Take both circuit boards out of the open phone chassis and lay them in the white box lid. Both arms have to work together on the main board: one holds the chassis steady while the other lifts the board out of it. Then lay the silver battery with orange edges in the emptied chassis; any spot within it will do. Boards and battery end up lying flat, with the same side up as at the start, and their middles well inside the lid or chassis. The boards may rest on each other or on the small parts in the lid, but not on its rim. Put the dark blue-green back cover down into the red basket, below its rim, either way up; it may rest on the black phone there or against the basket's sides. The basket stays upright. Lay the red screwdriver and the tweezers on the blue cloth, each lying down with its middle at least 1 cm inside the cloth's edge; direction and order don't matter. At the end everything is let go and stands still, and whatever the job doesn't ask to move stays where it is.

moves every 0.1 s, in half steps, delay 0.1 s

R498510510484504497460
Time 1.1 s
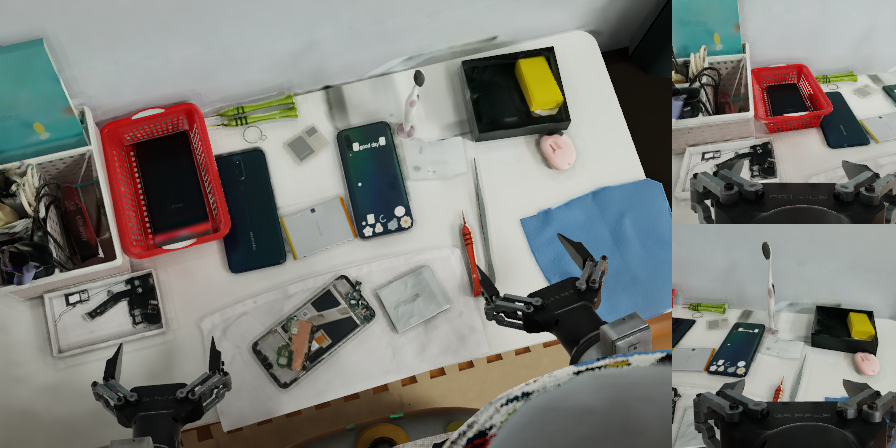C573 R551740318469554578593500537104e604671181 L450744292493557582600501508104e467669147

R494520519471508492460
R487506534471510494460e499566567
R486508532469510494460e590554630
R487510532469508492460
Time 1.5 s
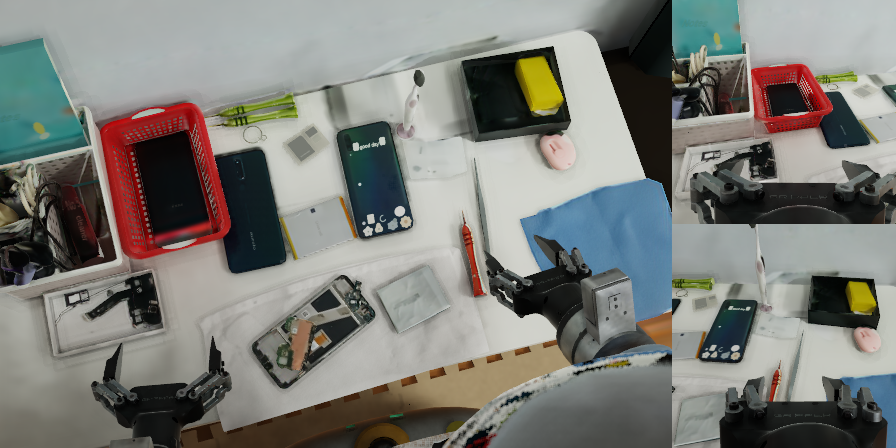C573 R551745321476571566595504530058e606677191 L450744292493557582600501508104e467669147

R488514530467504489465
R491524527462506486480e614494755
R500528529458508484492e566492742
R504528531458508484500e525494713
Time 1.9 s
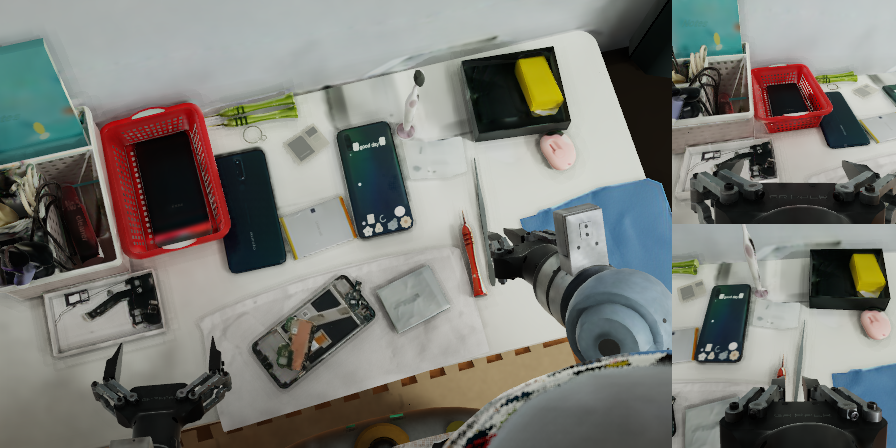C573 R548748325482585550597507524018e628680227 L450744292493557582600501508104e467669147

R505524536460508484500e495494680
R502522541466508487500e475498646
R499522536469510490500
R500526529469510490500
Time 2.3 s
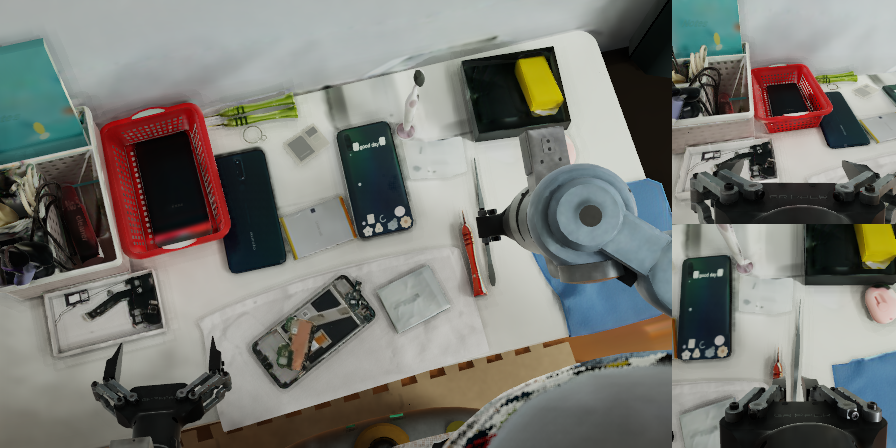C573 R548753329492597524599504516018e629680260 L450744292493557582600501508104e467669147

R496524522473508493500e469490586
R502518519481506492500e481482574
R506516513487504493500
R505516507491502496500
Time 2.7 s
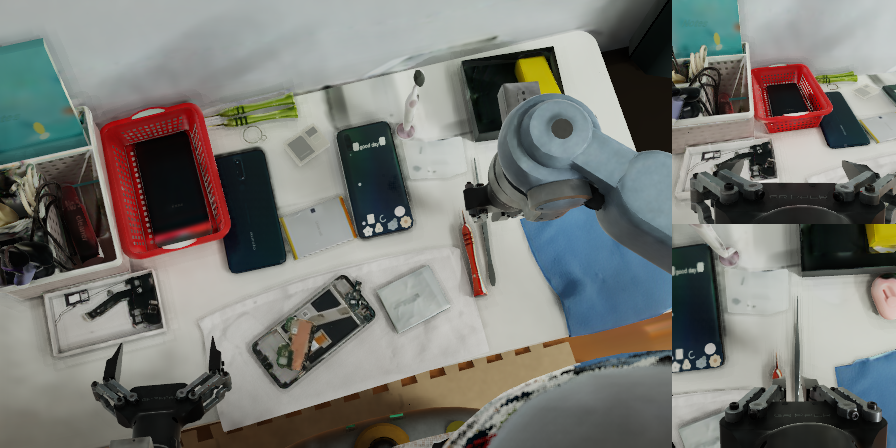C573 R547757332498600507599502510018e623679275 L450744292493557582600501508104e467669147

R499516504492502498500e499480535
R500516502492502498500e504472540
R507514507495502497500
R503508505
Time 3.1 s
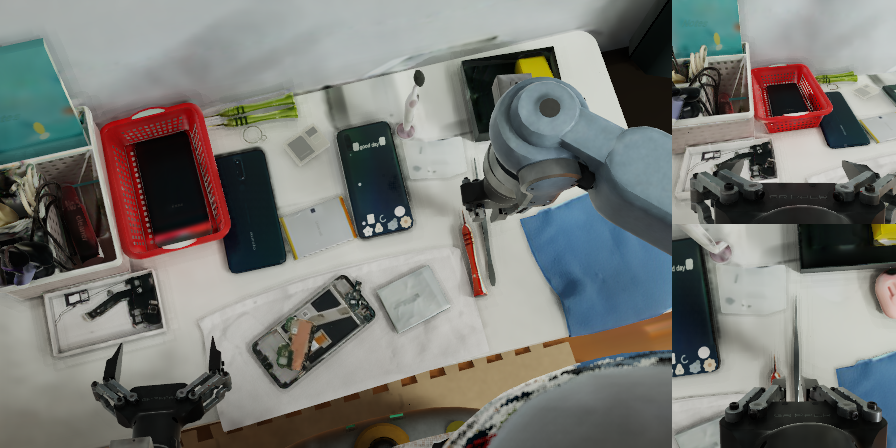C573 R547760332499600501600501508018e622676281 L450744292493557582600501508104e467669147

R500504500e500492512
Re502492511
hold
hold
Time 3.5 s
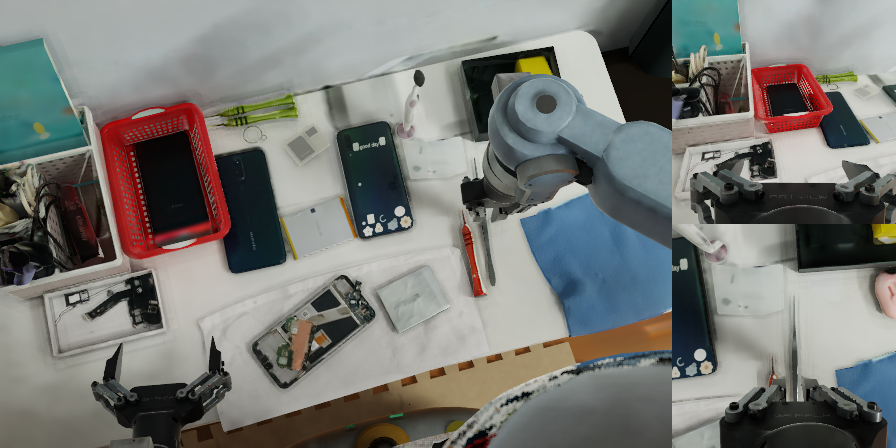C573 R547761333499600500600501508018e622675283 L450744292493557582600501508104e467669147

hold
R500506500
R502512500500498498500
R502516498e506478522
R498514498e509470528
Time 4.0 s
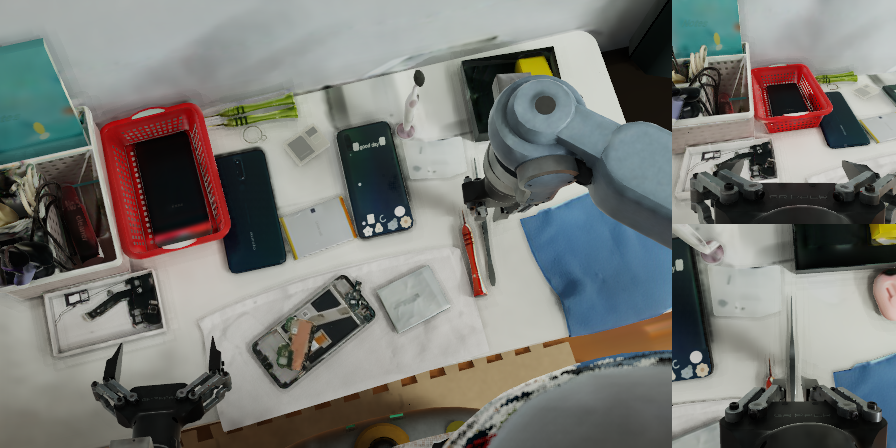C573 R547763332499600500600501509018e622674284 L450744292493557582600501508104e467669147

R505510503
R504506503
R500506500e506476522
R498506500e507468528
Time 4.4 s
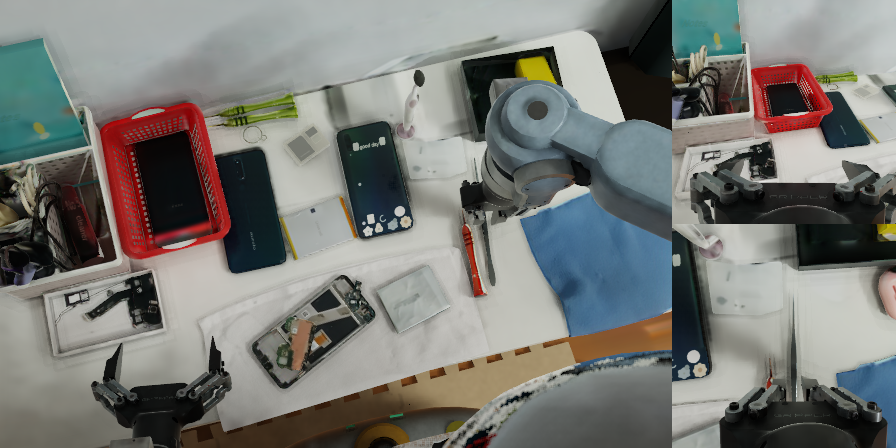C573 R547764332500600500600500509018e623671287 L450744292493557582600501508104e467669147

R505504503
R504504501
R502506500e504476521
R500506500e503468527
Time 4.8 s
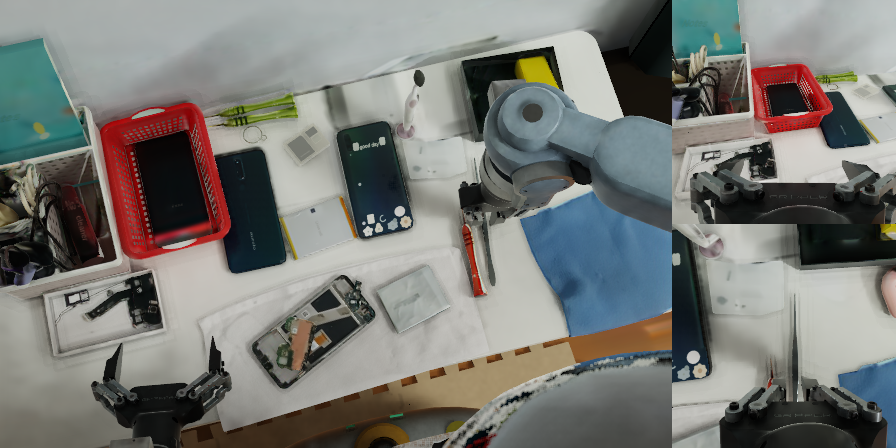C573 R547765332500600500600500509018e624667290 L450744292493557582600501508104e467669147

R500500500
R500500500
hold
hold
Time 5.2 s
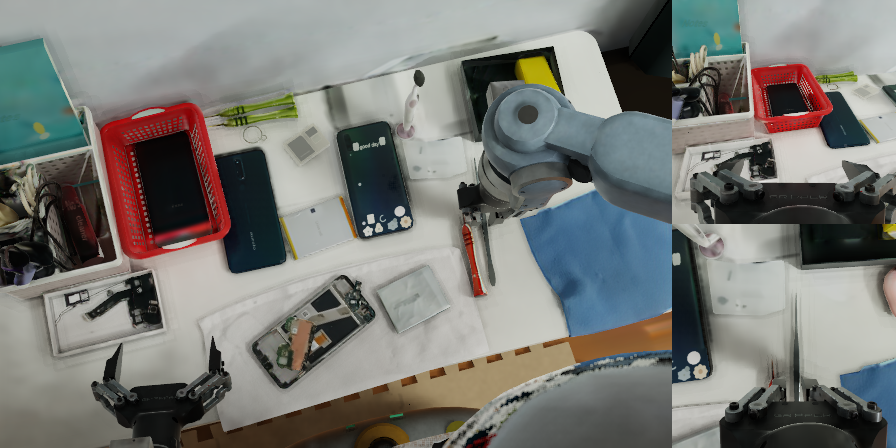C573 R547766333500600501600500509018e624664293 L450744292493557582600501508104e467669147

R500500500500500500482
R500500500500500500482
R500500500500500500490
R500500500500500500495
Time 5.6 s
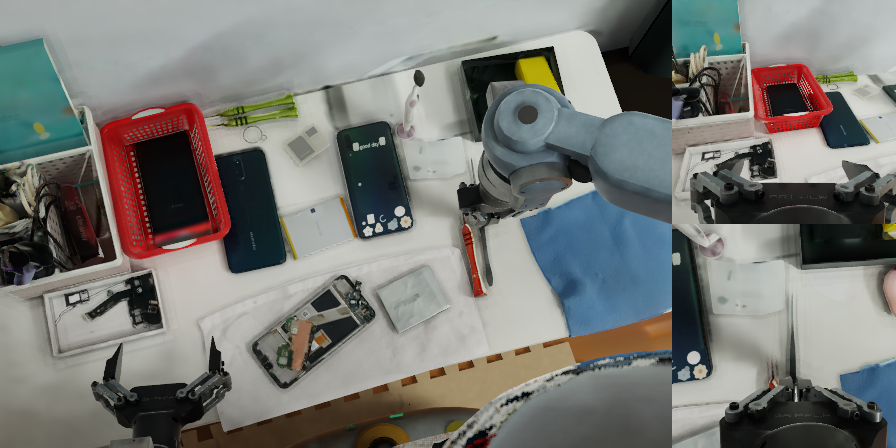C573 R547766332500600501600500509006e624663294 L450744292493557582600501508104e467669147

R500500500500500500495
R500500500500500500495
R500488500
R500476500
R500456502
R497442504e516454522
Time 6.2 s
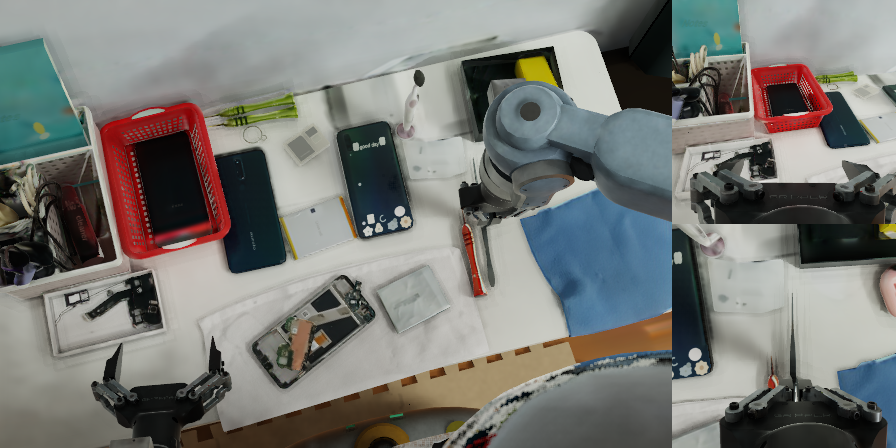C573 R547763332501600500600499509006e624662294 L450744292493557582600501508104e467669147

R497460505e510462520
R501486506
hold
hold
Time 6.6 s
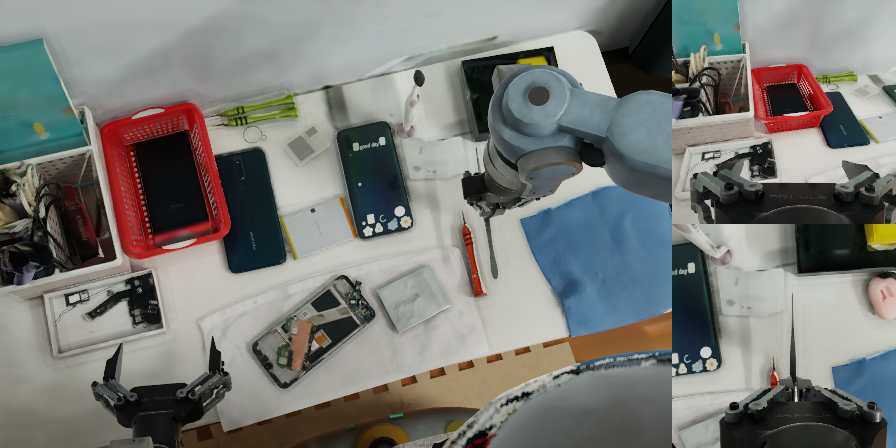C573 R547757333500600501600500509006e627657296 L450744292493557582600501508104e467669147

hold
R520500492500496502495
R542498484500492502495
R564500474500490498495
R564498468500490500495e547450477
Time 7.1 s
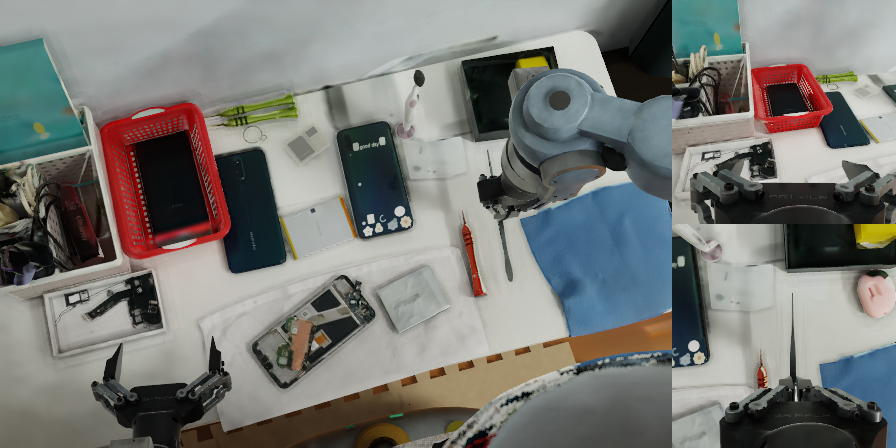C573 R553756331500600501599500512006e631654294 L450744292493557582600501508104e467669147

R557500469498490500495e542448482
R562496476500488500495
R560496475500488500495
R569498471500490500495
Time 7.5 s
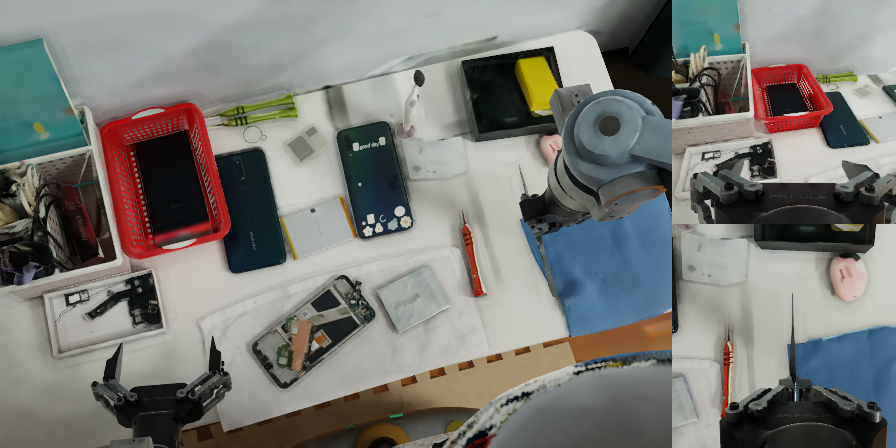C573 R567756326500600501598500521006e640644288 L450744292493557582600501508104e467669147

R535500478498494500495
R530510482498496500495e511476494
R524518484500494502495e509478496
R537520487
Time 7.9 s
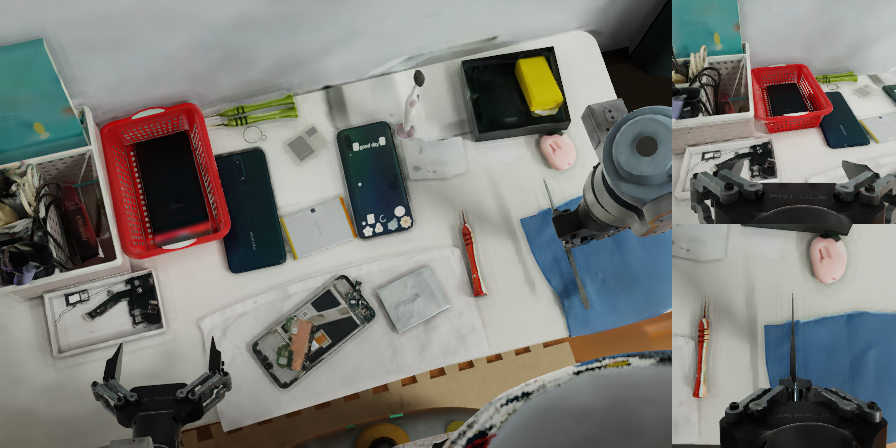C573 R573757322499600500597501525006e644640284 L450744292493557582600501508104e467669147

R526516491500498498495
R518512491
R509514494
R505516497e496492511
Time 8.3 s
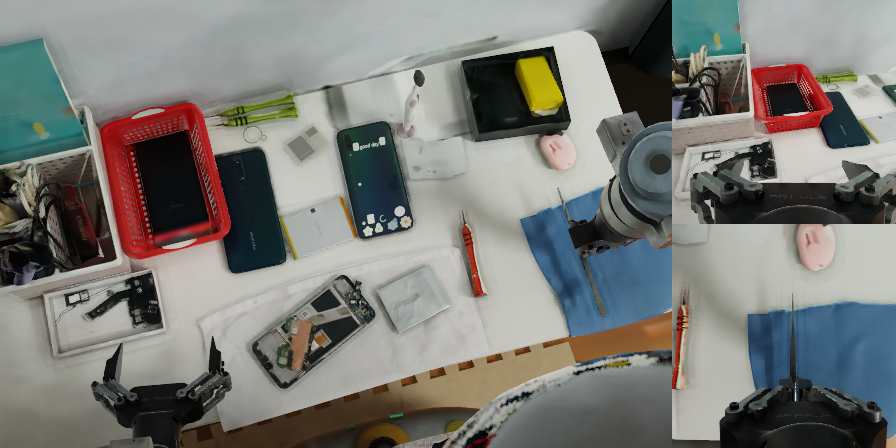C573 R578760321499600501597500526006e646638283 L450744292493557582600501508104e467669147

R502518498e493492515
R500514500
R499514504
R500516502
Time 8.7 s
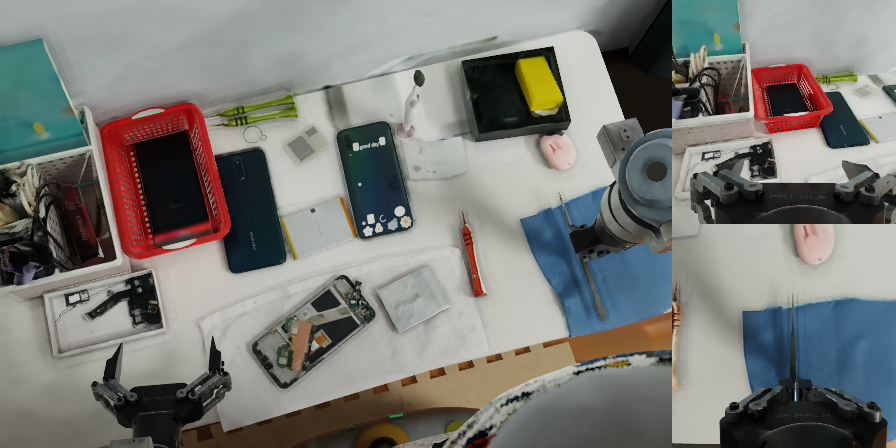C573 R579763320500600501597500526006e645637285 L450744292493557582600501508104e467669147

R498512498
R499506496e496492509
Re496492509
hold
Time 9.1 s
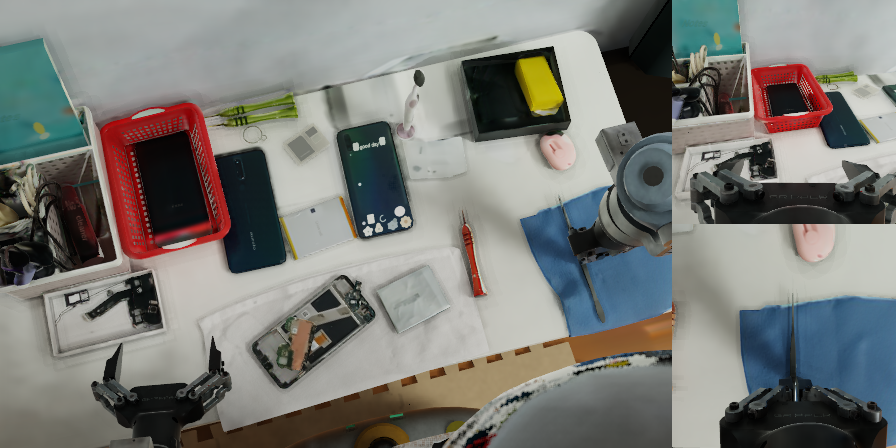C573 R579765320500600501597500526006e644637286 L450744292493557582600501508104e467669147

R495500503
hold
hold
hold
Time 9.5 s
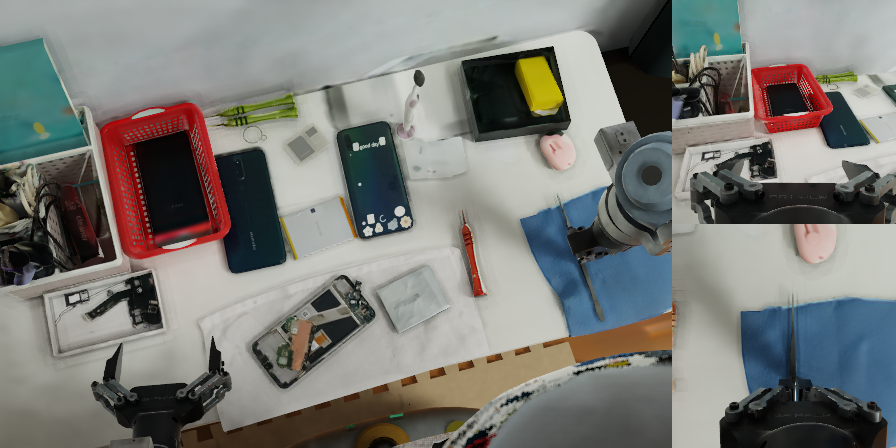C573 R579765320500600501597500526006e644637286 L450744292493557582600501508104e467669147

hold
R500500500500498500514
R500500500500498500512
R502500500500500500510
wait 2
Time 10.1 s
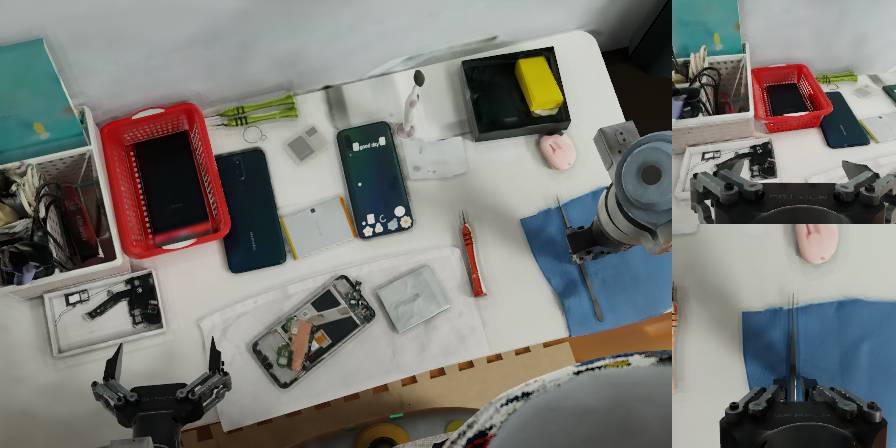C573 R578765320499600501596500526017e644636286 L450744292493557582600501508104e467669147

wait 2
R496474499
R492448500
R465448503502502502513
R438460502502506502513
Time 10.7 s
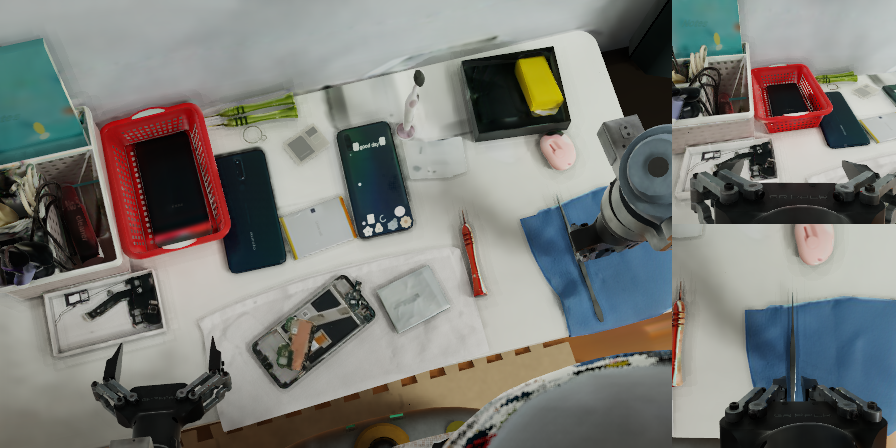C573 R578759320500600500597500525018e644635286 L450744292493557582600501508104e467669147

R425466497500506500509
R420474500
R420486502502504502500
R423492499
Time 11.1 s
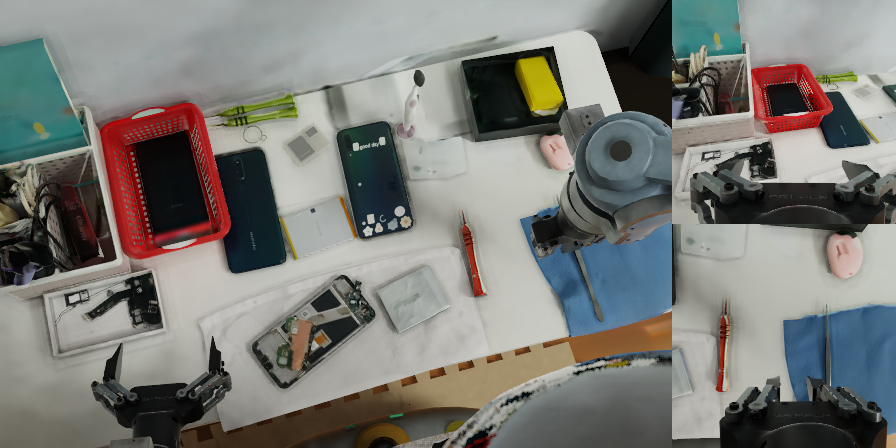C573 R564754319500600500598500521029e640638292 L450744292493557582600501508104e467669147

R447492500500502500500e469510535
R451498502500504500500e467510532
R455506501
R452508497500502500500
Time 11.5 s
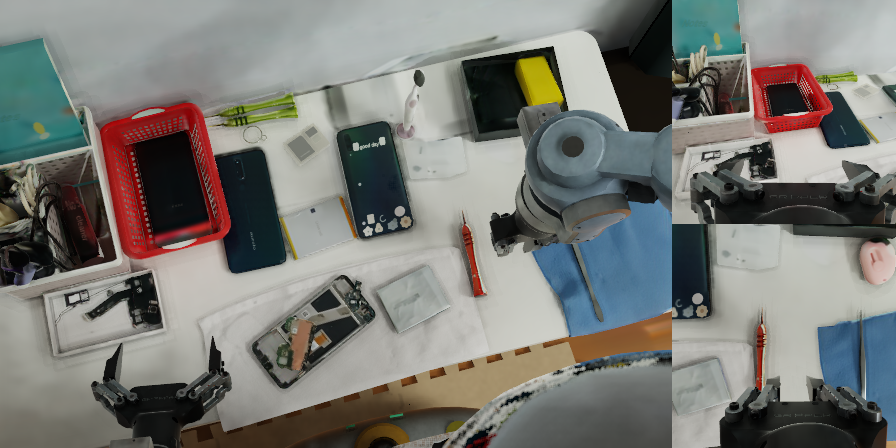C573 R552753319500600500598500518029e633642298 L450744292493557582600501508104e467669147

R464506499
R474504499500504500500
R484510499
R490516498
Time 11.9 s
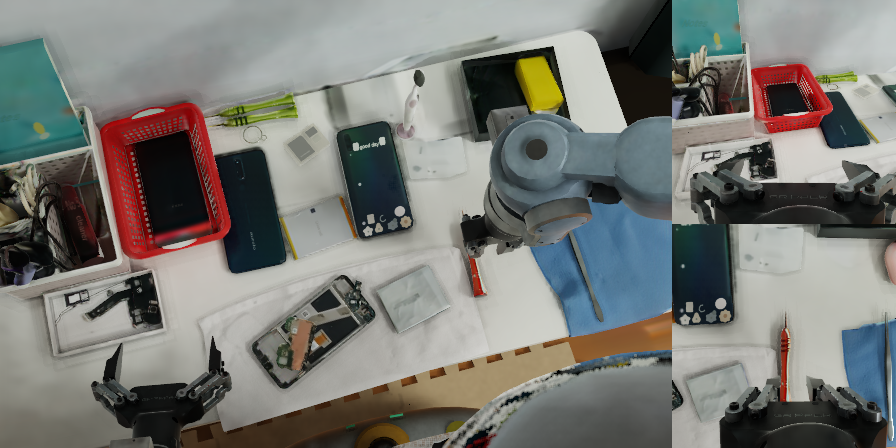C573 R545754319500600500599500517029e628645302 L450744292493557582600501508104e467669147

R494516499
R495516497
R495516497
R495516497
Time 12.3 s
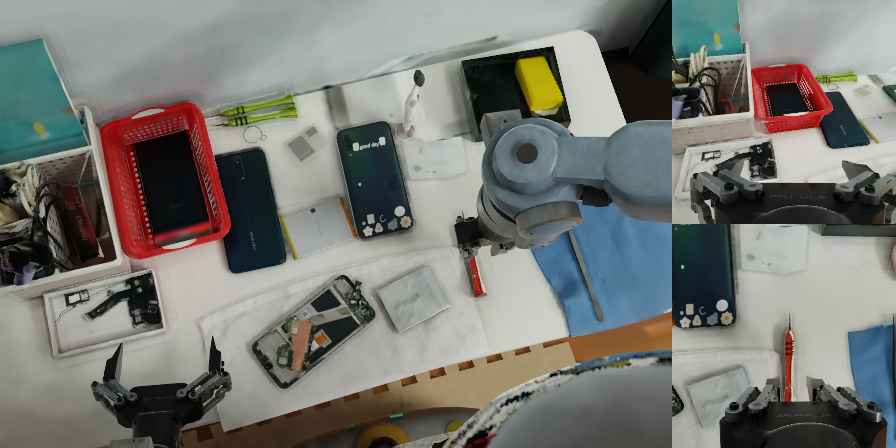C573 R544757319499600501599500516029e626647303 L450744292493557582600501508104e467669147

R496514497
R498510498
R499504496
hold
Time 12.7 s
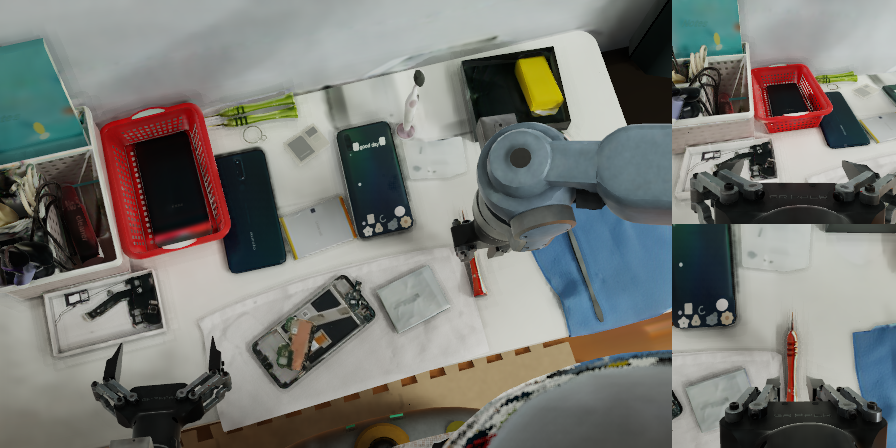C573 R543759319500600501599500516029e625648303 L450744292493557582600501508104e467669147

hold
R498510498500502500500
R496516497
R496520497
R500522498
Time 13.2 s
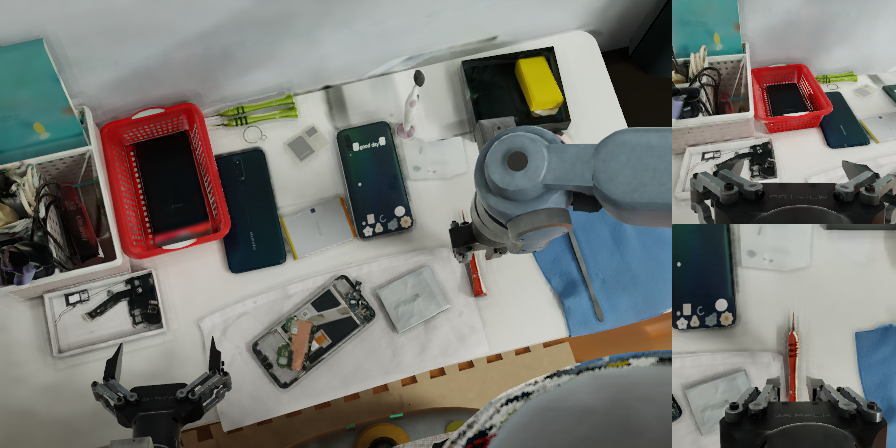C573 R543761319499600501599501515029e624649303 L450744292493557582600501508104e467669147

R500520498
R500516498
R498508500500502500471
R500504498500502500471
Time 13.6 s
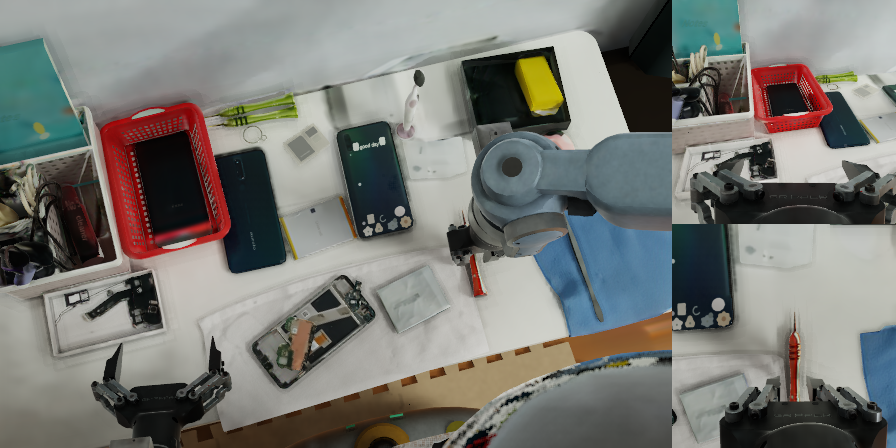C573 R543764319499600501599500515024e624650303 L450744292493557582600501508104e467669147

R500502498498500500481
R500502498498500500488
R500500498500500500488
R500500498500500500488
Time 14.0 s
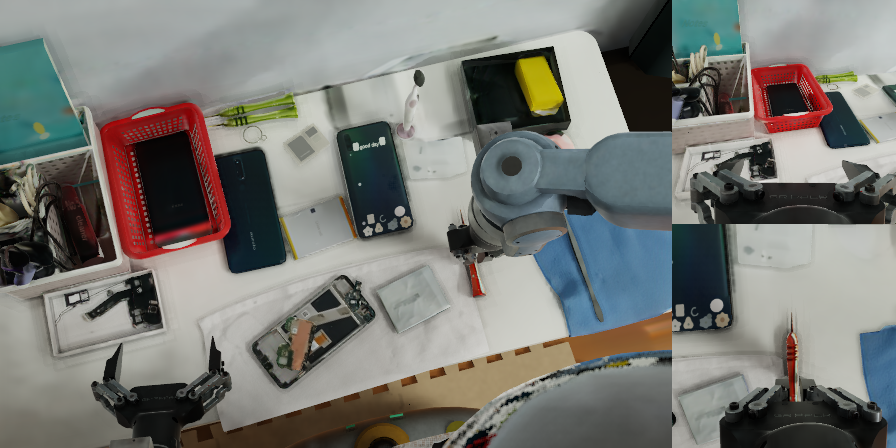C573 R543764319500600500599500515012e623650303 L450744292493557582600501508104e467669147

R500490498
R500478498
R500456500
R499440506
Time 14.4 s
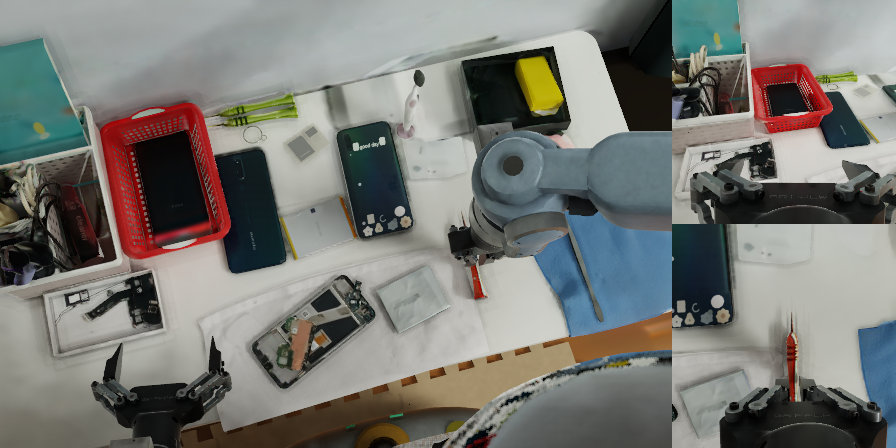C573 R543762318500600500599500514012e624650303 L450744292493557582600501508104e467669147

R496458507
R495482505
hold
hold
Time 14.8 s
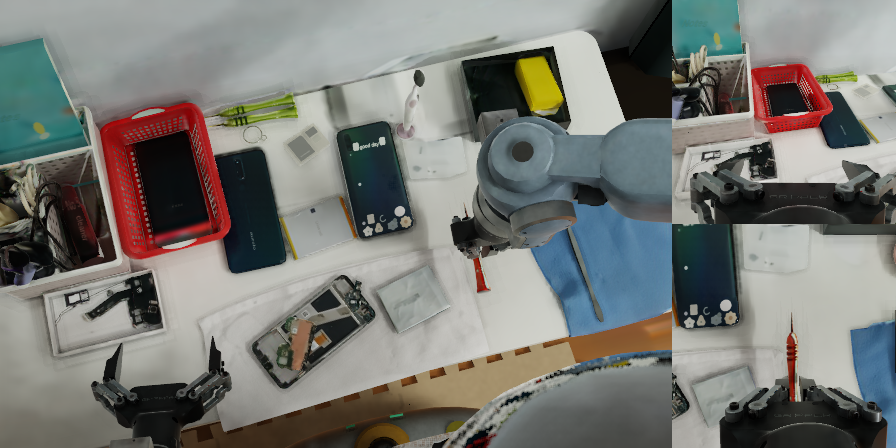C573 R543756319500600500599500515012e626647303 L450744292493557582600501508104e467669147

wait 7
R522500502
R544500505500496500490
R566500507
R571500504500494500490
R565500503500494500490
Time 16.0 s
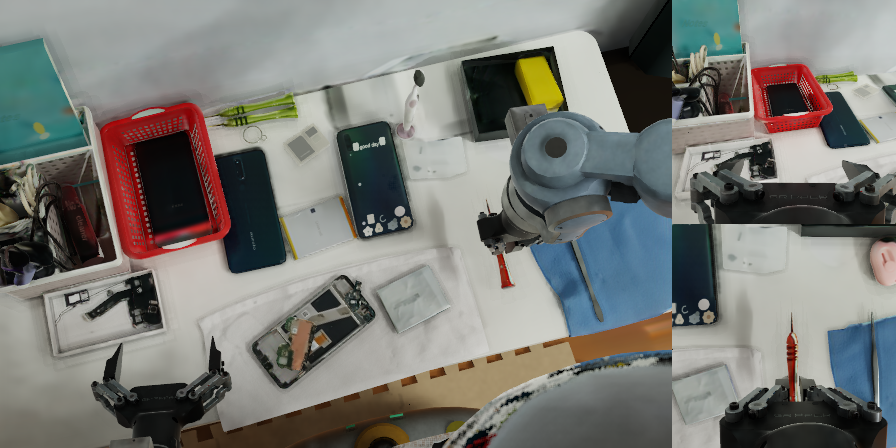C573 R554755321499600501598501517012e633642298 L450744292493557582600501508104e467669147

R563500502500494500490
R567500503500494500490
R573502502498496498490
R571502502498494500490
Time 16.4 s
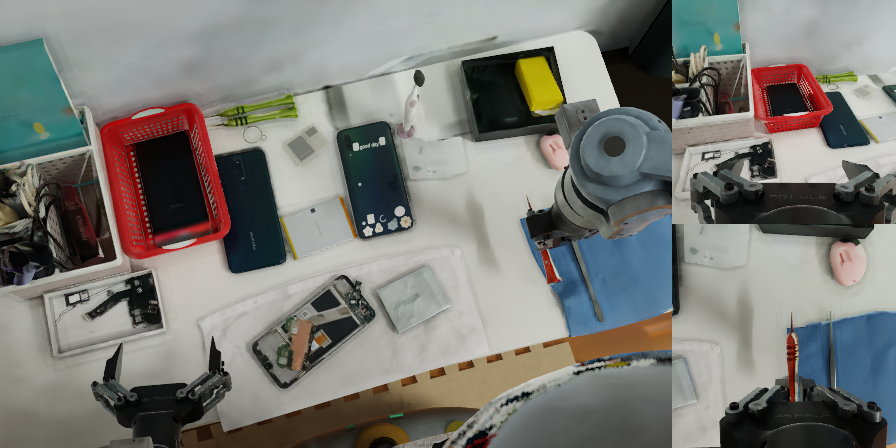C573 R566755322499600501598501521012e640637291 L450744292493557582600501508104e467669147

R573500504500494500490
R576500505500496498490
R543502500
R533514500
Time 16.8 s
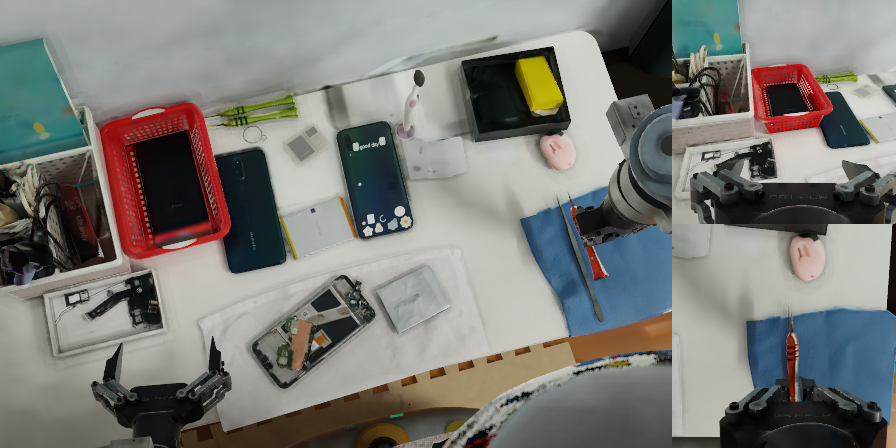C573 R580754323500600501597500524012e646631284 L450744292493557582600501508104e467669147

R531524500
R541526498e502486498
R531522496e502486502
R522514500500498500490
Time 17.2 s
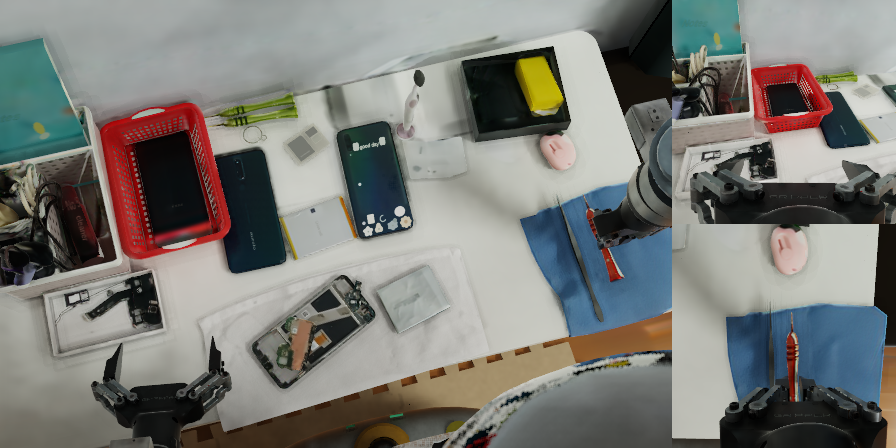C573 R585758323499600500597501525012e647630283 L450744292493557582600501508104e467669147

R512514500
R507518497
R503520495
R501520494
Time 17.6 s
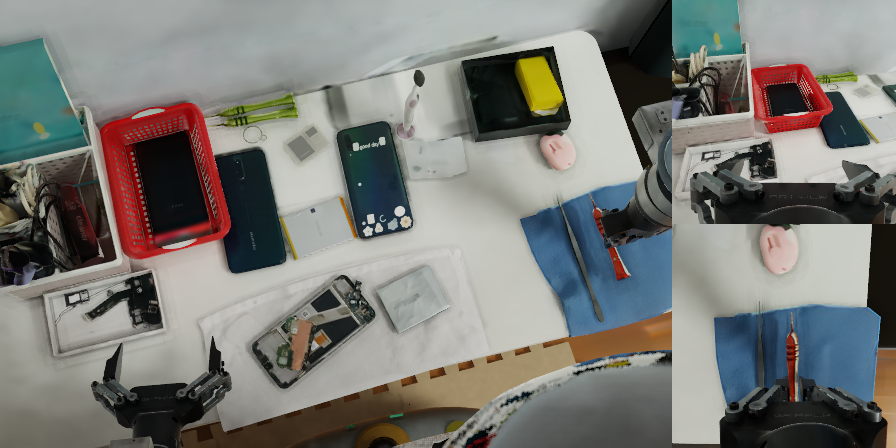C573 R587760324499600501597501526012e647629284 L450744292493557582600501508104e467669147

R501520494e490496518
R501520494e487496522
R500512498
R500506500
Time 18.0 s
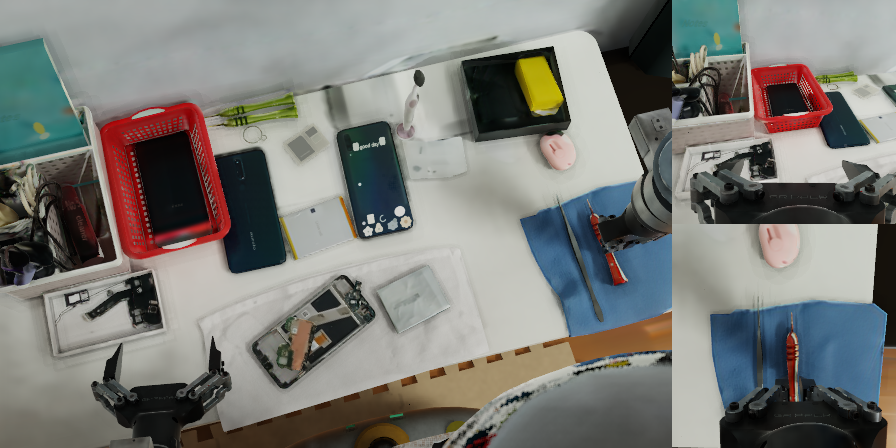C573 R587763323499600501597501526012e646629286 L450744292493557582600501508104e467669147

hold
hold
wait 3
R500502500500500500514 L518504504488506498460
R500502500500500500512 L535508509476512495460
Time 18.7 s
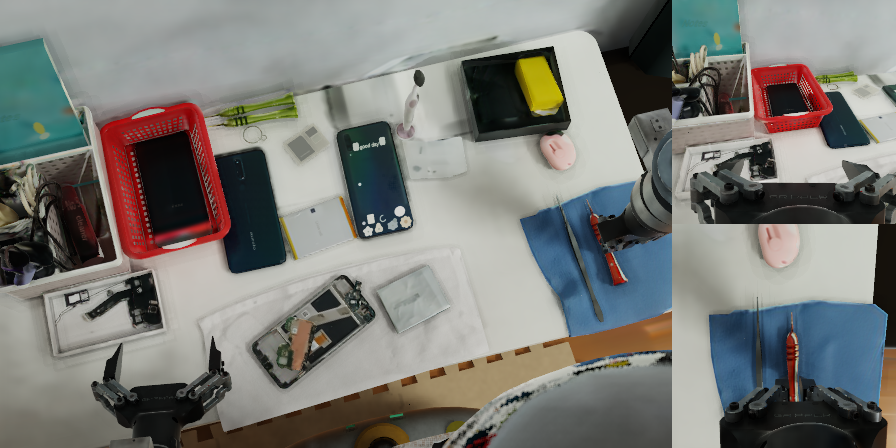C573 R587764323499600501597501526013e646629286 L450745292493559581600501508099e466670148

R500484498500500500510 L557500523474514497460e448538537
R500464500 L568500528474514499460e449550551
R500470502 L551496522486512499470
R499458506e507474493 L548496524488510500482
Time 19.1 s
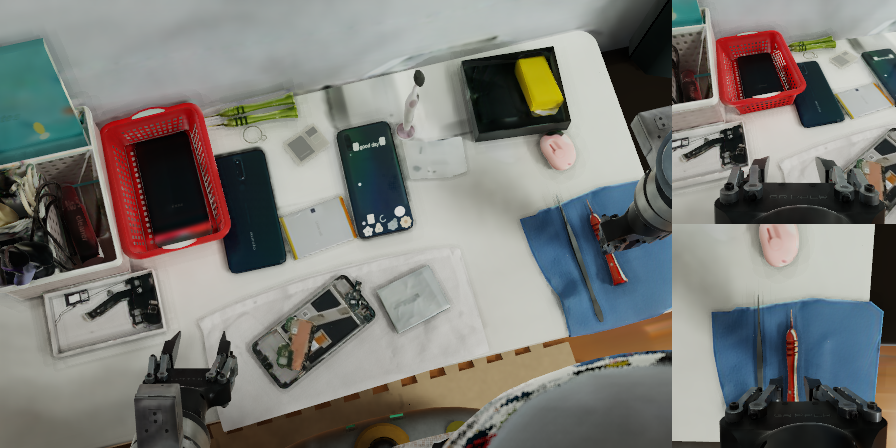C573 R587761323499600500597501526023e647627285 L460747294501573568600499499045e455676155

R502440500e513468484 L558512518477512502494
R501454504 L546506515483516505500e289494627
R498464502 L549508512478516506500e327492663
R500458500 L562510516475516505500
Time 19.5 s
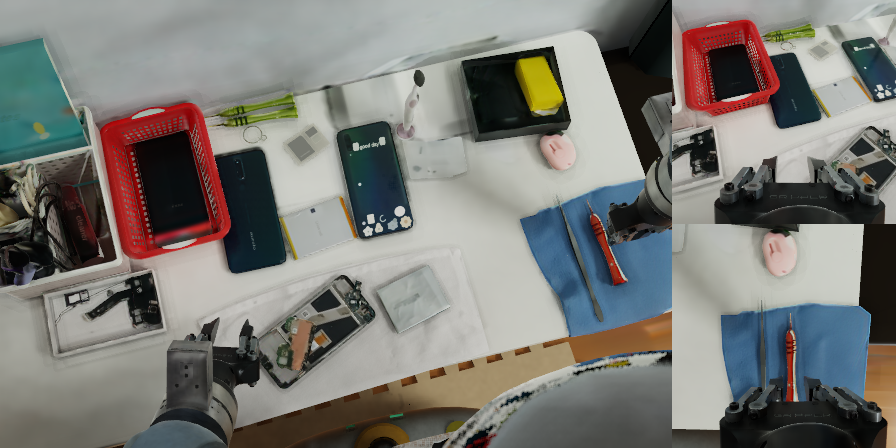C573 R587752323499600500597501526023e648623283 L470749296505581558600498495033e425678174

R499468504 L542496525489514506500
R497486504 L542498525487514506500e455500632
L556512513475512505500e462498670
Re496490507 L535496529489510506500
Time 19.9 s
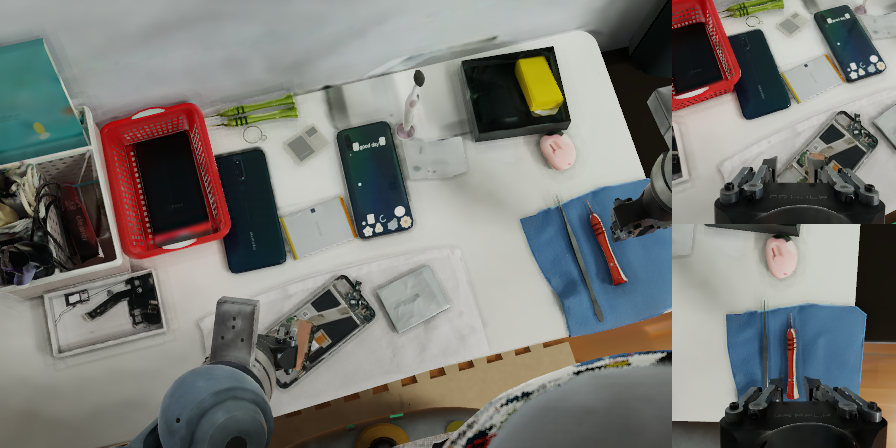C573 R587748323499600500597501526023e649621281 L482751298508591541599498486033e409678206

R502498502e496488509 L539498528489512506500
L556510515476512506500e512496643
L542498527489510506500e505486619
L533500529488510508500
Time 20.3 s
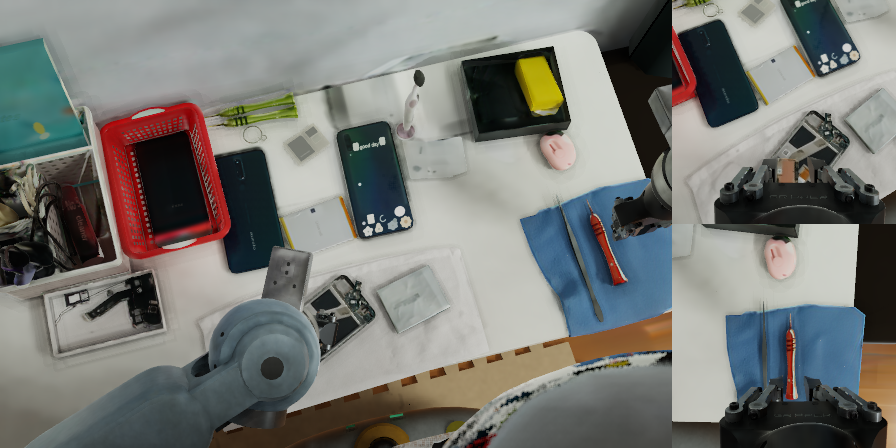C573 R587748323499600501597501526023e649620282 L491751301508595531598498479033e409678230

L546512513478512508500
L542504525487508504500e527482599
L522512523491506506500e519476579
Re494486511 L522520511486508507500
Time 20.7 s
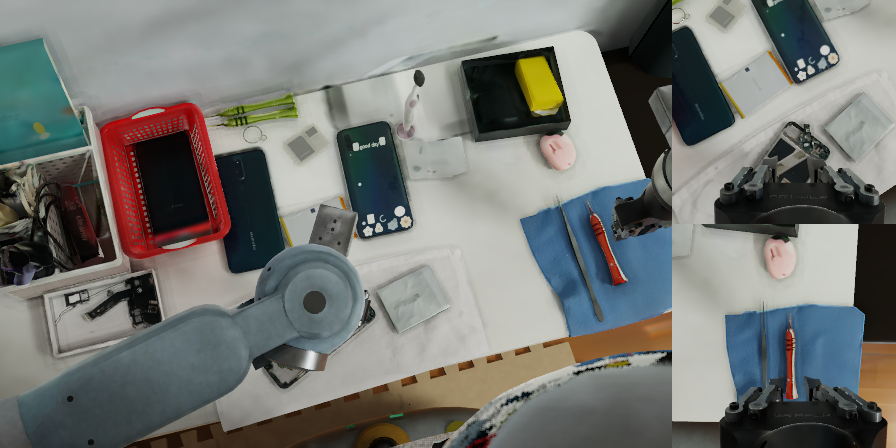C573 R587748323499600501597500526023e649620282 L499753304507598520596499474033e414676249

Re493486513 L526518513489508506500
L516516511491506504500e519476559
L511512508493504505500e511468555
L504510509493504505500
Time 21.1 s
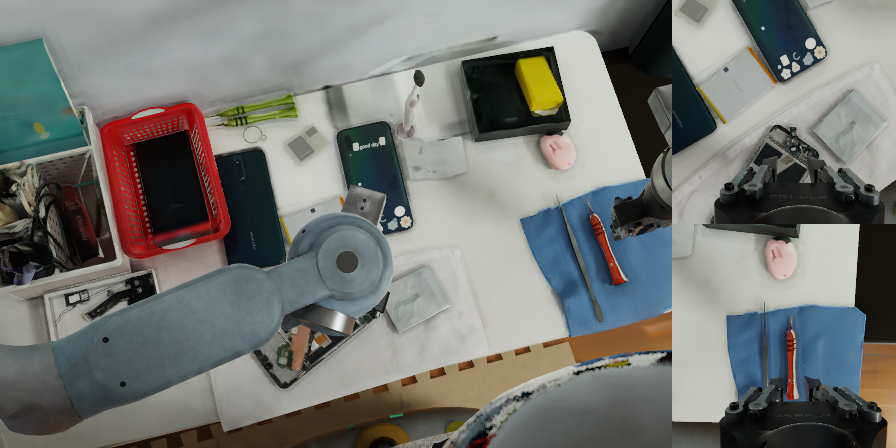C573 R587748323499600501597501526023e649618283 L503756305504599511595499469033e419672261

L501514504491506504500
L500516502489506504500e511464549
Re493486513 L499516504489506506500e513454558
Re493484515 L494514509491506506500
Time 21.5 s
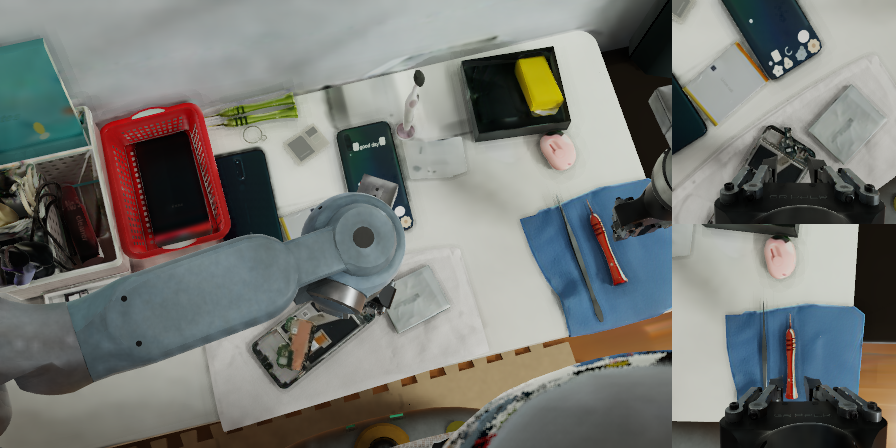C573 R587748323499600501597501526023e648618283 L505759305503600503594499465033e421668268

L495508507495502503500
L495504505e503486515
Le502490509
hold
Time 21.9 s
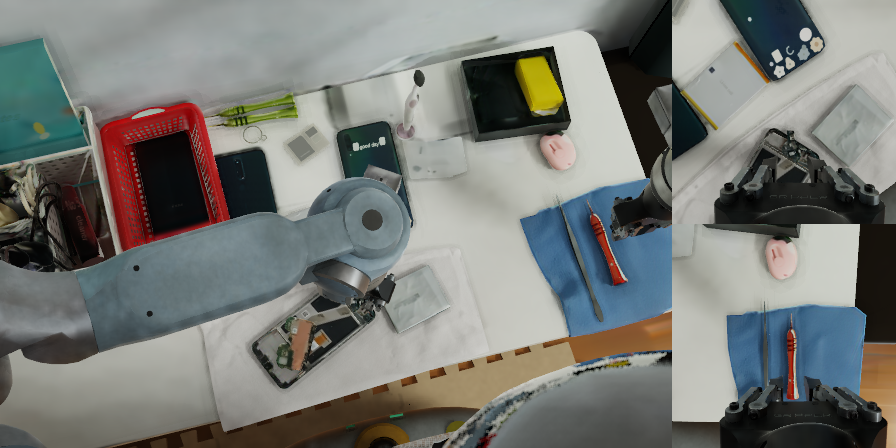C573 R587748323499600501597501526023e648617285 L504760306501600500593499464033e422663274

hold
hold
hold
hold
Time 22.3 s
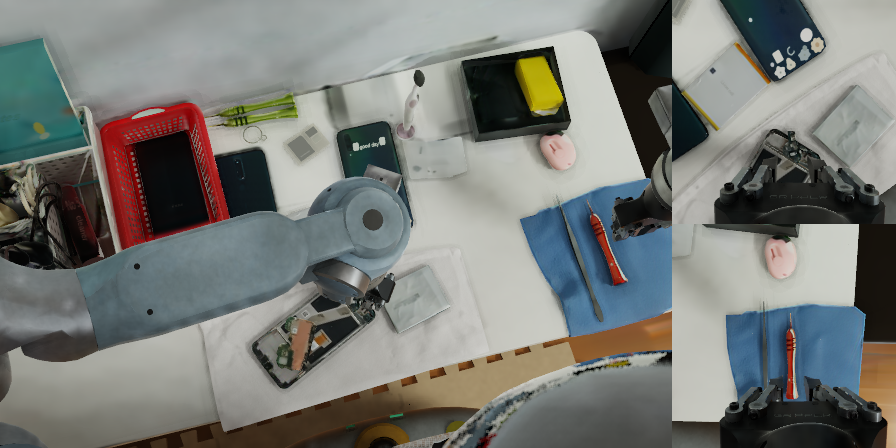C573 R587748323499600501597501526023e648616285 L504760306501600500593499464033e422663274

L500506500500506500500
L498512500500510502500
L496510499500508502500e504464529
L495508503e502462529
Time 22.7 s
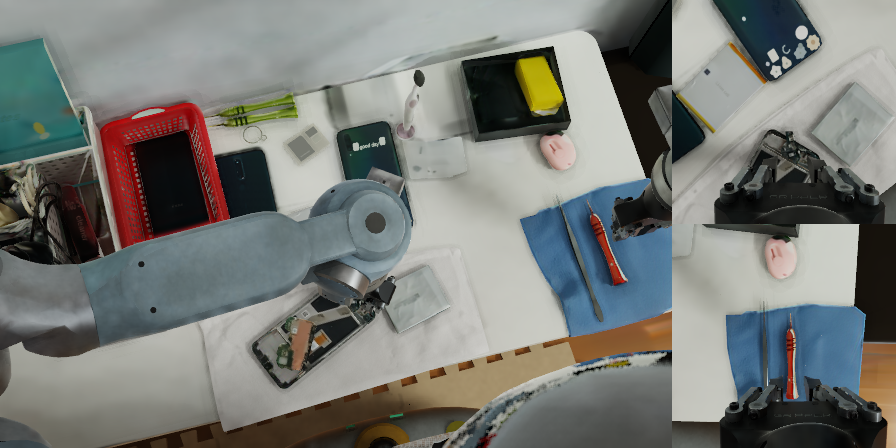C573 R587748323499600501597501526023e648616285 L504762305501600500592499461033e423661276

L493506505
L496508501
L500506500e507470524
L500506500e508458530
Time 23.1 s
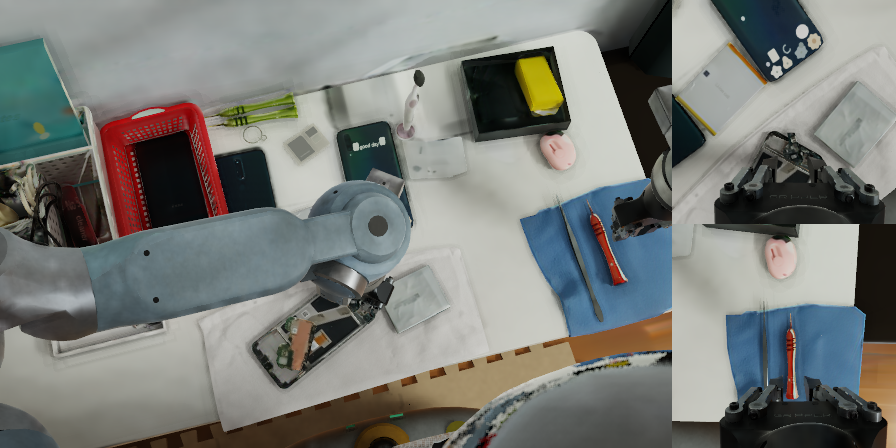C573 R587748323499600501597501526023e648616285 L504763306501600500592499460033e424657279

L493504505
L493504503
L498506500e510470522
L500506500e515460527
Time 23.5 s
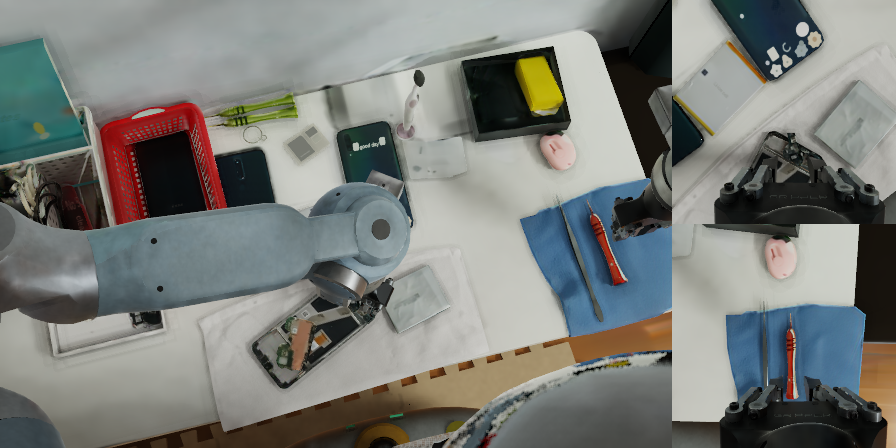C573 R587748323499600501597501526023e648616285 L504764306501600500592499460033e425652283

L495504505
L494506501
L500500500
hold
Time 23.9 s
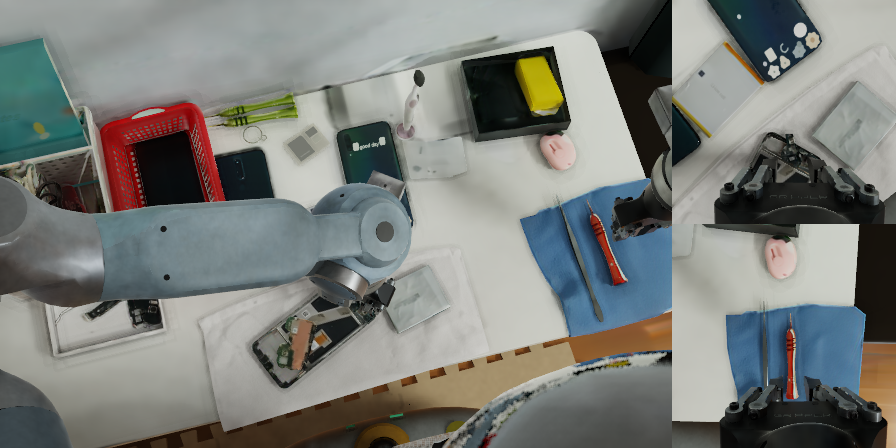C573 R587748323499600501597501526023e648616285 L504764306501600500591499460033e427647286

hold
hold
L498502500500500500466
L498502500500500500466
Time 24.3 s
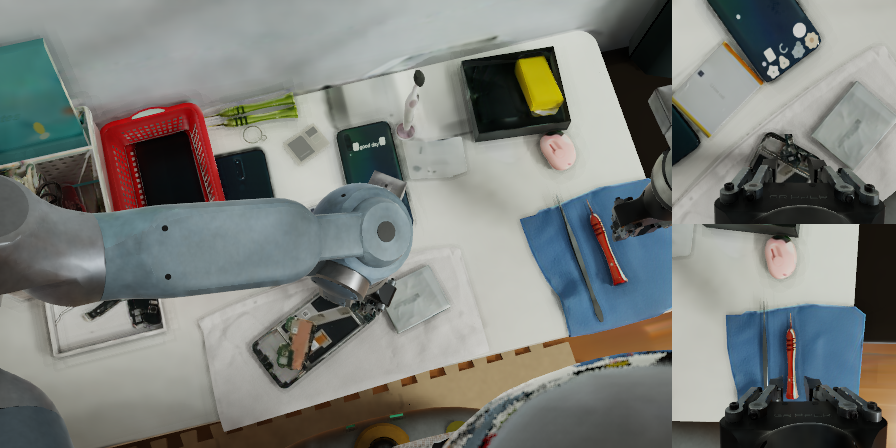C573 R587748323499600501597501526023e648616285 L504764306501600500592499460028e427647286

L498500500500500500478
L500500500500500500482
L500500500500500500482
L500500500500500500482
L500488500
L500476500
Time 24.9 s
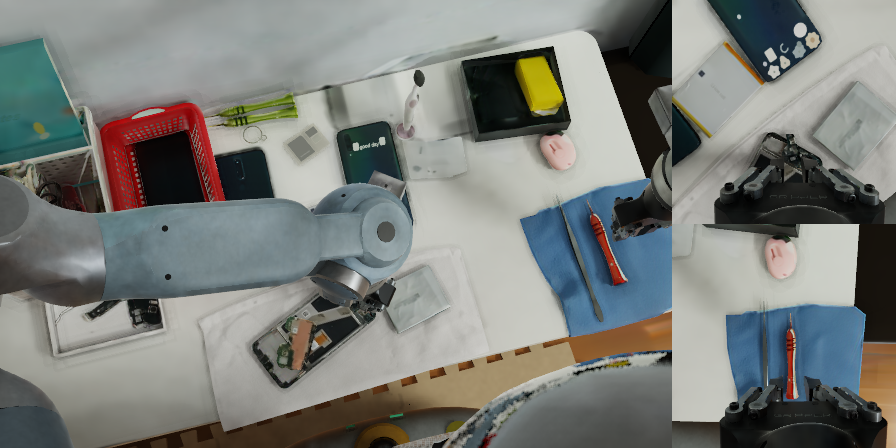C573 R587748323499600501597501526023e648616285 L504764306500600500592500460019e427647287

L500456502
L501442504e495442517
L503460507e501452516
L500484508
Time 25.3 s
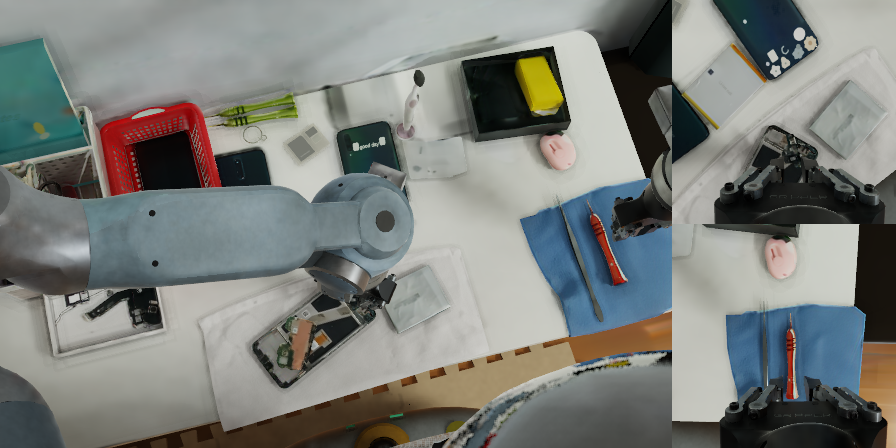C573 R587748323499600501597501526023e648616285 L504756306501600500592499460019e425641288

hold
L503500496
L503500496
hold
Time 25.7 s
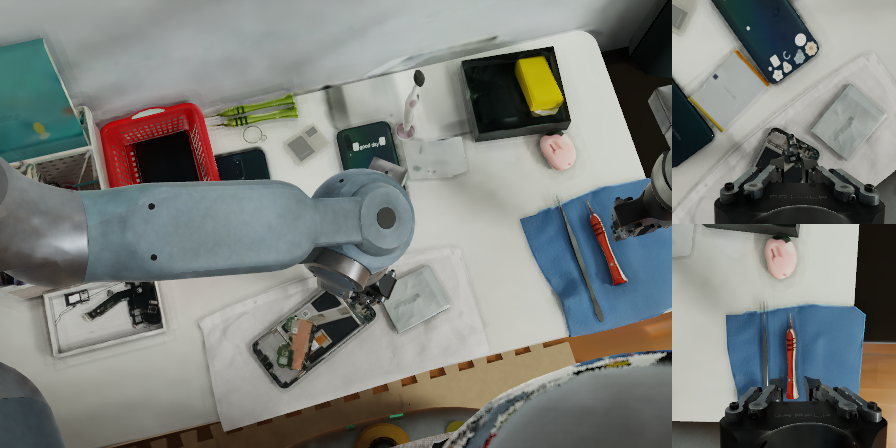C573 R587748323499600501597501526023e648616285 L504755306500600500592500460019e425639289

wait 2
L476500497500496500490
L450500494500492500490
L425500495500490500490
L424498495500490500490e450460474
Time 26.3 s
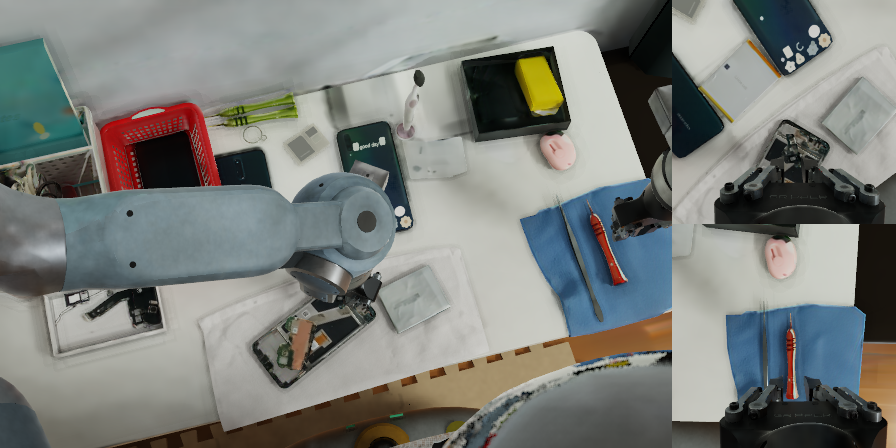C573 R587748323499600501597501526023e648616285 L498756305501600500593499463019e421638286

L424498493500490500490e454456475
L449496498502494502490
L448498496500492502490
L440498494500492500490
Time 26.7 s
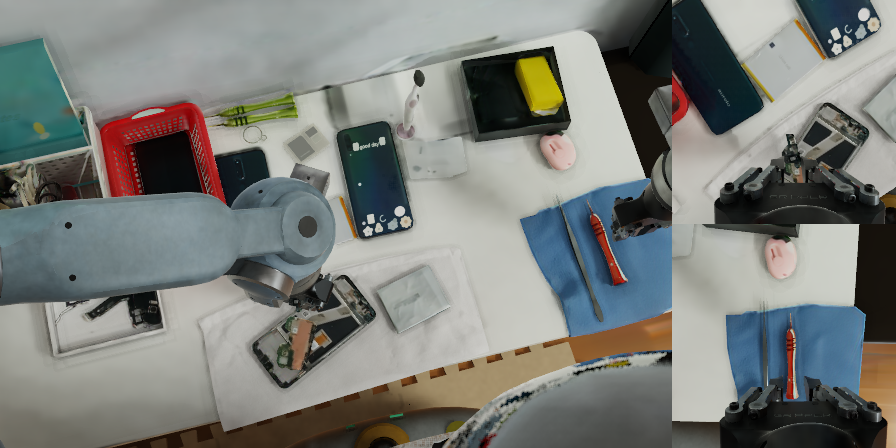C573 R587748323499600501597501526023e648616285 L486755304501600500595499469019e412632281

L419500496500488500490e456464465
L446498495500492500490e477462483
L443496499502492502490
L436496495500492500490
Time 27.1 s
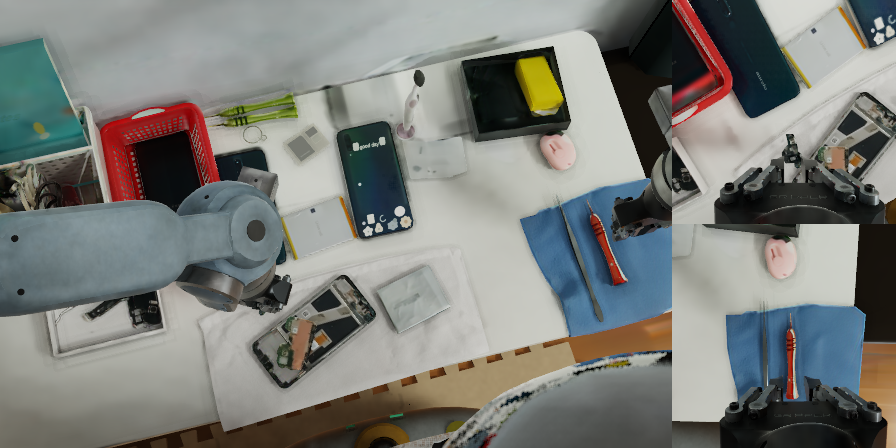C573 R587748323499600501597501526023e648616285 L474755303501600500597499475019e406627275

L420500492500488500490
L446498495500492502490
L448498494500494502490e483470482
L438498496500492500490e480464476
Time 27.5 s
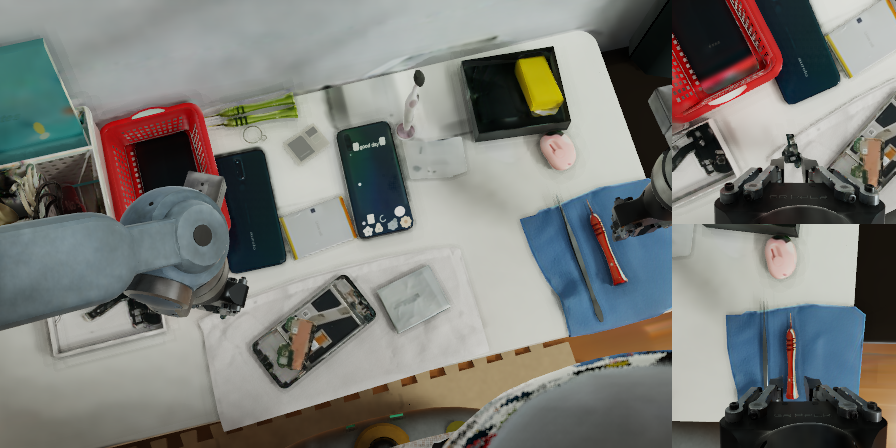C573 R587748323499600501597501526023e648616285 L462755301501600500598499480019e399623268

L415498495502488502490
L439498498502492502490
L446498495500492500490
L436498495500490500490e483474472
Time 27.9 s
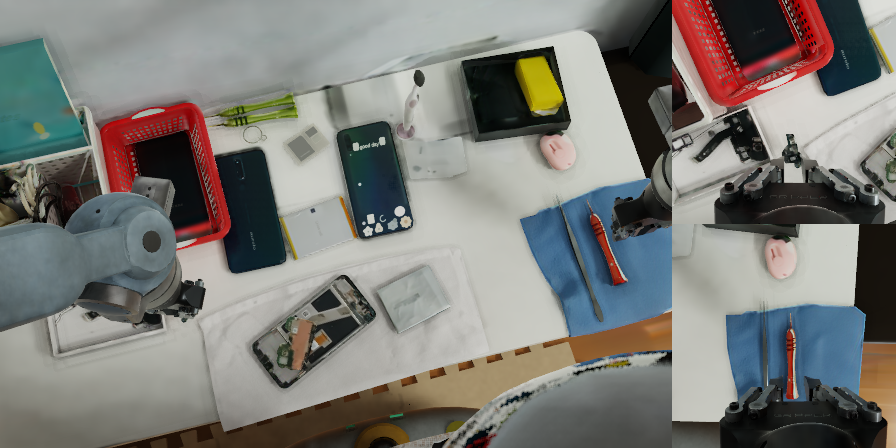C573 R587748323499600501597501526023e648616285 L450755300502600500599498486019e395618262

L418500494500488502490e482470468
L441498498500494502490
L449510498
L456518497
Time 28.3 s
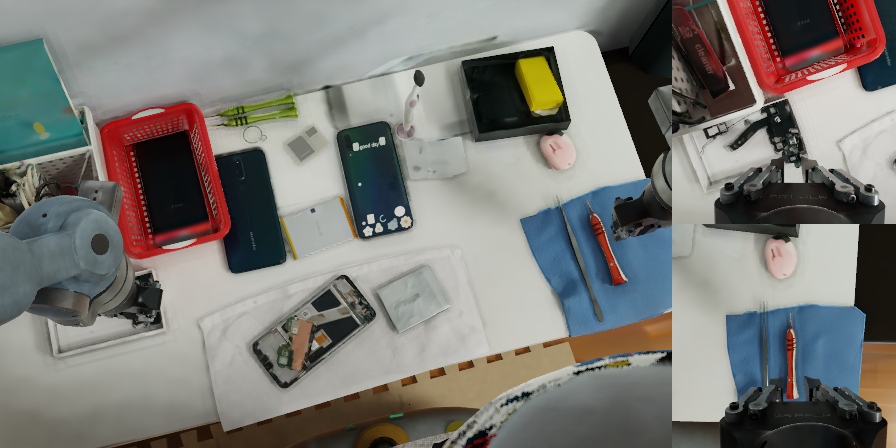C573 R587748323499600501597501526023e648616285 L439755299501600500600499491019e392615257

L452522495e502488502
L463520493e508484512
L471510500
L483512503
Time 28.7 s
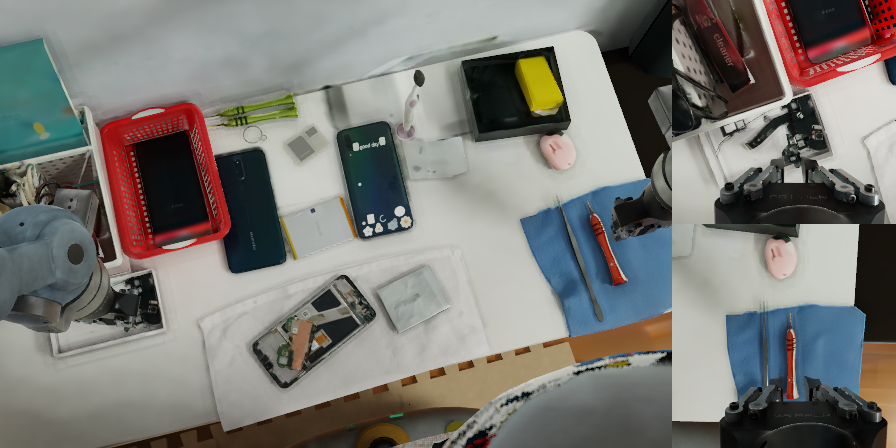C573 R587748323499600501597501526023e648616285 L432759298501600499600498492019e392614258

L493516503
L496520499e515494527
L496518499e518490530
L492514500
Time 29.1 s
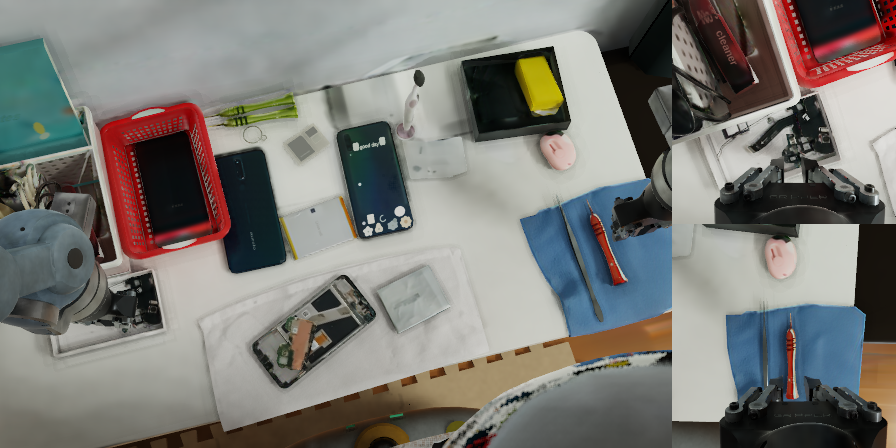C573 R587748323499600501597501526023e648616285 L431762298502600500600498492019e394614260

L493514503
L498514502
L498508500e507498514
Le506494509
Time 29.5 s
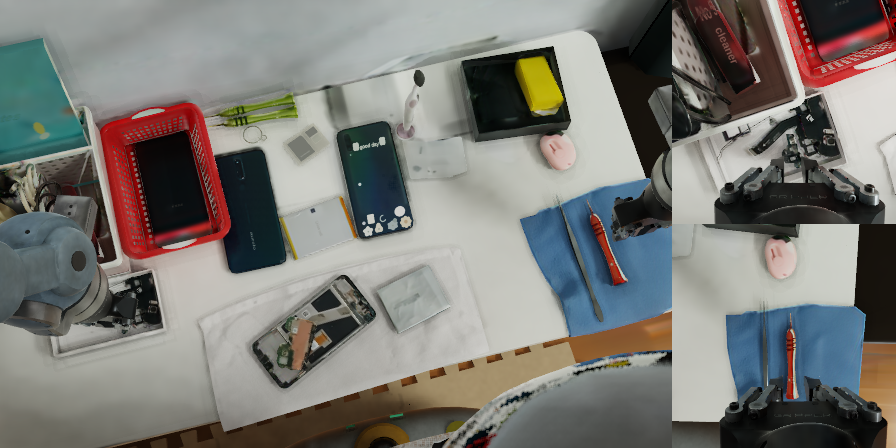C573 R587748323499600501597501526023e648616285 L430765298501600500600499492019e395614263

L496500501
hold
hold
hold
R476500495496510501540 L498500502502498500514
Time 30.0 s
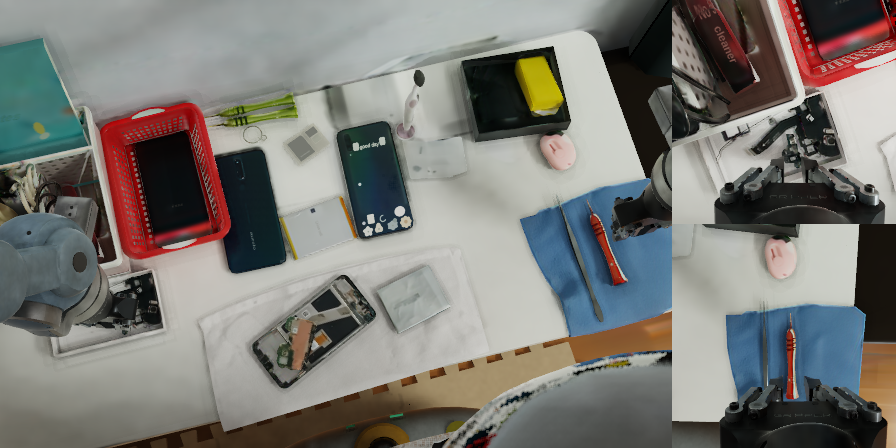C573 R587748323499600501597501526023e647616286 L430765298501600500600499492019e396613264

R451502490491520502540 L498500502502498500512
R434504491489524502540 L502480498500500500510
R431504490489526502538 L507462497e500464498
R444504495491520502526 L506460501e504462501
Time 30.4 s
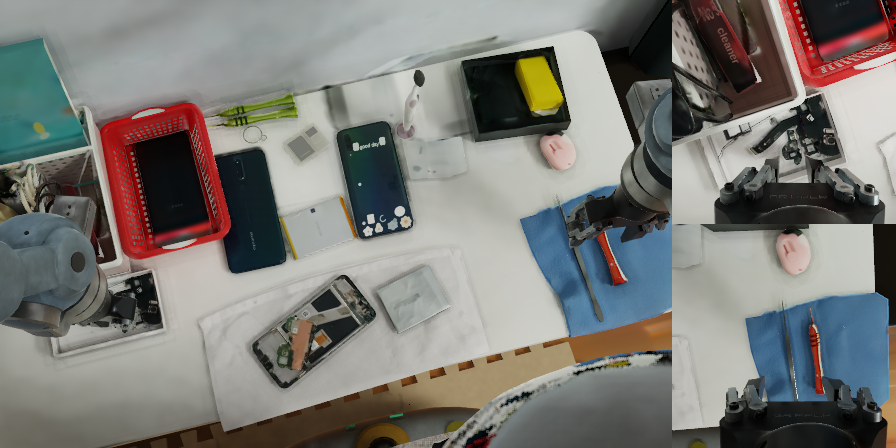C573 R577748321497600494599504510069e643617293 L430763298501600500600499492029e396612263

R448504494491520502514 L529468500500502500518
R447504491491524502500 L556470495500502500517
R443504491491522502500 L568470495500504500512
R445504491491522502500 L574480496502506498500
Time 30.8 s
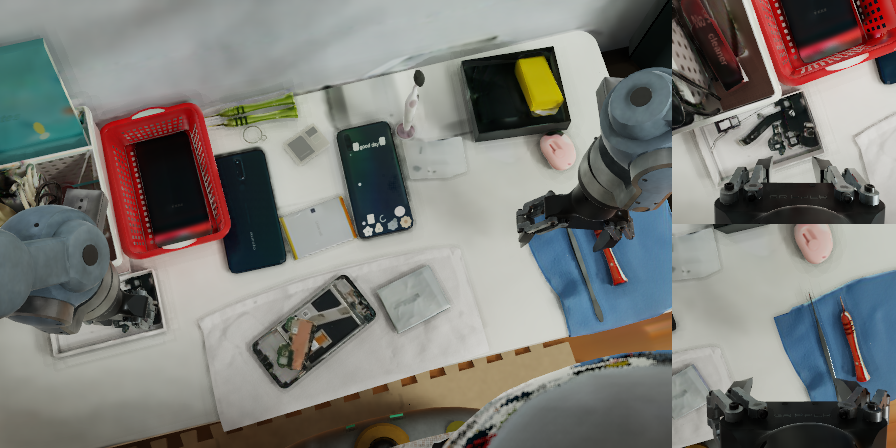C573 R563749319493599488599506491089e636620301 L438756297500600499600500491045e398607266

R444504493491522502500e483538515 L576490497502508498500
R442504493491522502500e486546509 L581496492500508498500
R463504493493514503500 L552498494
R463502493493514503500 L553500492500506500500
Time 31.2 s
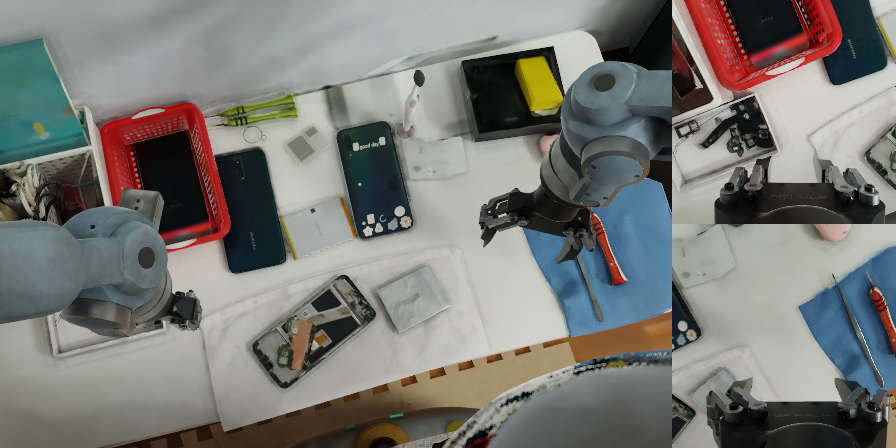C573 R554749317489598484597507478089e633626303 L450754297501600500599499487046e402607271

R455504491491520502500 L563500492500506500500
R439504488491524504500 L585498491498510498500
R461504490493516503500 L552498494
R459502490493516503500e492564480 L552498494500506500500e515520517
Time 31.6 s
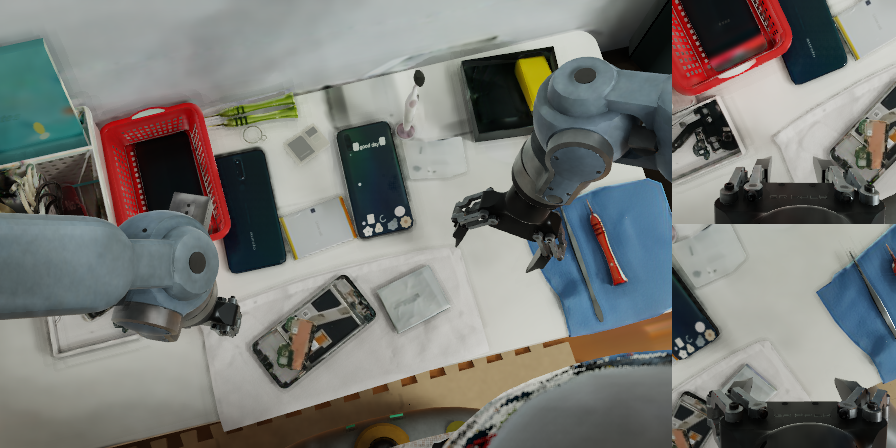C573 R545750316486597480594507466089e632640300 L462754296500600500598500483046e407609277

R453504493491522502500e484574476 L562498494502506500500e520526522
R435504487491522506500 L585498491501508496500
R463504493493514503500 L555500493
R461504492491516502500 L550504494500504500500
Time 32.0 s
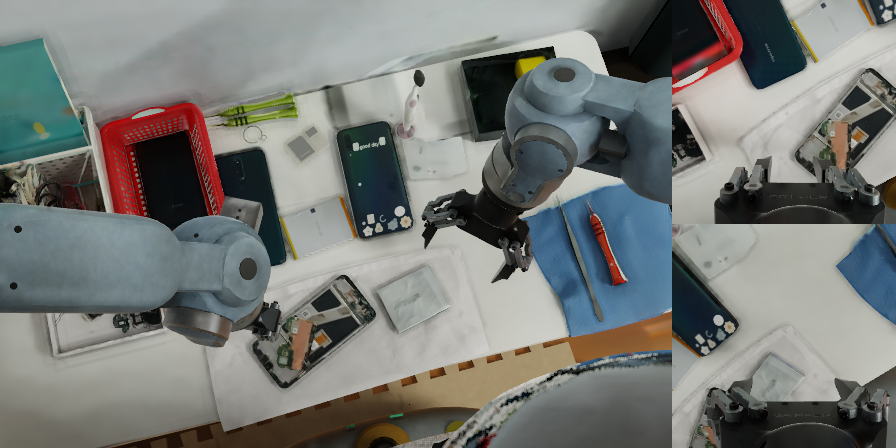C573 R535750314481596478588507453089e629653297 L473754294501600500598500478046e412613282

R445504491489526502500e471564480 L562506494500506500500
R440504486491524504500 L569506493500508498500
R441504488491524504500 L542516496e520536514
R437504489489526504500 L525528497e511542506
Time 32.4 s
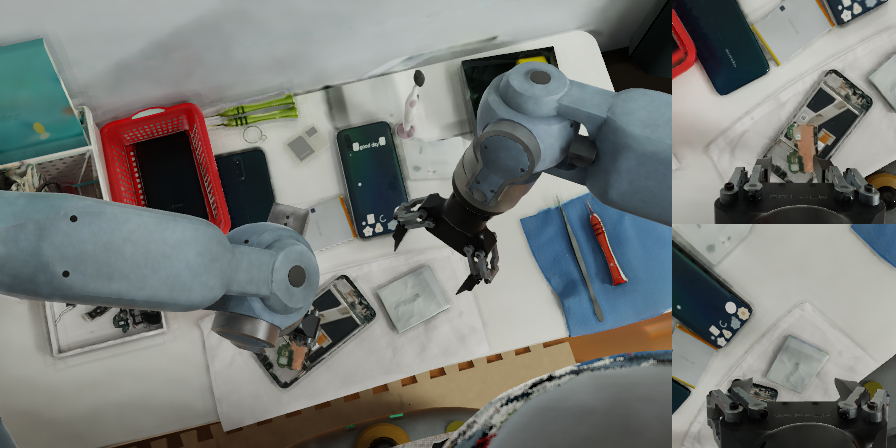C573 R524751312476594475580505440089e623663294 L483755293500600500597500474046e418617287

R441504488489522504500e464558476 L517528495
R451510488491520502500e465558471 L510514500
R457514489491520502500 L505502503
R460514486491516502500 L504500503
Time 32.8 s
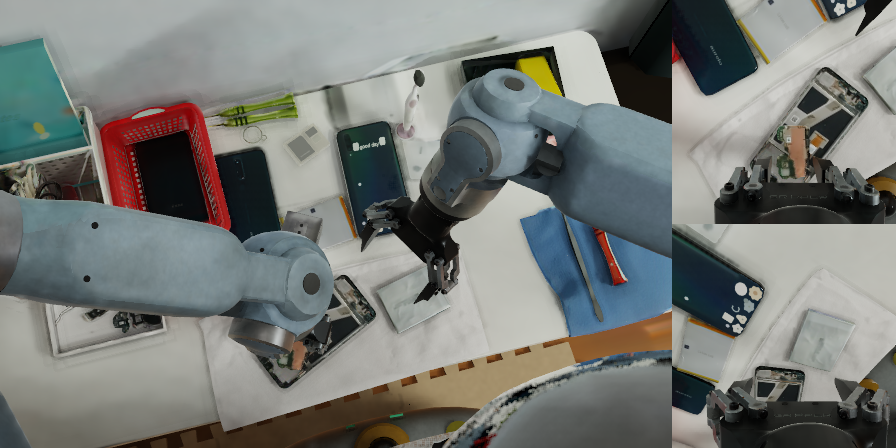C573 R512753310469591473568501426089e616674290 L486759293500600500597500474046e420622288

R469512494493514503500e475540473
R480506496498510502500e478538469
R489510494
R493512495
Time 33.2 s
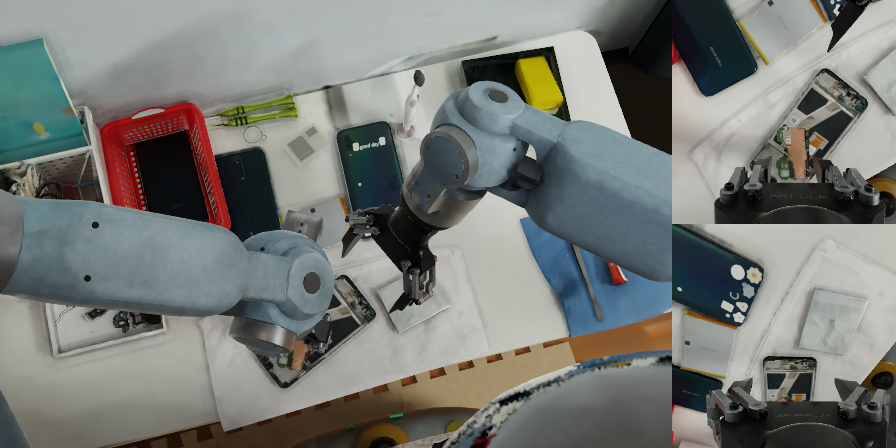C573 R507754309466590473563500422089e612680286 L486759293500600500597500474046e420622288

R491514494
R493516495e485520483
R493516493e484522480
R493512493
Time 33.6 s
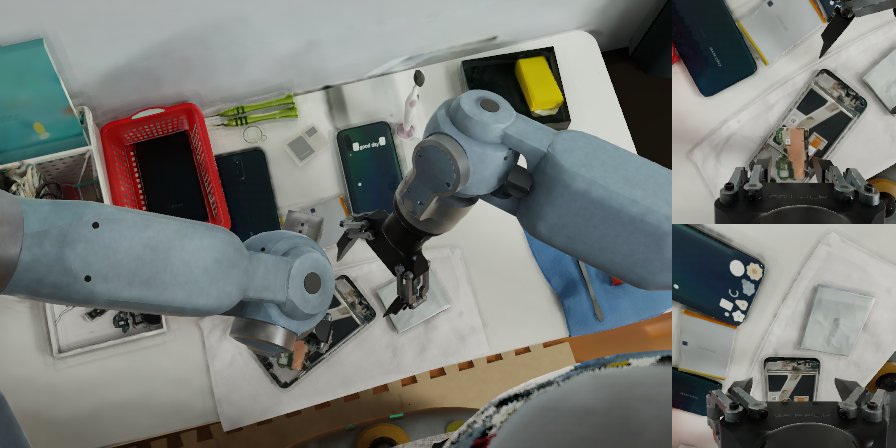C573 R505757308466590474562501422089e610682284 L486759293501600500597500475046e420622288

R496510497
R498506500
hold
hold
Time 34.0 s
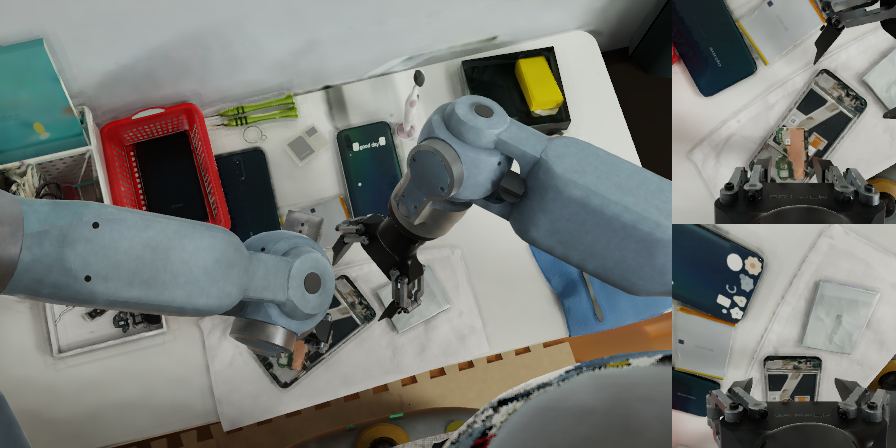C573 R504758307466590473562500422089e608684283 L486759293501600500597500475046e420622288

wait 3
R498510500 L500508500
R498518500 L502516502
R496520497 L500518500
R499516496 L500512500
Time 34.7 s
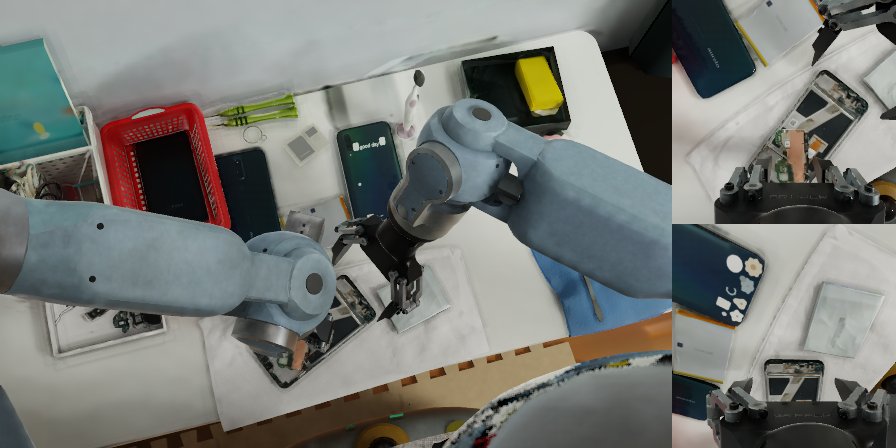C573 R504761308466590474562501422089e608685282 L486760294501600501597500475046e421623289

R497514495e488514487 L498506498
R497514495e489514485
R493512493
R497512495
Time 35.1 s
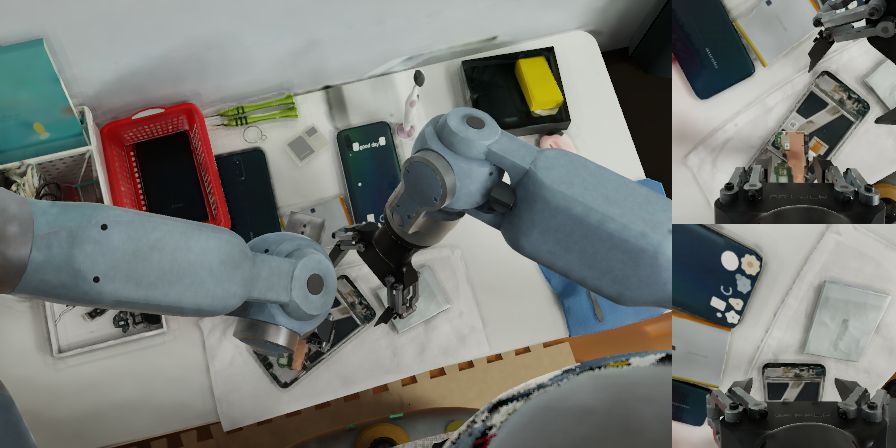C573 R503764307466590473562500422089e606687281 L487761294501600501597500475046e421624289

R496508497498500500460
R498504498498500500460
R500500500500500500460
R500498500500500500460
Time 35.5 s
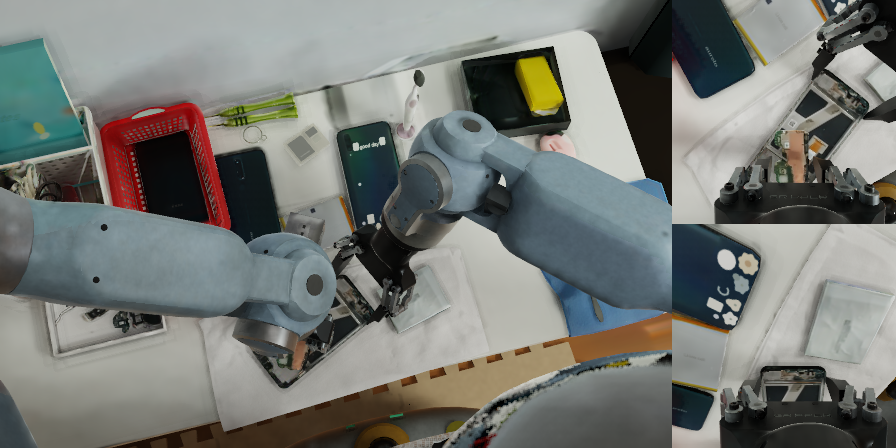C573 R503765306466590473562500422071e605687280 L486762293501600501597500475046e421624289

R502500500500500500460
R502500500500500500460
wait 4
L498504500
L498506500
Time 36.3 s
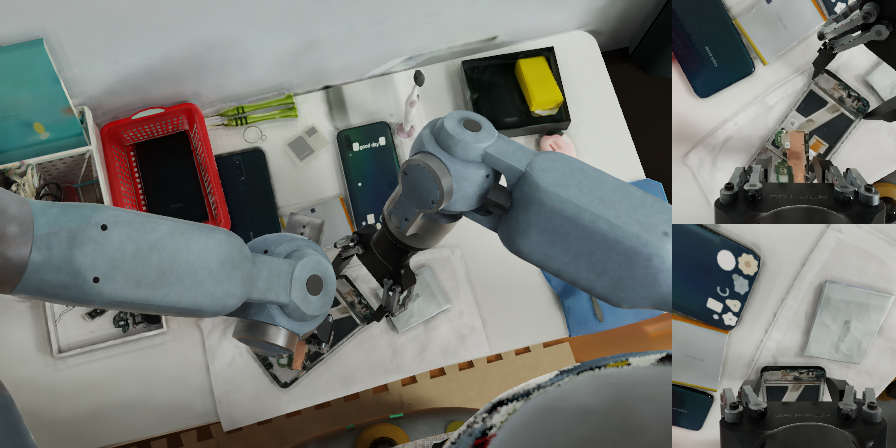C573 R503765306466590473562500422071e605687280 L486762293501600501597500475046e421624289

L498510500
L500512500
L500510500
L500506500
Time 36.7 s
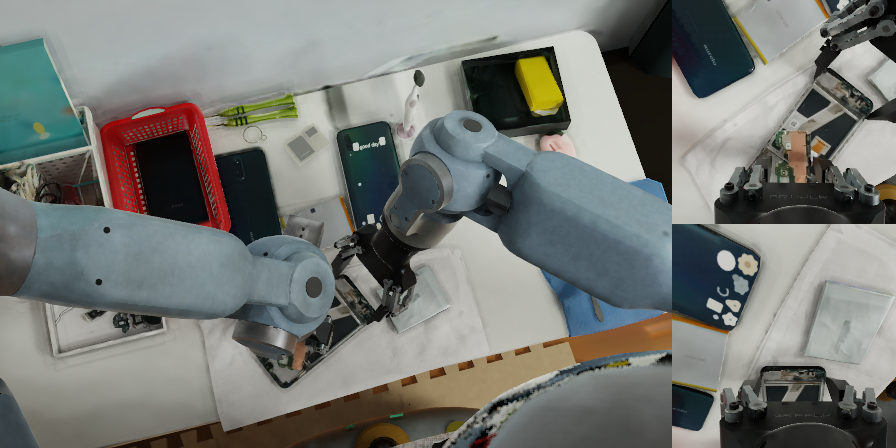C573 R503765306466590473562500422071e605687280 L486764293501600501597500475046e421625289

L500504500
L500506500
L500506500
L500506500
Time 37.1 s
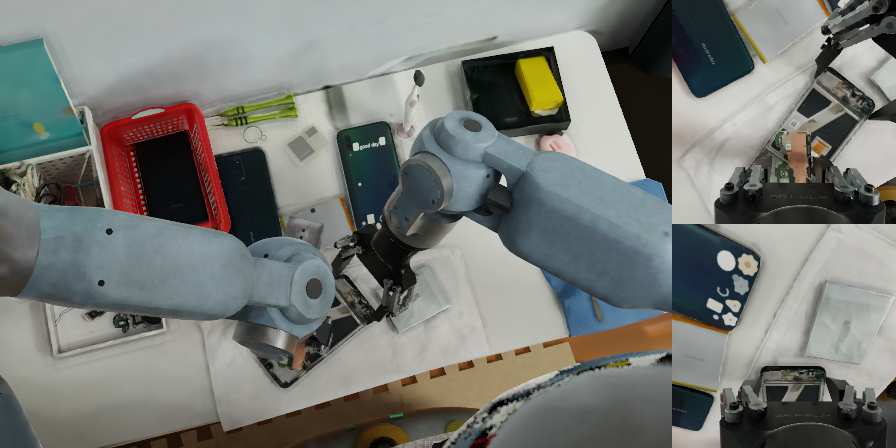C573 R503765306466590473562500422071e605687280 L486764293501600501597500475046e421626289

L500500500
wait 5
L500500500500500500460
L500500500500500500460
L500500498500500500464
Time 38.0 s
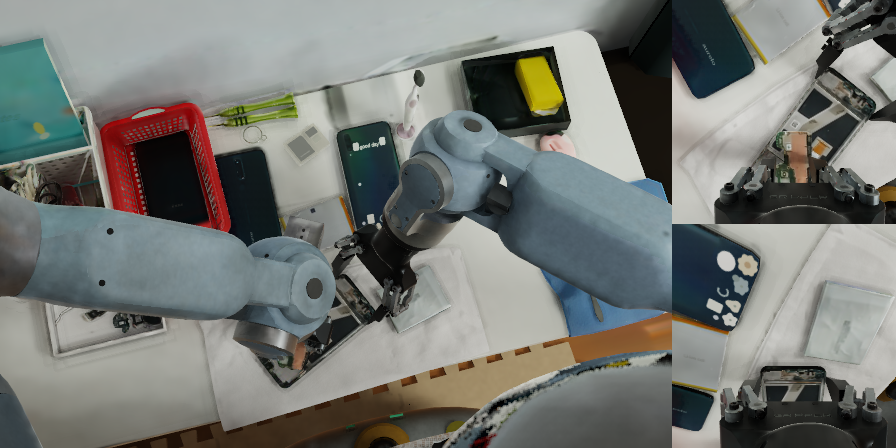C573 R503765306466590473562500422071e605687280 L486764294500600501597500475034e422626289

L500500498500500500467
L500500498500500500467
L500500498500500500467
L500488500
L500476500
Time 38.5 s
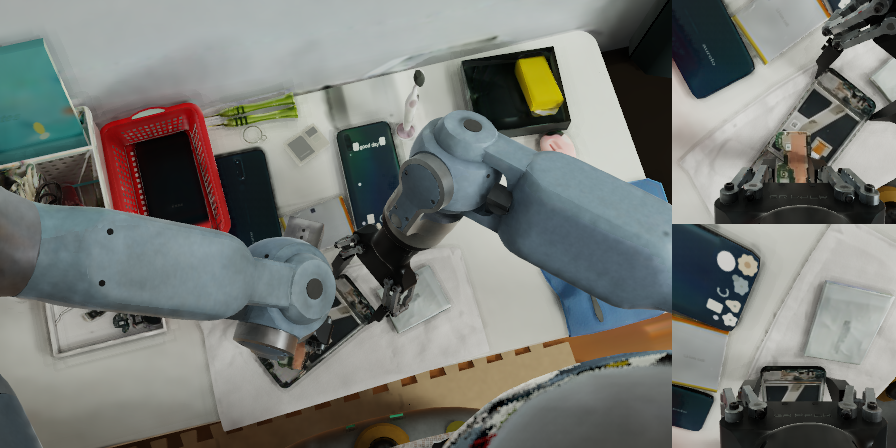C573 R503765306466590473562500422071e605687280 L486764293501600501597500475034e421625289

L500456502
L501442504
L503458507
L501482506e487496491
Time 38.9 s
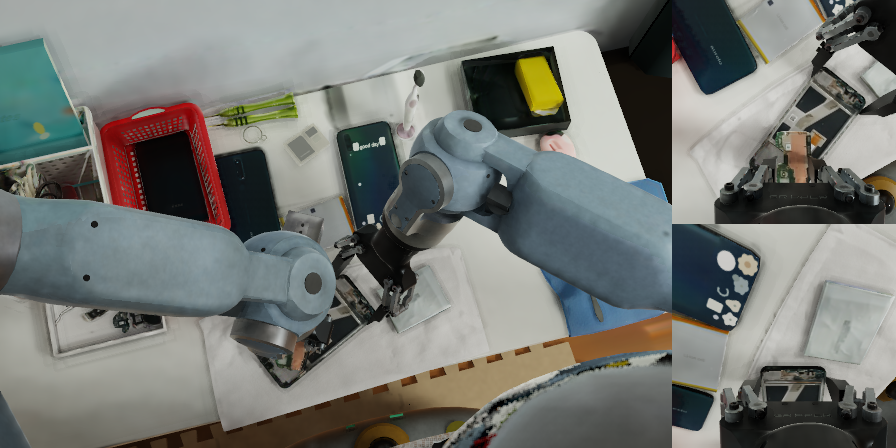C573 R503765306466590473562500422071e605687280 L486757293500600500597500475034e420621288

L499496504e491506492
hold
hold
hold
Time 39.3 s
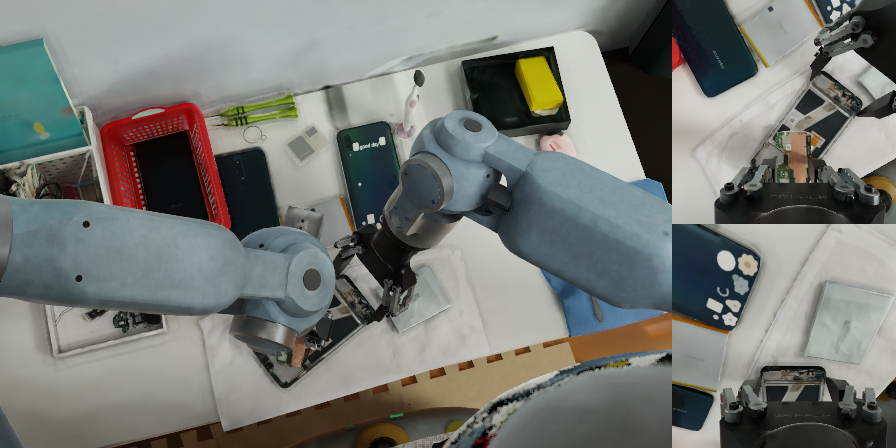C573 R503765306466590473562500422071e605687280 L486756293500600501597500474034e418621287

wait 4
R500500500500500500517 L475500501500494500490
R500500500500500500517 L455500503500488500490
R507484505500500500515 L434500505500484500490
R515470509500500500506 L427500506500482500490
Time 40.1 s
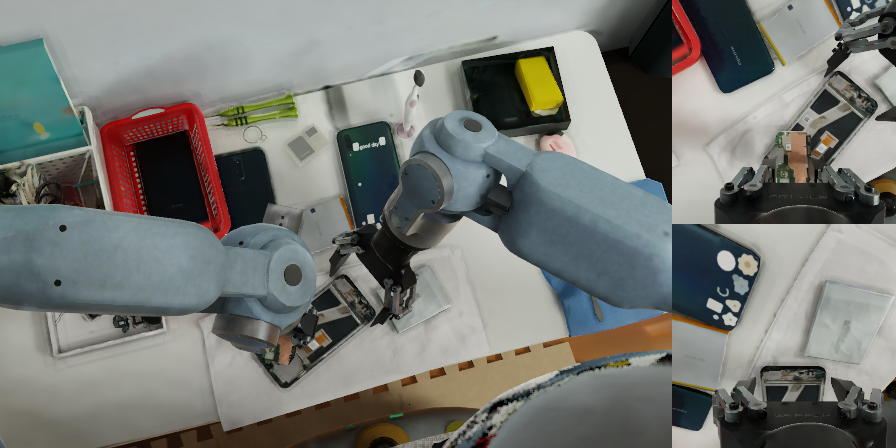C573 R503765306466590473562500422084e606687280 L481756294501600501598499480034e414620284

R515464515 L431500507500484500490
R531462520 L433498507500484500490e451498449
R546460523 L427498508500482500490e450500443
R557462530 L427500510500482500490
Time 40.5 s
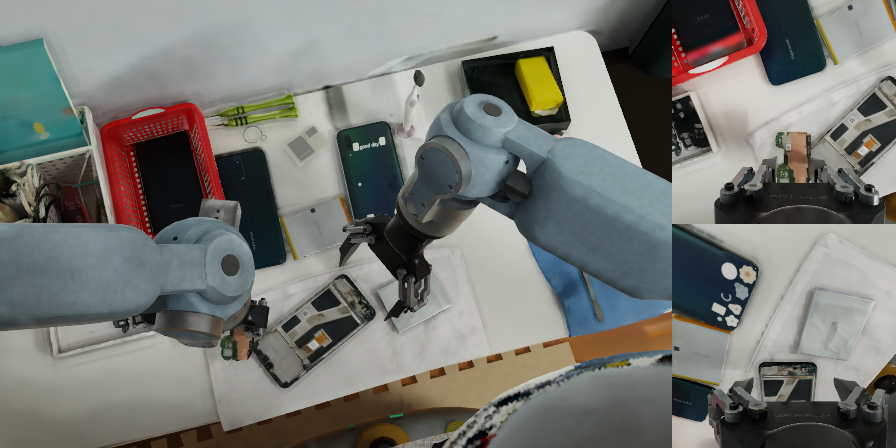C573 R510757309466590472562499422087e611684281 L465755295501600501600499494034e403617273

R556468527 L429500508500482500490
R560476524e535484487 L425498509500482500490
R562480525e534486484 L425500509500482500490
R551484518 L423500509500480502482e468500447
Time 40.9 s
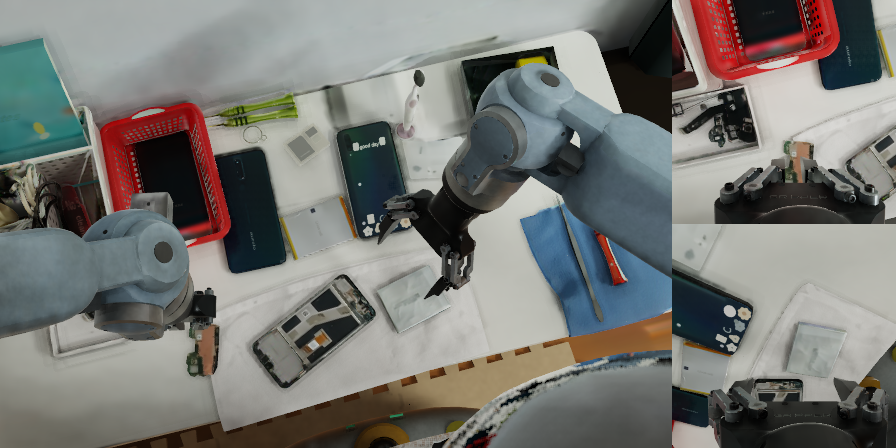C573 R520752314466590473562500422087e617680280 L453755297501600500600499504009e397616265

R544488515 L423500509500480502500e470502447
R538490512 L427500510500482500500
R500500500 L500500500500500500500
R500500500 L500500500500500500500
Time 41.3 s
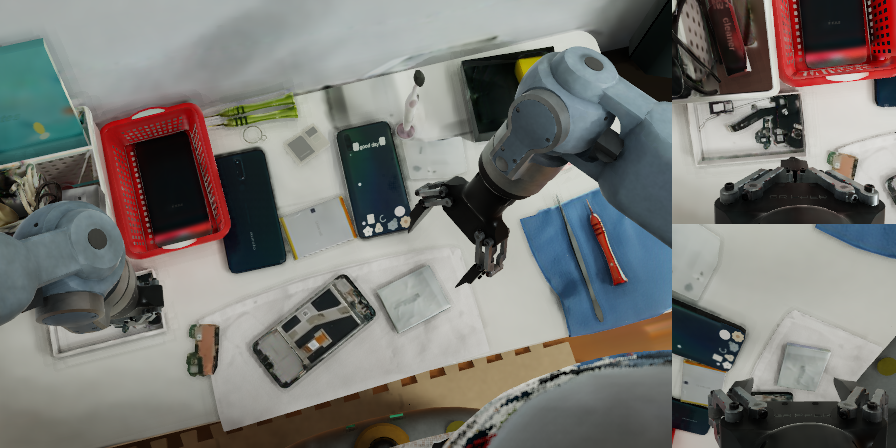C573 R528750316466590473562500422087e622677279 L439755298500600500599500516000e392616256

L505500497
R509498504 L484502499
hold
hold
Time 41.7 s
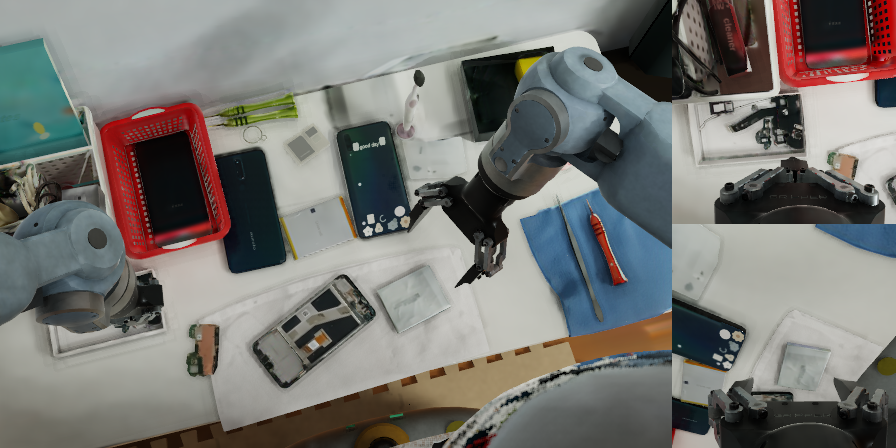C573 R527750316466590473562500422087e622677279 L440755298501600500599499516000e392616256

hold
L524500491500508498540
L549500479501514496540
L564504474499518494539
L558510473499516494520
L547512479501512494508
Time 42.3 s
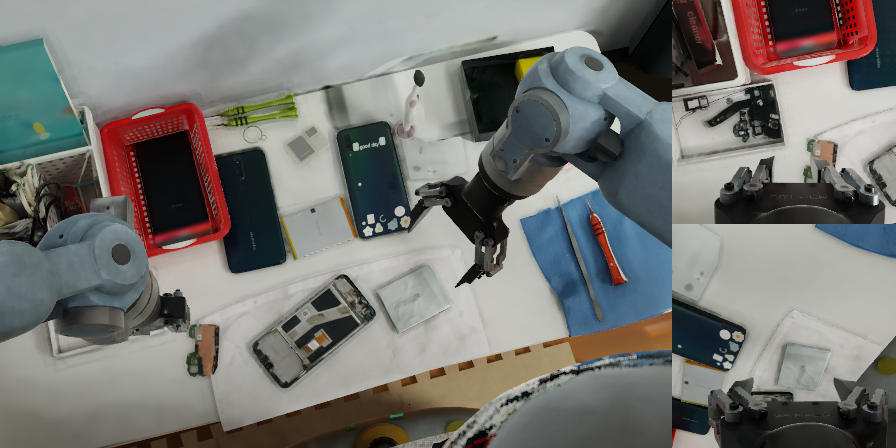C573 R527750316466590473562500422087e622677279 L448755295503600500600497507042e393617258

L538510481501510496500
L527508485498508498500
L518512489498506498500
L511516494500504498500
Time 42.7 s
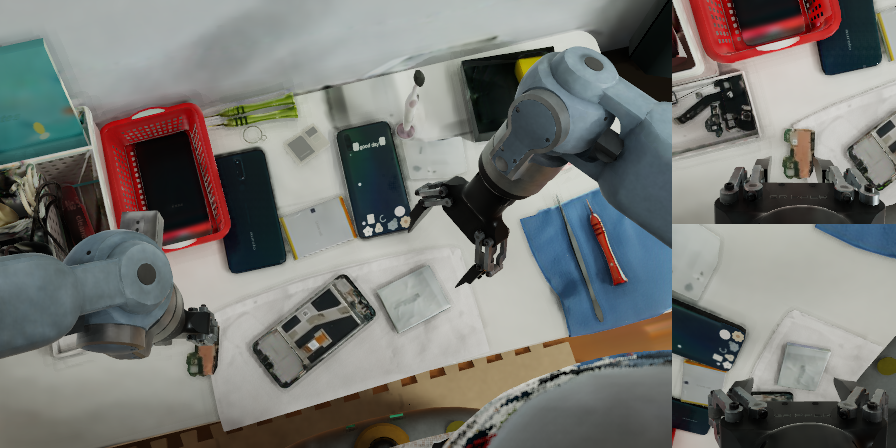C573 R527750316466590473562500422087e622677279 L455757292506600500600494500046e394619261

L507518495
L505518495500504498500
L505518497
L505518495
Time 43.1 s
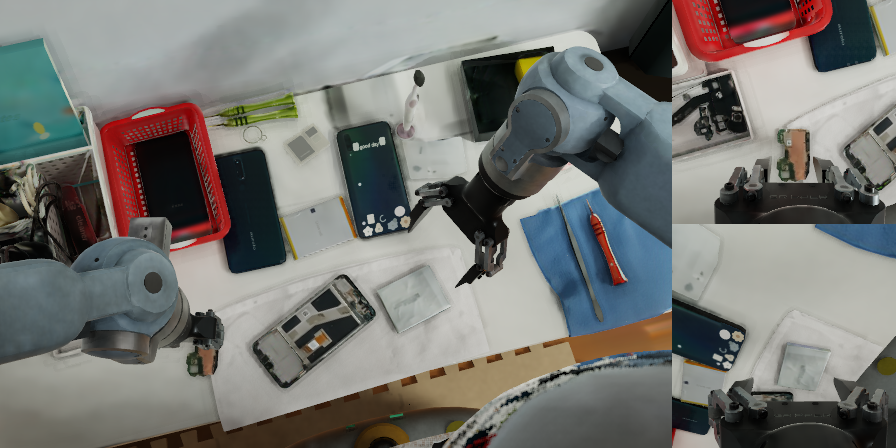C573 R527750316466590473562500422087e622677279 L456760291507600500600493497046e395620262

L507514495500504500500
L504508499
L500504498
hold
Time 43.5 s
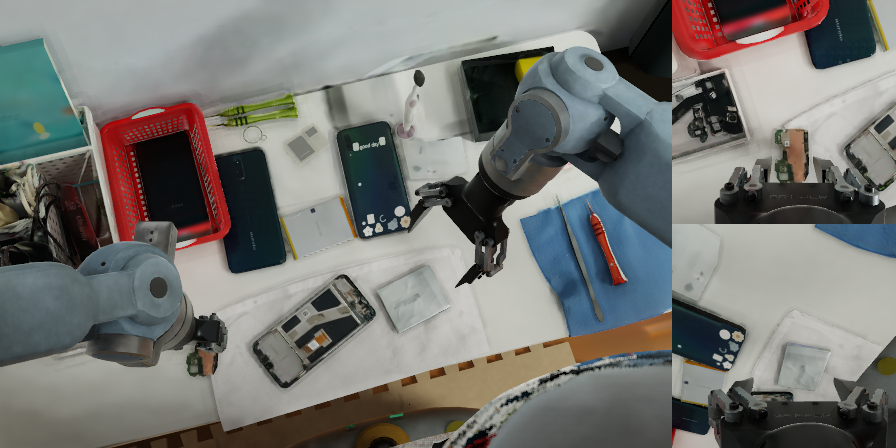C573 R527750316466590473562500422087e622677279 L457762291507600501600493496046e396621263

hold
hold
hold
hold
hold
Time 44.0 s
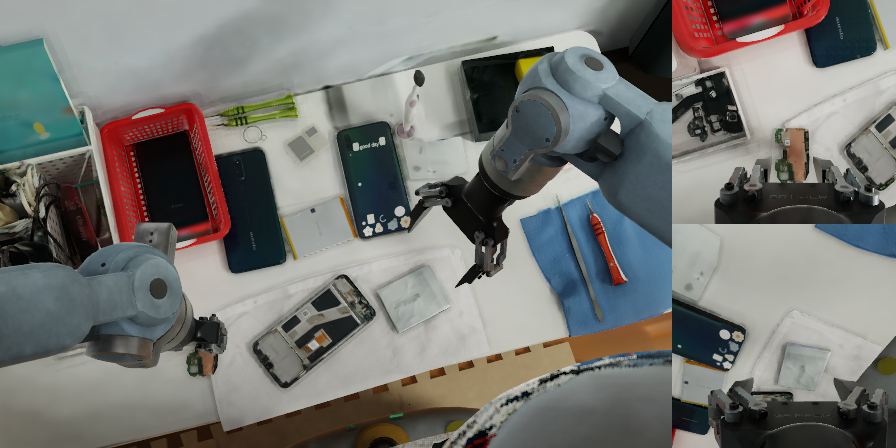C573 R527750316466590473562500422087e622677279 L457762291507600500600493496046e396622263

hold
L500506502
L499512504
L499512504
L500510502
L500508502
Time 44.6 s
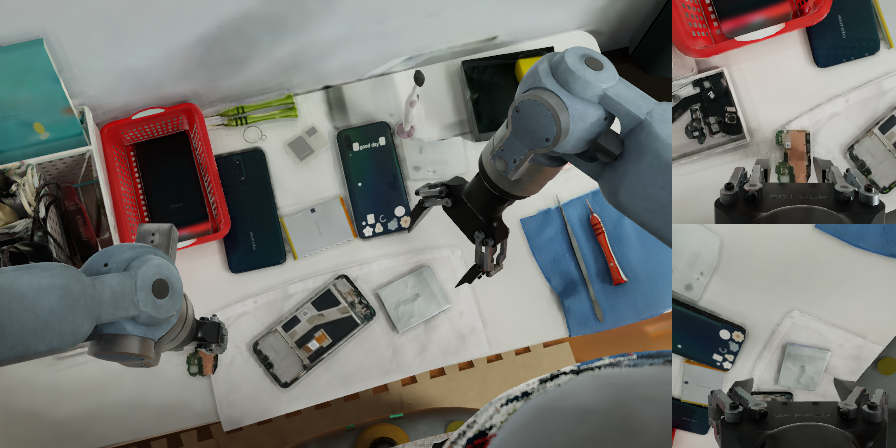C573 R527750316466590473562500422087e622677279 L457764291507600500600493496046e396623264

L500506502
L500506502
L500506502
L500504500
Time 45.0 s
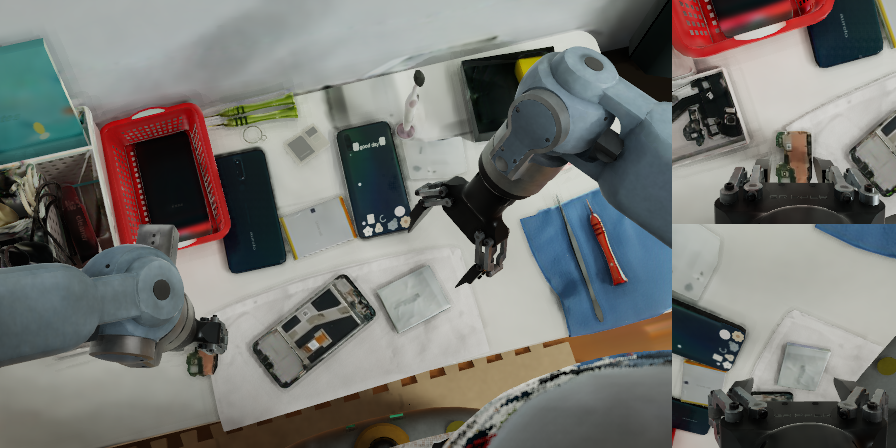C573 R527750316466590473562500422087e622677279 L456765291507600500600493496046e397623264

L500500500
hold
L500498500
L500496500
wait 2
L498496502
L498496502500500500460
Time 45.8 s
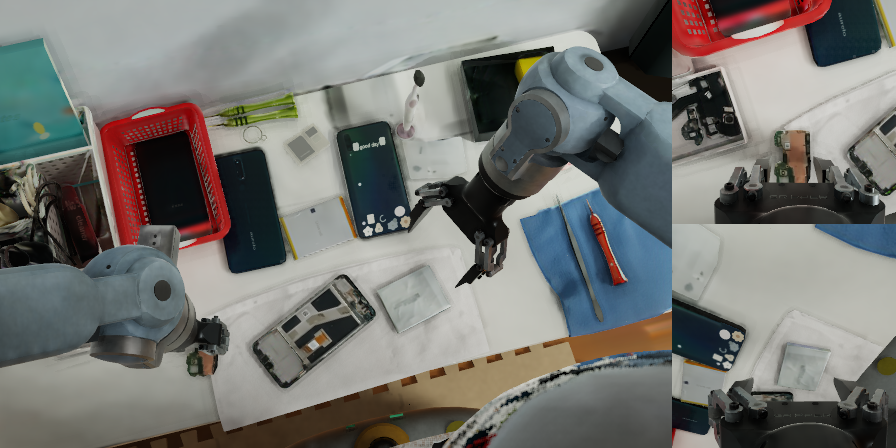C573 R527750316466590473562500422087e622677279 L457765291507600500600493495047e397623264

L498498502500500500460
L498500500500500500464
L498500500500500500467
L500500500500500500467
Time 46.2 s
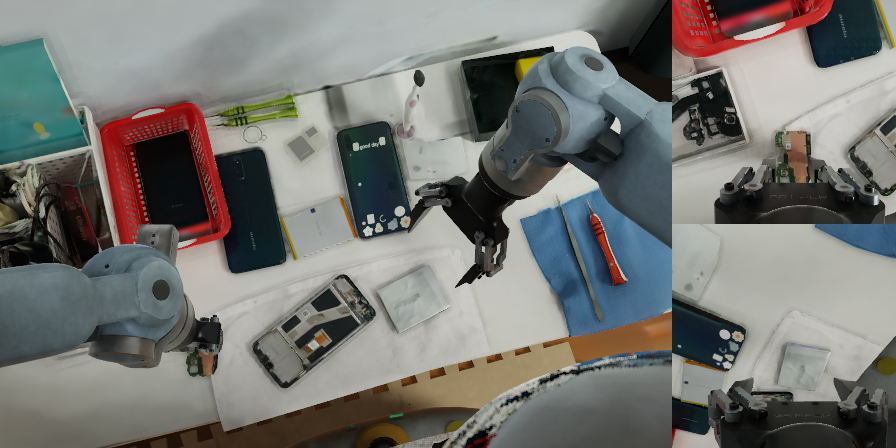C573 R527750316466590473562500422087e622677279 L456765291507600500600493496034e396623264

L500500500500500500467
L500488500
L500476500
L502456502
L502444502
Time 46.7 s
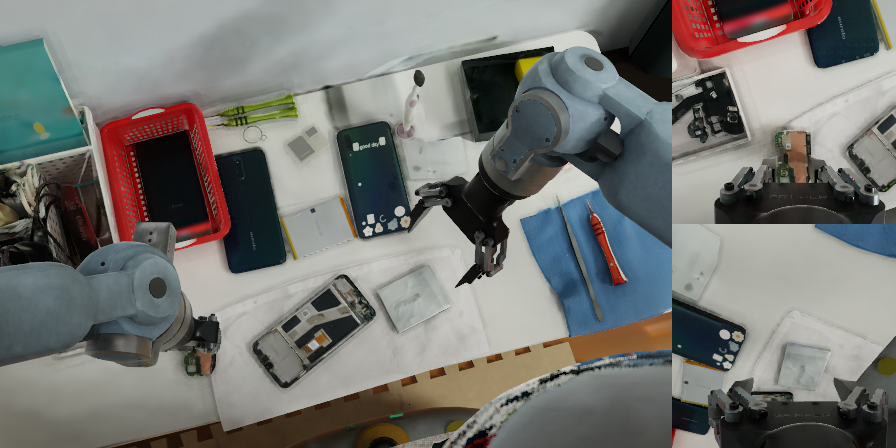C573 R527750316466590473562500422087e622677279 L456762291507600500600493496034e395621263

L504462503
L504486503
hold
hold
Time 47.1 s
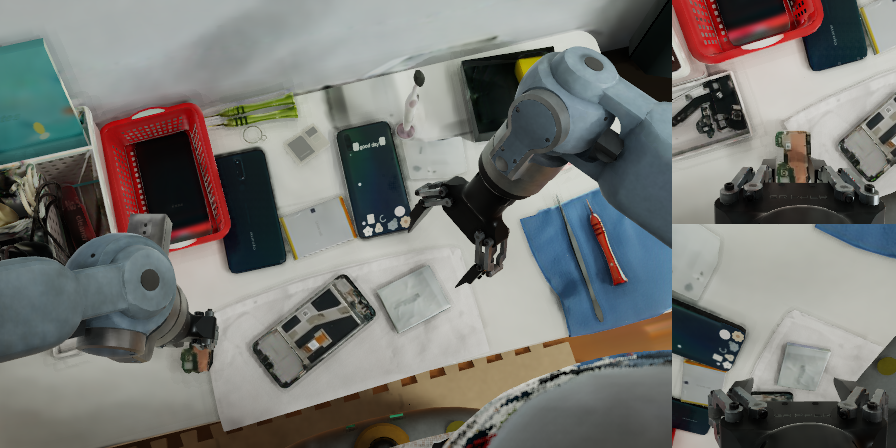C573 R528750316466590473562500422087e622677279 L456756291507600500600493496034e394617260

hold
L478498508500494502490
L455498513500488502490
L433498521501484504490
L427500520501482504490
L429498518499482504490
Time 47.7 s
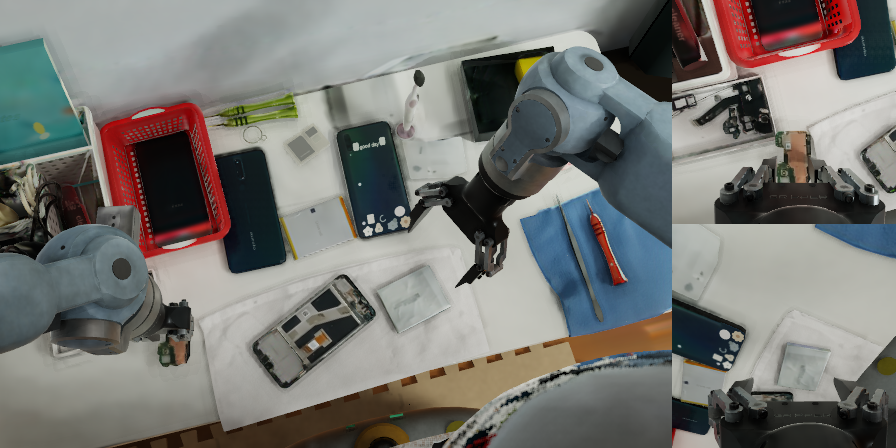C573 R528750316466590473562500422087e622677279 L447755293506600501600494504034e392616256

L427498518499482504490
L426498522501482506490
L425500520499482506490
L451500513499488504490
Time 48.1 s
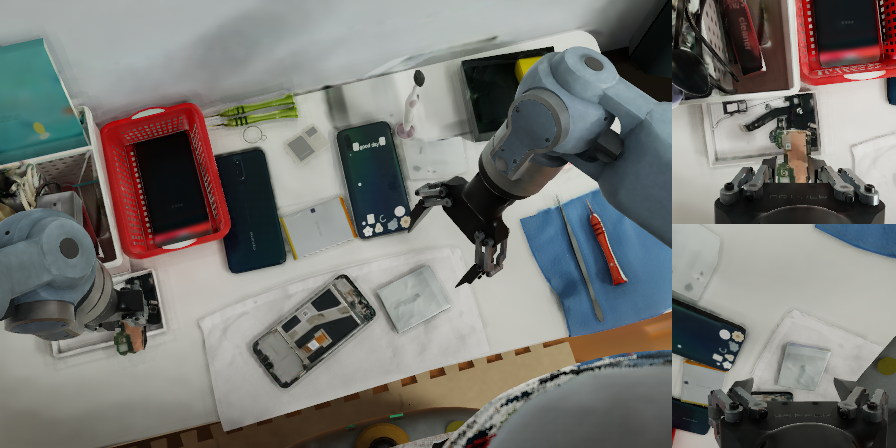C573 R528750316466590473562500422087e622677279 L433755297502600500599497516034e389615251

L455502513502492502490
L457504512500494500490
L451504513500492502490
L461502511500492502490e503488507
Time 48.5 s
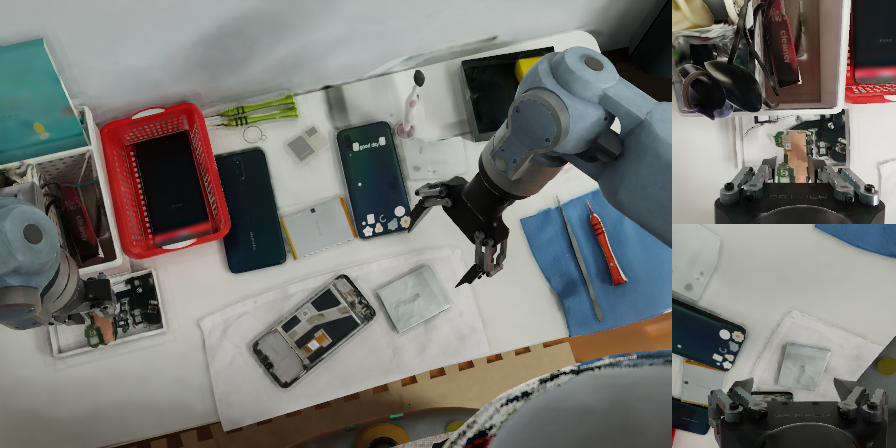C573 R528750316466590473562500422087e622677279 L423756300501600500597499523034e388614249

L472502507e504486509
L480508506
L489514506
L494516501
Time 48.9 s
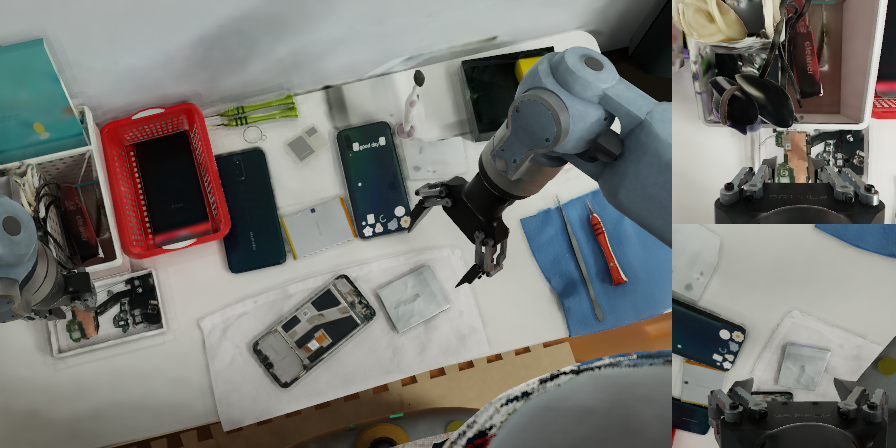C573 R528750316466590473562500422087e622677279 L419756301501600500597499525034e389613250

L494518499
L496518501e510496520
L496518501e511496525
L494510501
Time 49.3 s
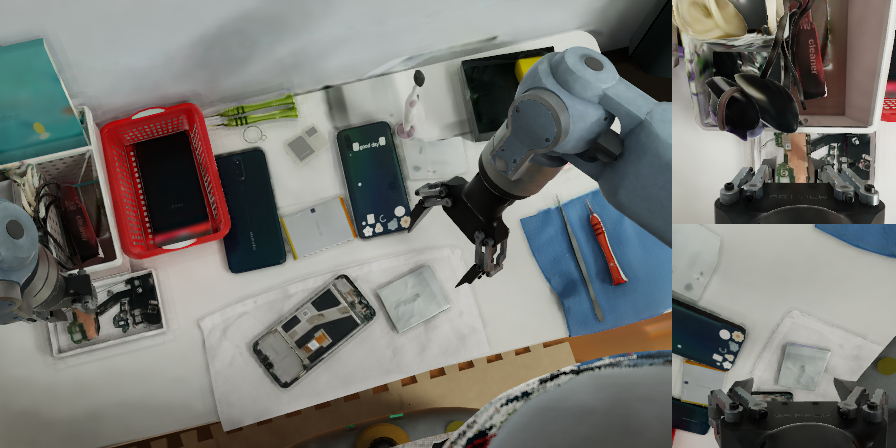C573 R528750316466590473562500422087e622677279 L419760301501600500597499525034e390614252

L494504501
L500500502
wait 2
L500512502
L500522502
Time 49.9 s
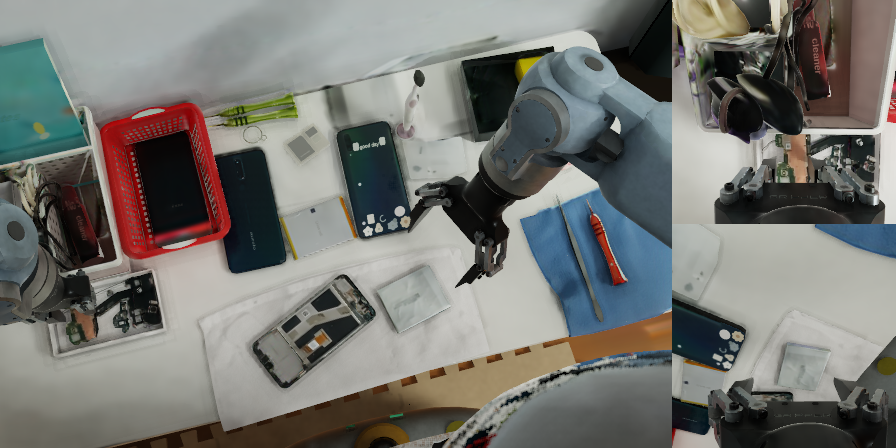C573 R528750316466590473562500422087e622677279 L418761301501600500597499525034e390614254

L500524498
L500520498
L500510500502500502514
L502504500502500500512
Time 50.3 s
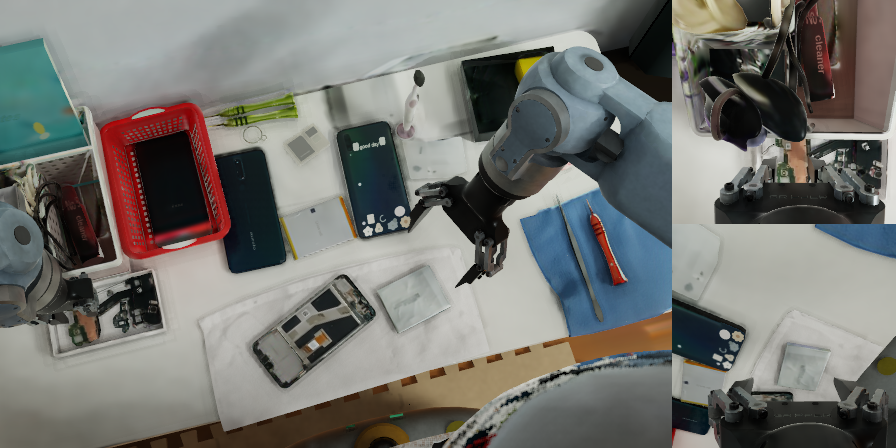C573 R528750316466590473562500422087e622677279 L418764301500600500597500525034e391615255

L504502499500500500510
Le505496507
hold
hold
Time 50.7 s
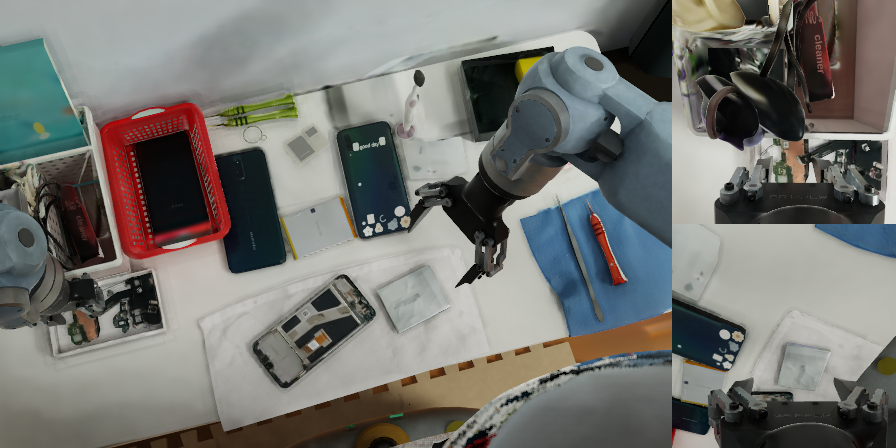C573 R528750316466590473562500422087e622677279 L418765301500600501597500525044e392615256

hold
L504476501
L506452501
L531452508500500500534
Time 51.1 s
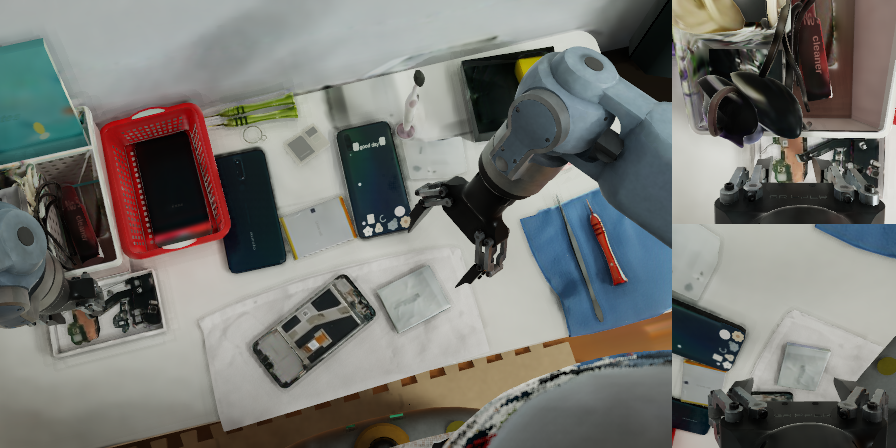C573 R528750316466590473562500422087e622677279 L418762301500600501597500525044e392614256

L556464513500500500534
L568472516500502498524
L567482520502516498507
L566494517502528498500
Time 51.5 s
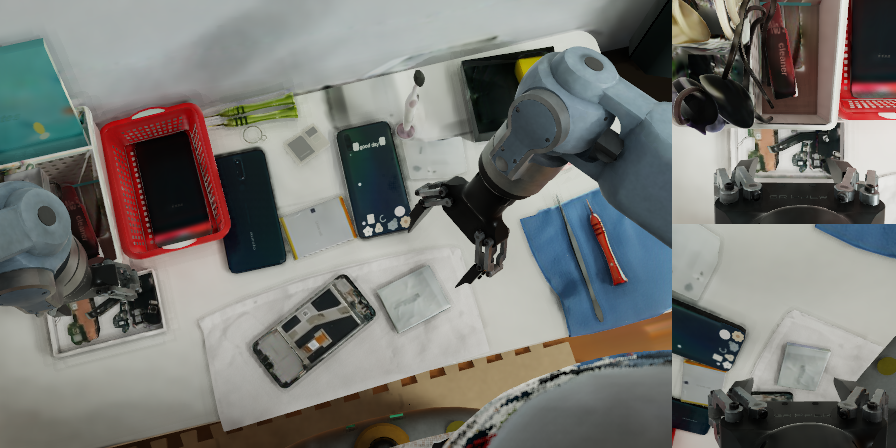C573 R528750316466590473562500422087e622677279 L429755304500600501598500522077e393611258

L569500514503534496500
L567502509503536496500
L566502507503538496500
L567500509503538496500
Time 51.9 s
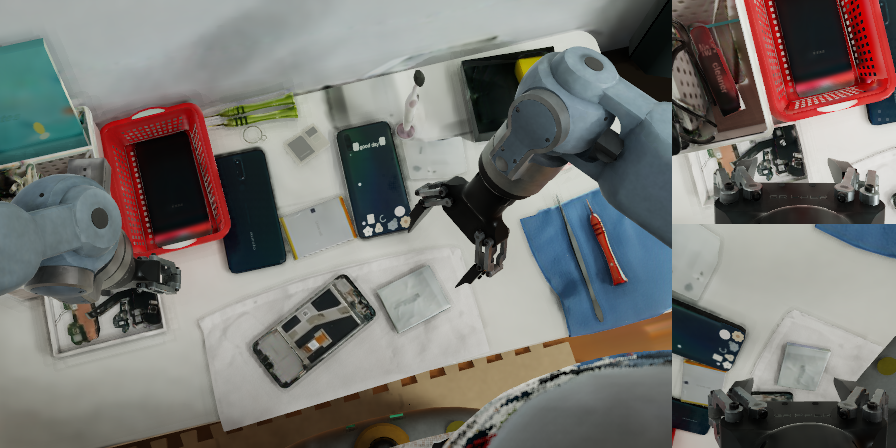C573 R528750316466590473562500422087e622677279 L440755307502600504600498500077e397610264

L566502509502538498500
L566502509503538496500
L566502509503538496500
L561502510502538498500e543486549
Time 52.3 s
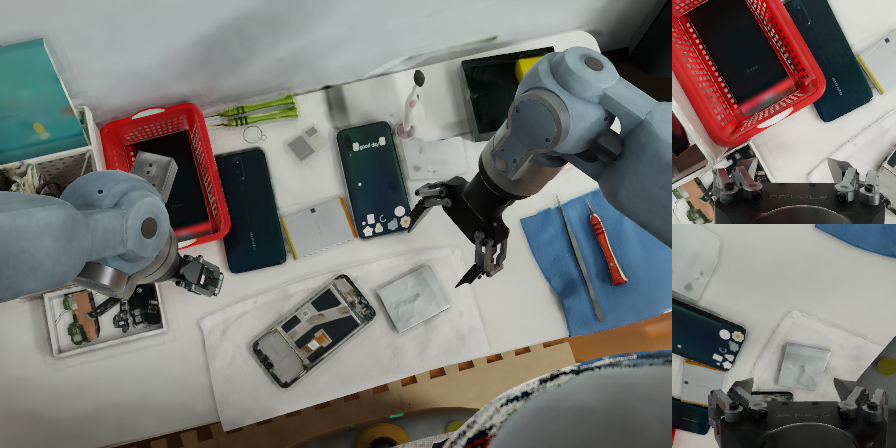C573 R528750316466590473562500422087e622677279 L453755310505600506596497472077e402610272

L565502511502538498500e551482553
L556500517504538499500
L553500523504536499500
L552500525504536499500
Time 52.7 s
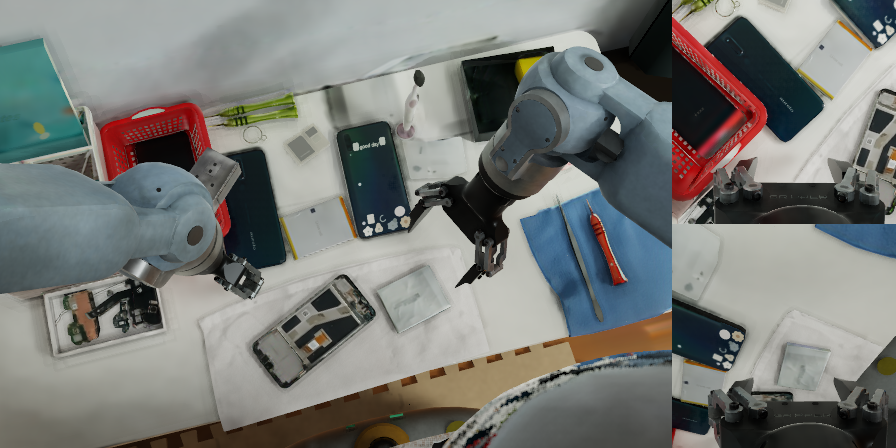C573 R528750316466590473562500422087e622677279 L466755313508599507585497447077e411609281

L554500527504536499500e562480547
L553500529502536498500e568478548
L544500537504538499500
L541502541504536499500
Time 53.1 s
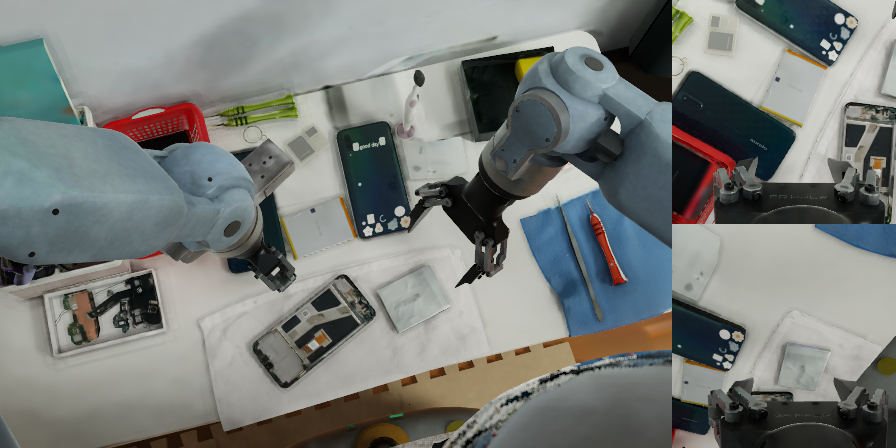C573 R528750316466590473562500422087e622677279 L479755319513599507564497424077e423606290

L543504539504536499500
L546504538504536499500
L526504524504520501500
L519510518502516500500
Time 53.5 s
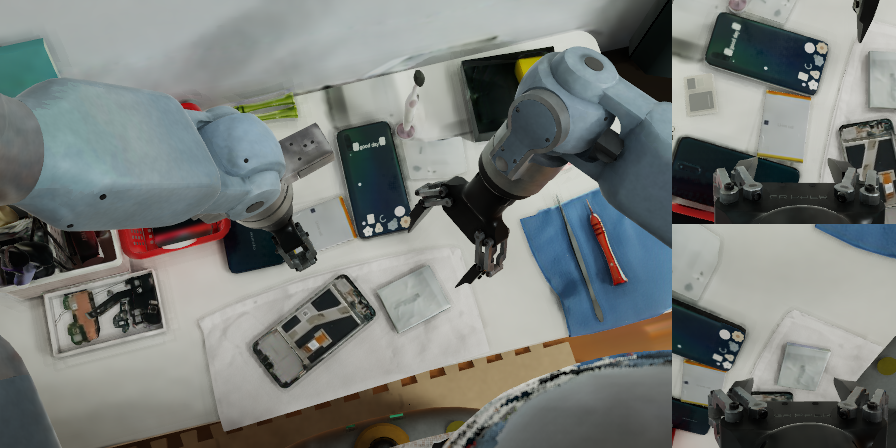C573 R528750316466590473562500422087e622677279 L487755327515599507546499411077e432606295

L523516517502518498500
L525516517502516498500
L514514511500510500500
L509516506e498526502
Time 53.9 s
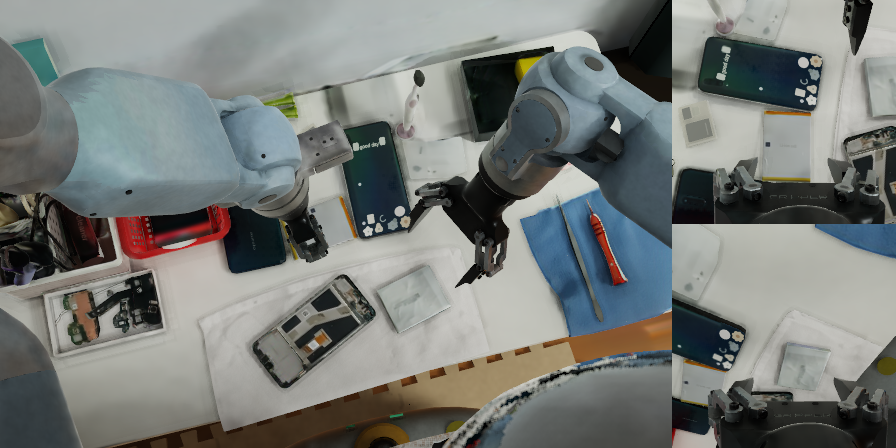C573 R528750316466590473562500422087e622677279 L491757330517598507537500407077e436608297

L505518503e490530498
L506518499
L505514503
L505514503
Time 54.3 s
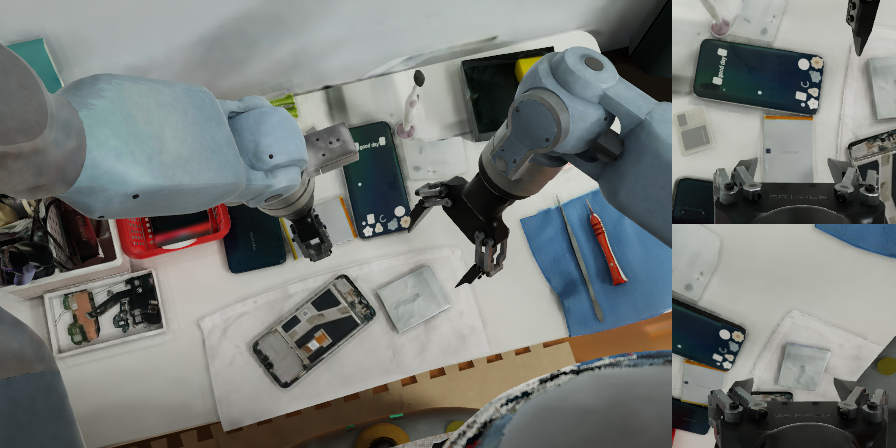C573 R528750316466590473562500422087e622677279 L492760331516598507536500407077e435613297

L508516500
L506512499e496520499
L504506501e493514496
hold
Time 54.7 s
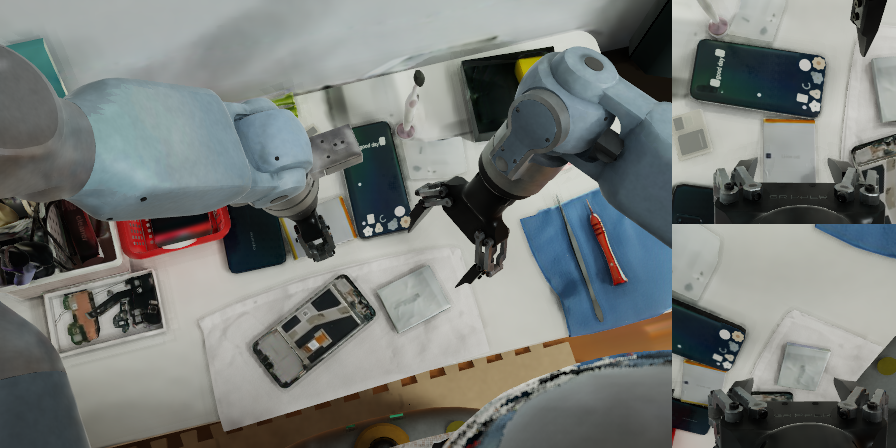C573 R528750316466590473562500422087e622677279 L493762331516598506535500406077e436615297

hold
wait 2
L498506500
L498512502
L499516504500502500500
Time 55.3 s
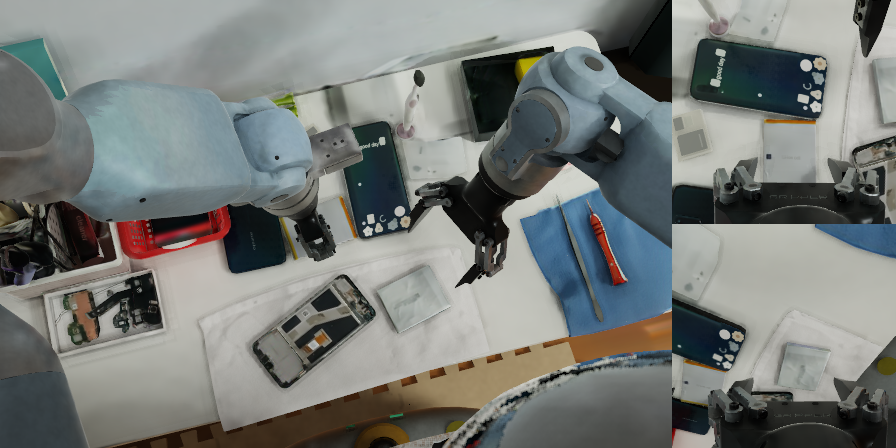C573 R528750316466590473562500422087e622677279 L493763331517598506536500407077e435616297

L499516504
L499512504
L498510502
L500510500e495516497
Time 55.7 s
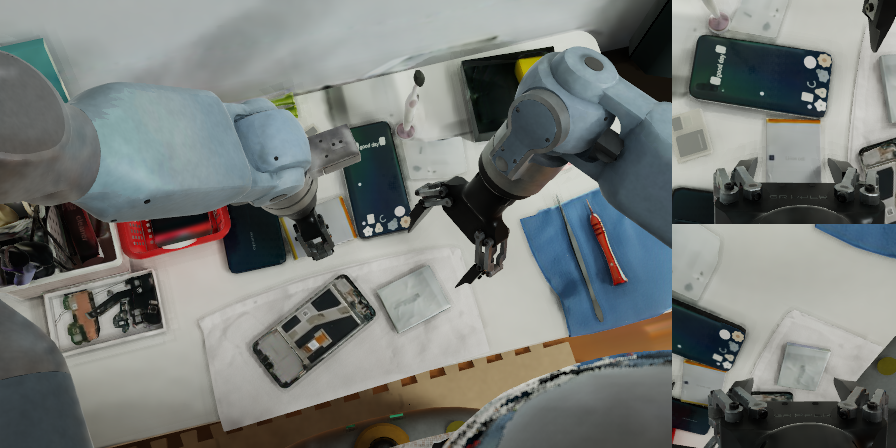C573 R528750316466590473562500422087e622677279 L493765332517598506535500406077e436618297

L500510498e493516496
L503508496
L500504500
L500500500
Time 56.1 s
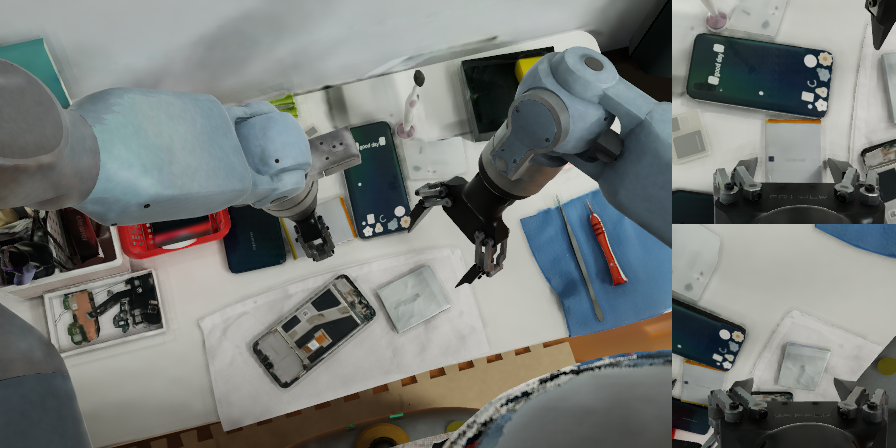C573 R528750316466590473562500422087e622677279 L493766332517598506535500406077e435620297

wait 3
L500498500
L500494500
L500494500500500500460
L500496502500500500460
L500498500500500500460
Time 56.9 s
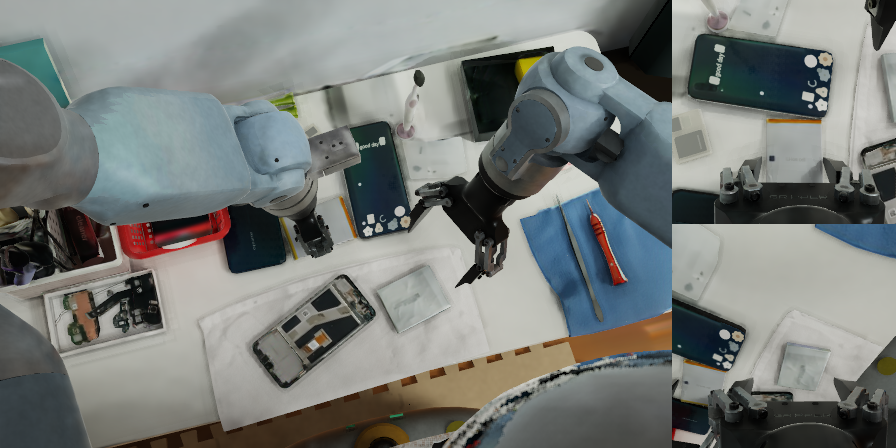C573 R528750316466590473562500422087e622677279 L493766332517598506535500406061e435620297

L500500498500500500460
L500500498500500500460
L500500500500500500460
L500488500
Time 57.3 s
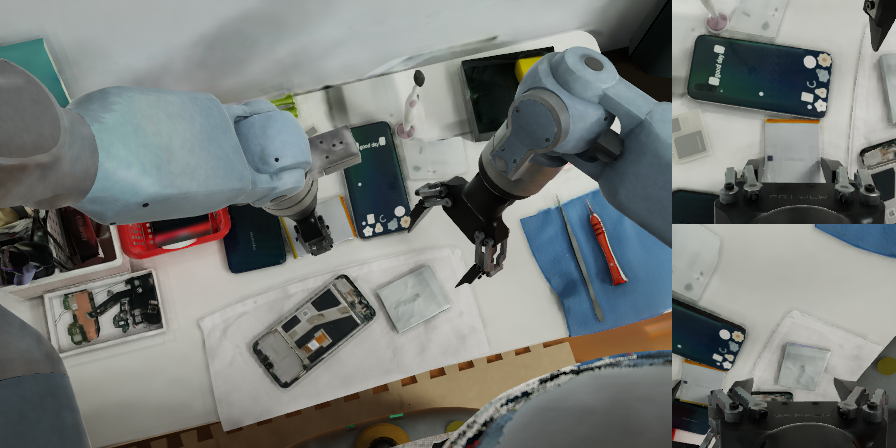C573 R528750316466590473562500422087e622677279 L493766332517598506535500406061e435619297

L500476500
L501456504
L501442506
L503458505
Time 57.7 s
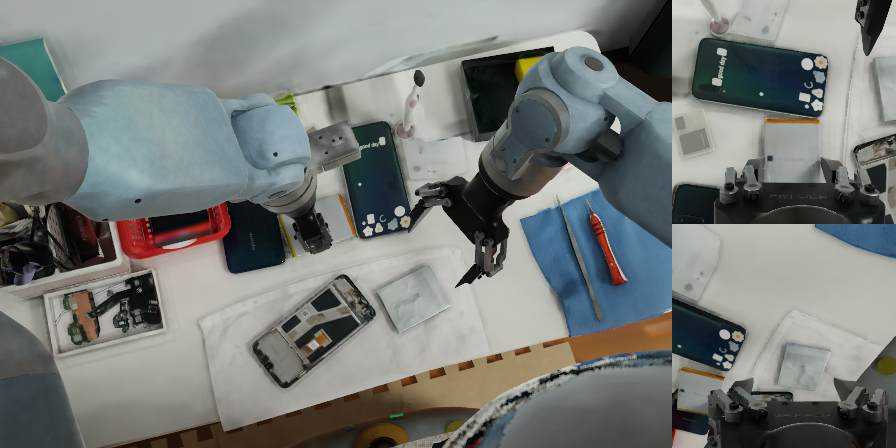C573 R528750316466590473562500422087e622677279 L492761332516598506535500406061e434616296

L504482503
L502498498
hold
hold
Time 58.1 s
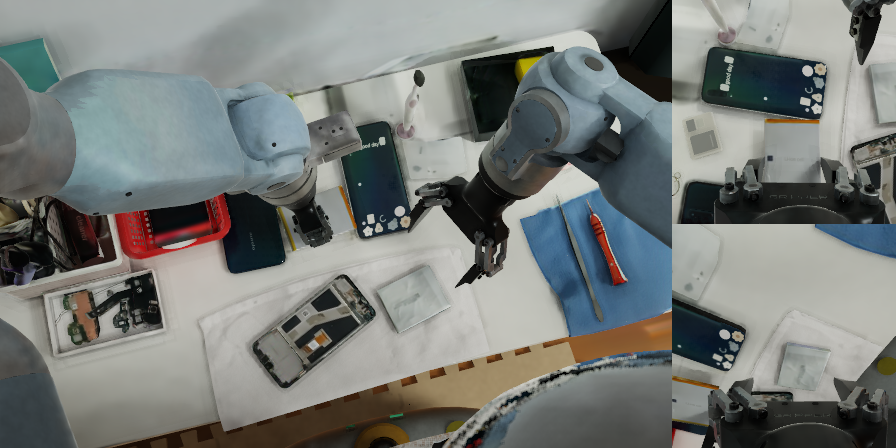C573 R528750316466590473562500422087e622677279 L493757332517598506535500406061e432613295

L500498478500494500490
L501498455500488500490
L501498433498484500490
L503498423498482498490
L504500427498484498490
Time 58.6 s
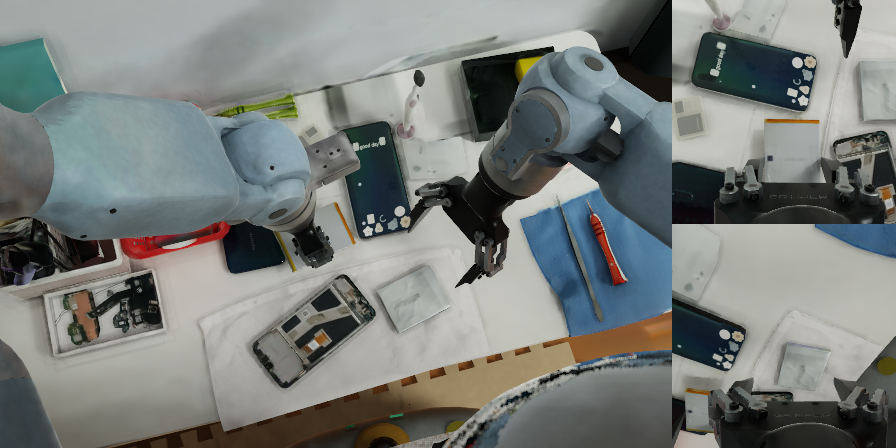C573 R528750316466590473562500422087e622677279 L492756322516598509546501411061e428613293

L505500425498484500490e489492494
L505496425500482500490e495490497
L499496424500484500490
L499498453498490500490
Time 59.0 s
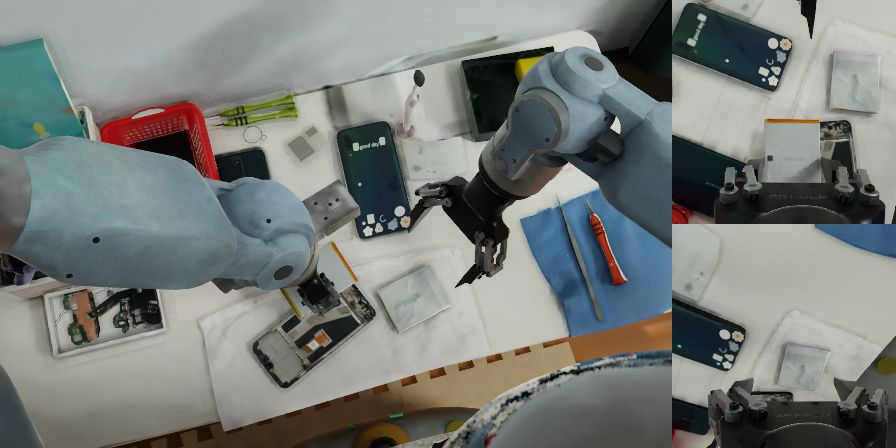C573 R528750316466590473562500422087e622677279 L492756310515598510556500417061e424613291

L500506459498494500490
L499510463500492500490e504504503
L501512453498492500490e504506503
L497510463
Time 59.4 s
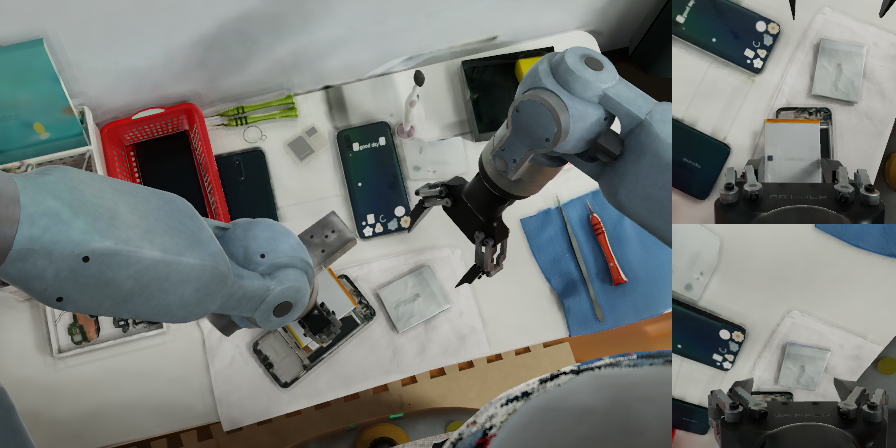C573 R528750316466590473562500422087e622677279 L492757301514598511561500421061e423614290

L499508473500498500490
L499512484
L498516491
L497518495
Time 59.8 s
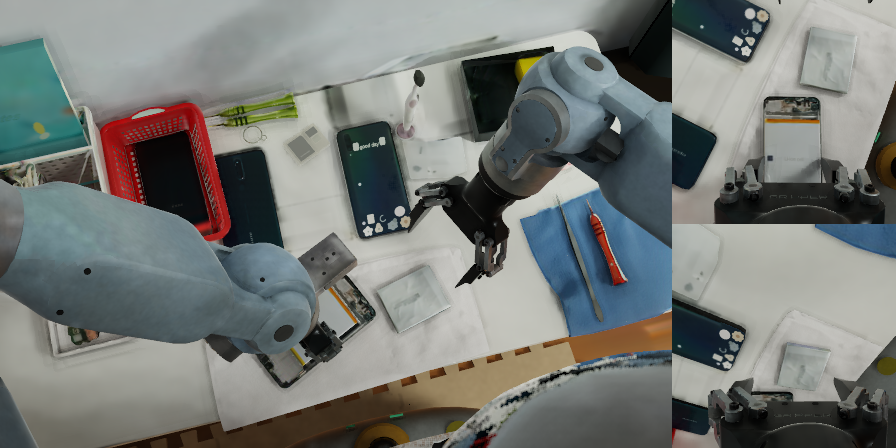C573 R528750316466590473562500422087e622677279 L492758298514598511562500421061e423616290

L496518499
L498518498
L501518496
L500512498
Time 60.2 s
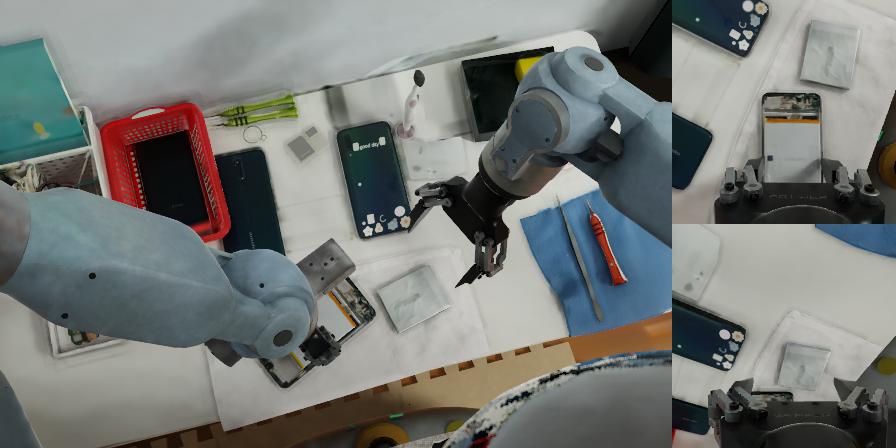C573 R528750316466590473562500422087e622677279 L492761297514598511562500422061e423618291

L498506500
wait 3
L498504502
L498508502
L498508502
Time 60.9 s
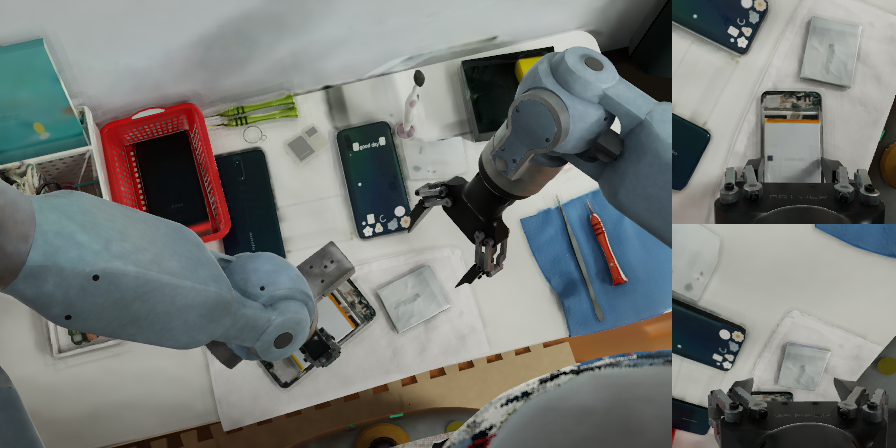C573 R528750316466590473562500422087e622677279 L492763297514598511562500422061e423619291

L500506500
L502504500500500500514
L502502498500500500512
L500500498500500500510
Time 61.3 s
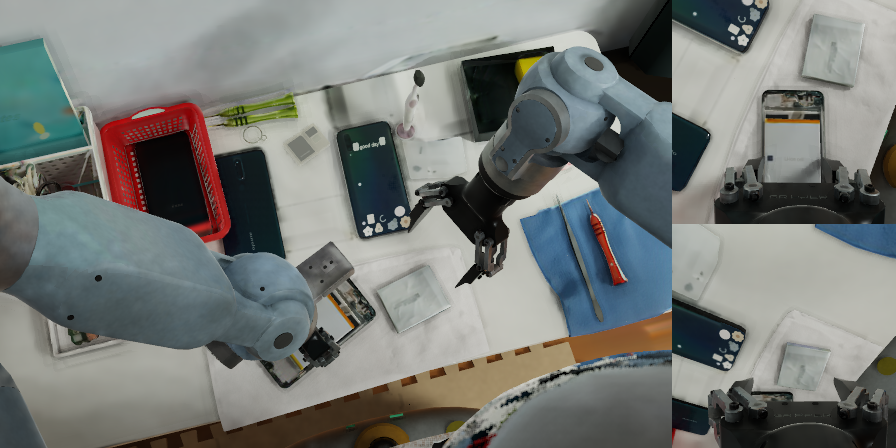C573 R528750316466590473562500422087e622677279 L492764297514598511562500422066e424620291

hold
hold
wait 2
L494476501
L489454502
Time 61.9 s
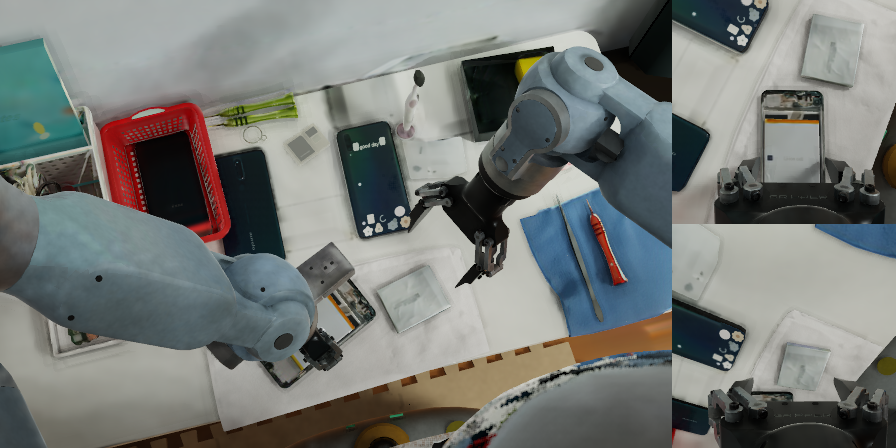C573 R528750316466590473562500422087e622677279 L492763297514598511562500422071e423619291

L480452516500488498520
L476462526502476498520
L475476532504468499514
L482486531504464499500
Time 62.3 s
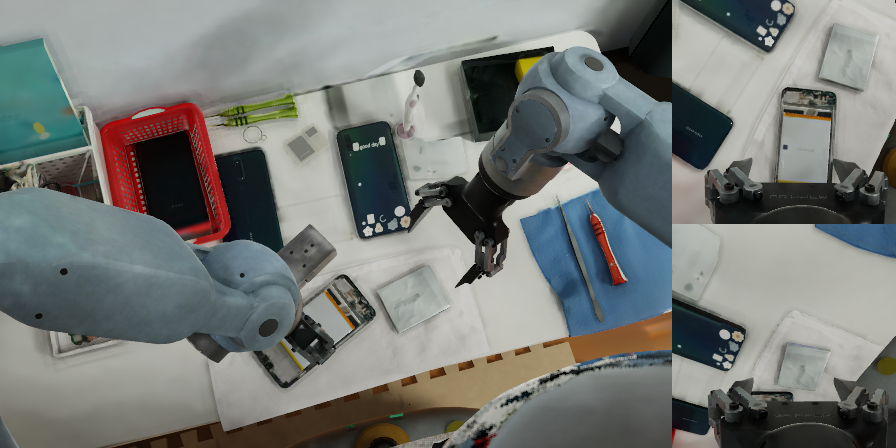C573 R528750316466590473562500422087e622677279 L487756300513598513571500430089e418614287

L480492531502462498500
L482496529503462496500
L479498533504462499500
L480502531504462499500
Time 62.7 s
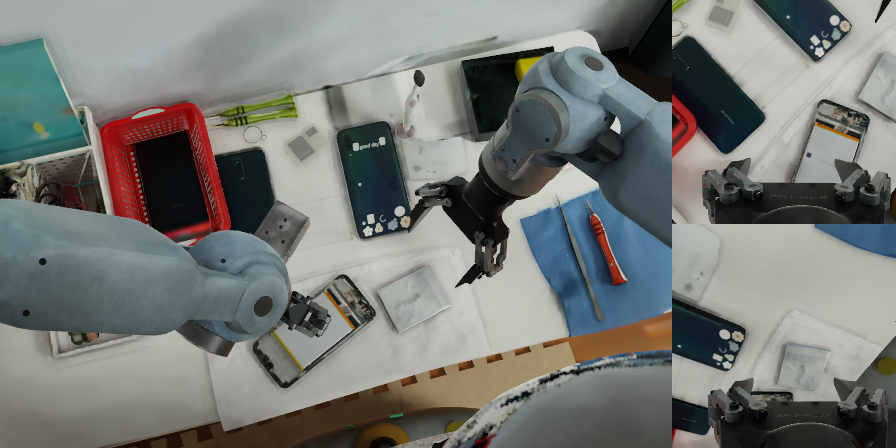C573 R528750316466590473562500422087e622677279 L482754306509598518587501451091e413616284

L481502533505462497500e476532479
L479502533502462498500e476534477
L482504531502462498500
L485504534505462497500
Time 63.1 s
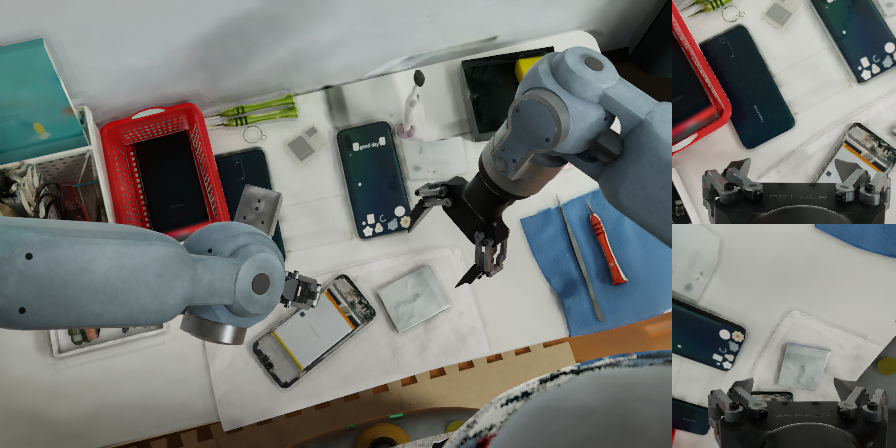C573 R528750316466590473562500422087e622677279 L478755311504597522597501477091e410621280

L482510531504462499500
L481512533502462498500
L486514530502464498500
L490514529504470499500
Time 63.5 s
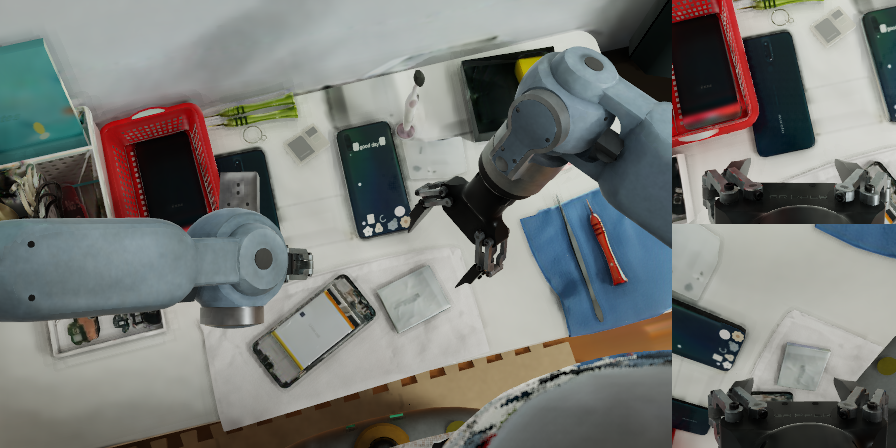C573 R528750316466590473562500422087e622677279 L474757317498597524600500504091e409626279

L494512519502478498500e500532492
L497512514500486498500e497528493
L498512512500490498500
L498512512502494500500
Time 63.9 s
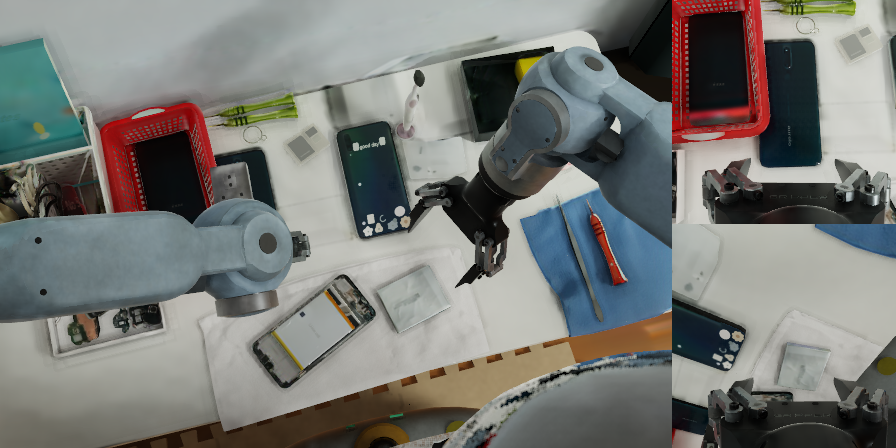C573 R528750316466590473562500422087e622677279 L473760320496597525598500518091e409631278

L500510512502494500500
L500510512
L500508510500496500500
L503504507
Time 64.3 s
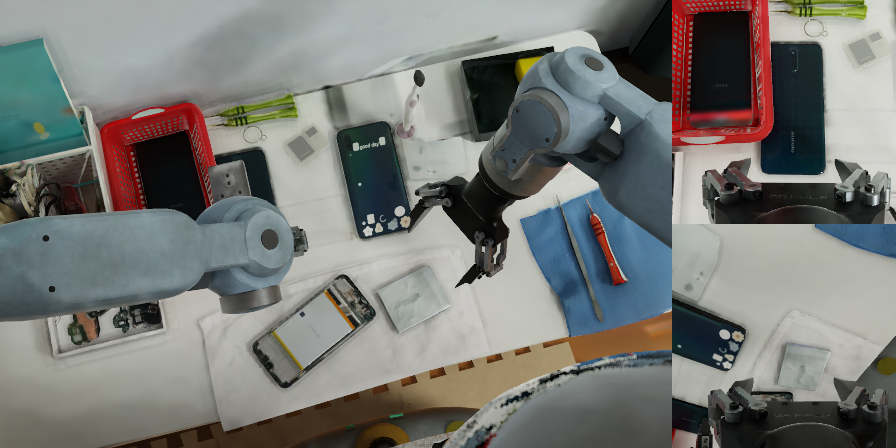C573 R528750316466590473562500422087e622677279 L472762322494597525597500522091e410633279

L504502503
hold
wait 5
L502504502
L500510502
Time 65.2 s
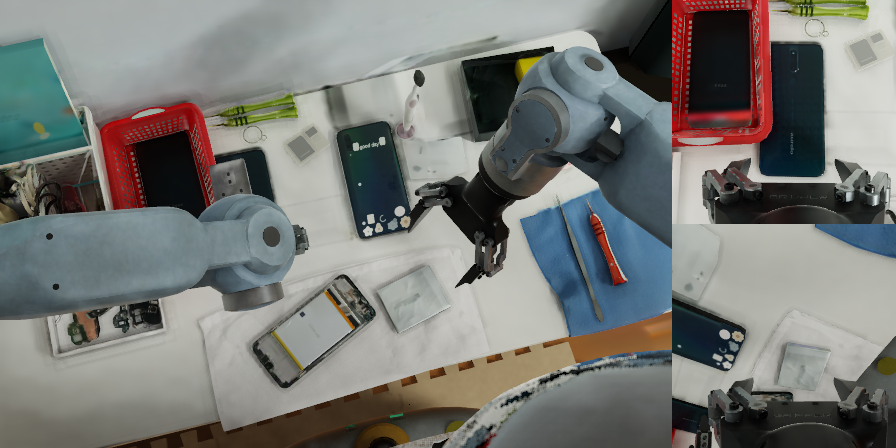C573 R528750316466590473562500422087e622677279 L472763323494597525597500523091e411634279

L500514502500502500500
L500516500
L498514498
L499514496
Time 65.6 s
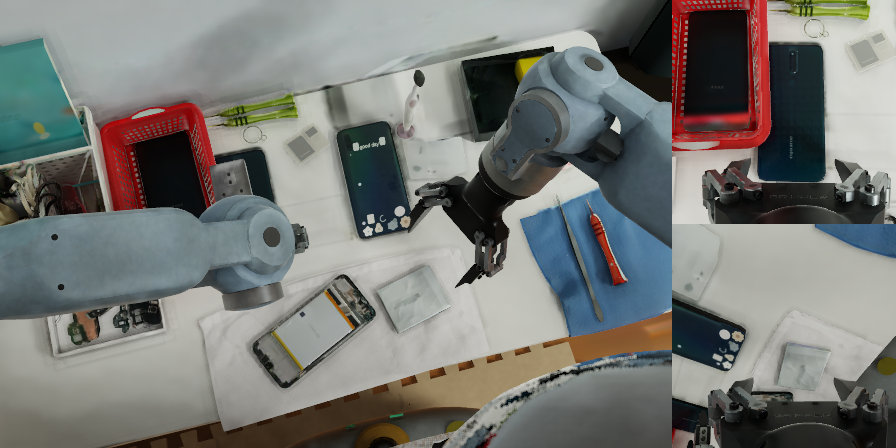C573 R528750316466590473562500422087e622677279 L472765324494596526597500522091e411635279

L498514498
L501512496
L499510496
L500508498
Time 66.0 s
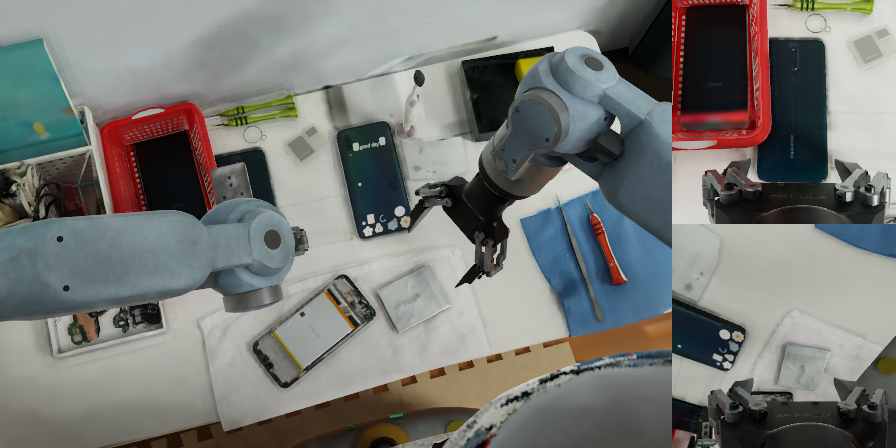C573 R528750316466590473562500422087e622677279 L472767323494596526597500522091e412636279

L498508498
L501506496
L501506496
L501508496
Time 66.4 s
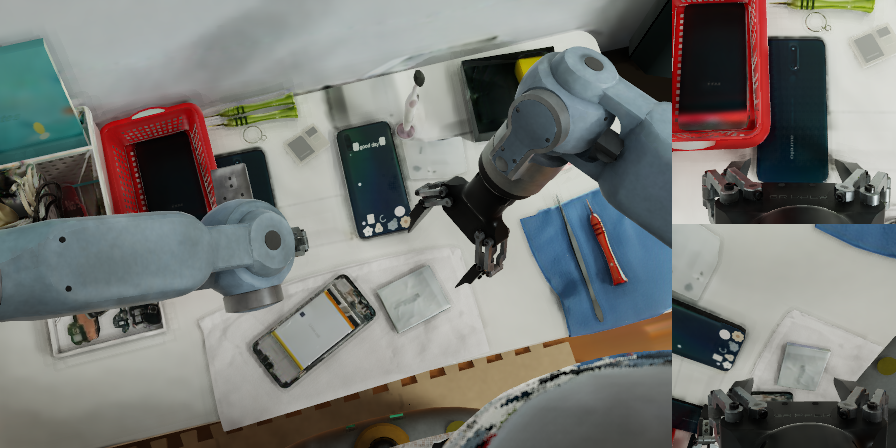C573 R528750316466590473562500422087e622677279 L472767324494596526597500522091e412637279

L500500500
hold
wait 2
L500498500
L500494500
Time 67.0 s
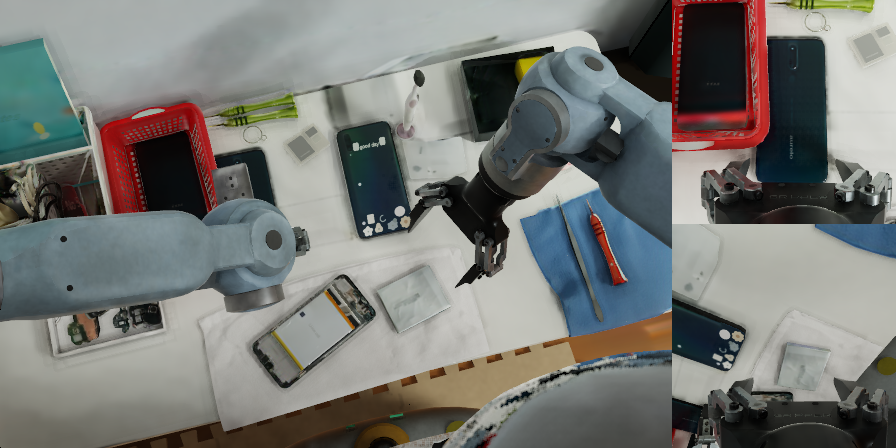C573 R528750316466590473562500422087e622677279 L472767324494596526597500522092e412637279

L500494500500500500460
L500496500500500500460
L500498498500500500460
L499502496500500500460
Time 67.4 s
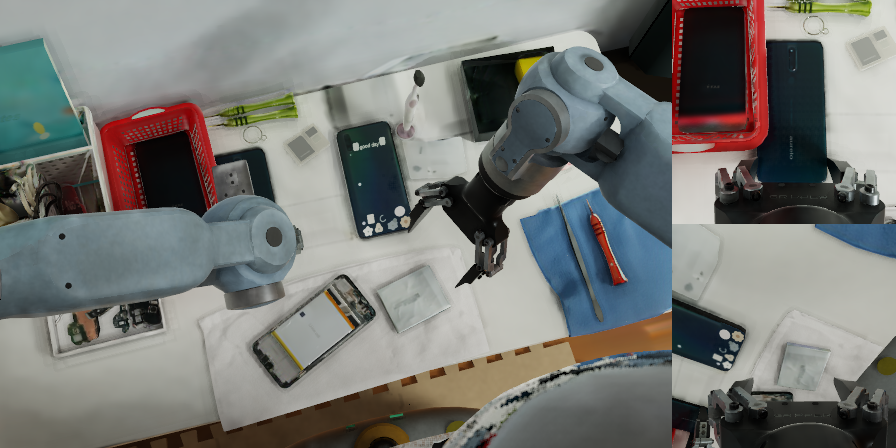C573 R528750316466590473562500422087e622677279 L473766324494596526598500522075e412636280

L498502498500500500460
L498502498500500500460
L504496499
L510490500
L516476503500504500490
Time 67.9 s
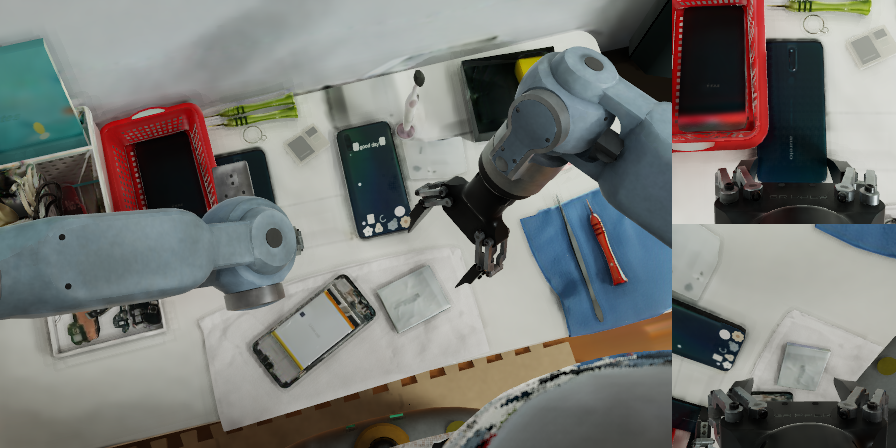C573 R528750316466590473562500422087e622677279 L473766324494597526598500522075e412636280

L521466508502506500490
L520456512502506500490
L519452508500508498490
L515448509502508498490e485480491
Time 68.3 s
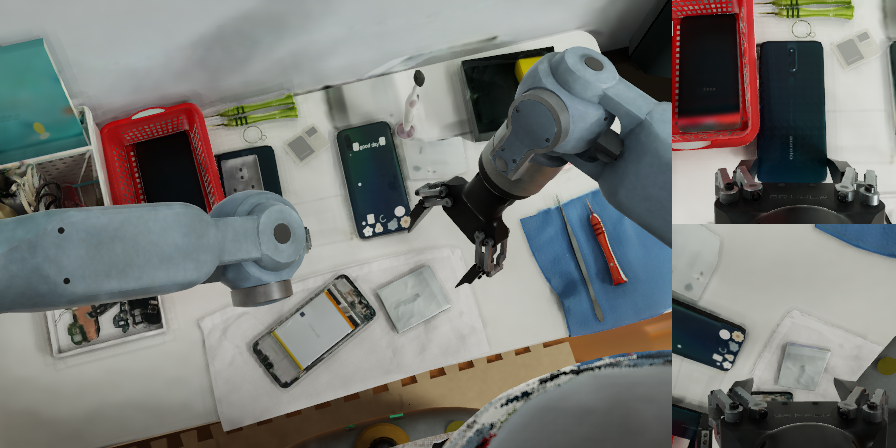C573 R528750316466590473562500422087e622677279 L476761324495597525598500519075e412633280

L509446508502506500490e484482489
L507448505
L505448507502504498490
L501454506
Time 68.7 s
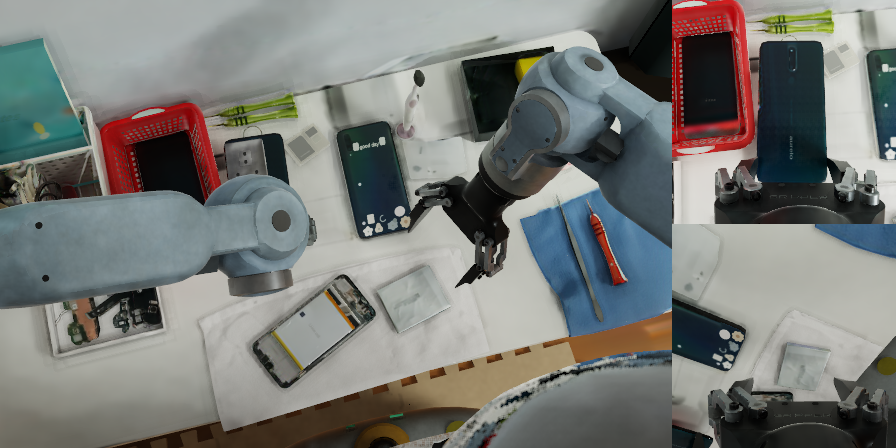C573 R528750316466590473562500422087e622677279 L477750324497596526599500514075e409629279

L501462504
L503476505
L501488506
L499496504
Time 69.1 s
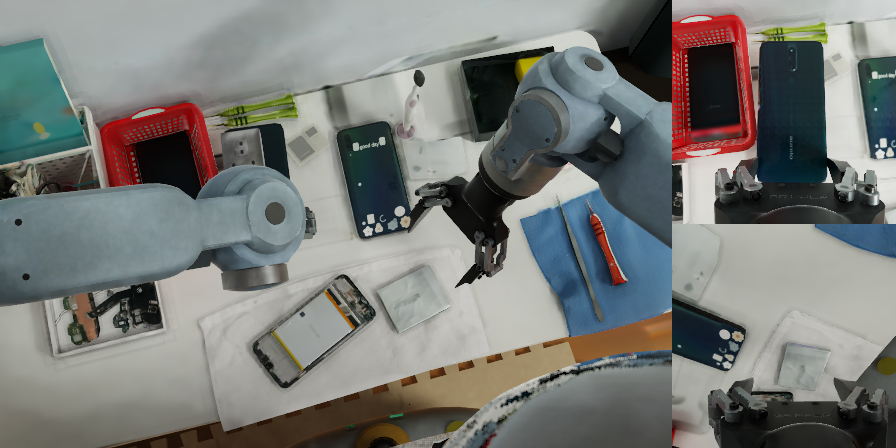C573 R528750316466590473562500422087e622677279 L477746324497596526599499514075e408626278

L499496504
L499496504
L499496504
L499496504
L502496502
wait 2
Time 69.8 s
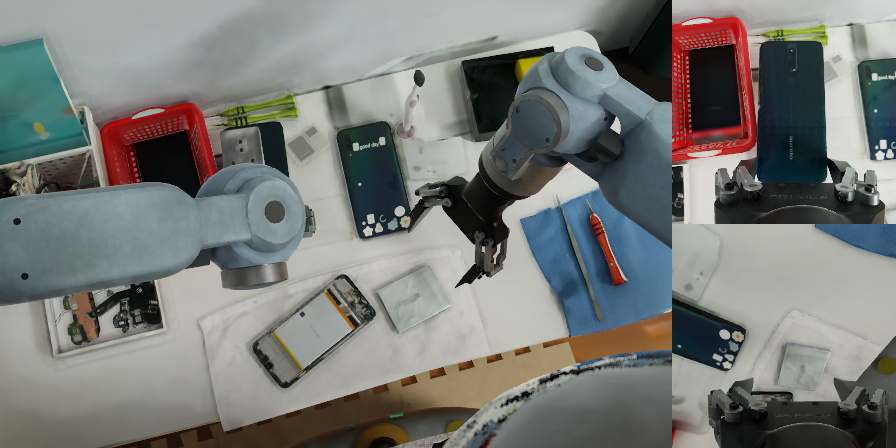C573 R528750316466590473562500422087e622677279 L477745325497596527599499514075e407625277

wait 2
L478500506498498500490
L455498509498494500490
L433498517500490502490
L429500517500490502490
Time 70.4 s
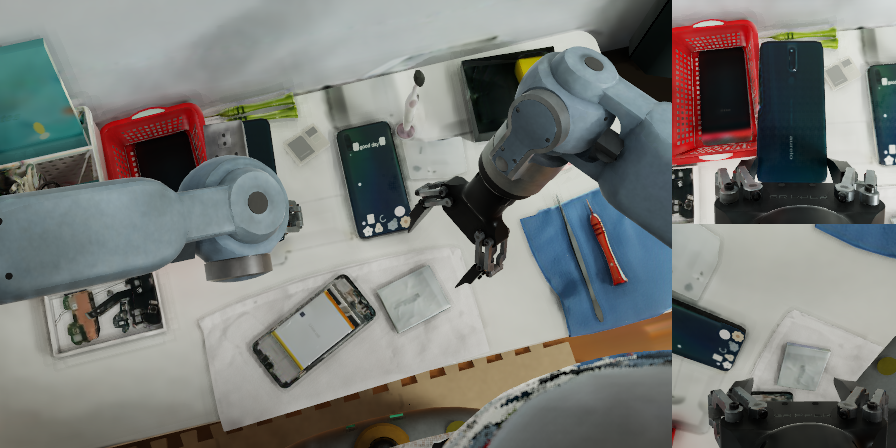C573 R528750316466590473562500422087e622677279 L472745326496597526599499516075e405624275

L425500516500488500490e465502458
L424500515500488500490e466504455
L427502516500488500490
L430504515500490500490
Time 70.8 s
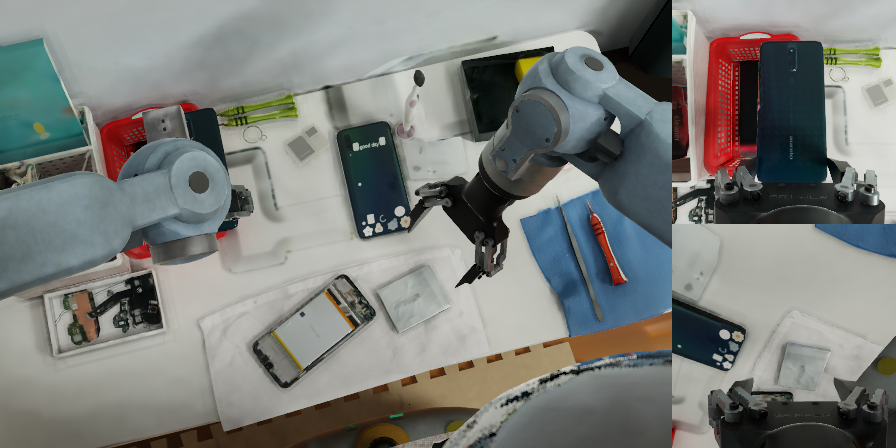C573 R528750316466590473562500422087e622677279 L457744329494597525597500524075e399624268

L440524513
L453544511
L476538499
L489540494e501528496
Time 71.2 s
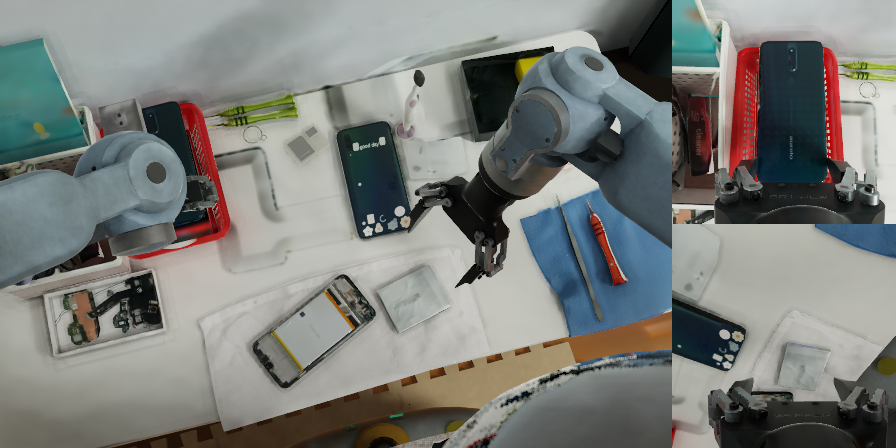C573 R528750316466590473562500422087e622677279 L446749332493596525596500527075e397625264

L501540496e504532501
L502544492
L500536498
L498522500
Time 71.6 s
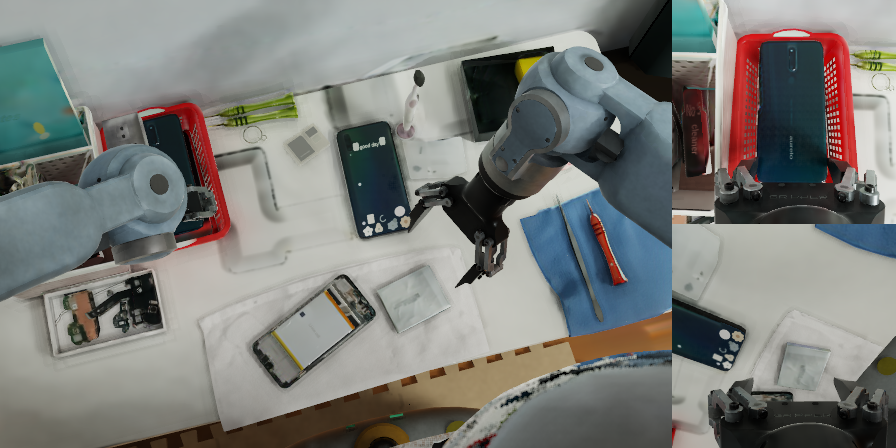C573 R528750316466590473562500422087e622677279 L447755332493597525596500527075e397629264

L499520496
L501520496
L501522496
L499520496
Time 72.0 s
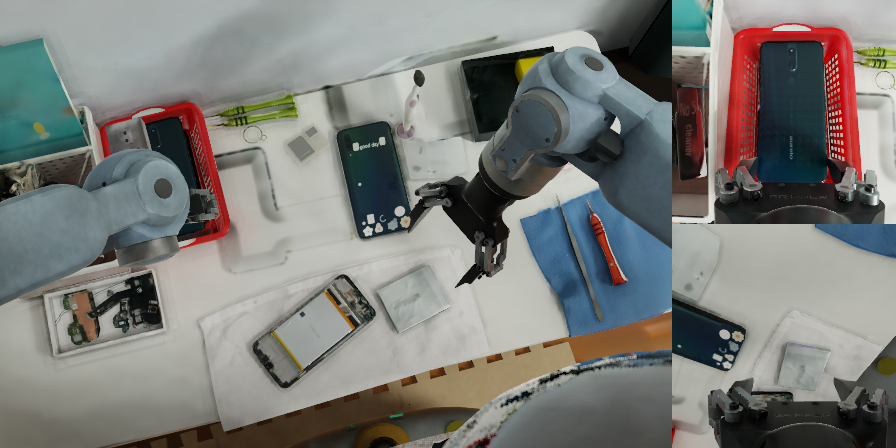C573 R528750316466590473562500422087e622677279 L447758332493596525596500527075e398631265

L499520496
L499520496
L499518496
L498510498
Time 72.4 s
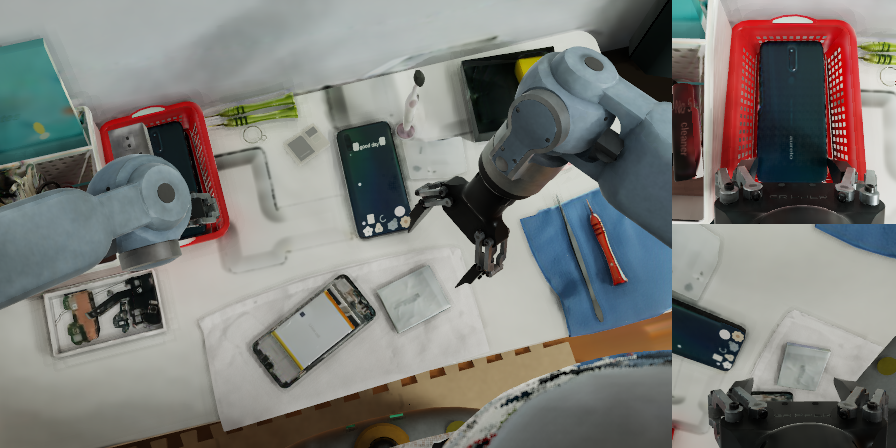C573 R528750316466590473562500422087e622677279 L447761332493597525596500527075e399632266

L500506498
L500504498
L500504498
L501504496
L501504496
L500504498
hold
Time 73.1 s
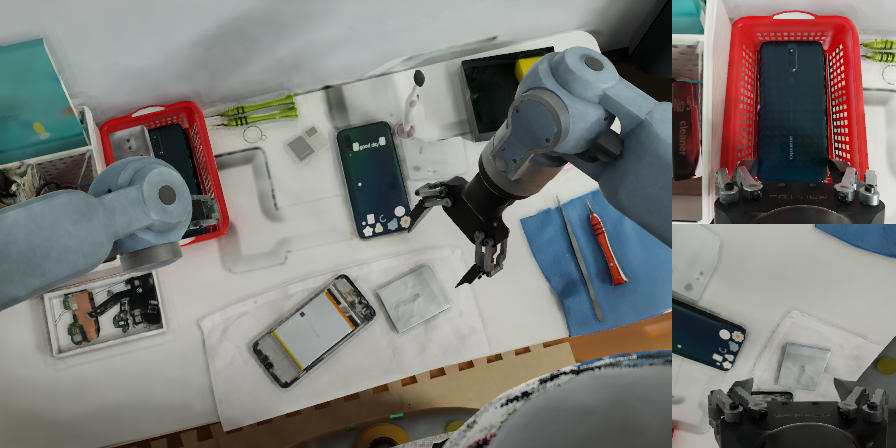C573 R528750316466590473562500422087e622677279 L447762332493597525596500527075e399633266

hold
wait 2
L500500500500500500514
L500500500500500500509
L500500500500500500507
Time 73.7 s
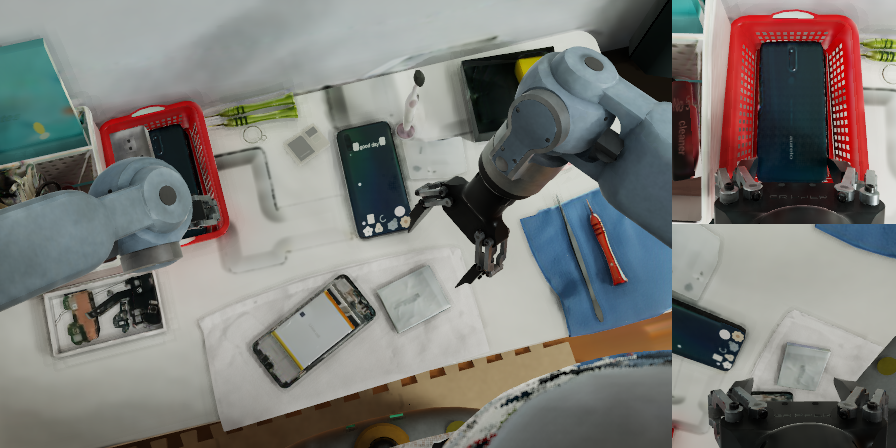C573 R528750316466590473562500422087e622677279 L447762332493597525596500527079e399633266

hold
hold
hold
L500474500
L500450500
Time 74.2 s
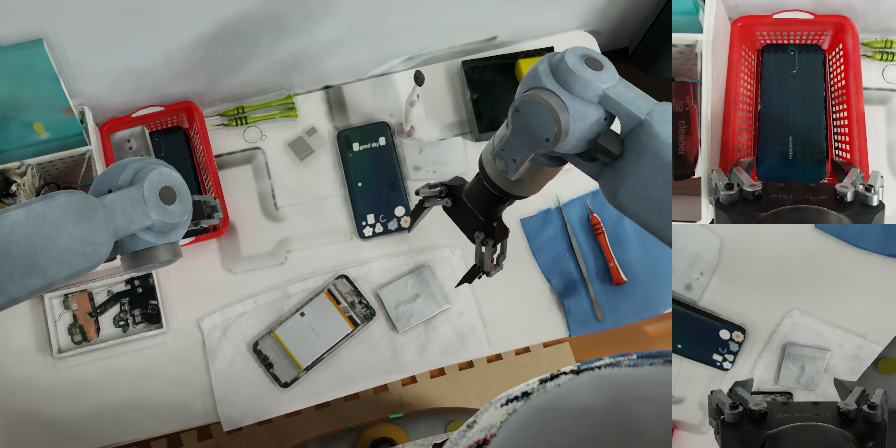C573 R528750316466590473562500422087e622677279 L447762331493597525596500527083e399631265

L499416504
L501396506
L504402509e476470467
L504420509e482482470
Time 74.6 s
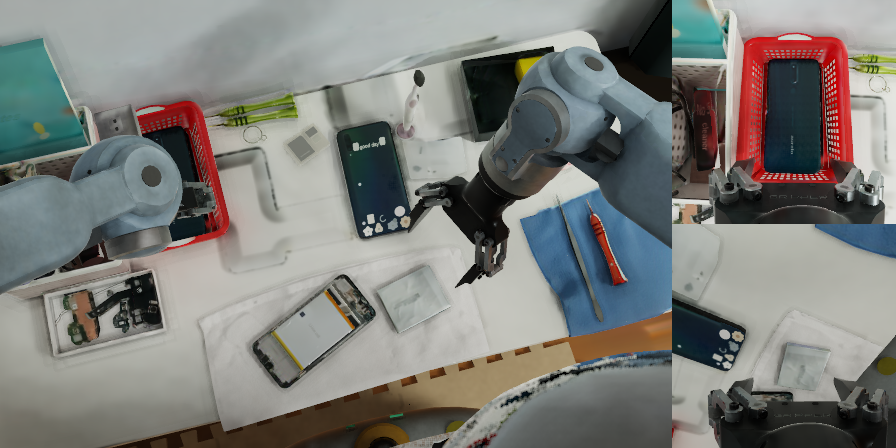C573 R528750316466590473562500422087e622677279 L446747331493597524596501527083e396626262

L505458503
L502482502
L498494502
L498496502
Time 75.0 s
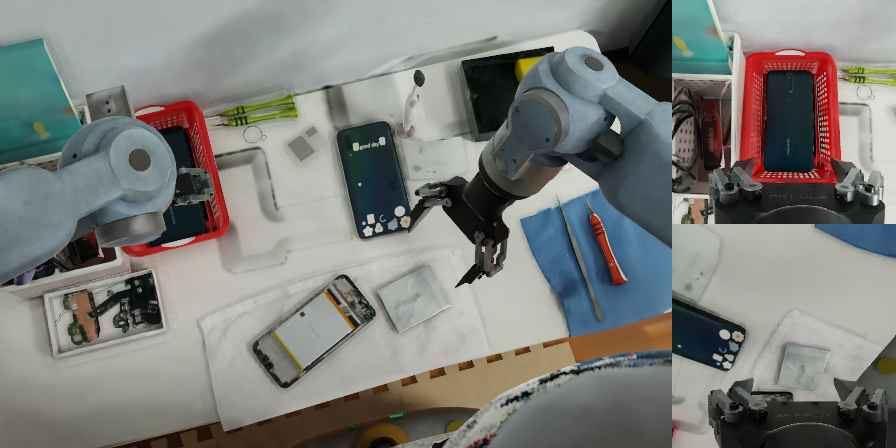C573 R528750316466590473562500422087e622677279 L447740331493597525596500527083e394624259

L498496502
L498496502
L500496502
hold
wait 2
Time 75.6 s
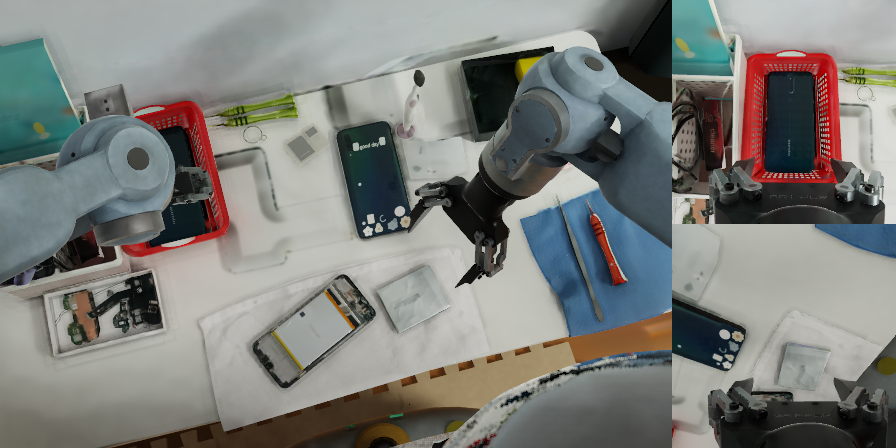C573 R528750316466590473562500422087e622677279 L447739331493597525596500527083e394624259

hold
hold
hold
hold
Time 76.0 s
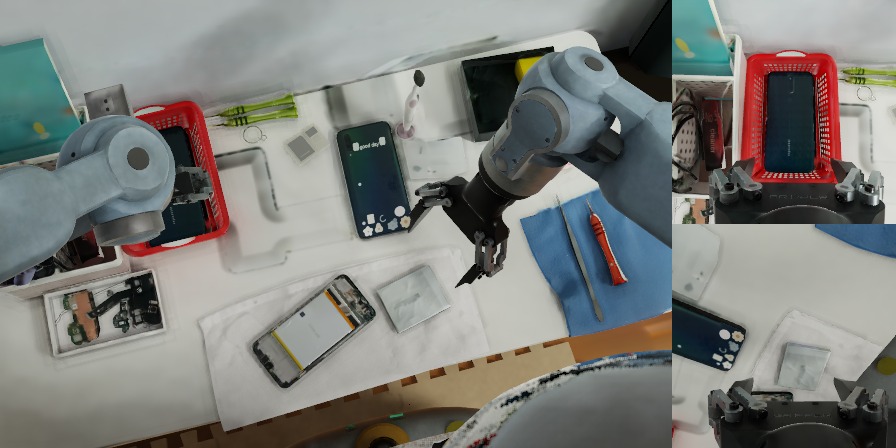C573 R528750316466590473562500422087e622677279 L447739331493597525596500527083e394624259

hold
hold
hold
hold
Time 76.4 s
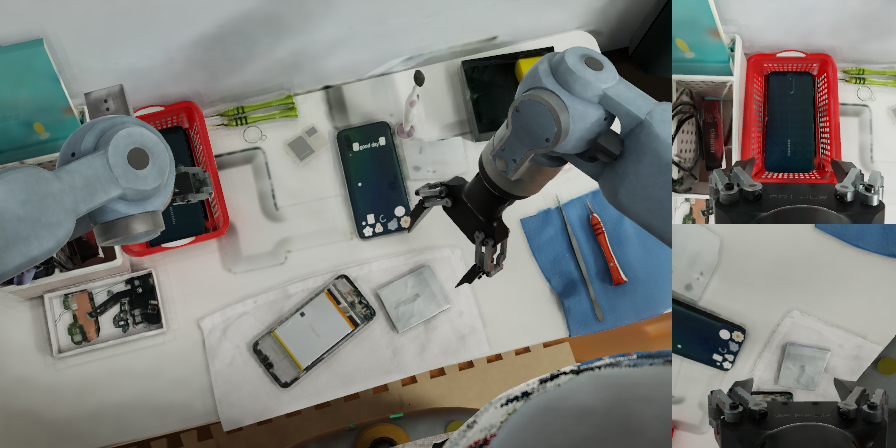C573 R528750316466590473562500422087e622677279 L447739331493597525596500527083e394624259

hold
hold
hold
hold
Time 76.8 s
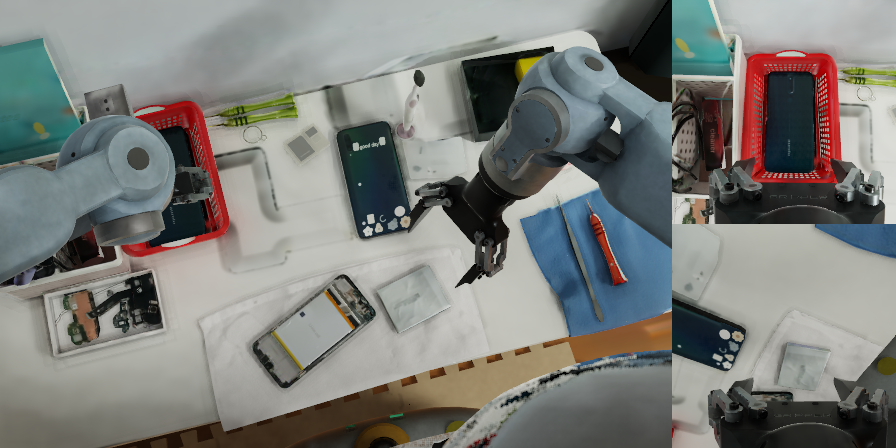C573 R528750316466590473562500422087e622677279 L447739331493597525596500527083e394624259

done
